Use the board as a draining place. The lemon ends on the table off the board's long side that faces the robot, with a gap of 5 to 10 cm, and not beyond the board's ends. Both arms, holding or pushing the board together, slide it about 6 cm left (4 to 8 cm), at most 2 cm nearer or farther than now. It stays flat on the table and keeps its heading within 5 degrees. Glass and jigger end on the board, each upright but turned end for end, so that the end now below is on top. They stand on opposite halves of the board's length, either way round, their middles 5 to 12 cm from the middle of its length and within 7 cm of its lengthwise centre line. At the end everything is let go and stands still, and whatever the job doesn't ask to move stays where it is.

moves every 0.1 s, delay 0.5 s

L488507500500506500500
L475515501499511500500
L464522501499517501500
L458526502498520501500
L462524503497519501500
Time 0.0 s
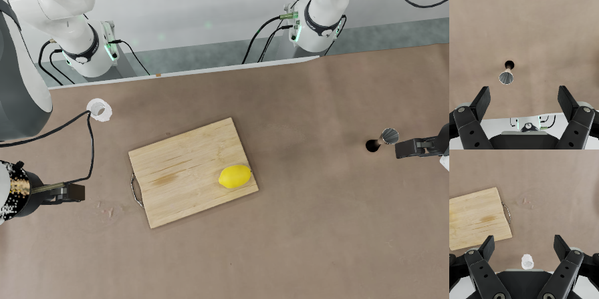C576 R417666266500600501401500490087e387608380 L601670290496600507400497495087e586609404

L462523505497519501500
L462521507497519501500
L464518508497518501500
L462519509496518501500
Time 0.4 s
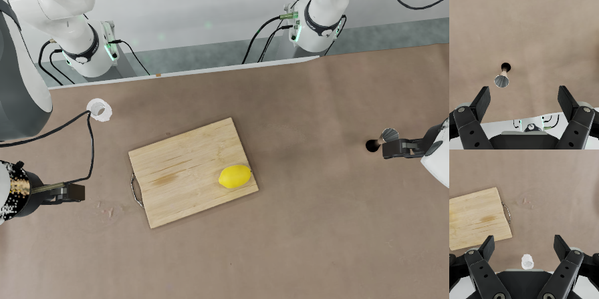C576 R417666266500600501401500490087e387608380 L593675289497600507400496508087e585609404

L461519509496519501500
L464518510496518501500
L463518511497519501500
L462518511497519501500
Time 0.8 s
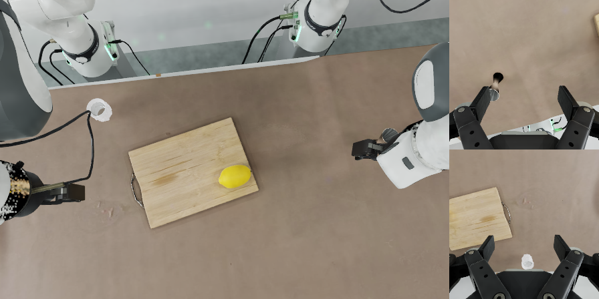C576 R417666266500600501401500490087e387608380 L582682288497600507403496526087e584609404

L465516510497518500500
L464518508496519500500
L463519507496520500500
L467519506497518500500
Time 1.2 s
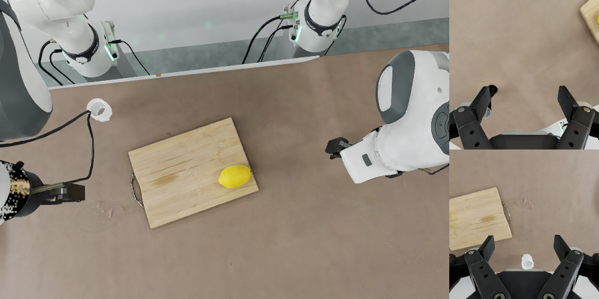C576 R417666266500600501401500490087e387608380 L570689289498600506410495543087e582609404

L466521505497519500500
L465522503497520500500
L467522502497519500500
L465524501498519499500
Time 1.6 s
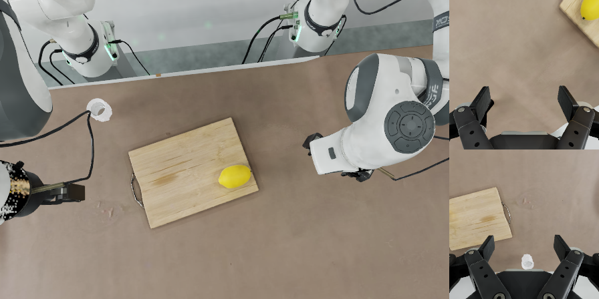C576 R417666266500600501401500490087e387608380 L558695290498600505419496559087e580609404

L464525500498520499500
L467523499498519499500
L467523498497519498500
L470521498497518498500
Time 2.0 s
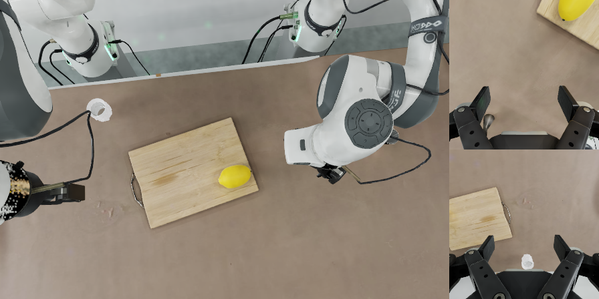C576 R417666266500600501401500490087e387608380 L547701292498600503431496573087e578609403

L473519498497516498500
L478515498498513499500
L483512498498511499500
L486509497498510499500
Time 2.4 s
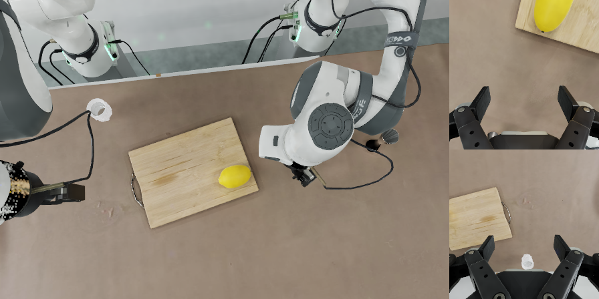C576 R417666266500600501401500490087e387608380 L536708292498600503445496584087e576610400

L489507496497509498500
L490506496497508498500
L490505496498507499500
L491505496498507499500
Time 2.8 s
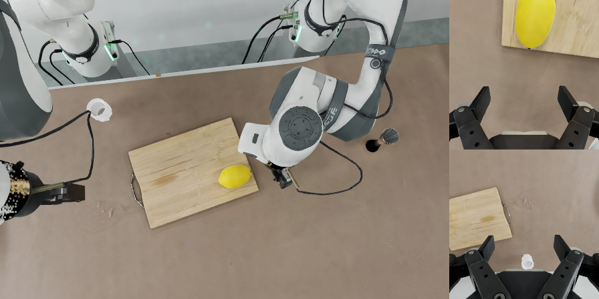C576 R417666266500600501401500490087e387608380 L528713293498600503457497590087e575612397

L491505495498507499500
L491505495498506499500
L493503495498505499500
L496502494498504499500
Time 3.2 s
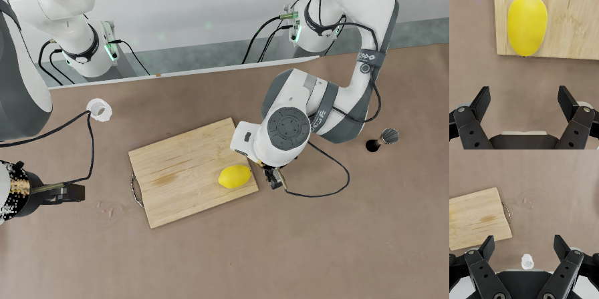C576 R417666266500600501401500490087e387608380 L524715293499600502462498593087e574612395

L498500494498503499500
L499499494498503499500
L499499494498503499500
L499499494498502499500
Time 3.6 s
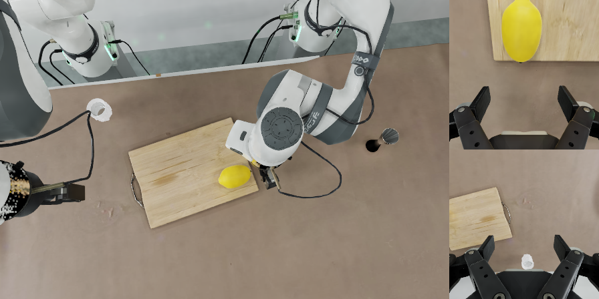C576 R417666266500600501401500490087e387608380 L522717294499600502466498594087e574613395

L498499495
L499500496
L500500497
hold
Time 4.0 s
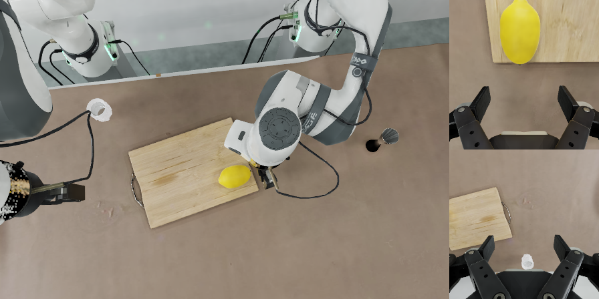C576 R417666266500600501401500490087e387608380 L522717293499600502467498594087e573613394

hold
hold
hold
hold
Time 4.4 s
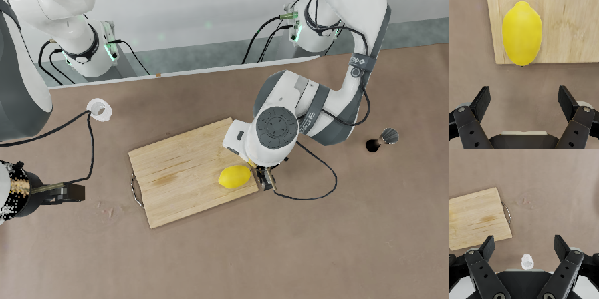C576 R417666266500600501401500490087e387608380 L521717292500600500469500595087e573613394

hold
L488503497
L476506493
L465514489
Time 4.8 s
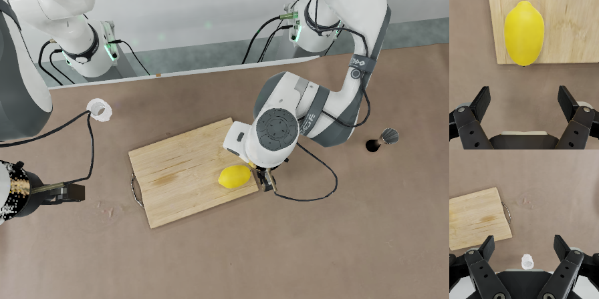C576 R417666266500600501401500490087e387608380 L522717292500600500468500595087e573613393

L458521486
L466520487
L475525489
L485526491
L490524494
L494521497
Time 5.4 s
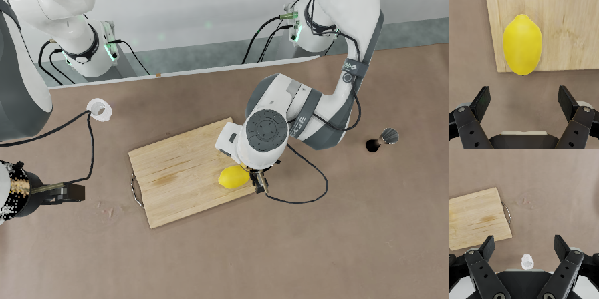C576 R417666266500600501401500490087e387608380 L514719290500600500471500596087e571615390

L496517499
L497513500
L498511500
L499508501
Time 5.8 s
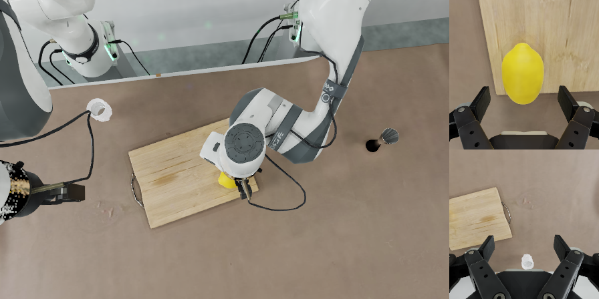C576 R417666266500600501401500490087e387608380 L508727288500600501471500596087e568619383

L499508501
L500508502
L500509502
L500508502
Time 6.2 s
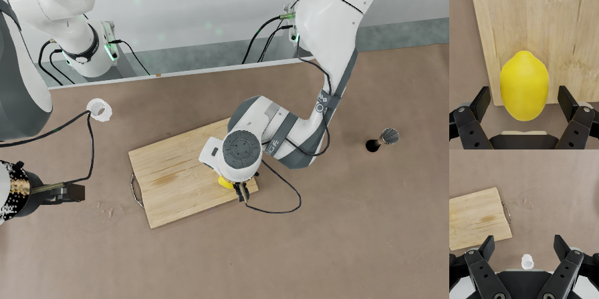C576 R417666266500600501401500490087e387608380 L507732287500600501471499596087e567621380

L500506503
L501504503
L501502503
L501501503
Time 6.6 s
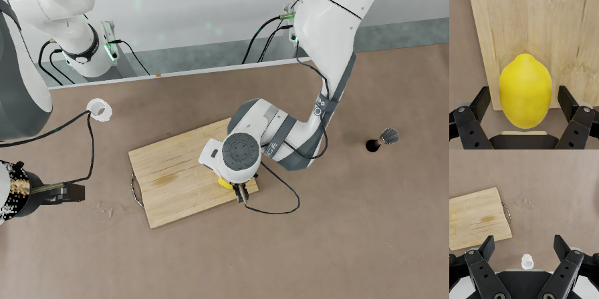C576 R417666266500600501401500490087e387608380 L507734287500600501471499596087e567622379

L501500503
L501500503
L501500503
L501500503
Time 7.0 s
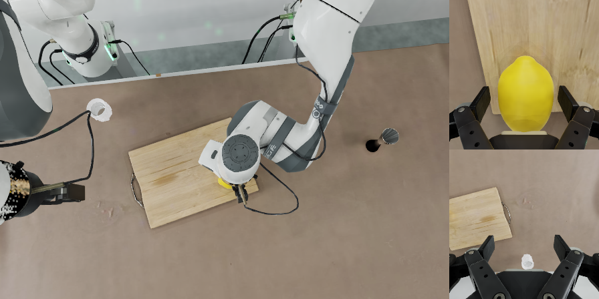C576 R417666266500600501401500490087e387608380 L507736286500600501471499596087e567623379

L501500503
L501499503500500500491
L501498502500501500491
L501497502500501500491
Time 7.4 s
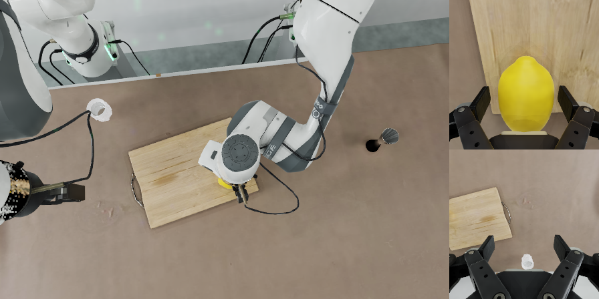C576 R417666266500600501401500490087e387608380 L507736286500600501469499595087e567623379

L501497501
L502497501
L502497501
L502497501
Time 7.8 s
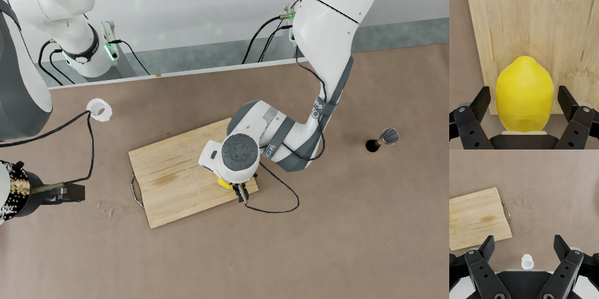C576 R417666266500600501401500490087e387608380 L507737287500600501468499595079e567623379

L502498501
L502499501
L502500501
hold
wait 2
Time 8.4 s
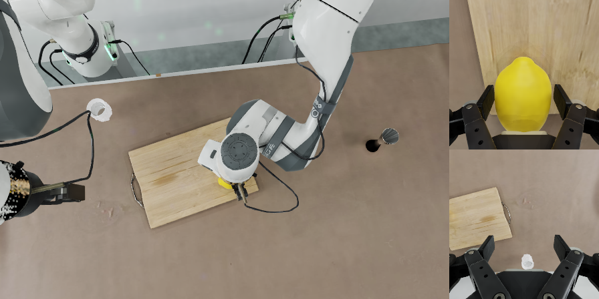C576 R417666266500600501401500490087e387608380 L507736287500600500469500595078e567622379

hold
hold
hold
hold
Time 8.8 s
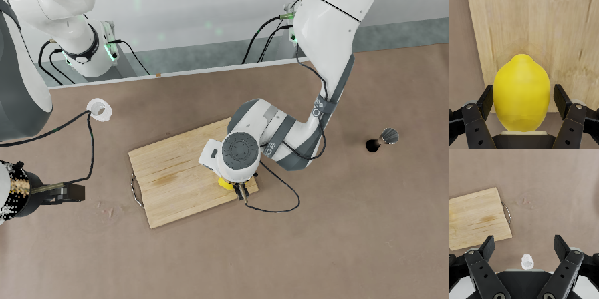C576 R417666266500600501401500490087e387608380 L507736287500600500469500595078e567622379

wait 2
L500499500500500500460
L500499500500499500460
L500500500500499500460
L500500500500499500460
L500500500500499500460
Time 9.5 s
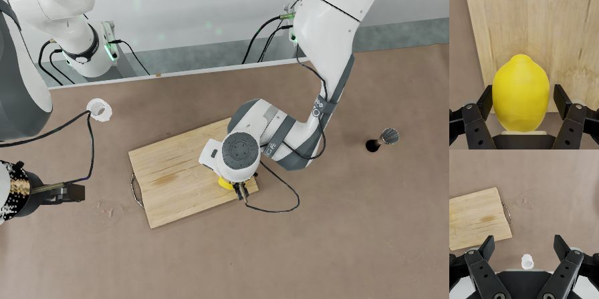C576 R417666266500600501401500490087e387608380 L507736287500600500469500595078e567622379

L500500500500499500460
L500500500500499500460
hold
hold
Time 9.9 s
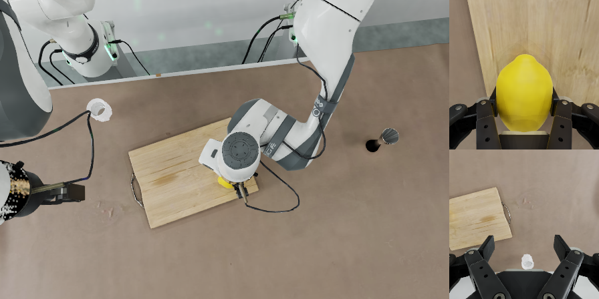C576 R417666266500600501401500490087e387608380 L507736287500600500469500595059e567622379

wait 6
L499486502
L498473503
R502508507500496500500 L494462511
R503517515500492500500 L488455518
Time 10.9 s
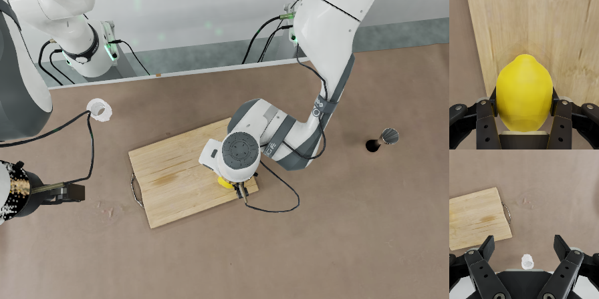C576 R417666266500600501401500490087e387608380 L507736287500600500469500595059e567622379

R504522519500490500500 L484457522
R506527527499487500500 L478467530
R506529534498485499500 L475479537
R506531540498483499500 L473487543
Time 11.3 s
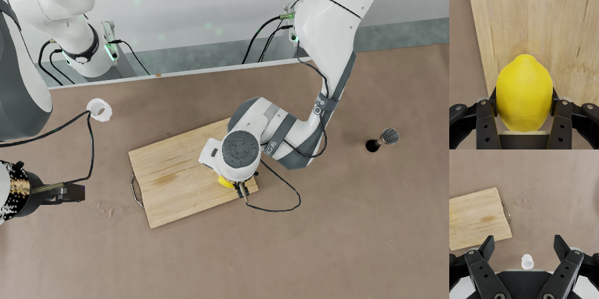C576 R417666266500600502401500489087e387608381 L508732288501600500468500595059e568621382

R504522534497487499500 L479494534
R504523536497487499500 L480497535
R505525536497486498500 L480498536
R506530539498484498500 L476499540
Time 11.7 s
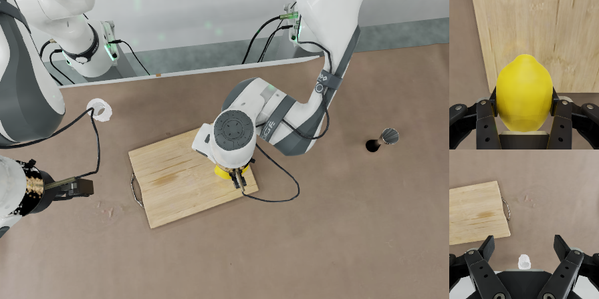C576 R419674270499600503402500479087e387607383 L504720294502600499468502595059e568617388

R505525533498487498500 L478499533
R506526534498486498492 L477498534
R506527535498485498492 L476497535
R508530538498483497492 L474498539500500503490
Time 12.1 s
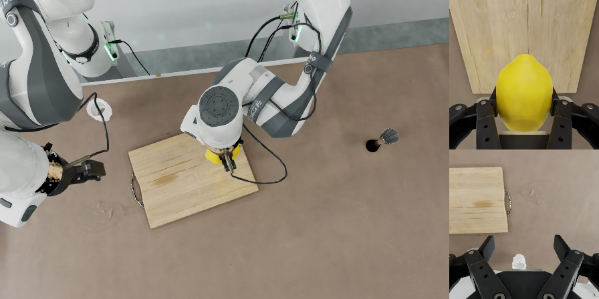C576 R420682278498600503406499466087e386606390 L498719304502600500469501595059e568614394

R506524533498487497500 L477497533500500503490
R506526532498486497492 L477497534500500503490
R506528531498485497492 L476497535500500503490
R507533533498484497492 L473497539500500503490
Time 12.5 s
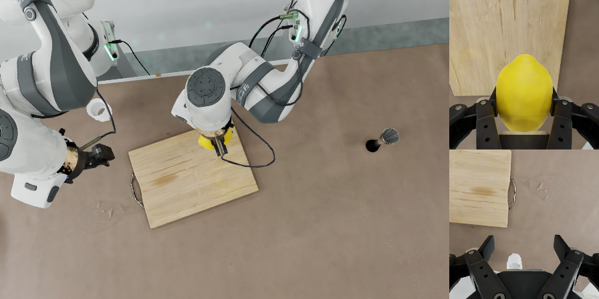C576 R422691286498600503412499452079e384605396 L493719314503600500468500595059e567613398

R505527528498487498500 L477497533500500503490
R505529526498487498491 L476498534500500503490
R504531524498485498491 L476499535500500504490
R504536524498483497492 L474500538500500504490
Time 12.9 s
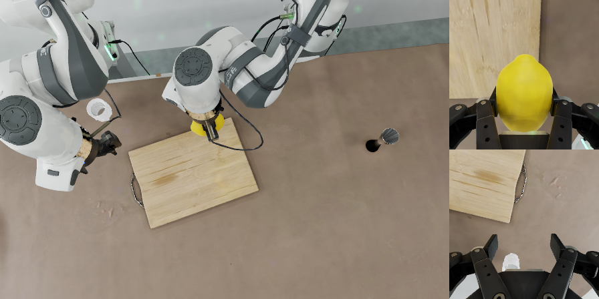C576 R424701294498600503420500440071e383605401 L488719324503600501469500595059e567611402

R503529520498487497500 L477500532500500504490
R503531518498487497492 L479507530500500503490
R504534515498486498492 L480514527500500503490
R504536514498485498492 L480519526500500503490
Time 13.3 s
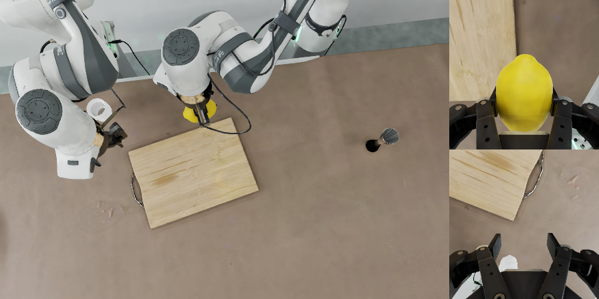C576 R425711300498600502429500430062e383605403 L482719333503600501469500595059e566610405

R504540511499485498495 L483526521
R503539507500486498500 L485529514
R503535504500487499500 L487529508
R502525501500491499500 L487523502
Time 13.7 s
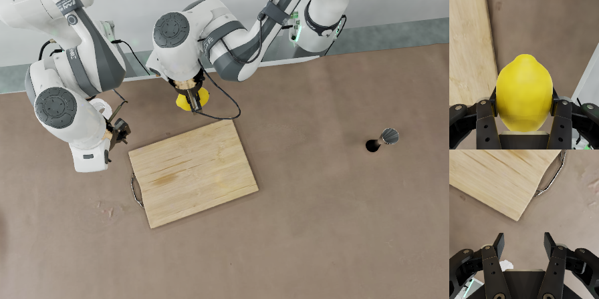C576 R426722305498600501439500420054e383605403 L477722342503600500469501595059e566610407

R502520499500494499500 L486521500
R502517499499496499500 L486519498
R501515499499496499500 L486518498
R501515500499497499500 L486517498
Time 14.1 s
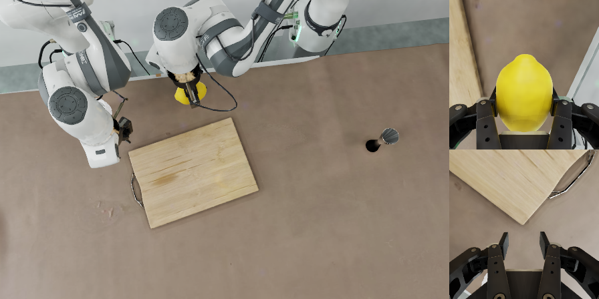C576 R426733308499600500451500413049e384605400 L476728348502600500468500595059e565610407

R501513500 L487515499
R501512499 L487514499
R500511499 L487514498
R500511499 L487514498
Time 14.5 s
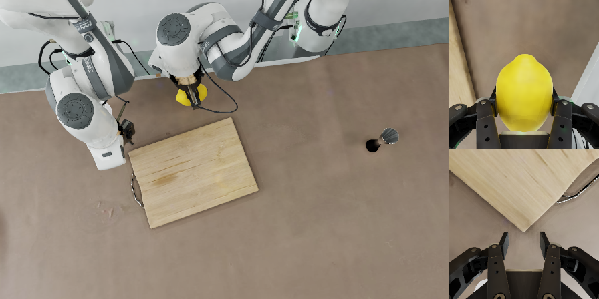C576 R427738308499600501455500411049e385605396 L476733348502600501468500595059e564611405

R500510499 L487513498
R500507499 L487510498
R500505499 L487508498
R500504500 L487506498
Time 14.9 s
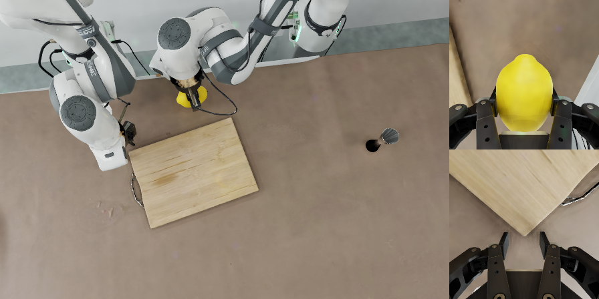C576 R427741308499600501455500411049e386605393 L476736349502600501468500595059e563612403

R500504500 L488505498
R500504500 L488505498
R500504500 L489505498
R499504500 L491503498
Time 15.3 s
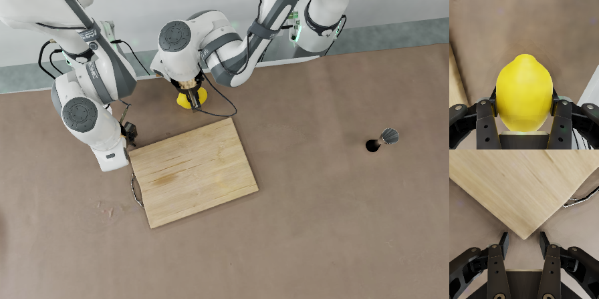C576 R427743308500600501455500411049e387606392 L476738349502600501468500595059e562612402

R499504501 L494501497
R499504501 L495499497
R499504501 L497500498
R499504501
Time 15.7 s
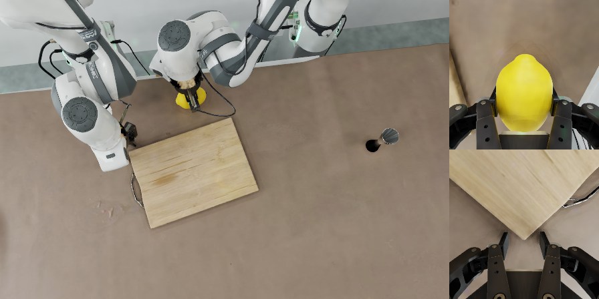C576 R427743308500600500456500410049e387606392 L474739349501600500469500595059e562613402

R499504501
R499504501
R499504501
R499504501
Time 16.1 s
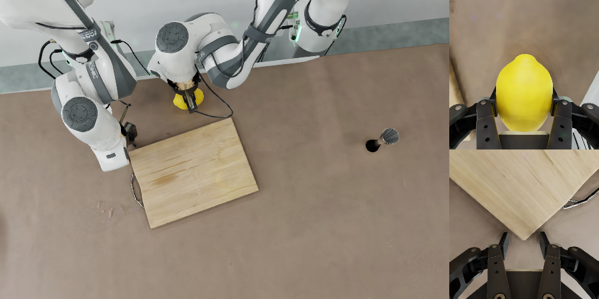C576 R427743308500600500457500410049e387606392 L473739348500600500469500595059e561613400

R499504501
R499504501
R499504501
R499504501
R499504501
R499500501 L502499501500500500516
R499495501 L502499501500500500516
R499491501 L502485501500500500516
R499488501 L502470501500500500512
R499488501 L502456499500501500500
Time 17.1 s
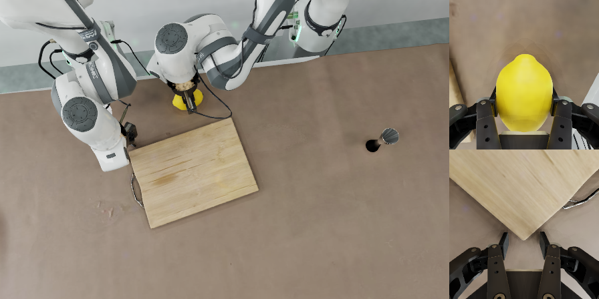C576 R427743308500600500457500410049e387606392 L472740348500600500469500595059e561613400

R499487501 L503444499500503501500
R500487501 L504440501500505502500
R501488500 L512445494500508502500
R502488499 L520453486500510502500
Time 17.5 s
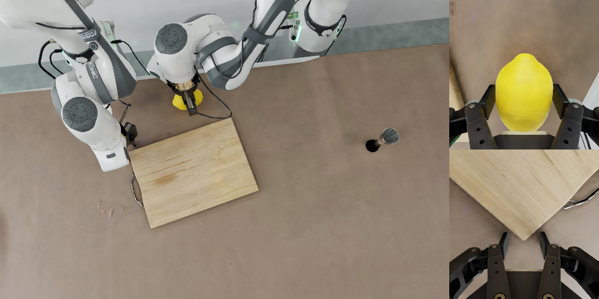C576 R427743308500600500457500410049e387606392 L472739348501600501469500595074e561613401

R503489499 L526461478501511502500
R503490498 L530474471502512502500
R504492497 L531484468502512503500
R505493496 L531491468502512503500
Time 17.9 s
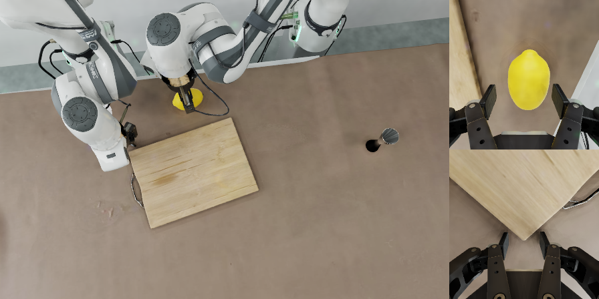C576 R427743308500600500457500410049e387606392 L472725345502600499471501596074e563611405

R504493496 L522494479502509503500
R504495496 L521495479502509503496
R504496495 L521495477502510503500
R505498495 L524496471502512503500
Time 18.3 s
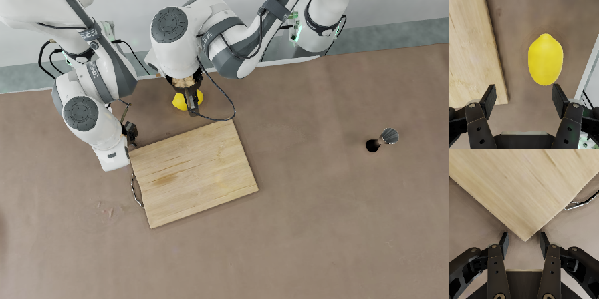C576 R428743308500600500457500410049e387606392 L480717336503600498481502598074e566610408

R505498495 L519496477502510503500
R505498495 L519497475503510503495
R505498495 L519499473503511503495
R505498495 L521500467503512503500
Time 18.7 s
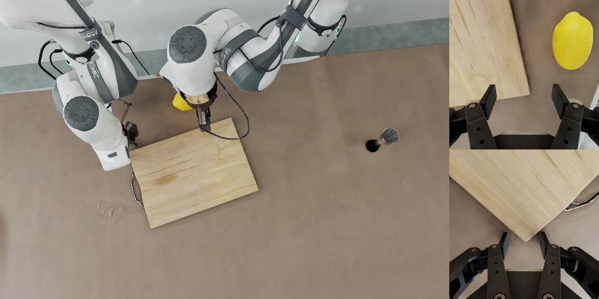C576 R428743308500600500457500410049e387606392 L488717327503600498489502599070e568610406

R504498496 L516501473503510503500
R503498497 L517501471502510503500
R502498499 L518501469502511503500
L521501465502512503500
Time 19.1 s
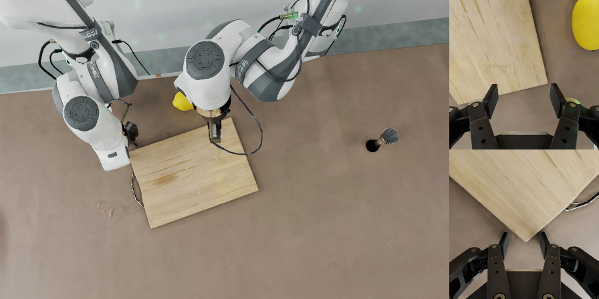C576 R428743308500600500457500410049e387606392 L496716319503600498497502600066e569610405

R500498501 L517500472502510502500
R499498502 L518501470501510502492
R498498501 L519501467501511502492
R497498501 L523500463501513502492
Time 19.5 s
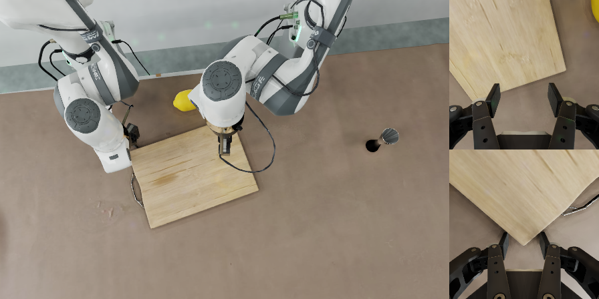C576 R429743306500600500457500410049e387606391 L502716310502600499506501600065e570611401

R498498501 L519500469501510501500
R498498501 L520502468501511501500
R498498500 L520505466500512501500
R498498500 L523506462500513501500
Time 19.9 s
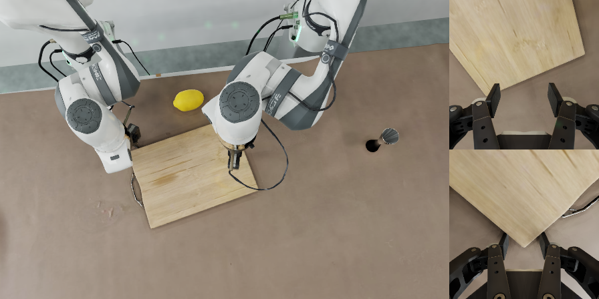C576 R430743307500600500456500410049e387606390 L509717301501600500513500599058e571612397

R498498500 L518505469500510502500
R498498500 L516514471501511502493
R498498500 L515522473501512502493
R498498500 L514526474500512501493
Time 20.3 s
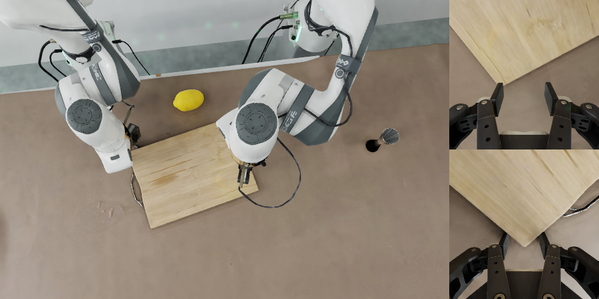C576 R430743307500600500457500410049e387606390 L516718292501600500522500598057e571614392

R498498500 L510532477500512502500
R498498500 L506533482499511502500
L502531486499510503500
L500526490499508503500
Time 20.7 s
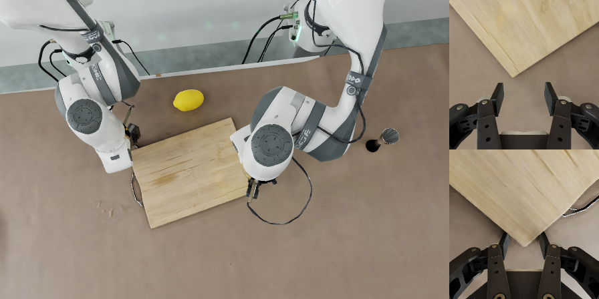C576 R429743307500600500457500410049e387606390 L522721284502600501530499595051e572617386

L500520492499507502500
L500515493498506502500
L500511494498505502500
R500501501 L500508495498504502500
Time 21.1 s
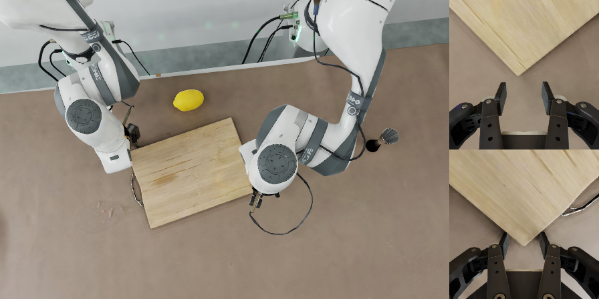C576 R429742306500600500456500410049e387606391 L525732280502600502537498593050e572621380

R500501501 L501507496498504502500
R500501501 L501508496498504502500
R500501501 L501509496498503502500
R500501501 L501509497499503502500
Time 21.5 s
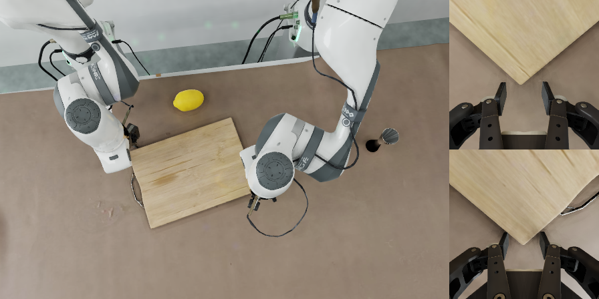C576 R429742306500600500456500410049e387606391 L525738279502600502540498591050e572623376

R500501501 L501507498499503502500
L501504497498503502500
L501501497498503502500
L501499497498503502500
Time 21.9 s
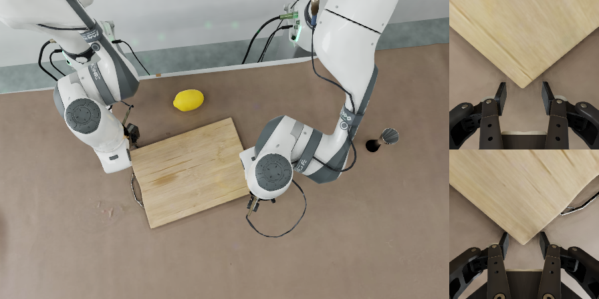C576 R429742306500600500456500410049e387606391 L525740279502600501541498591050e572624375

L501499498498503502500
L501499498498503502500
L501499499499502502500
L502499500
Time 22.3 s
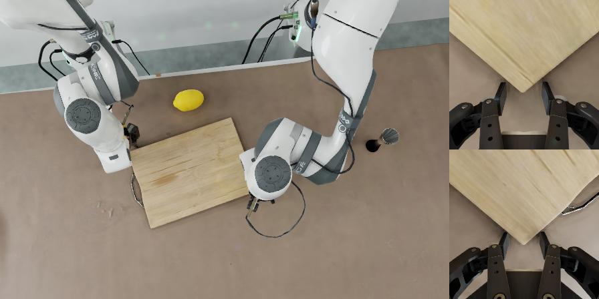C576 R429742307500600500456500410049e387606391 L525742279502600502541497591050e572625374

L502499501
L500498502
L498498503
L497498503
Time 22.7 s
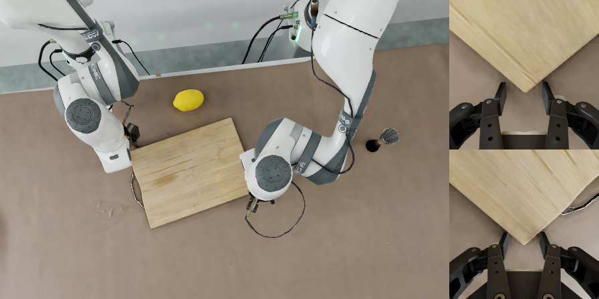C576 R429742307500600500456500410049e387606391 L525742278501600500543499590050e572625374

L497497503
L499497503
L500498502
L500498502
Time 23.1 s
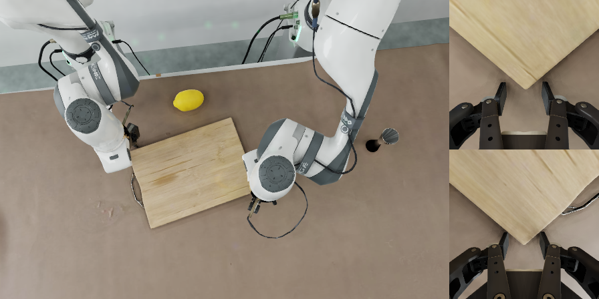C576 R429742307500600500456500410049e387606391 L526743277501600500543499590050e572625374

L500498502
L500498502
L500498502
hold
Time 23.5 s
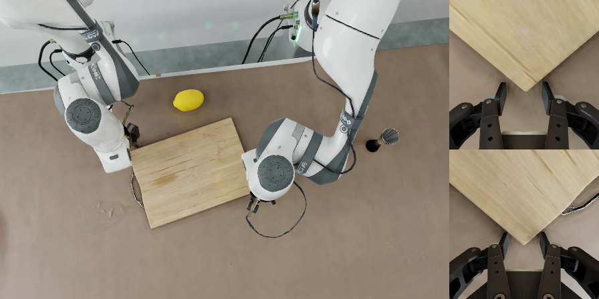C576 R429742307500600500456500410049e387606391 L525743278501600500543500590050e572625374

hold
hold
hold
hold
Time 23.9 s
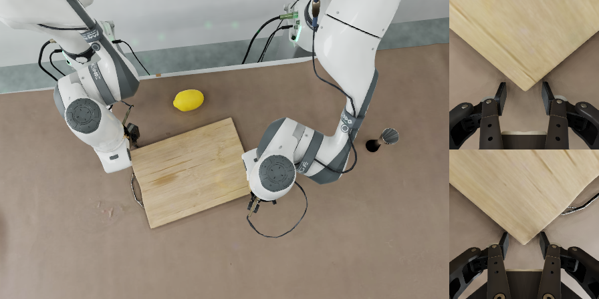C576 R429742307500600500456500410049e387606391 L525742278500600500543500590050e572625375

R501501500 L496501501
R502502500 L493501503
R503502499 L490501504
R504502498 L489501505
R506502497 L491500504
R508503496 L493500503
R510504495 L496500502
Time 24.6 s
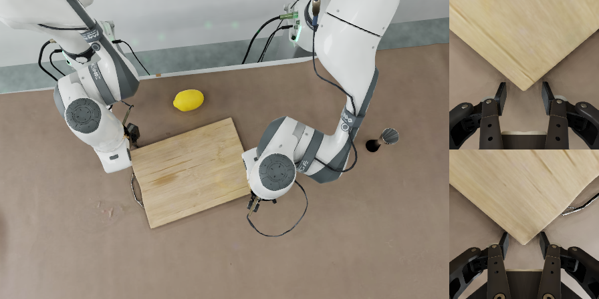C576 R429742307500600500457500410049e387606391 L525742279500600500543500590050e572624375

R511504495 L498499501
R512505495 L500498502
R515506495 L502498502
R519506495 L506497503
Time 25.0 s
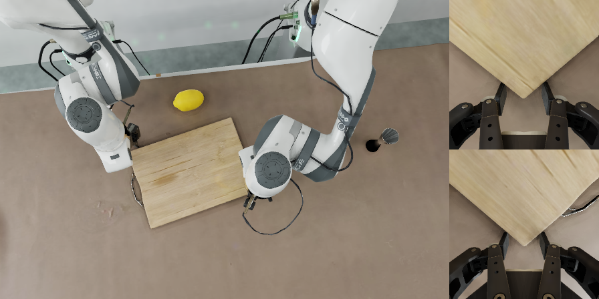C576 R430742307500600499457499410049e387606391 L522742280500600501544499590050e572624375

R524506496 L510497504
R532507497 L517498506
R537508498 L523499507
R535508498 L520500505
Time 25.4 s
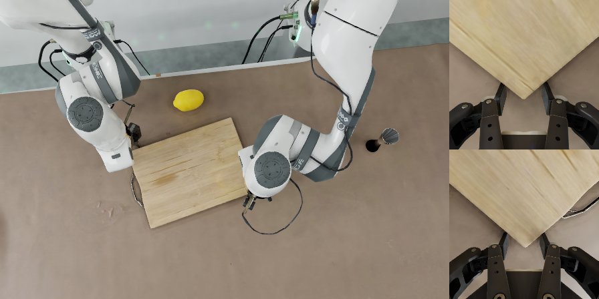C576 R430742307500600499457499410049e387606391 L522742280500600501544499590050e572624375

R535508498 L519500505
R533508498 L516501504
R532508498 L514501504
R531508498 L512501504
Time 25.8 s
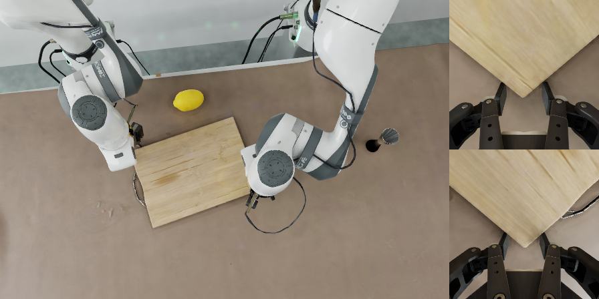C576 R433742307500600498457498410050e388606391 L526741281500600501543499590050e573623377

R527508497 L508500503
R527508498 L507500502
R527508498 L507500502
R528508499 L508501502
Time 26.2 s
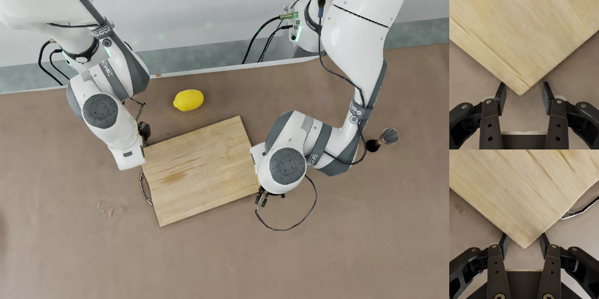C576 R438742308499600498457498410050e389606390 L531741282500600501543499590050e575621378

R529508499 L508501502
R526508499 L506501502
R524508498 L503501501
R521507498
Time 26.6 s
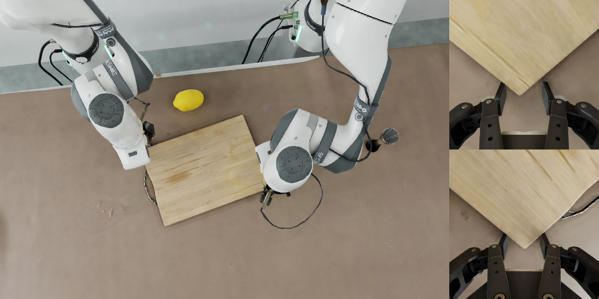C576 R440742308499600498457498410050e390606389 L534741283500600501543499590050e576620379

R520507497
R520507497
R520507497
R520507497
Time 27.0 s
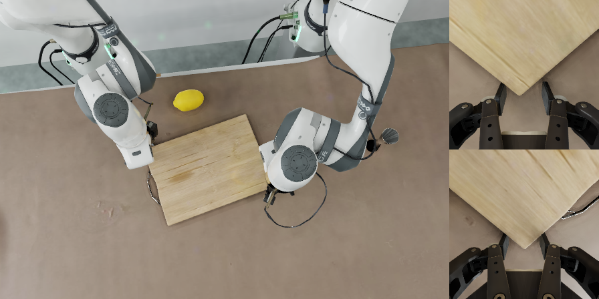C576 R442742308499600498457498410050e391606388 L536742283500600501543499590050e576620380

R520507497
R520507497
R520507497
R520507497
R520507497
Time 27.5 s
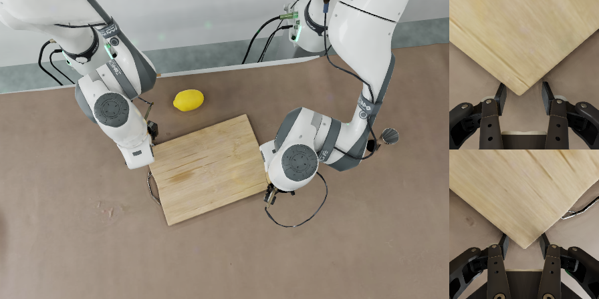C576 R442742308499600498457498410050e391606388 L536742283500600501543499590050e576620380

R520507497
R500500500500500500500 L500500500
hold
hold
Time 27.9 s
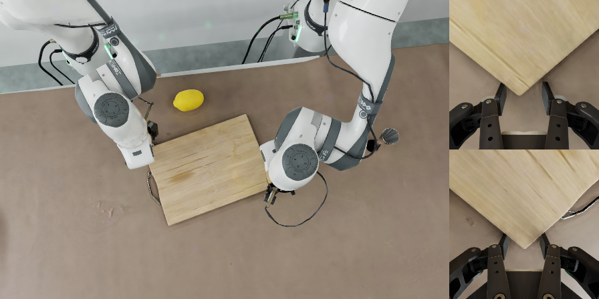C576 R442742308499600498457498410050e391606388 L536742283500600500543500590050e576620380

hold
R494491503 L507489497
R487483506 L513479494
R486466507501504500500 L514466493499498505500
R487452509503507500500 L513457493498496509500
R489445512505514500500 L510456495498493516500
R491444515507520500500 L509460498497491520500
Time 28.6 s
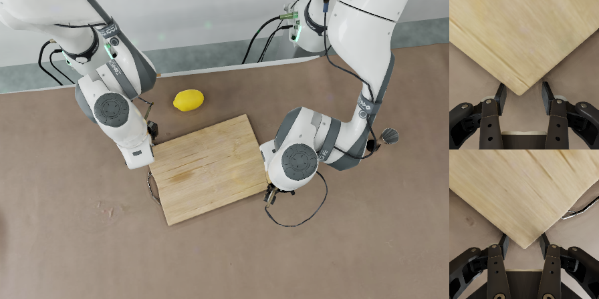C576 R442742308499600498457498410049e390606389 L536742283500600500543500590050e576619381

R489452522508523500512 L506466502498491522500
R485461527509525500512 L505470504497490522500
R480474533509526500521 L501472505498490523507
R476482537509526501510 L498472506498490523507
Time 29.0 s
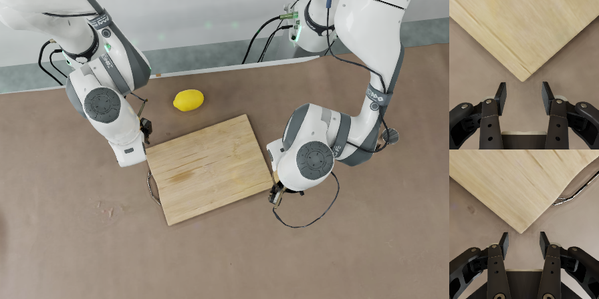C576 R437733309498600499453498412049e387605396 L538732281491600498540505592050e578617385

R474490540509526501518 L496472508498491523513
R473494543508526501509 L494472511499492523507
R472496545508526502516 L492473514501492524513
R472496545507526502507 L491473516502493524507
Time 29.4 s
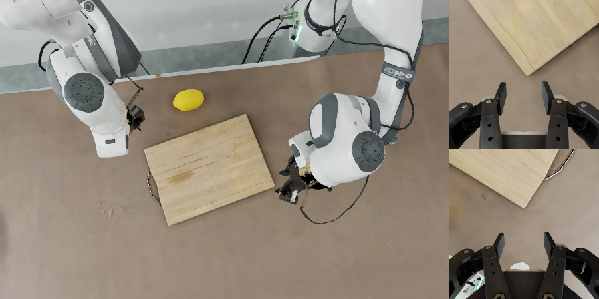C576 R432720316496600506434501425062e382605407 L538721282465594495527515595050e580613393

R473496545507526502507 L490474517502493524512
R474495545507526503500 L490474517502494524506
R475497544507526503500 L489475518503494525512
R477499542506525503500 L488475518503495525507
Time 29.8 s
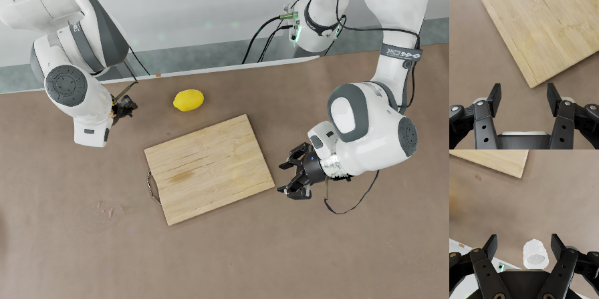C576 R423719326493599514417503444080e379607416 L536713284443581489512522597063e581610399

R487499530504518501500 L488476519504496525511
R496498518502511499500 L488476519504496526505
R503496510501506497500 L488476519504497526505
R506495506502504497500 L488476518504497526500
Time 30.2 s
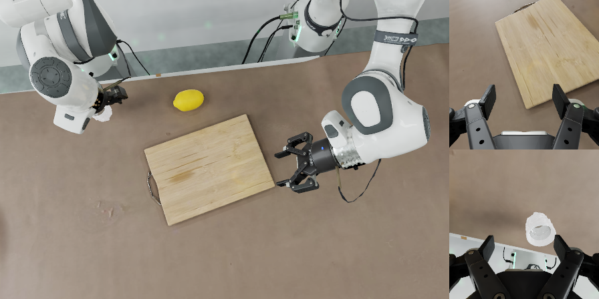C576 R413719339491597523406500466087e376610426 L531706288424563485498521598076e582609403

R507495505502503497500 L492482513503498518500
R507495505502503497500 L493483512503499516500
R505495503501502498500 L492483511503500516500
R503495501 L492482511503500516500
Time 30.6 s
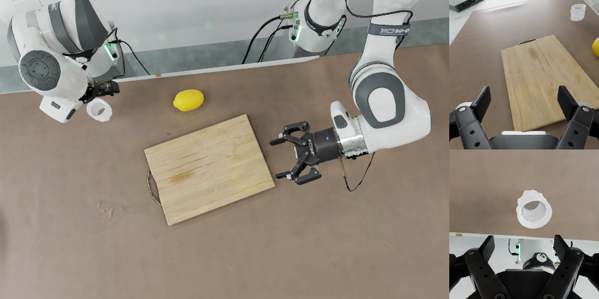C576 R408720345491596525402497478087e375612432 L527700293410541482487515598087e582608406

R502496500 L496487508502500512500
R501497499 L497489506502500510500
R501498499 L497489505502501509500
L496489505502501510500
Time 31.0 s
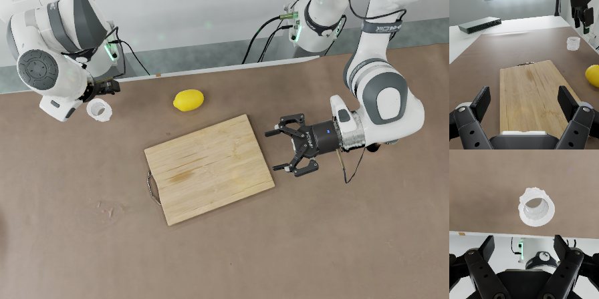C576 R410719346494596527402499480087e375612433 L524695297405523481482509598087e583608406

L496489505502501510500
L496490505502501510500
L497492504502501510500
L498494502501501507500
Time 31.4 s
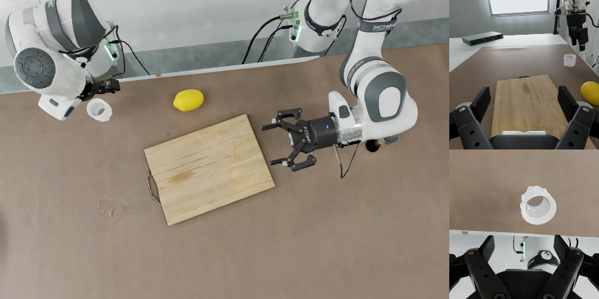C576 R410718346495596527402500481087e375613434 L522692300403512480480505598087e583608406

L499496500501502505500
L500498498501502503500
L501498497501502502500
L501498497
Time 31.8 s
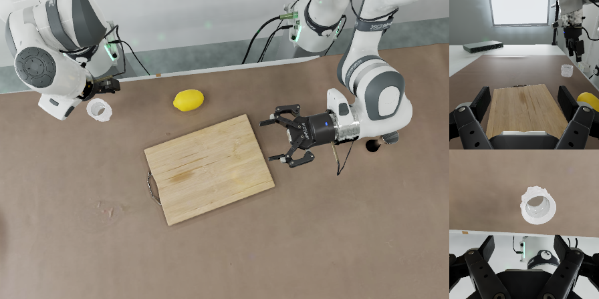C576 R410718346494596527402500481087e375613434 L521690302402504480480501598087e583608406

L500498497
L500499497
L499500497
L498501496
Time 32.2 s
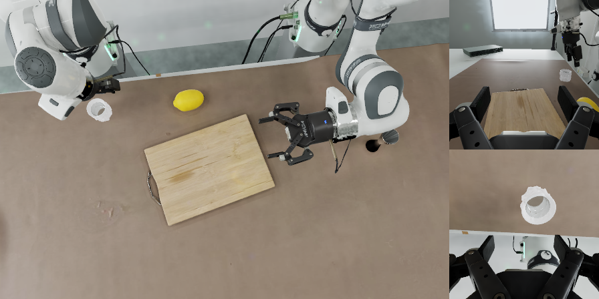C576 R410718346494596527402500481087e375613434 L520689303402502480480501598087e583608406

L498502496
L498501497
hold
hold
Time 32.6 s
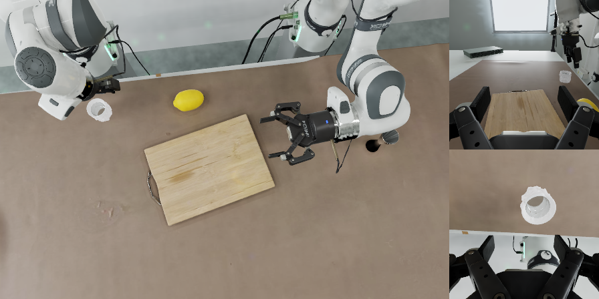C576 R410718346494596527402500481087e375613434 L521688303402500480480501598087e584608405

L501501502
L501500503
L501500503
L501500502
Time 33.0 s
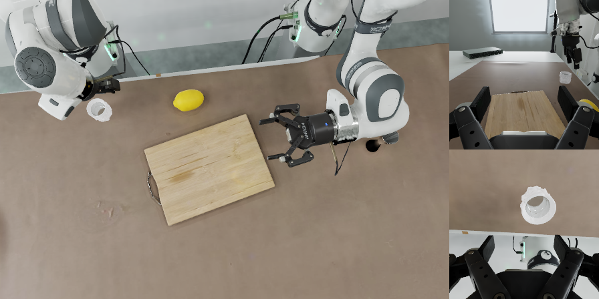C576 R410718346494596527402500481087e375613434 L520689302402500480480500598087e584609404

hold
hold
hold
hold
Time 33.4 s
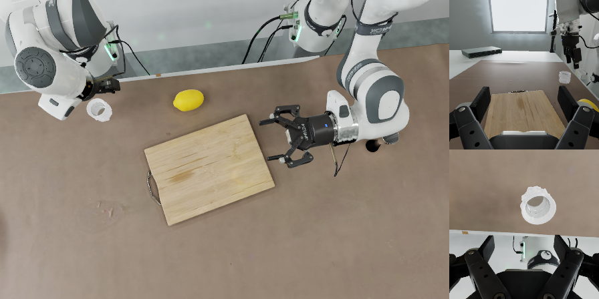C576 R410718346494596527402500481087e375613434 L520689302402500481481499598087e584609403

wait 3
R495505489
R489511478
R486521474
R484527475
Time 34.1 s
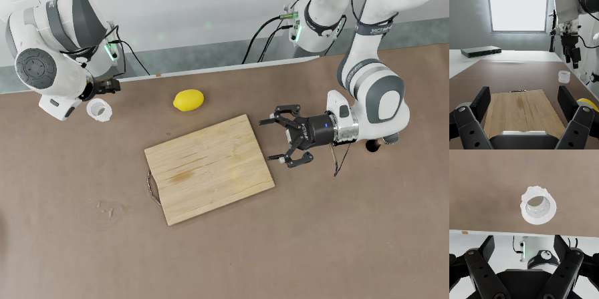C576 R410718346494596527402500481087e376612433 L520689302402500481481499598087e584609403

R486528480501499500500
R489525488
R492521494
R493517498
R493515500498497501500
R492513501498497501500
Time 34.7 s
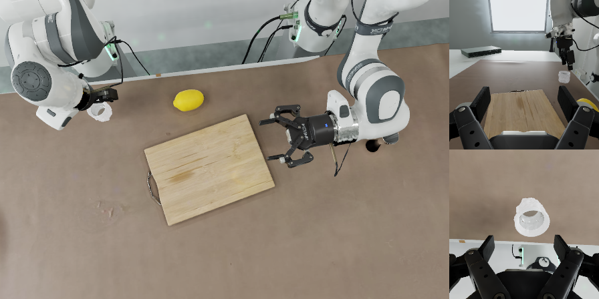C576 R407724340496596527402501483087e379610427 L521689302402500481481499598087e584609403

R492513502498497501500
R493513503498498501500
R493514503498498501500
R493513503498498501500
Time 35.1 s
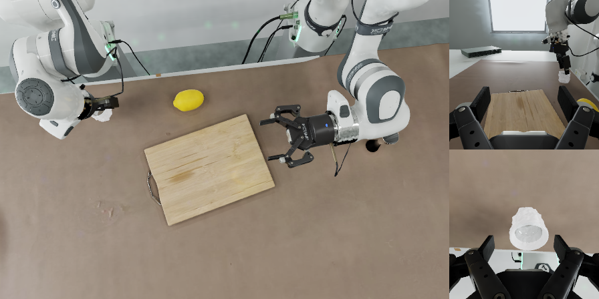C576 R407729339497596529401502483087e380608420 L521689302402500481481499598087e584609403

R494511502498498501495
R494508501498498501495
R495506501498497501495
R495505500497497501500
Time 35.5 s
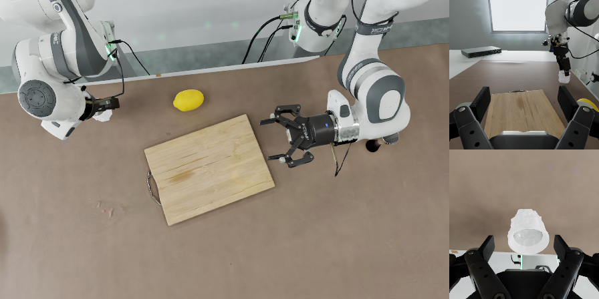C576 R406731339497596529401502483087e380607419 L521689302402500481481500598087e584609404

R495505500497497501500
R495504501498498501500
R497502502
hold
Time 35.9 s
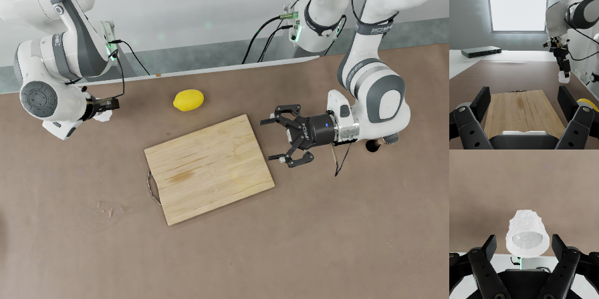C576 R406733340496595530401502483082e380607419 L521689302402500481481500598087e584609404

hold
R501498501
R501498501
hold
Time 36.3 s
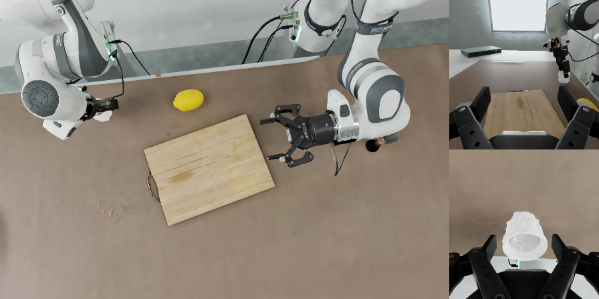C576 R405734339495596528402500481082e380607419 L521689302402500481481499598087e584609404

hold
hold
hold
hold
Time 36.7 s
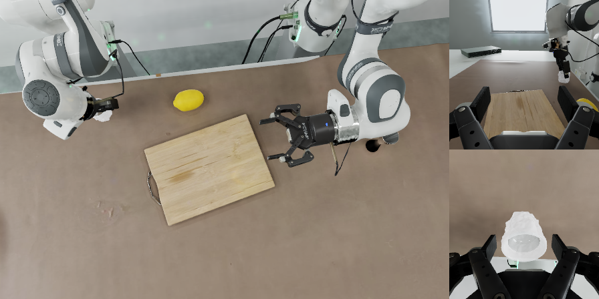C576 R405735340495596528402500481082e380607419 L521689302402500481481500598087e584609404

hold
hold
hold
R500500500500500500491
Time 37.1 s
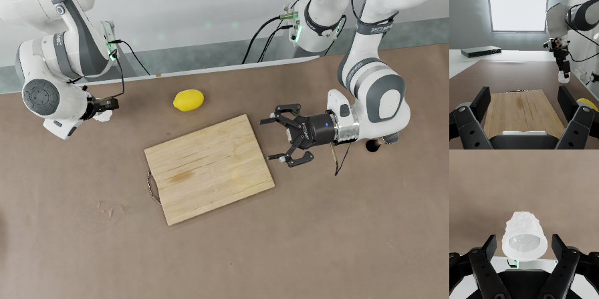C576 R405734340495596528402500481082e380607419 L521689302402500481481500598087e584609404

R500500500500500500491
R500500500500500500491
hold
hold
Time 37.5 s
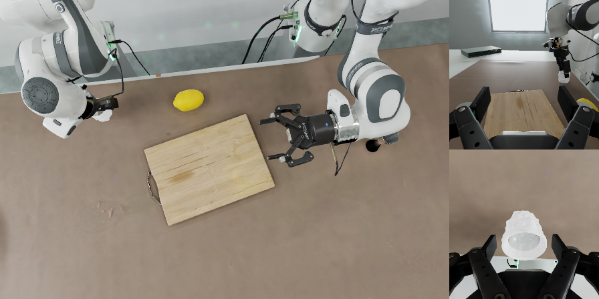C576 R405734340495596527402500481082e380608420 L521689302402500481481500598087e584609404

hold
hold
hold
hold
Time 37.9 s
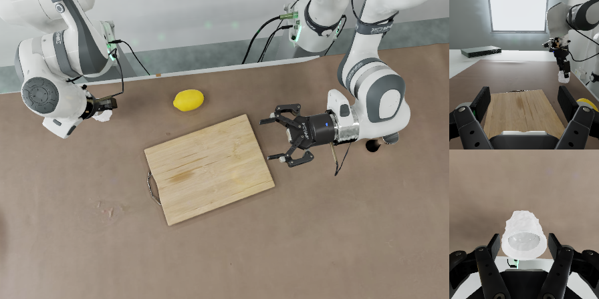C576 R405734340495596527402500481073e380608420 L521689302402500481481500598087e584609404

hold
R500500500500500500460
R500500500500500500460
R500500500500500500460
R500500500500500500460
R500500500500500500460
R500500500500500500460
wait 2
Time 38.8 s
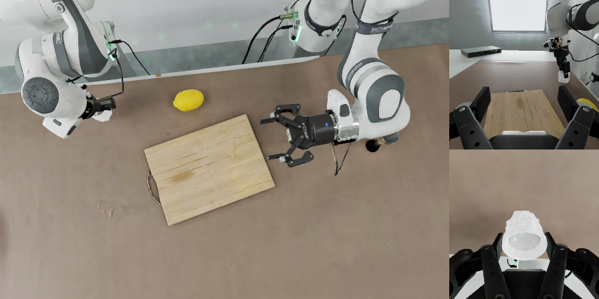C576 R405734340495596527402500481063e380608420 L521689302402500481481500598087e584609404

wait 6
R501486497
R503471494501500499490
R511459478504500492490
R519452462507499484490
R523456453509498480490
R526466451511499479490
R527476451512498480490
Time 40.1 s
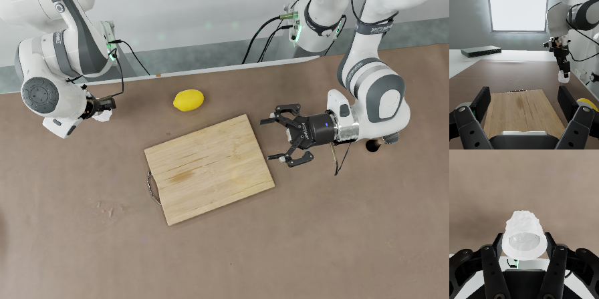C576 R405733340495596527402500481063e379608420 L521689302402501481481500598087e584609404

R531483452513498481490
R533485452512498481490
R534484452512498481490
R537483454511498481490
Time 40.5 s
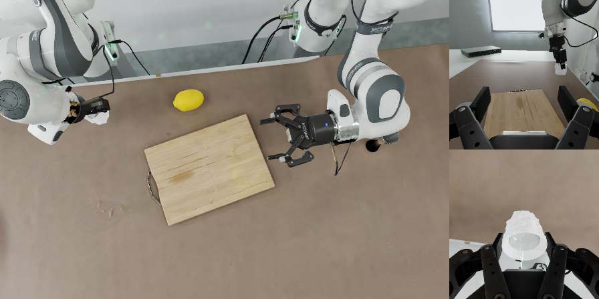C576 R408718330509595529403515480063e378607417 L521689302402501481481499598087e584609404

R540482457510498480490
R542483459509498480490
R546484464509498480490
R548486468509498480490
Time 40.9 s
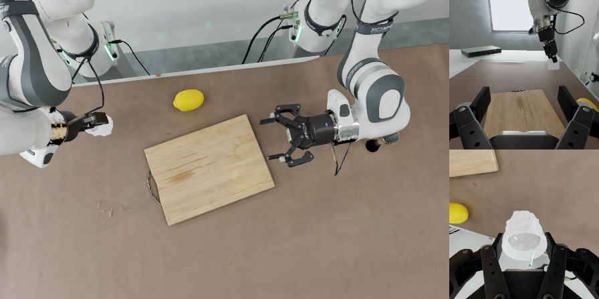C576 R415712319525590537408534480063e379605404 L521689302402501481481499598087e584609404

R550487470508498480490
R552489474508499480490
R553491477507499479490
R554492480507499479490
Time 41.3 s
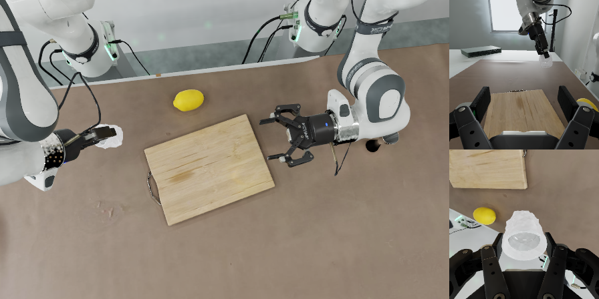C576 R425706310540581543416551482063e382606391 L521689302402501481481499598087e584609404

R554493483506499479490
R555493485506500479490
R556493487506500479490
R556494488506500479490
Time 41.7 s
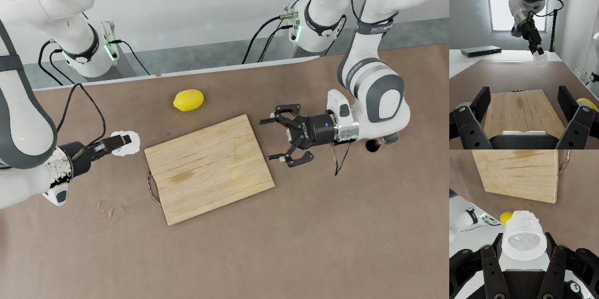C576 R439701305554570547427567485063e384607382 L521689302402501481481499598087e584609404

R556494488506500479490
R556494487505500479490
R556494486505501479490
R556494486505502479490
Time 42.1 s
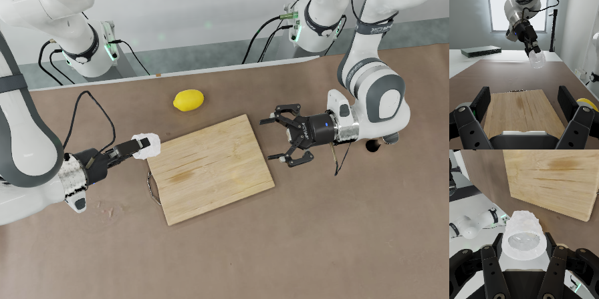C576 R453697303567556549441580488063e387609376 L521689302402501481481499598087e584609404

R556494486505502478490
R556494487505502478490
R556495487504502478490
R554496488504502479490
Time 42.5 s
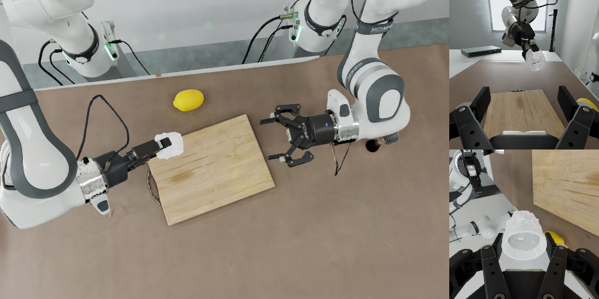C576 R468694302576542550456590491063e389611371 L521689302402501481481499598087e584609404

R550497489504503480490
R544499489504503482490
R538500489504503485490
R532500489503503487490
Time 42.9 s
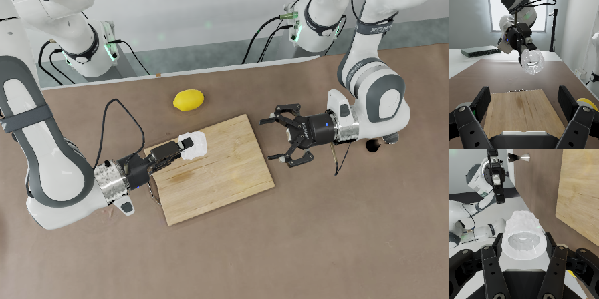C576 R483691301584525549474596495063e393613366 L521689302402501481481499598087e584609404

R523501488502502490490
R521501489502502491490
R519501489502502493490
R520501489502502493490
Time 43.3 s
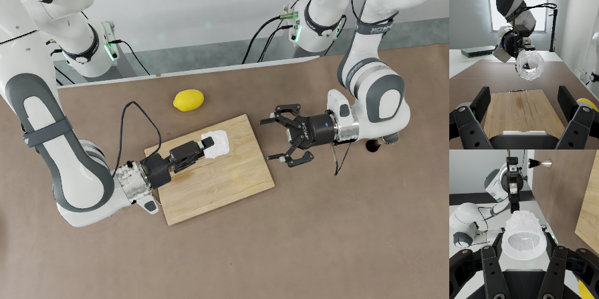C576 R495689302587511547489599497063e396616362 L521689302402501481481499598087e584609404

R520502490502502493490
R520504489502502494490
R520505489503502494490
R520505488502502494490
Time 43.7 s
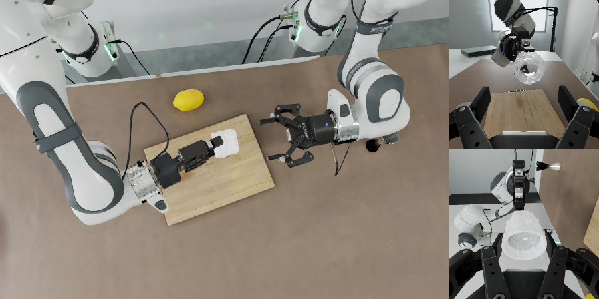C576 R500689302588507547494600498063e397617360 L521689302402500481481499598087e584609404

R518506487502502495490
R515506487502502495490
R513506486502503496490
R511505486502503496490
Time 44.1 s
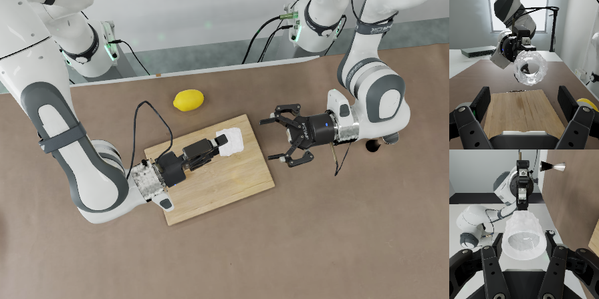C576 R502688303588504547496600498063e398618359 L521689302402500481481499598087e584609404

R511505486502503496490
R511505487502503496490
R509506489502502497490
R506506492
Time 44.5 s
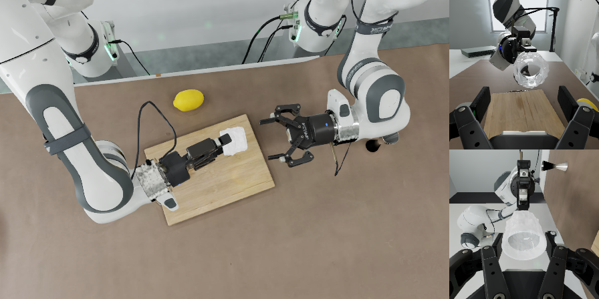C576 R504688303588503547497600498063e399618359 L521689302402500481481499598087e584609404

R503503494
R500500497
R498497499
R497496501
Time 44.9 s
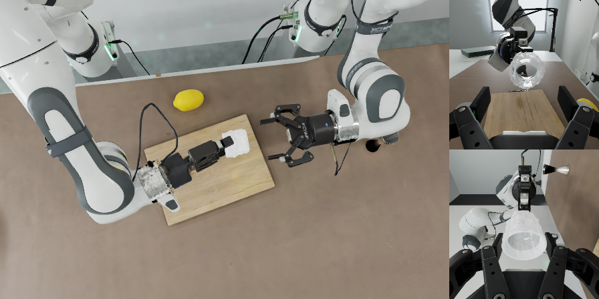C576 R506689301589501545500600499063e399620357 L521689302402500481481499598087e584609404

R497496502
R497497503
R498497504
R498497504
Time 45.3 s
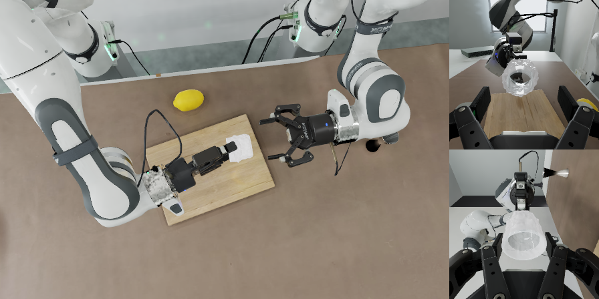C576 R508690299589499545501600500063e400622355 L521689302402500481481499598087e584609404

R498498504
R497498504
R497499504
R497500503
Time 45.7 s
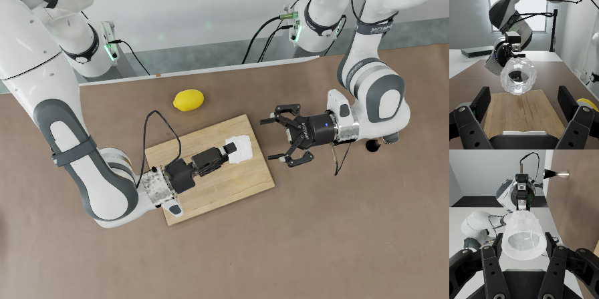C576 R507690299589499545501600500063e400621355 L521689302402500481481499598087e584609404

R497501503
R498502502
R498501501
hold
hold
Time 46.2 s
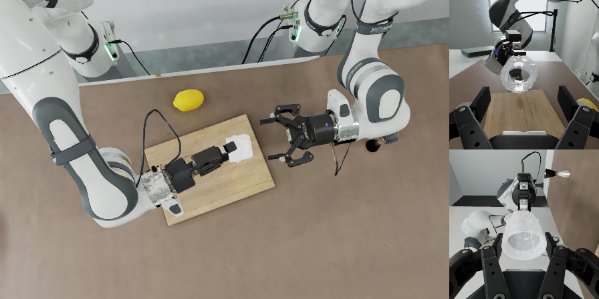C576 R507689299589499545501600500063e400621355 L521689302402500481481499598087e584609404

hold
hold
L490499498
L482499496
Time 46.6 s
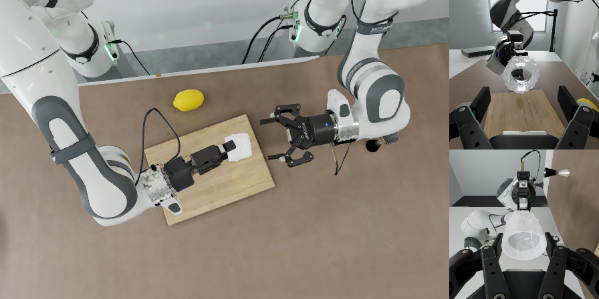C576 R507689300589499545501600500063e400621355 L521689302402500481481499598087e584609404

L478499496
L478500496
L482500495
L486500495
L488500494
L491501494
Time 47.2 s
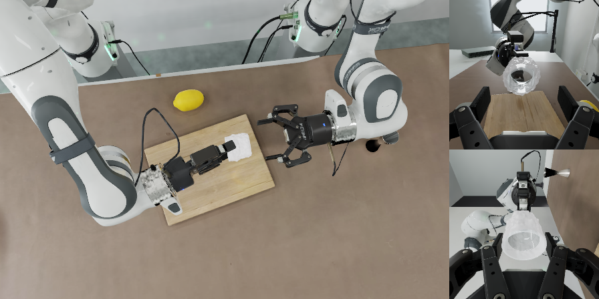C576 R507689300589499545501600500063e400621355 L517689302402500481481499598087e583609404

L491501494
L490501494
L489502494
L491502494
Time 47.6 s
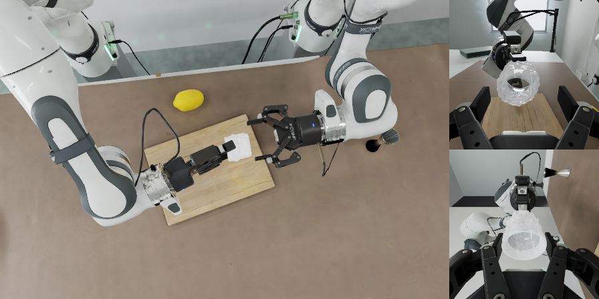C576 R507689300590499545501600500063e400621355 L512688301402501481481500598087e582609404

L494502494500500501496
L496502494
L498502494
L498503495
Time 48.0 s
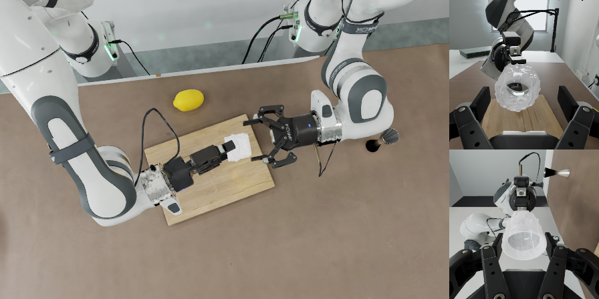C576 R507689300589499545501600500063e400621355 L510688301402501481481500598087e582609404

L498503495
L498503495
L498503496
L499502497
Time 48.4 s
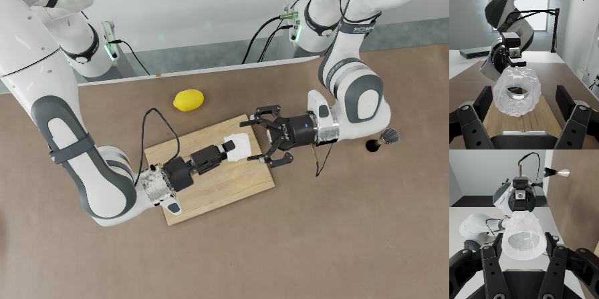C576 R507689300589499545501600500063e400621355 L509688301402501480480500598083e582609404

L500501498
hold
L501499501499500500495
L501498501499500500495
L501498502500500500495
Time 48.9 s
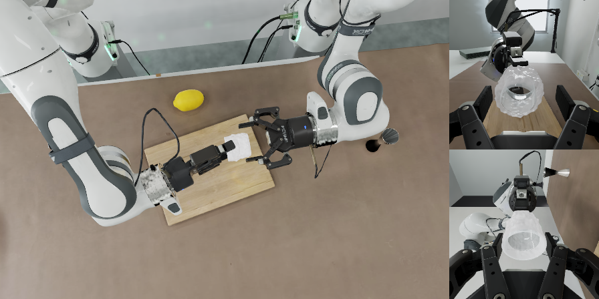C576 R507689300589499545501600500063e400621355 L508689300402500481481499598083e582609402

L501498502
L501499502
L501498502
L501498502
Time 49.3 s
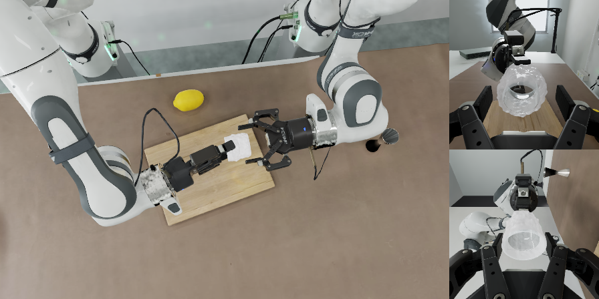C576 R507689300589499545501600500063e400621355 L508689299402500481481500598078e582610401

L501499502
L501499502
L501499502
L501499502500500500495
L501499502500500500495
L501499502500500500495
L501499502
L500499502
L500499502
L500499502
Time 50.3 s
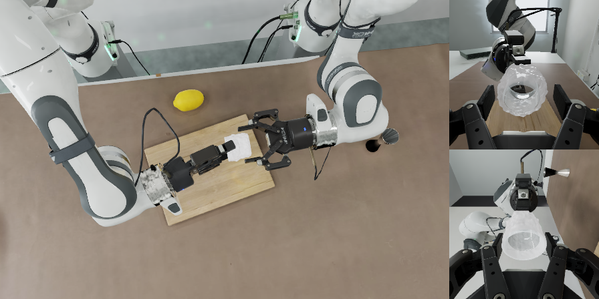C576 R507689300589499545501600500063e400621355 L508689299402500481481500598073e582610401

L500499502
L501499502
hold
L501499501500500500460
L500499501500500500460
L500500500500500500460
R501501498 L498500502500501500460
R501501498 L498500502500501500460
R501501498 L498500502500501500460
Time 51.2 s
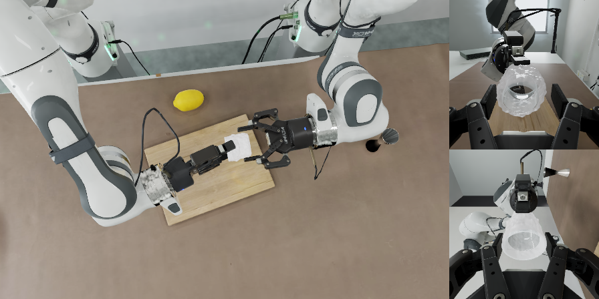C576 R507689300589499545501600500063e400621355 L508689300402500481481500598072e582610402

R501501498 L498500502
R501501498 L498500502
R501501498 L498500502
R501501498 L498500502
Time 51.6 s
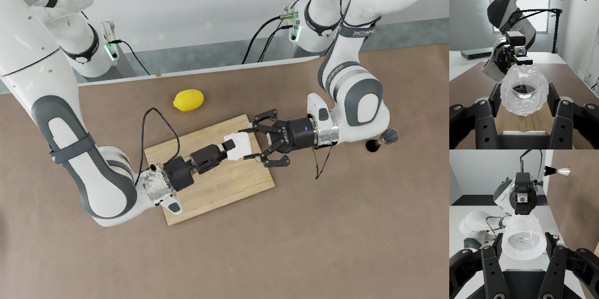C576 R507689300589499546501600500063e400621355 L509689299402500480480500598061e582609402

R501501498 L498500502
R501501498 L498500502
R501501498 L498500502
R501501498 L498500502
R501501498 L498500502
R501501498 L498500502
R501501498 L498500502
R501501498 L498500502
R501501498 L498500502
R501501498 L498500502
R501501498 L498500502
R501501498 L498500502
R501501498 L498500502
R501501498499501500516 L498500502
R501501498499501500516 L498500502
R501501498499501500516 L498500502
R501501499500500500512
R500498505 L505502494
R500497506 L509501491
R500497506 L509501491
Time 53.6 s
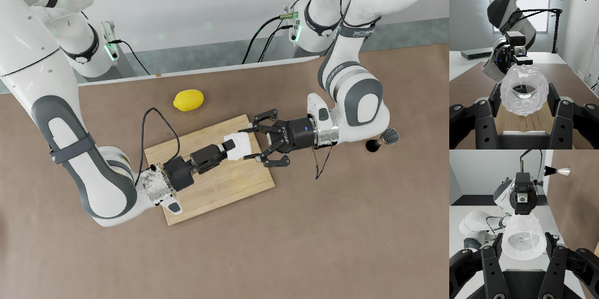C576 R507689300589499545501600500067e400621355 L508689299402500480480500598061e582609402

R499497505 L508501492
R499498504 L505501494
R498499502 L502500496
L500500498
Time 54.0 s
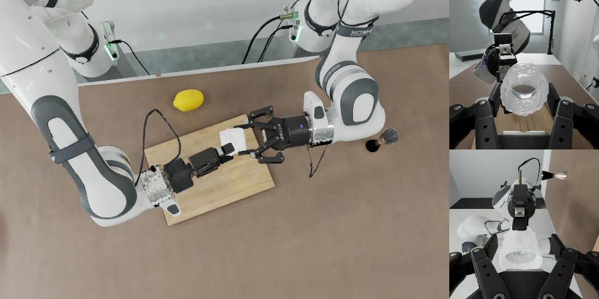C576 R507690298590501543499600500079e400621356 L506688302401499483483500599061e582609402

R486501498500499500505 L508500500501500495490
R473501495500500500505 L518500503502500491490
R458502492499500500508 L521502504503500485490
R448503491 L521503506504500482490
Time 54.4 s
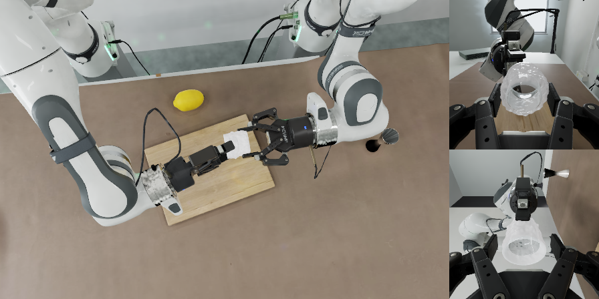C576 R507689300590499545501600500079e400621356 L509689300402500481481500598061e582609402

R450504494 L516502506504500483490
R450503496 L507507507505500481490
R451503499 L502513506506500480490
R460502502 L497514505505500483490
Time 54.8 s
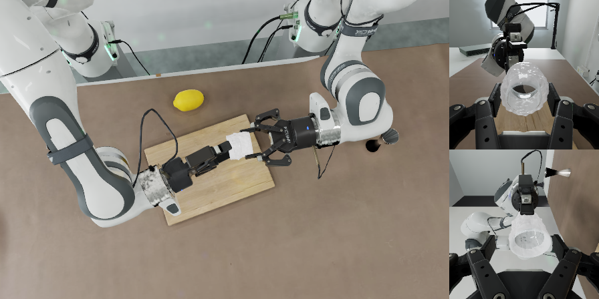C576 R503688298589498545502600501084e398621355 L512691300402507481481501598061e582609405

R460501503 L491515505505500482490
R459500503 L487518504506500479490
R468500506 L485520504507500476490
R478500507 L483519503507500475490
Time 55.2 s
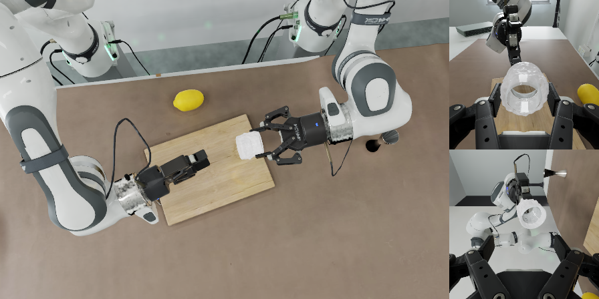C576 R489689294589498545502600501087e395621354 L517693301406528481481502598061e580607412

R488500509 L483519503506500475490
R493500511 L484520503506500475490
R494500512 L485521503506500475490
R494500512 L486522503507500475490
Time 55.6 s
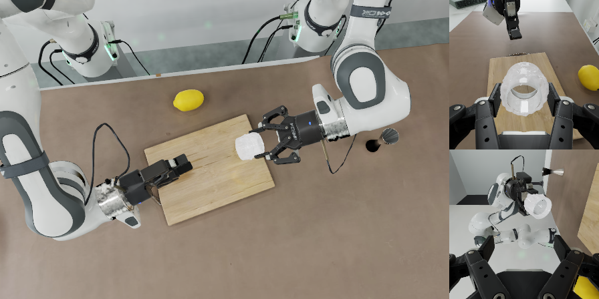C576 R479689291589497545502600501087e392621353 L516699301415549483481501598061e578607416

R495499510 L486524502507500475490
R496499506 L486526500507500475490
R497500502 L485529498508500476490
R498501499 L484532497508500477490
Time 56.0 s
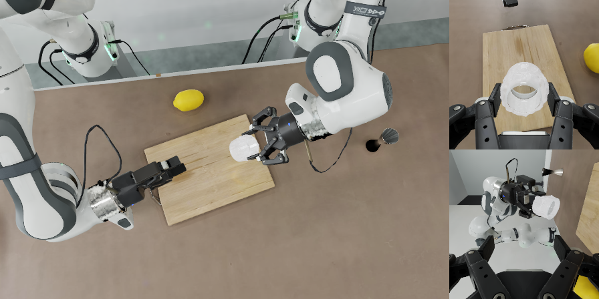C576 R477690291589498545502600501087e391620353 L513704302433573486481502598061e575607417

R499503497 L485534495509500478490
R500503497 L485535495509500478490
R501502497 L485535497510500478490
R501501498 L486535498511500477490
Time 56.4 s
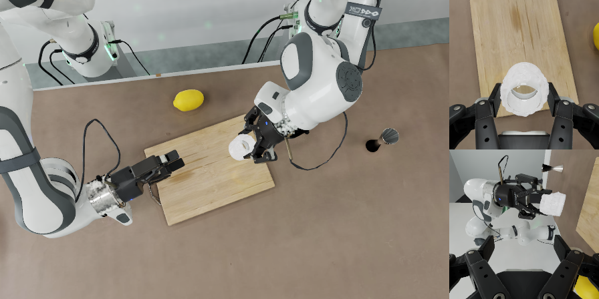C576 R476689295589499546502600500087e391619355 L512709304459590488481504598061e573607416

R501501498 L487534498509500485490
R501501498 L487532498508500492490
R501501498 L491530498506500498490
R501501498 L496527500506500499490
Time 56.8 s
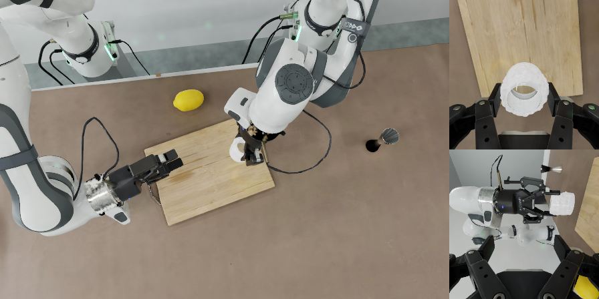C576 R476689294589500545501600499087e390618356 L511716303486599491481506598061e573609407

R501501498 L497523501505500499490
R501501498 L496520501504500499490
R501501498 L495520501503500499490
R501501498 L494521501
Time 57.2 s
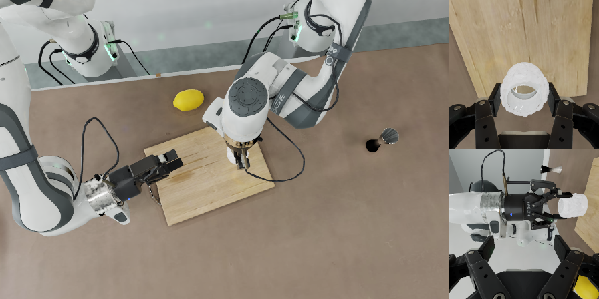C576 R476689294590500545501600499087e390618356 L509722302499600496481504598061e573612397

R501501498 L494522501
R501501498 L494520501503500500490
R501500498 L494518501503500501490
L495516501503500500490
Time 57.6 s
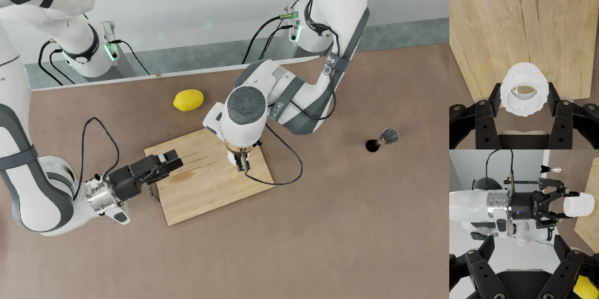C576 R476689294590500545501600499087e390618356 L509725302500600497481503598061e574613394

L495515501
L495514502
L495514502503500500490
L495513502
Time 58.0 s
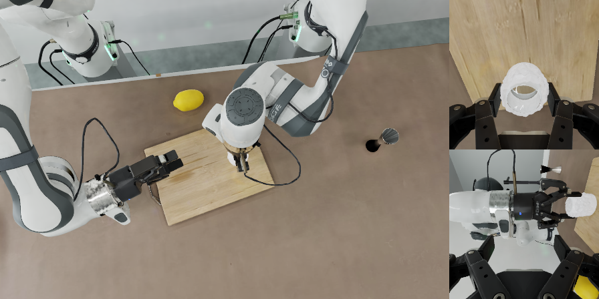C576 R476690294590500545501600500087e390619356 L509727302500600497481503598061e574613393

R501499502 L496509500
L497504498
L499500498
L500498499
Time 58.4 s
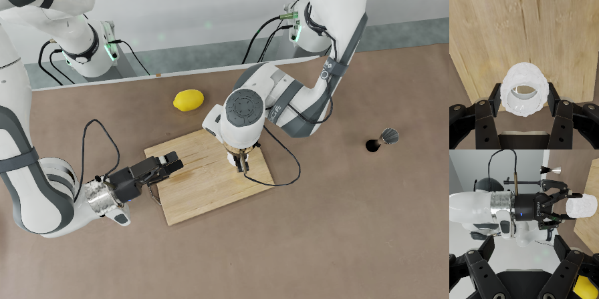C576 R476690293590500545501600499087e390619355 L509728303500600498481502598061e574614392

hold
hold
hold
hold
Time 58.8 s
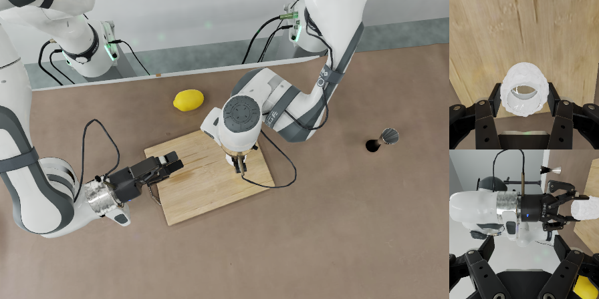C576 R476690293589500545501600499087e390619355 L508731303500600500481500598061e573615390

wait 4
R500499500501508500500 L501499501500500500516
R500499499501516500500 L501499501500500500516
R500498499501523501500 L501484501500500500518
R499497502500527501500 L501469501500500500514
R497494506499521501500 L502470502
R497494508499514501500 L503463505
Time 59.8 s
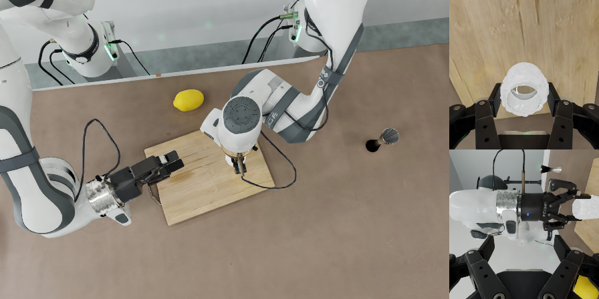C576 R476689294589499545501600499087e390618356 L508731302500600500481500598061e573615390

R497494507499509501500 L504459508
R499496502499506501500 L505454509502501502500
R500498500499505501500 L504465508502502502500
R500499499499504500500 L516471509502502502506
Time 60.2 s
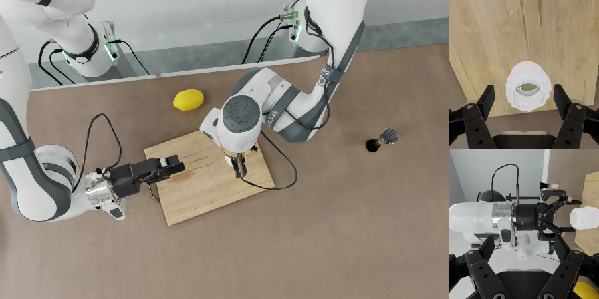C576 R477690292596498527502600501087e389615361 L508726301501600498481502598078e573614391

R500498500499503500500 L527476510503502502506
R500498501 L537476510504502502505
R500498501 L532483509503502502500
R500498501 L537490511502502502500
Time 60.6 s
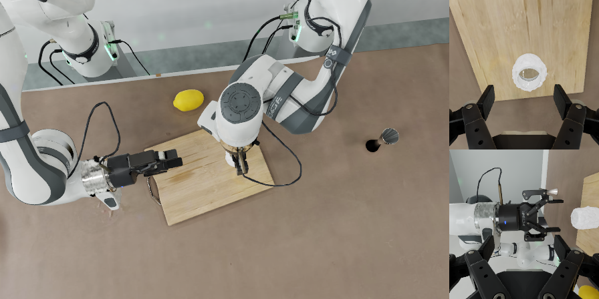C576 R476689293597499522500600501087e389612367 L508713301501600497480503598078e573612397

L540498514502502502500
L547503516502502502500
L540504515502502502500
L542504515502502502500
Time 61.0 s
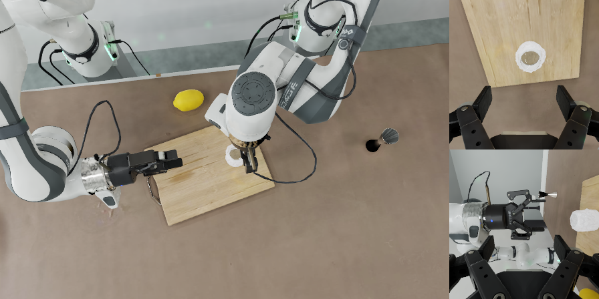C576 R476689293598499520501600500087e388612368 L516705301502600498480503598084e574610403

L543504515501502502500
L547504515501502503500
L538504514501502503500
L539503513500502503500
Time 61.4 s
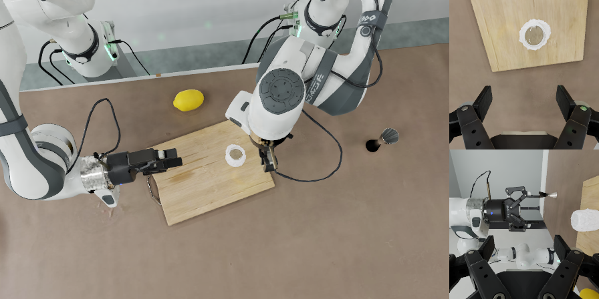C576 R476689294598500519500600500087e388611369 L527704302502600498480502598084e574608409

L540503513500502503500
L544504513500502503500
L536504512500501503500
L537505512500501503500
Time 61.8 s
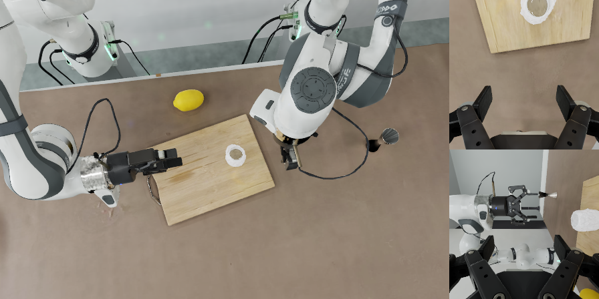C576 R476689294598500519500600500087e388611369 L540704303502600499480501598084e575607414

L537505513500502503500
L542505513500502503500
L534504512500502504500
L536504512499502504500
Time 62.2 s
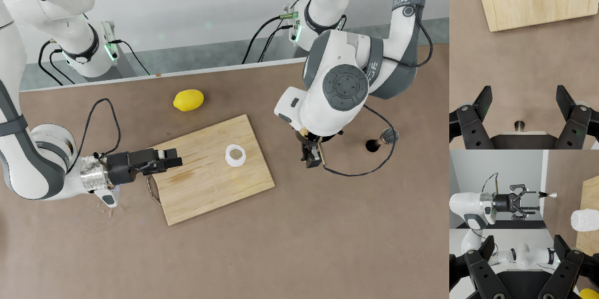C576 R476689294598500519500600500087e388611369 L552704304503600500480501598084e576607418

L537504512499502504500
L541504512499502503500
L533505511499502503500
L534505511499502503500
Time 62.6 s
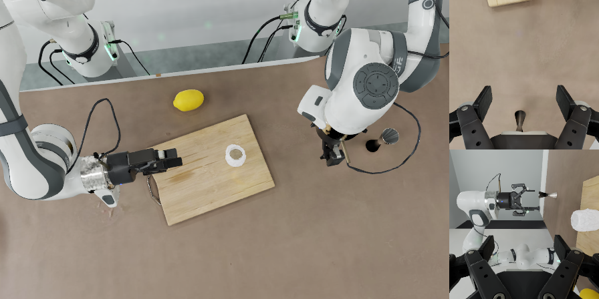C576 R476689294598500519500600500087e388611369 L564704305503600500480500598084e576607421

L536505511499503503500
L542505511499503503500
L534504510499502502500
L535504510499502502500
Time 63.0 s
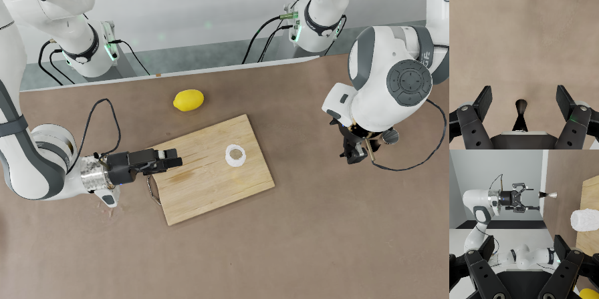C576 R476689294598500519500600500087e388611369 L576704307502600500479500598084e577606423

L533505510499503501500
L533505510499503501500
L530505510499503501500
L526505509499503500500
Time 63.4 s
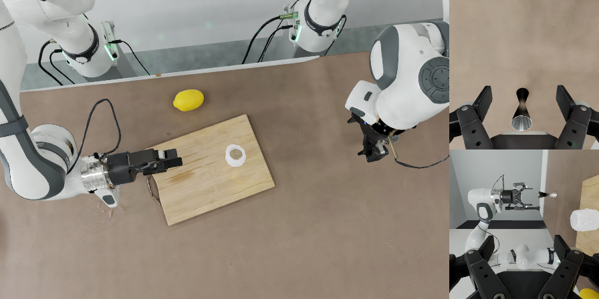C576 R476689294598500519500600500087e388612369 L588704308501600500479500598084e578606423

L522505508499503500500
L518506508500503500500
L516506508500503500500
L514506507500503500500
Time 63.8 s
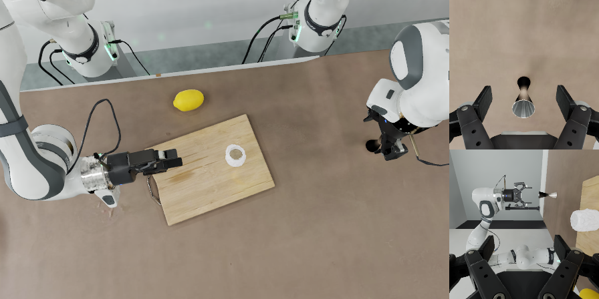C576 R476689293598500519500600500087e388612369 L597704309500600500479500598084e580606423

L514507507500503500500
L513507507500504499500
L514507506500504499500
L511507506500504500500
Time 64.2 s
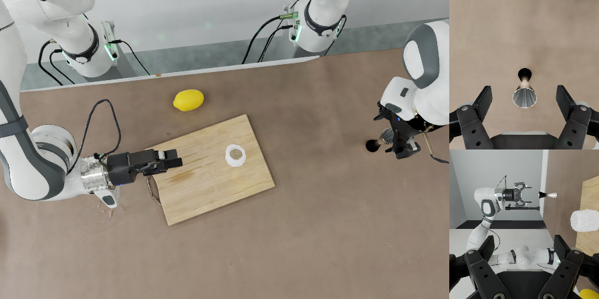C576 R476689293598500519500600500087e388612369 L602703309499600500478500598084e580606423

L508507505500503500500
L506507505500503500500
L504507505500503500500
L503507504500503500500
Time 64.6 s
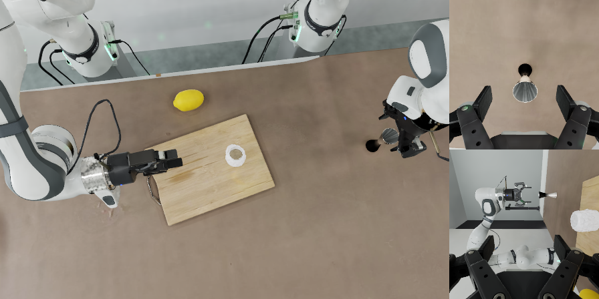C576 R477689293598500520500600500087e388612369 L606703310500600500479500598084e580606424

L503507504500503500500
L503507504
L502505503
L501502502
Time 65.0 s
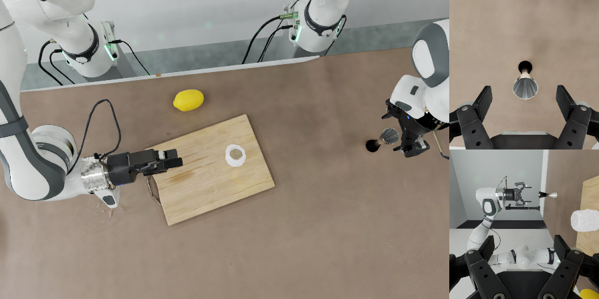C576 R477689293598499520501600500087e388612369 L607703310500600500479500598084e581606424

hold
L498498500
L498498500
L498498500
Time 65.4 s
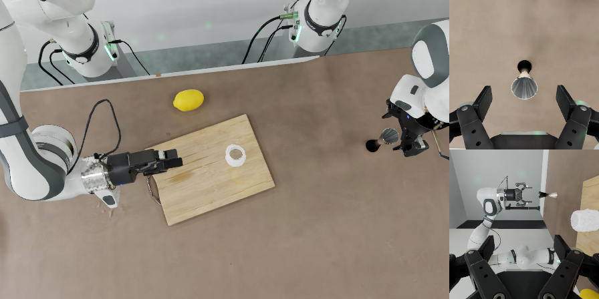C576 R477689293598499520501600500087e388612369 L608705311500600500481500598084e581606424

hold
hold
hold
hold
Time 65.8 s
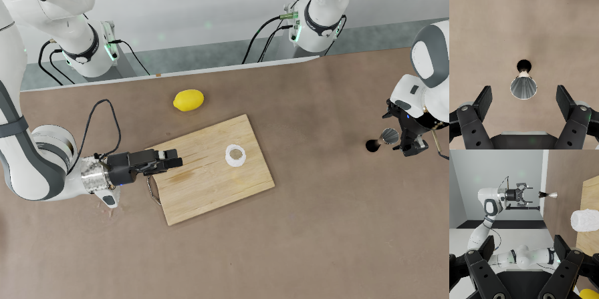C576 R477689293598499520501600500087e388612369 L608706311500600500482500598084e581606424

hold
hold
hold
L507510502
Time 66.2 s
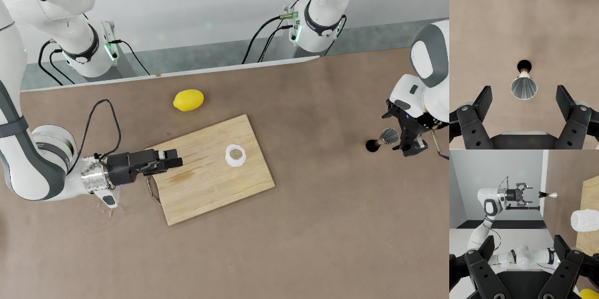C576 R477689293598499520501600500087e388612369 L608705311500600500482500598084e580606424

L514517503
L516519503
L514522501
L509522499
L506522496
L504521495
L504519494
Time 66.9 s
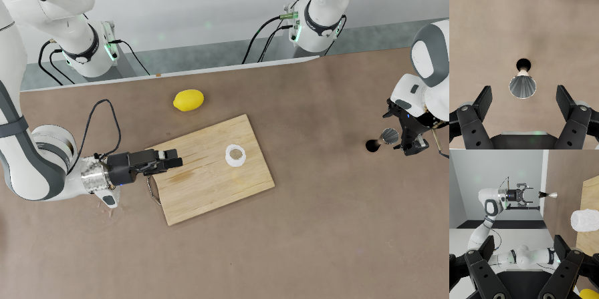C576 R477689293598499520501600500087e388612369 L610707312500600500480500598084e580606424

L504518493
L504517492
L504517492
L504518493
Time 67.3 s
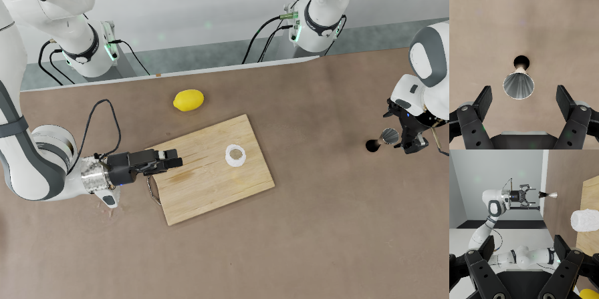C576 R477689293598499520501600500087e388612369 L611712314500600499480501598084e581606424

L504515493501502500495
L504512493501502500495
L503509493501502500495
L503508493
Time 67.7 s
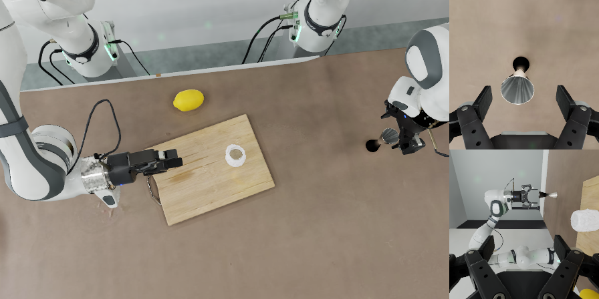C576 R477689293598499520501600500087e388612369 L611715314500600499480501598084e581606423

L503508493
L503507493
L503505494
L502502495
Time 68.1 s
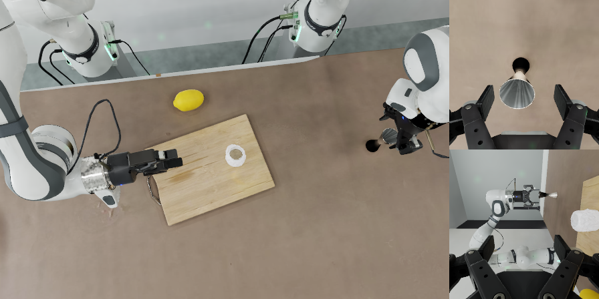C576 R477689293598499520501600500087e388612369 L612716314500600499480501598079e581606422

L501499495
L500497497
L499497499500500500491
L499498501500500500491
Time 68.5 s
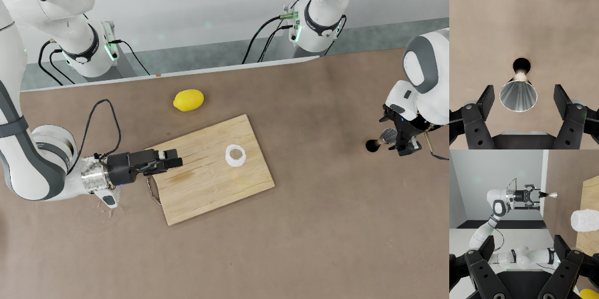C576 R477689293598499520501600500087e388612369 L612719313500600499481501598079e582606420

L499499503500499500491
L499499503
L499499503
L499499503
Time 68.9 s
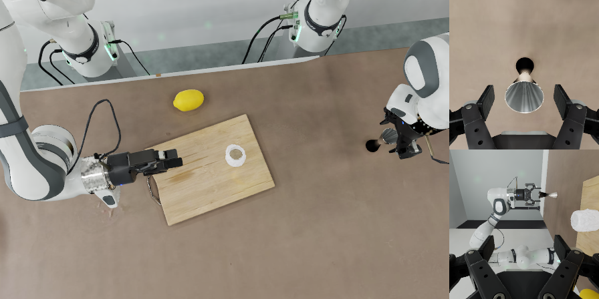C576 R477689293598499520501600500087e388612369 L613719311500600499482501598078e583606418

L499499503
L499499503
L499499503
L499499502
L500499502500499500491
L500499502500499500491
L500499502500499500492
L499499501
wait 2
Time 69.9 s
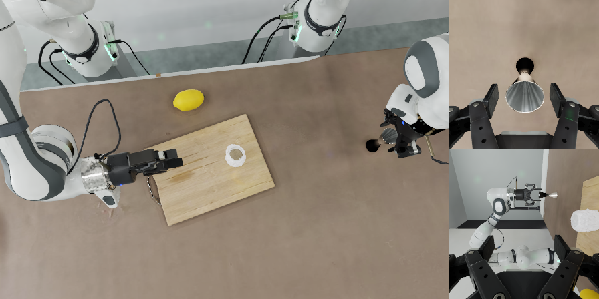C576 R477689293598499520501600500087e388612369 L612719312500600500482500598069e583606418

hold
hold
hold
hold
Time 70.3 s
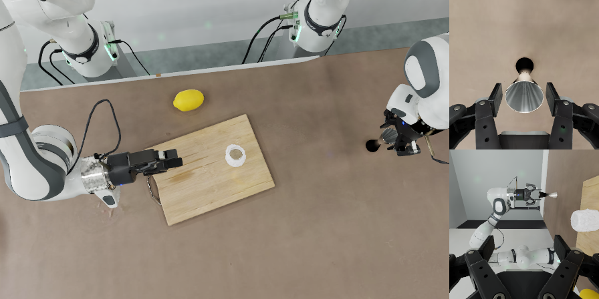C576 R477689293598499520501600500087e388612369 L613719312500600500481500598060e583606418

L499500501500501500460
L499500501500501500460
L499501501500501500460
L500501501500501500460
L500501500500501500460
L500501500500500500460
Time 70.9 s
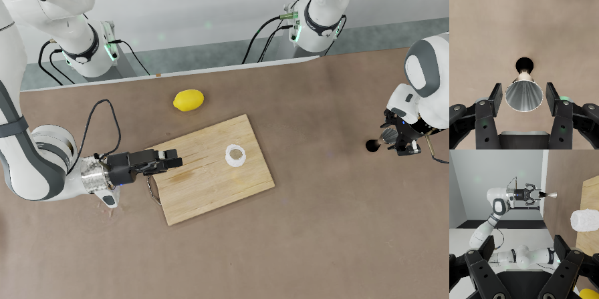C576 R476689293598500520500600500087e388612369 L613718312500600500481500598060e583606419

hold
hold
hold
hold
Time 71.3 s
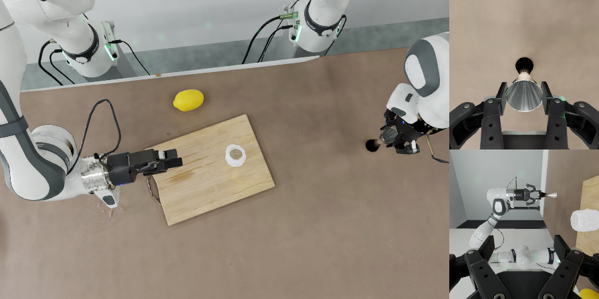C576 R476689293598500520501600500087e388612369 L612718312500600500481500598047e583606419

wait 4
L497486499
L495472499
L481461496498500509490
L468452492496500517490
L457458489495500522490
L454467488494501523490
L460477489495501520490
L459483488495501520490
L456484488495501521490
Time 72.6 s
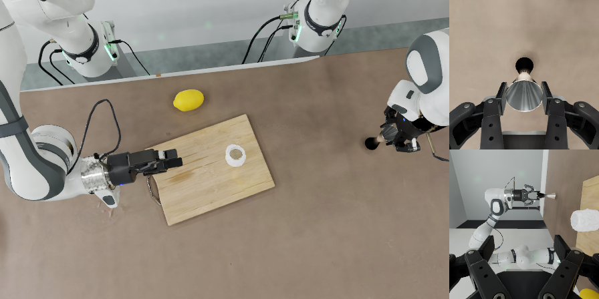C576 R476689293598500520501600500087e388612369 L608712313495600499480499598047e582606422

L460484489495501520490
L459484489495501520490
L457485489494501521490
L461486490495501519490
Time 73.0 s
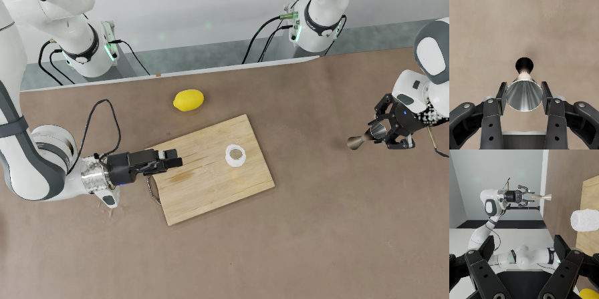C576 R476689293598500520501600500087e388612369 L595705311475597495480500598047e581606425

L459488491494501520490
L457488491494501521490
L461489491494501519490
L460489491495501520490
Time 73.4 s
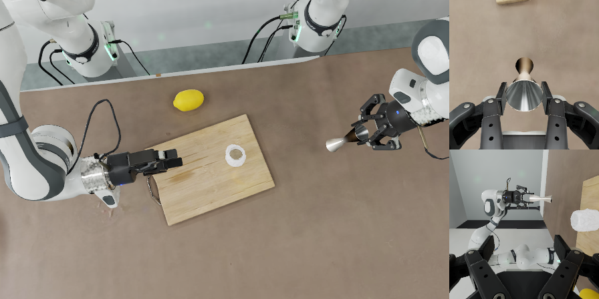C576 R476689293598500520500600500087e388612369 L582702309457590492480499598047e582606426

L457488489494500521490
L462488489495500519490
L460489488494500520490
L458489487494500521490
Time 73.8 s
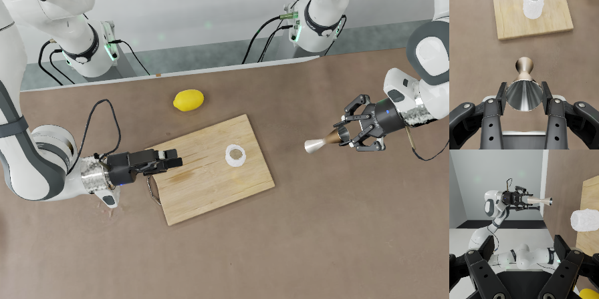C576 R476689293598500520500600500087e388612369 L569700308441580489481499598047e583606426

L463490486495500519490
L462492485495500520490
L460491484495500521490
L463492483495500520490
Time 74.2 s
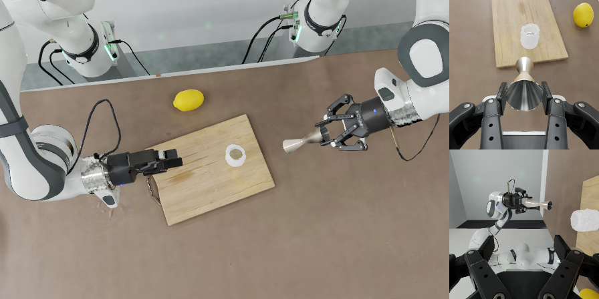C576 R476689293598500520500600500087e388612369 L556697308428568486481499598047e583606426

L462493483495500520490
L460492482494500521490
L464492482494499519490
L462493481494499520490
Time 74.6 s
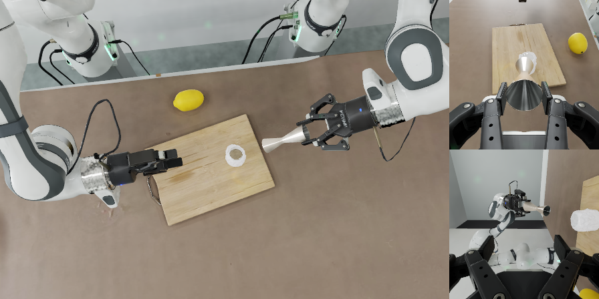C576 R476689293598500520500600500087e388612369 L543694307417553484481499598047e583606424

L459492481494499521490
L462493481495499519490
L465496480495499517490
L469496480495499516490
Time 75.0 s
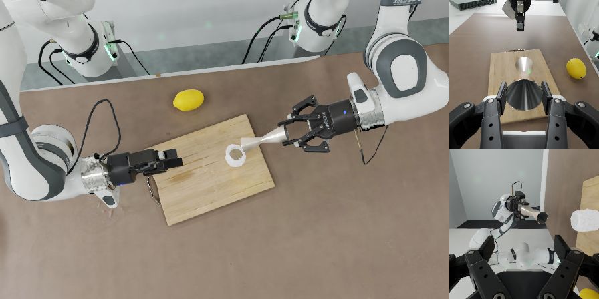C576 R476689293598500520500600500087e388612369 L531692306408536483481499598047e583606420

L473496479495498515490
L477496479496498513490
L485497479496498509490
L488497479496498507490
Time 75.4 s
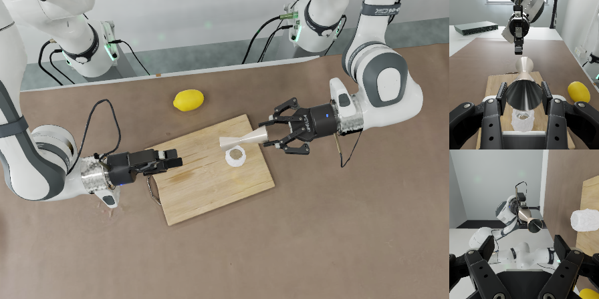C576 R476689293598500520500600500087e388612369 L519690306403518482482499598047e583607414

L489495478496498506490
L489495478497498505490
L488496478497498505490
L488496478497498505490
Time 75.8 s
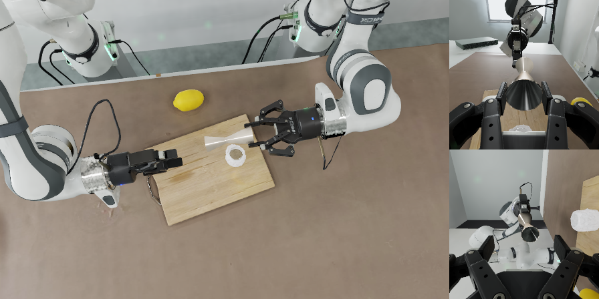C576 R476689293598500520500600500087e388612369 L512690305402507482482498598047e582608409

L488497478497498505490
L489498478497498505490
L492498478497498504490
L494498479497498504490
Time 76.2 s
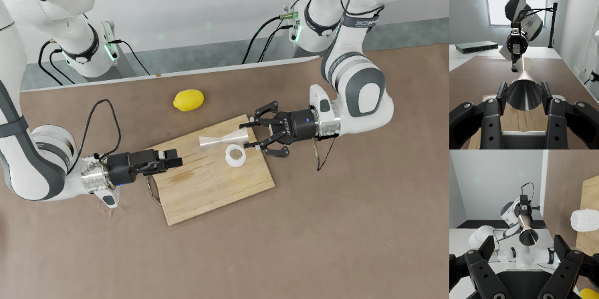C576 R476689293598500520500600500087e388612369 L509689305402505482482498598047e582608407

L496497479497498503490
L497497480497498503490
L498497480497498503490
L498497480497498503490
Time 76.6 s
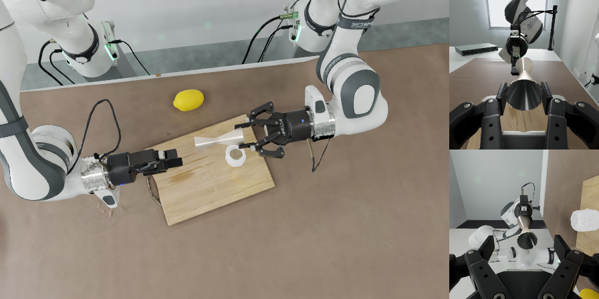C576 R476689293598500520500600500087e388612369 L507689304402503482482498598047e581608406

L498499483497499503490
L498501488
L499501493
L500500497
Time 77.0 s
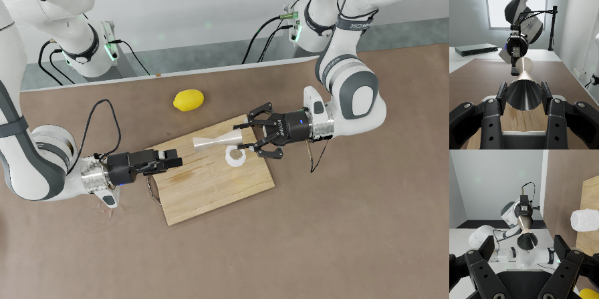C576 R476689293598500520500600500087e388612369 L506689303402502482481499598047e581609405

L501498501
L501497503
L501497503
L501497503
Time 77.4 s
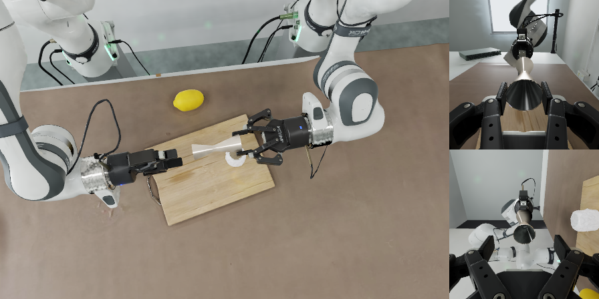C576 R476689293598500520500600500087e388612369 L505689299402499481481501598047e581610401

L502497503
L502497503
L502497503
L501497504
L501498504
L501499504
L501500504
L501501503
L501501502
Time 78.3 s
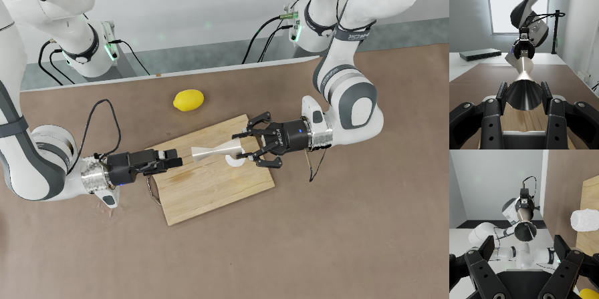C576 R476689293598500520500600500087e388612369 L505689298402499481481501598047e581610400

hold
hold
hold
hold
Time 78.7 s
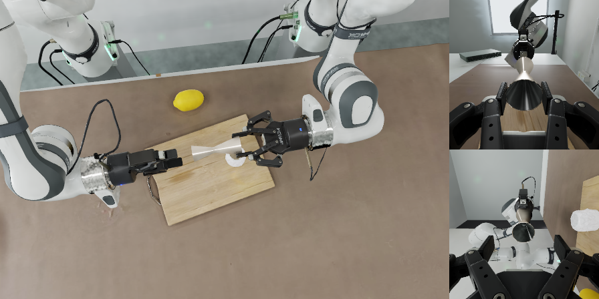C576 R476689293598500520500600500087e388612369 L506688299402499481481501598047e581610401

R508499502
R514498503
R517497504
R521497504
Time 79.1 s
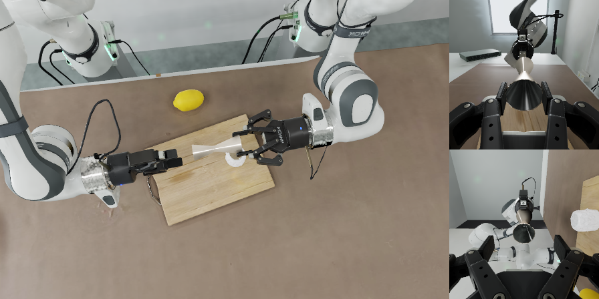C576 R476689293598500520500600500087e388612369 L506688300402499481481501598047e581610401

R521498502
R520498500
R519499498501503500500
R518499498501504500500
R517499497500504500500
R516499498500503500500
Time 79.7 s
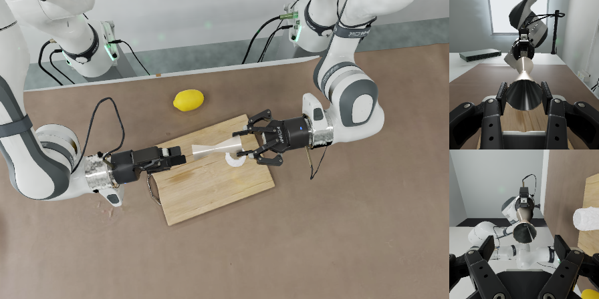C576 R480689296598499522501600500087e389612369 L506688300402499481481501598047e581610401

R513499497500503500489
R511499496500503500489
R509499496500503500489
R509499496500503500500
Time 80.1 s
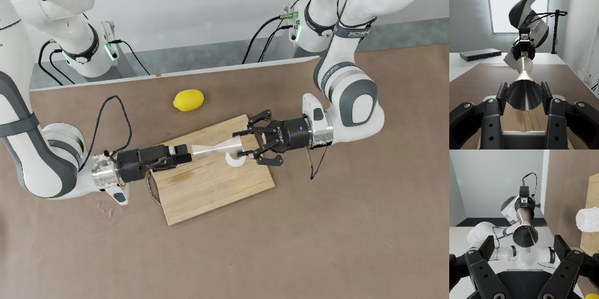C576 R483688296598499522501600500087e390612369 L506689299402499481481501598047e581610401

R509499496500503500500
R509499496500503500500
R508499497
R505500498
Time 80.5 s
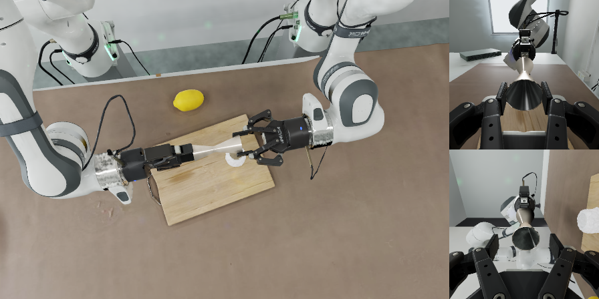C576 R484688297598500522500600500076e390612369 L506689299402499481480501598047e581610401

R502500499
hold
R499499499500501500489
R499499500500500500489
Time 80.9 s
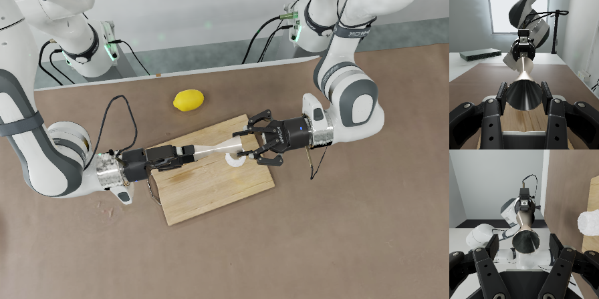C576 R486688296598500520500600500076e390612369 L506689299402499481480501598047e581610401

R499500500500500500489
R499500501
hold
hold
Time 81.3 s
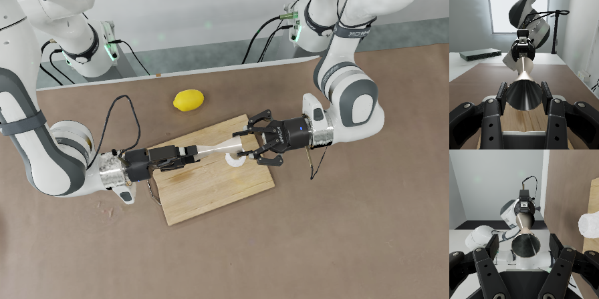C576 R487688295598500520500600500075e391612369 L506689299402499480480501598047e581610401

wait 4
R499500501500500500489
R499500501500500500489
R499500501500500500490
hold
hold
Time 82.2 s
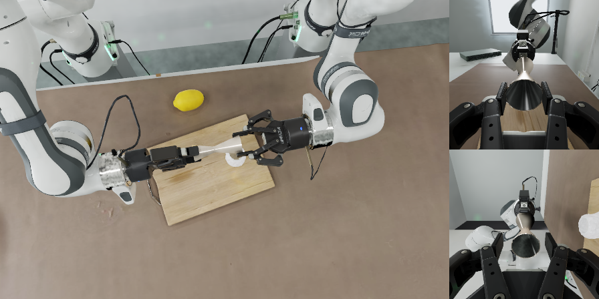C576 R487688295598500519500600500064e391612369 L506688299402499480480501598047e581610401

hold
hold
hold
hold
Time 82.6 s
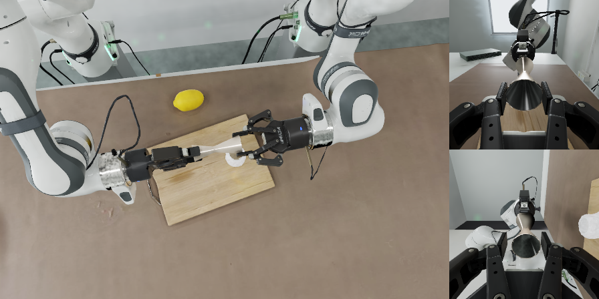C576 R487688295598500519500600500054e391612369 L506688299402499481481501598047e581610401

hold
R499500500500500500460
R499500500500500500460
R499500500500500500460
R499499500500500500460
R499499500500500500460
R499499500500500500460
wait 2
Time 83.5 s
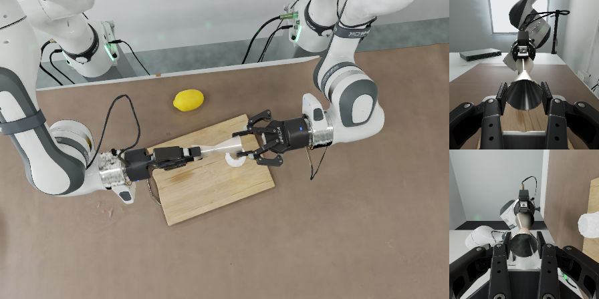C576 R486688296598500519500600500040e391611370 L506688299402499481481501598047e581610401

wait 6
L500501500500500500516
L500501500500500500516
L500501500500500500516
L500501500500500500512
hold
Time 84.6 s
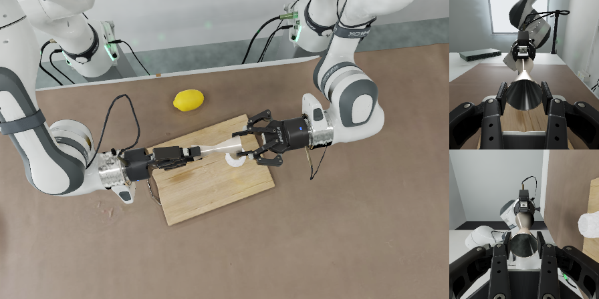C576 R486688296598500519500600500040e391611370 L506688299402499481481501598047e581610401

R502502501
R502503501
R502503501
R502502501
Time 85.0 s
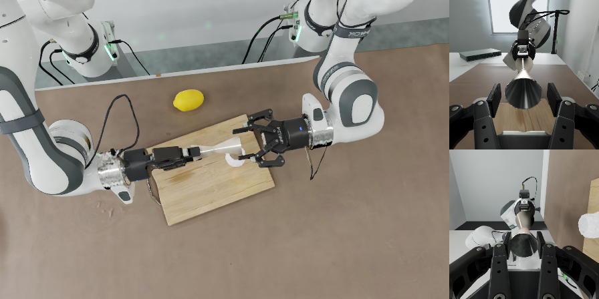C576 R486688295598500519500600500040e390611370 L506688299402499481481501598063e581610401

R502502501
R502501500
R494502499499499504490 L513501503500500500512
R486502497498499508490 L525500505500500500512
R483502495497500513490 L539500508500500500524
R482500492496501517490 L547497512500500501512
R486496492496501517490 L544495514500500501512
R488495493495501518490 L543494516
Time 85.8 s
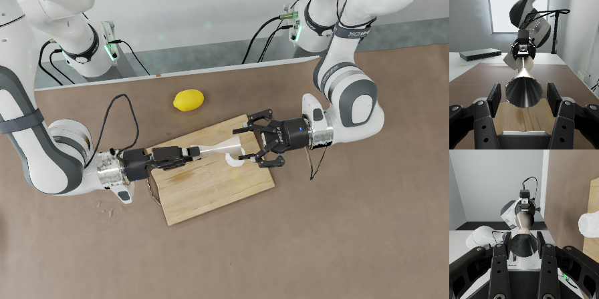C576 R486688296598500519500600500040e390611371 L506689299402499481480501598064e581610401

R489497493495501519490 L543492518
R491500494495501518490 L540490519
R492501493495501519490 L542489520
R492503493495501521490 L544488520
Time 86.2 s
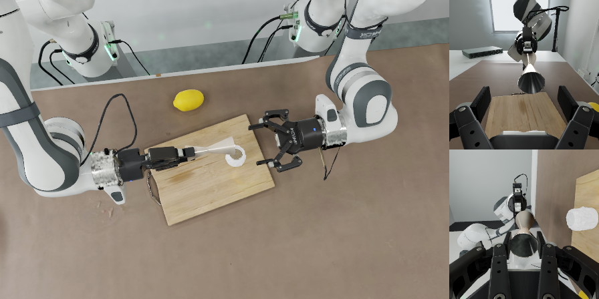C576 R481690295597514520486599498040e389610374 L518691299402500480480500598087e584610401

R495502493496501517490 L533488518
R495502492495501518490 L532488518
R494504491494500521490 L530489518
R493506490494500524490 L521489516
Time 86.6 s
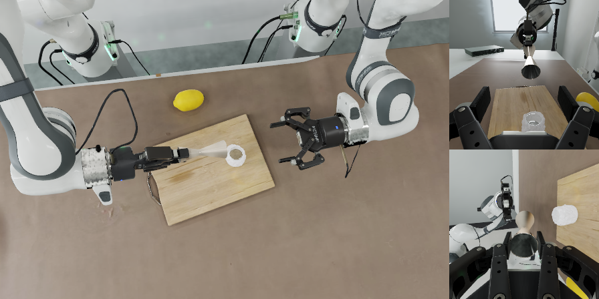C576 R477690294593532519469595494040e388608380 L531692301402500480480500598087e586610401

R494505489493501525490 L513489513
R496506489493501525490 L504489511
R497507489493501524490 L499489511
R498508489493501524490 L498489511
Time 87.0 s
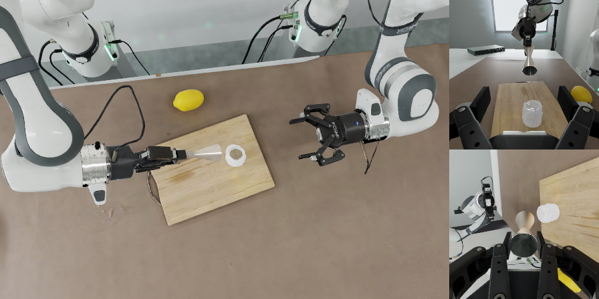C576 R474693294584551518450586491040e387607385 L542691304402500480480500598087e589610402

R498509489493501524490 L499490511
R499510490493500524490 L499491509
R501511490493500524490 L500493507
R502511490494500524490 L501496504
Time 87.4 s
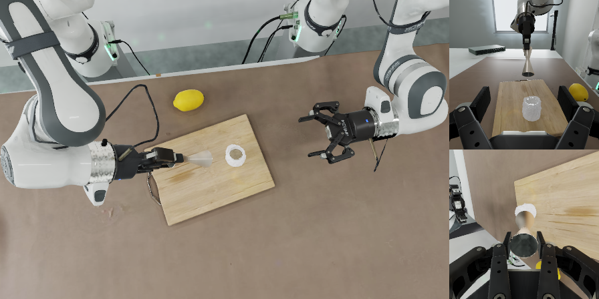C576 R471696292567572515429569487040e388606387 L545691304402500480480500598087e590609403

R504513488494500524490 L501499502
R506514487494500523490
R507516487495500523490 L500502498
R507518488496500523490 L500502498
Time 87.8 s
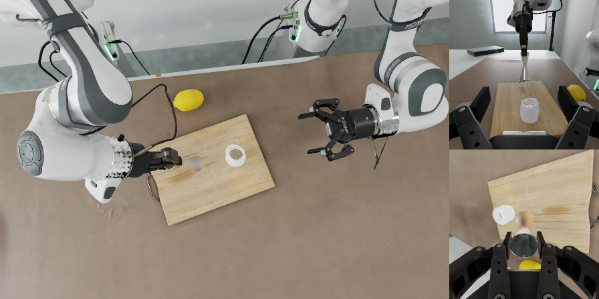C576 R468700291545589510413546483040e389606388 L545689306402499480480501598087e589609405

R507518489496500523490 L500502497
R508518489498499515490 L500502497
R509518490499499508490 L500502497
R507516490 L500502497
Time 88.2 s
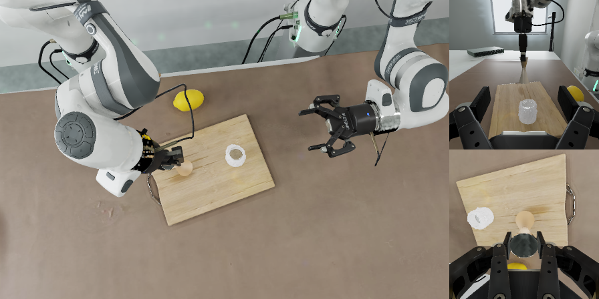C576 R467704291520598504404520481040e392607386 L545688308402499480480501598087e589608407

R504514490 L500502497
R505510491 L500502497
R506509490 L500502497
R506510491 L500502497
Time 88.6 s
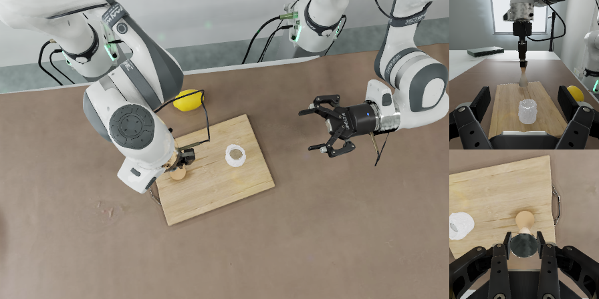C576 R467709290501600500402501481040e395608381 L545688308402499480480501598087e589608407

R506512491 L500502497
R506511491 L500502497
R505509492 L500502498
R505507493 L500501498
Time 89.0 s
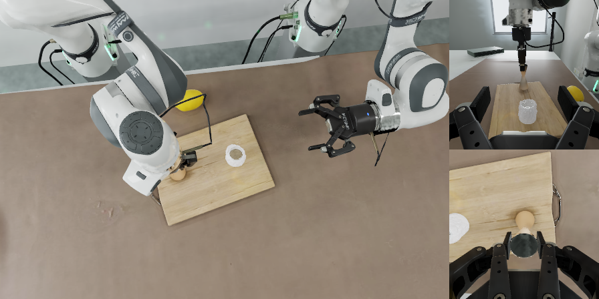C576 R467712290500600501402500481040e396609379 L545688308402499480480501598087e589608407

R505505493 L500501498
R505505493
R505505493
R504504494
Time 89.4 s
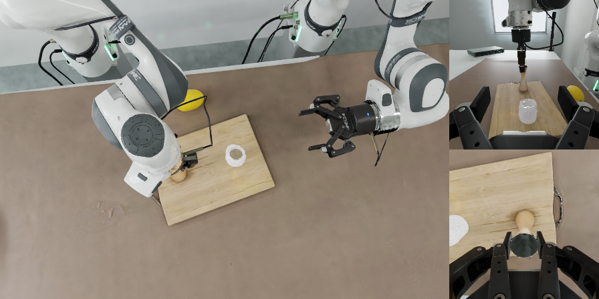C576 R467714290500600502402500481040e396609378 L545688307402500480480501598087e589608406

R504503496
R503501498
R503501498
R503501499
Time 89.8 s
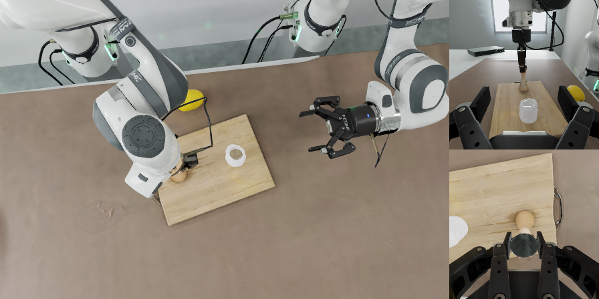C576 R467714289500600501402500481040e396610377 L545689307402500480480500598087e589609406

R502501499
R502501499
hold
hold
hold
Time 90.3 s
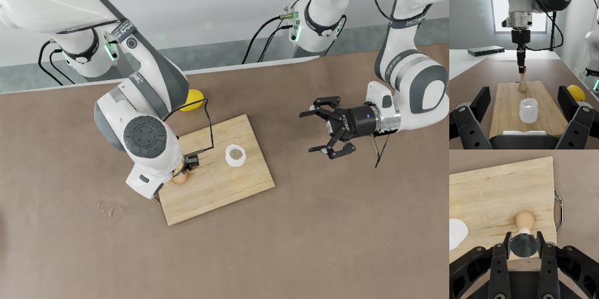C576 R468715288500600500402500480040e397610377 L545689307402500480480500598087e589609406

hold
R499501501
R499501501
R499501501
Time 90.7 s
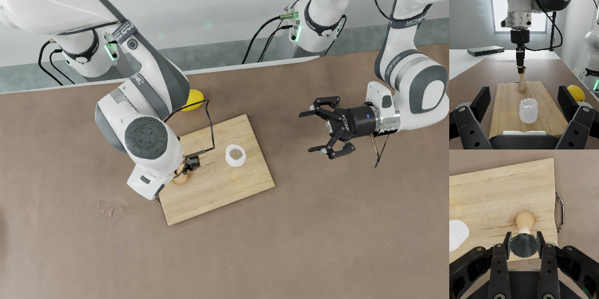C576 R468715288500600500402500480040e397610376 L545689307402500480480500598087e589609406

R499501501
R499501501501500500516
R499501501501500500516
R499501501501500500516
R499501501500500500512
R500497501
R500494500
R500493500
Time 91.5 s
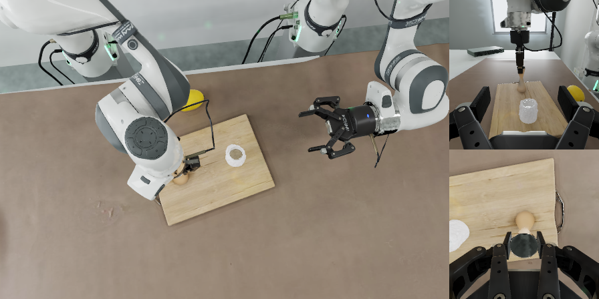C576 R468715288500600500402500480044e397610376 L545689307402499480480500598087e589609406

R499493500
R499495501
R498496501
R498497502
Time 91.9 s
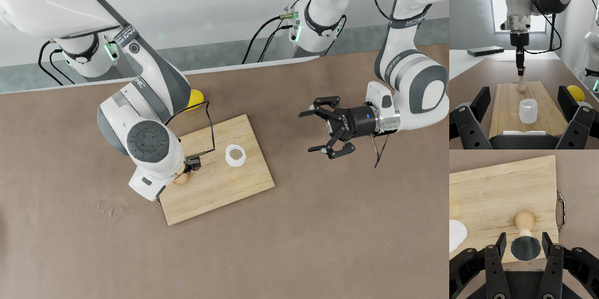C576 R468717288500600501402500480056e397611375 L545689307402499480480500598087e589609406

R498485502500500500513
R498473502500500500513
R496455503501500500525
R495441502501500500513
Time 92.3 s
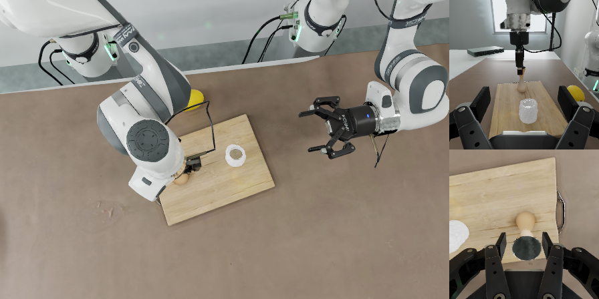C576 R469716287500600500402500480056e397610376 L545689307402499480480500598087e589609406

R480442499502500500517
R465449495502500499506
R454472493503500499505
R449491491503499498500
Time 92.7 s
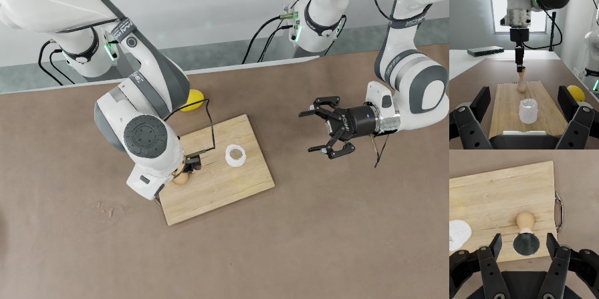C576 R468710287500600499402500480069e396609378 L545689307402499480480500598087e589609406

R451505493504499498500
R453514496504498498500
R457515498503498498500
R463512499502498497500
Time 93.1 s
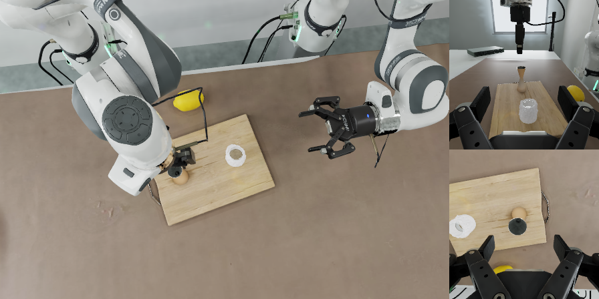C576 R461693286498600497402498482086e393608384 L545689307402499480480500598087e589609406

R472509500501498497500
R477507501501498497500
R481506502501499497500
R484506501501499497500
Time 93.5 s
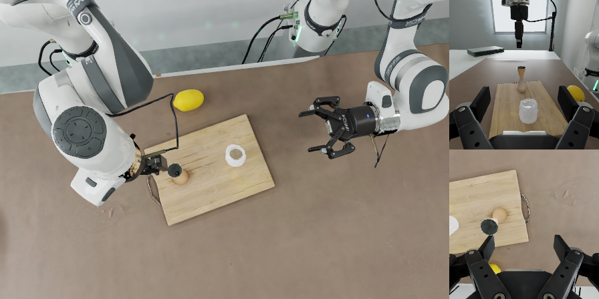C576 R446694282498600499402498482086e390607386 L545689307402499480480500598087e589609406

R486506501501498497500
R488505501501498497500
R489505501501498497500
R490505501501498497500
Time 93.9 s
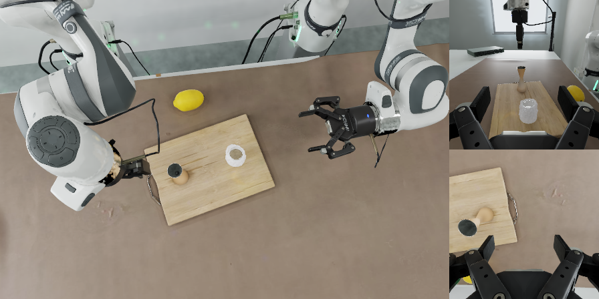C576 R438696281498600500402498482086e389606388 L545689307402499480480500598087e589609406

R490505501500498497500
R491504501500499497500
R494503502500499497500
R496503503501498497500
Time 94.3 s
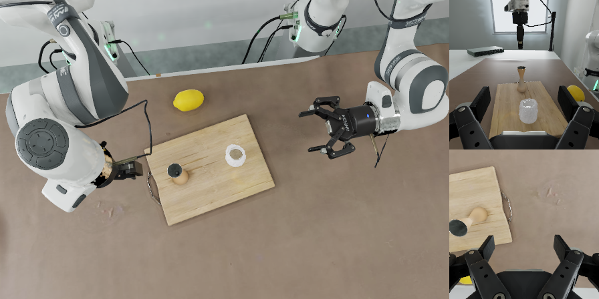C576 R434696281497600500402497482086e388606388 L545689307402499480480501598087e589609406

R498502503501498497500
R498503502501498497500
R498502502
R498502501
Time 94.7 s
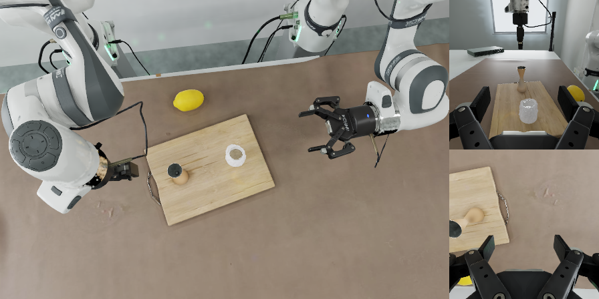C576 R432697280498600500402498482086e388606389 L545689307402499480480501598087e589609406

hold
hold
hold
hold
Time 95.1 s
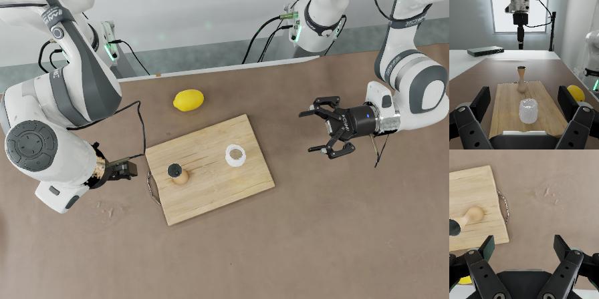C576 R431697281499600500402499481086e387606389 L545689307402499480480501598087e589609406

hold
hold
hold
hold
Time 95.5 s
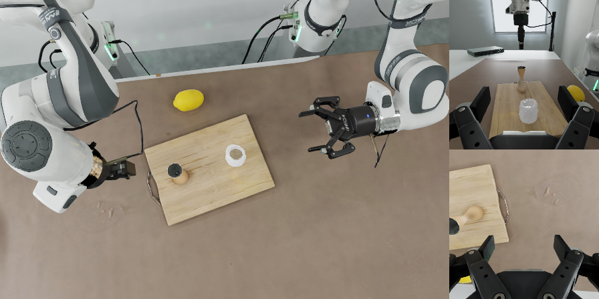C576 R431698281500600500402500481086e387606390 L545689307402499480480501598087e589609406

hold
hold
hold
hold
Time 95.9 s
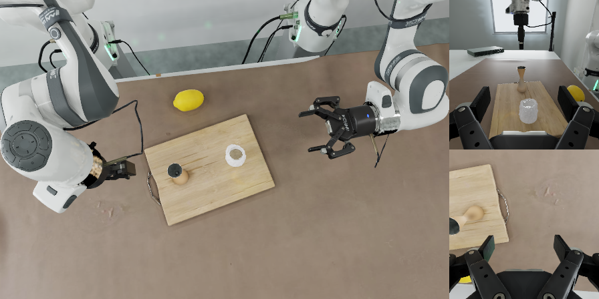C576 R431698281500600500402500481086e387606390 L545689307402499480480501598087e589609406

hold
hold
hold
hold
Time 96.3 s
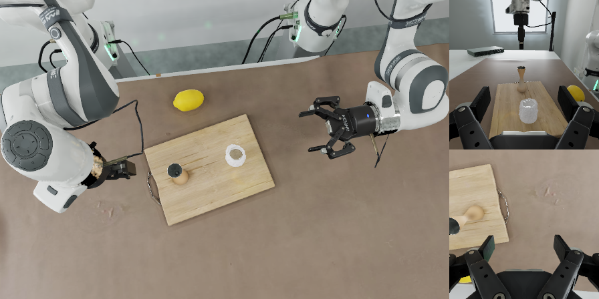C576 R431698281500600500402500480086e387606390 L545689307402499480480501598087e589609406

done
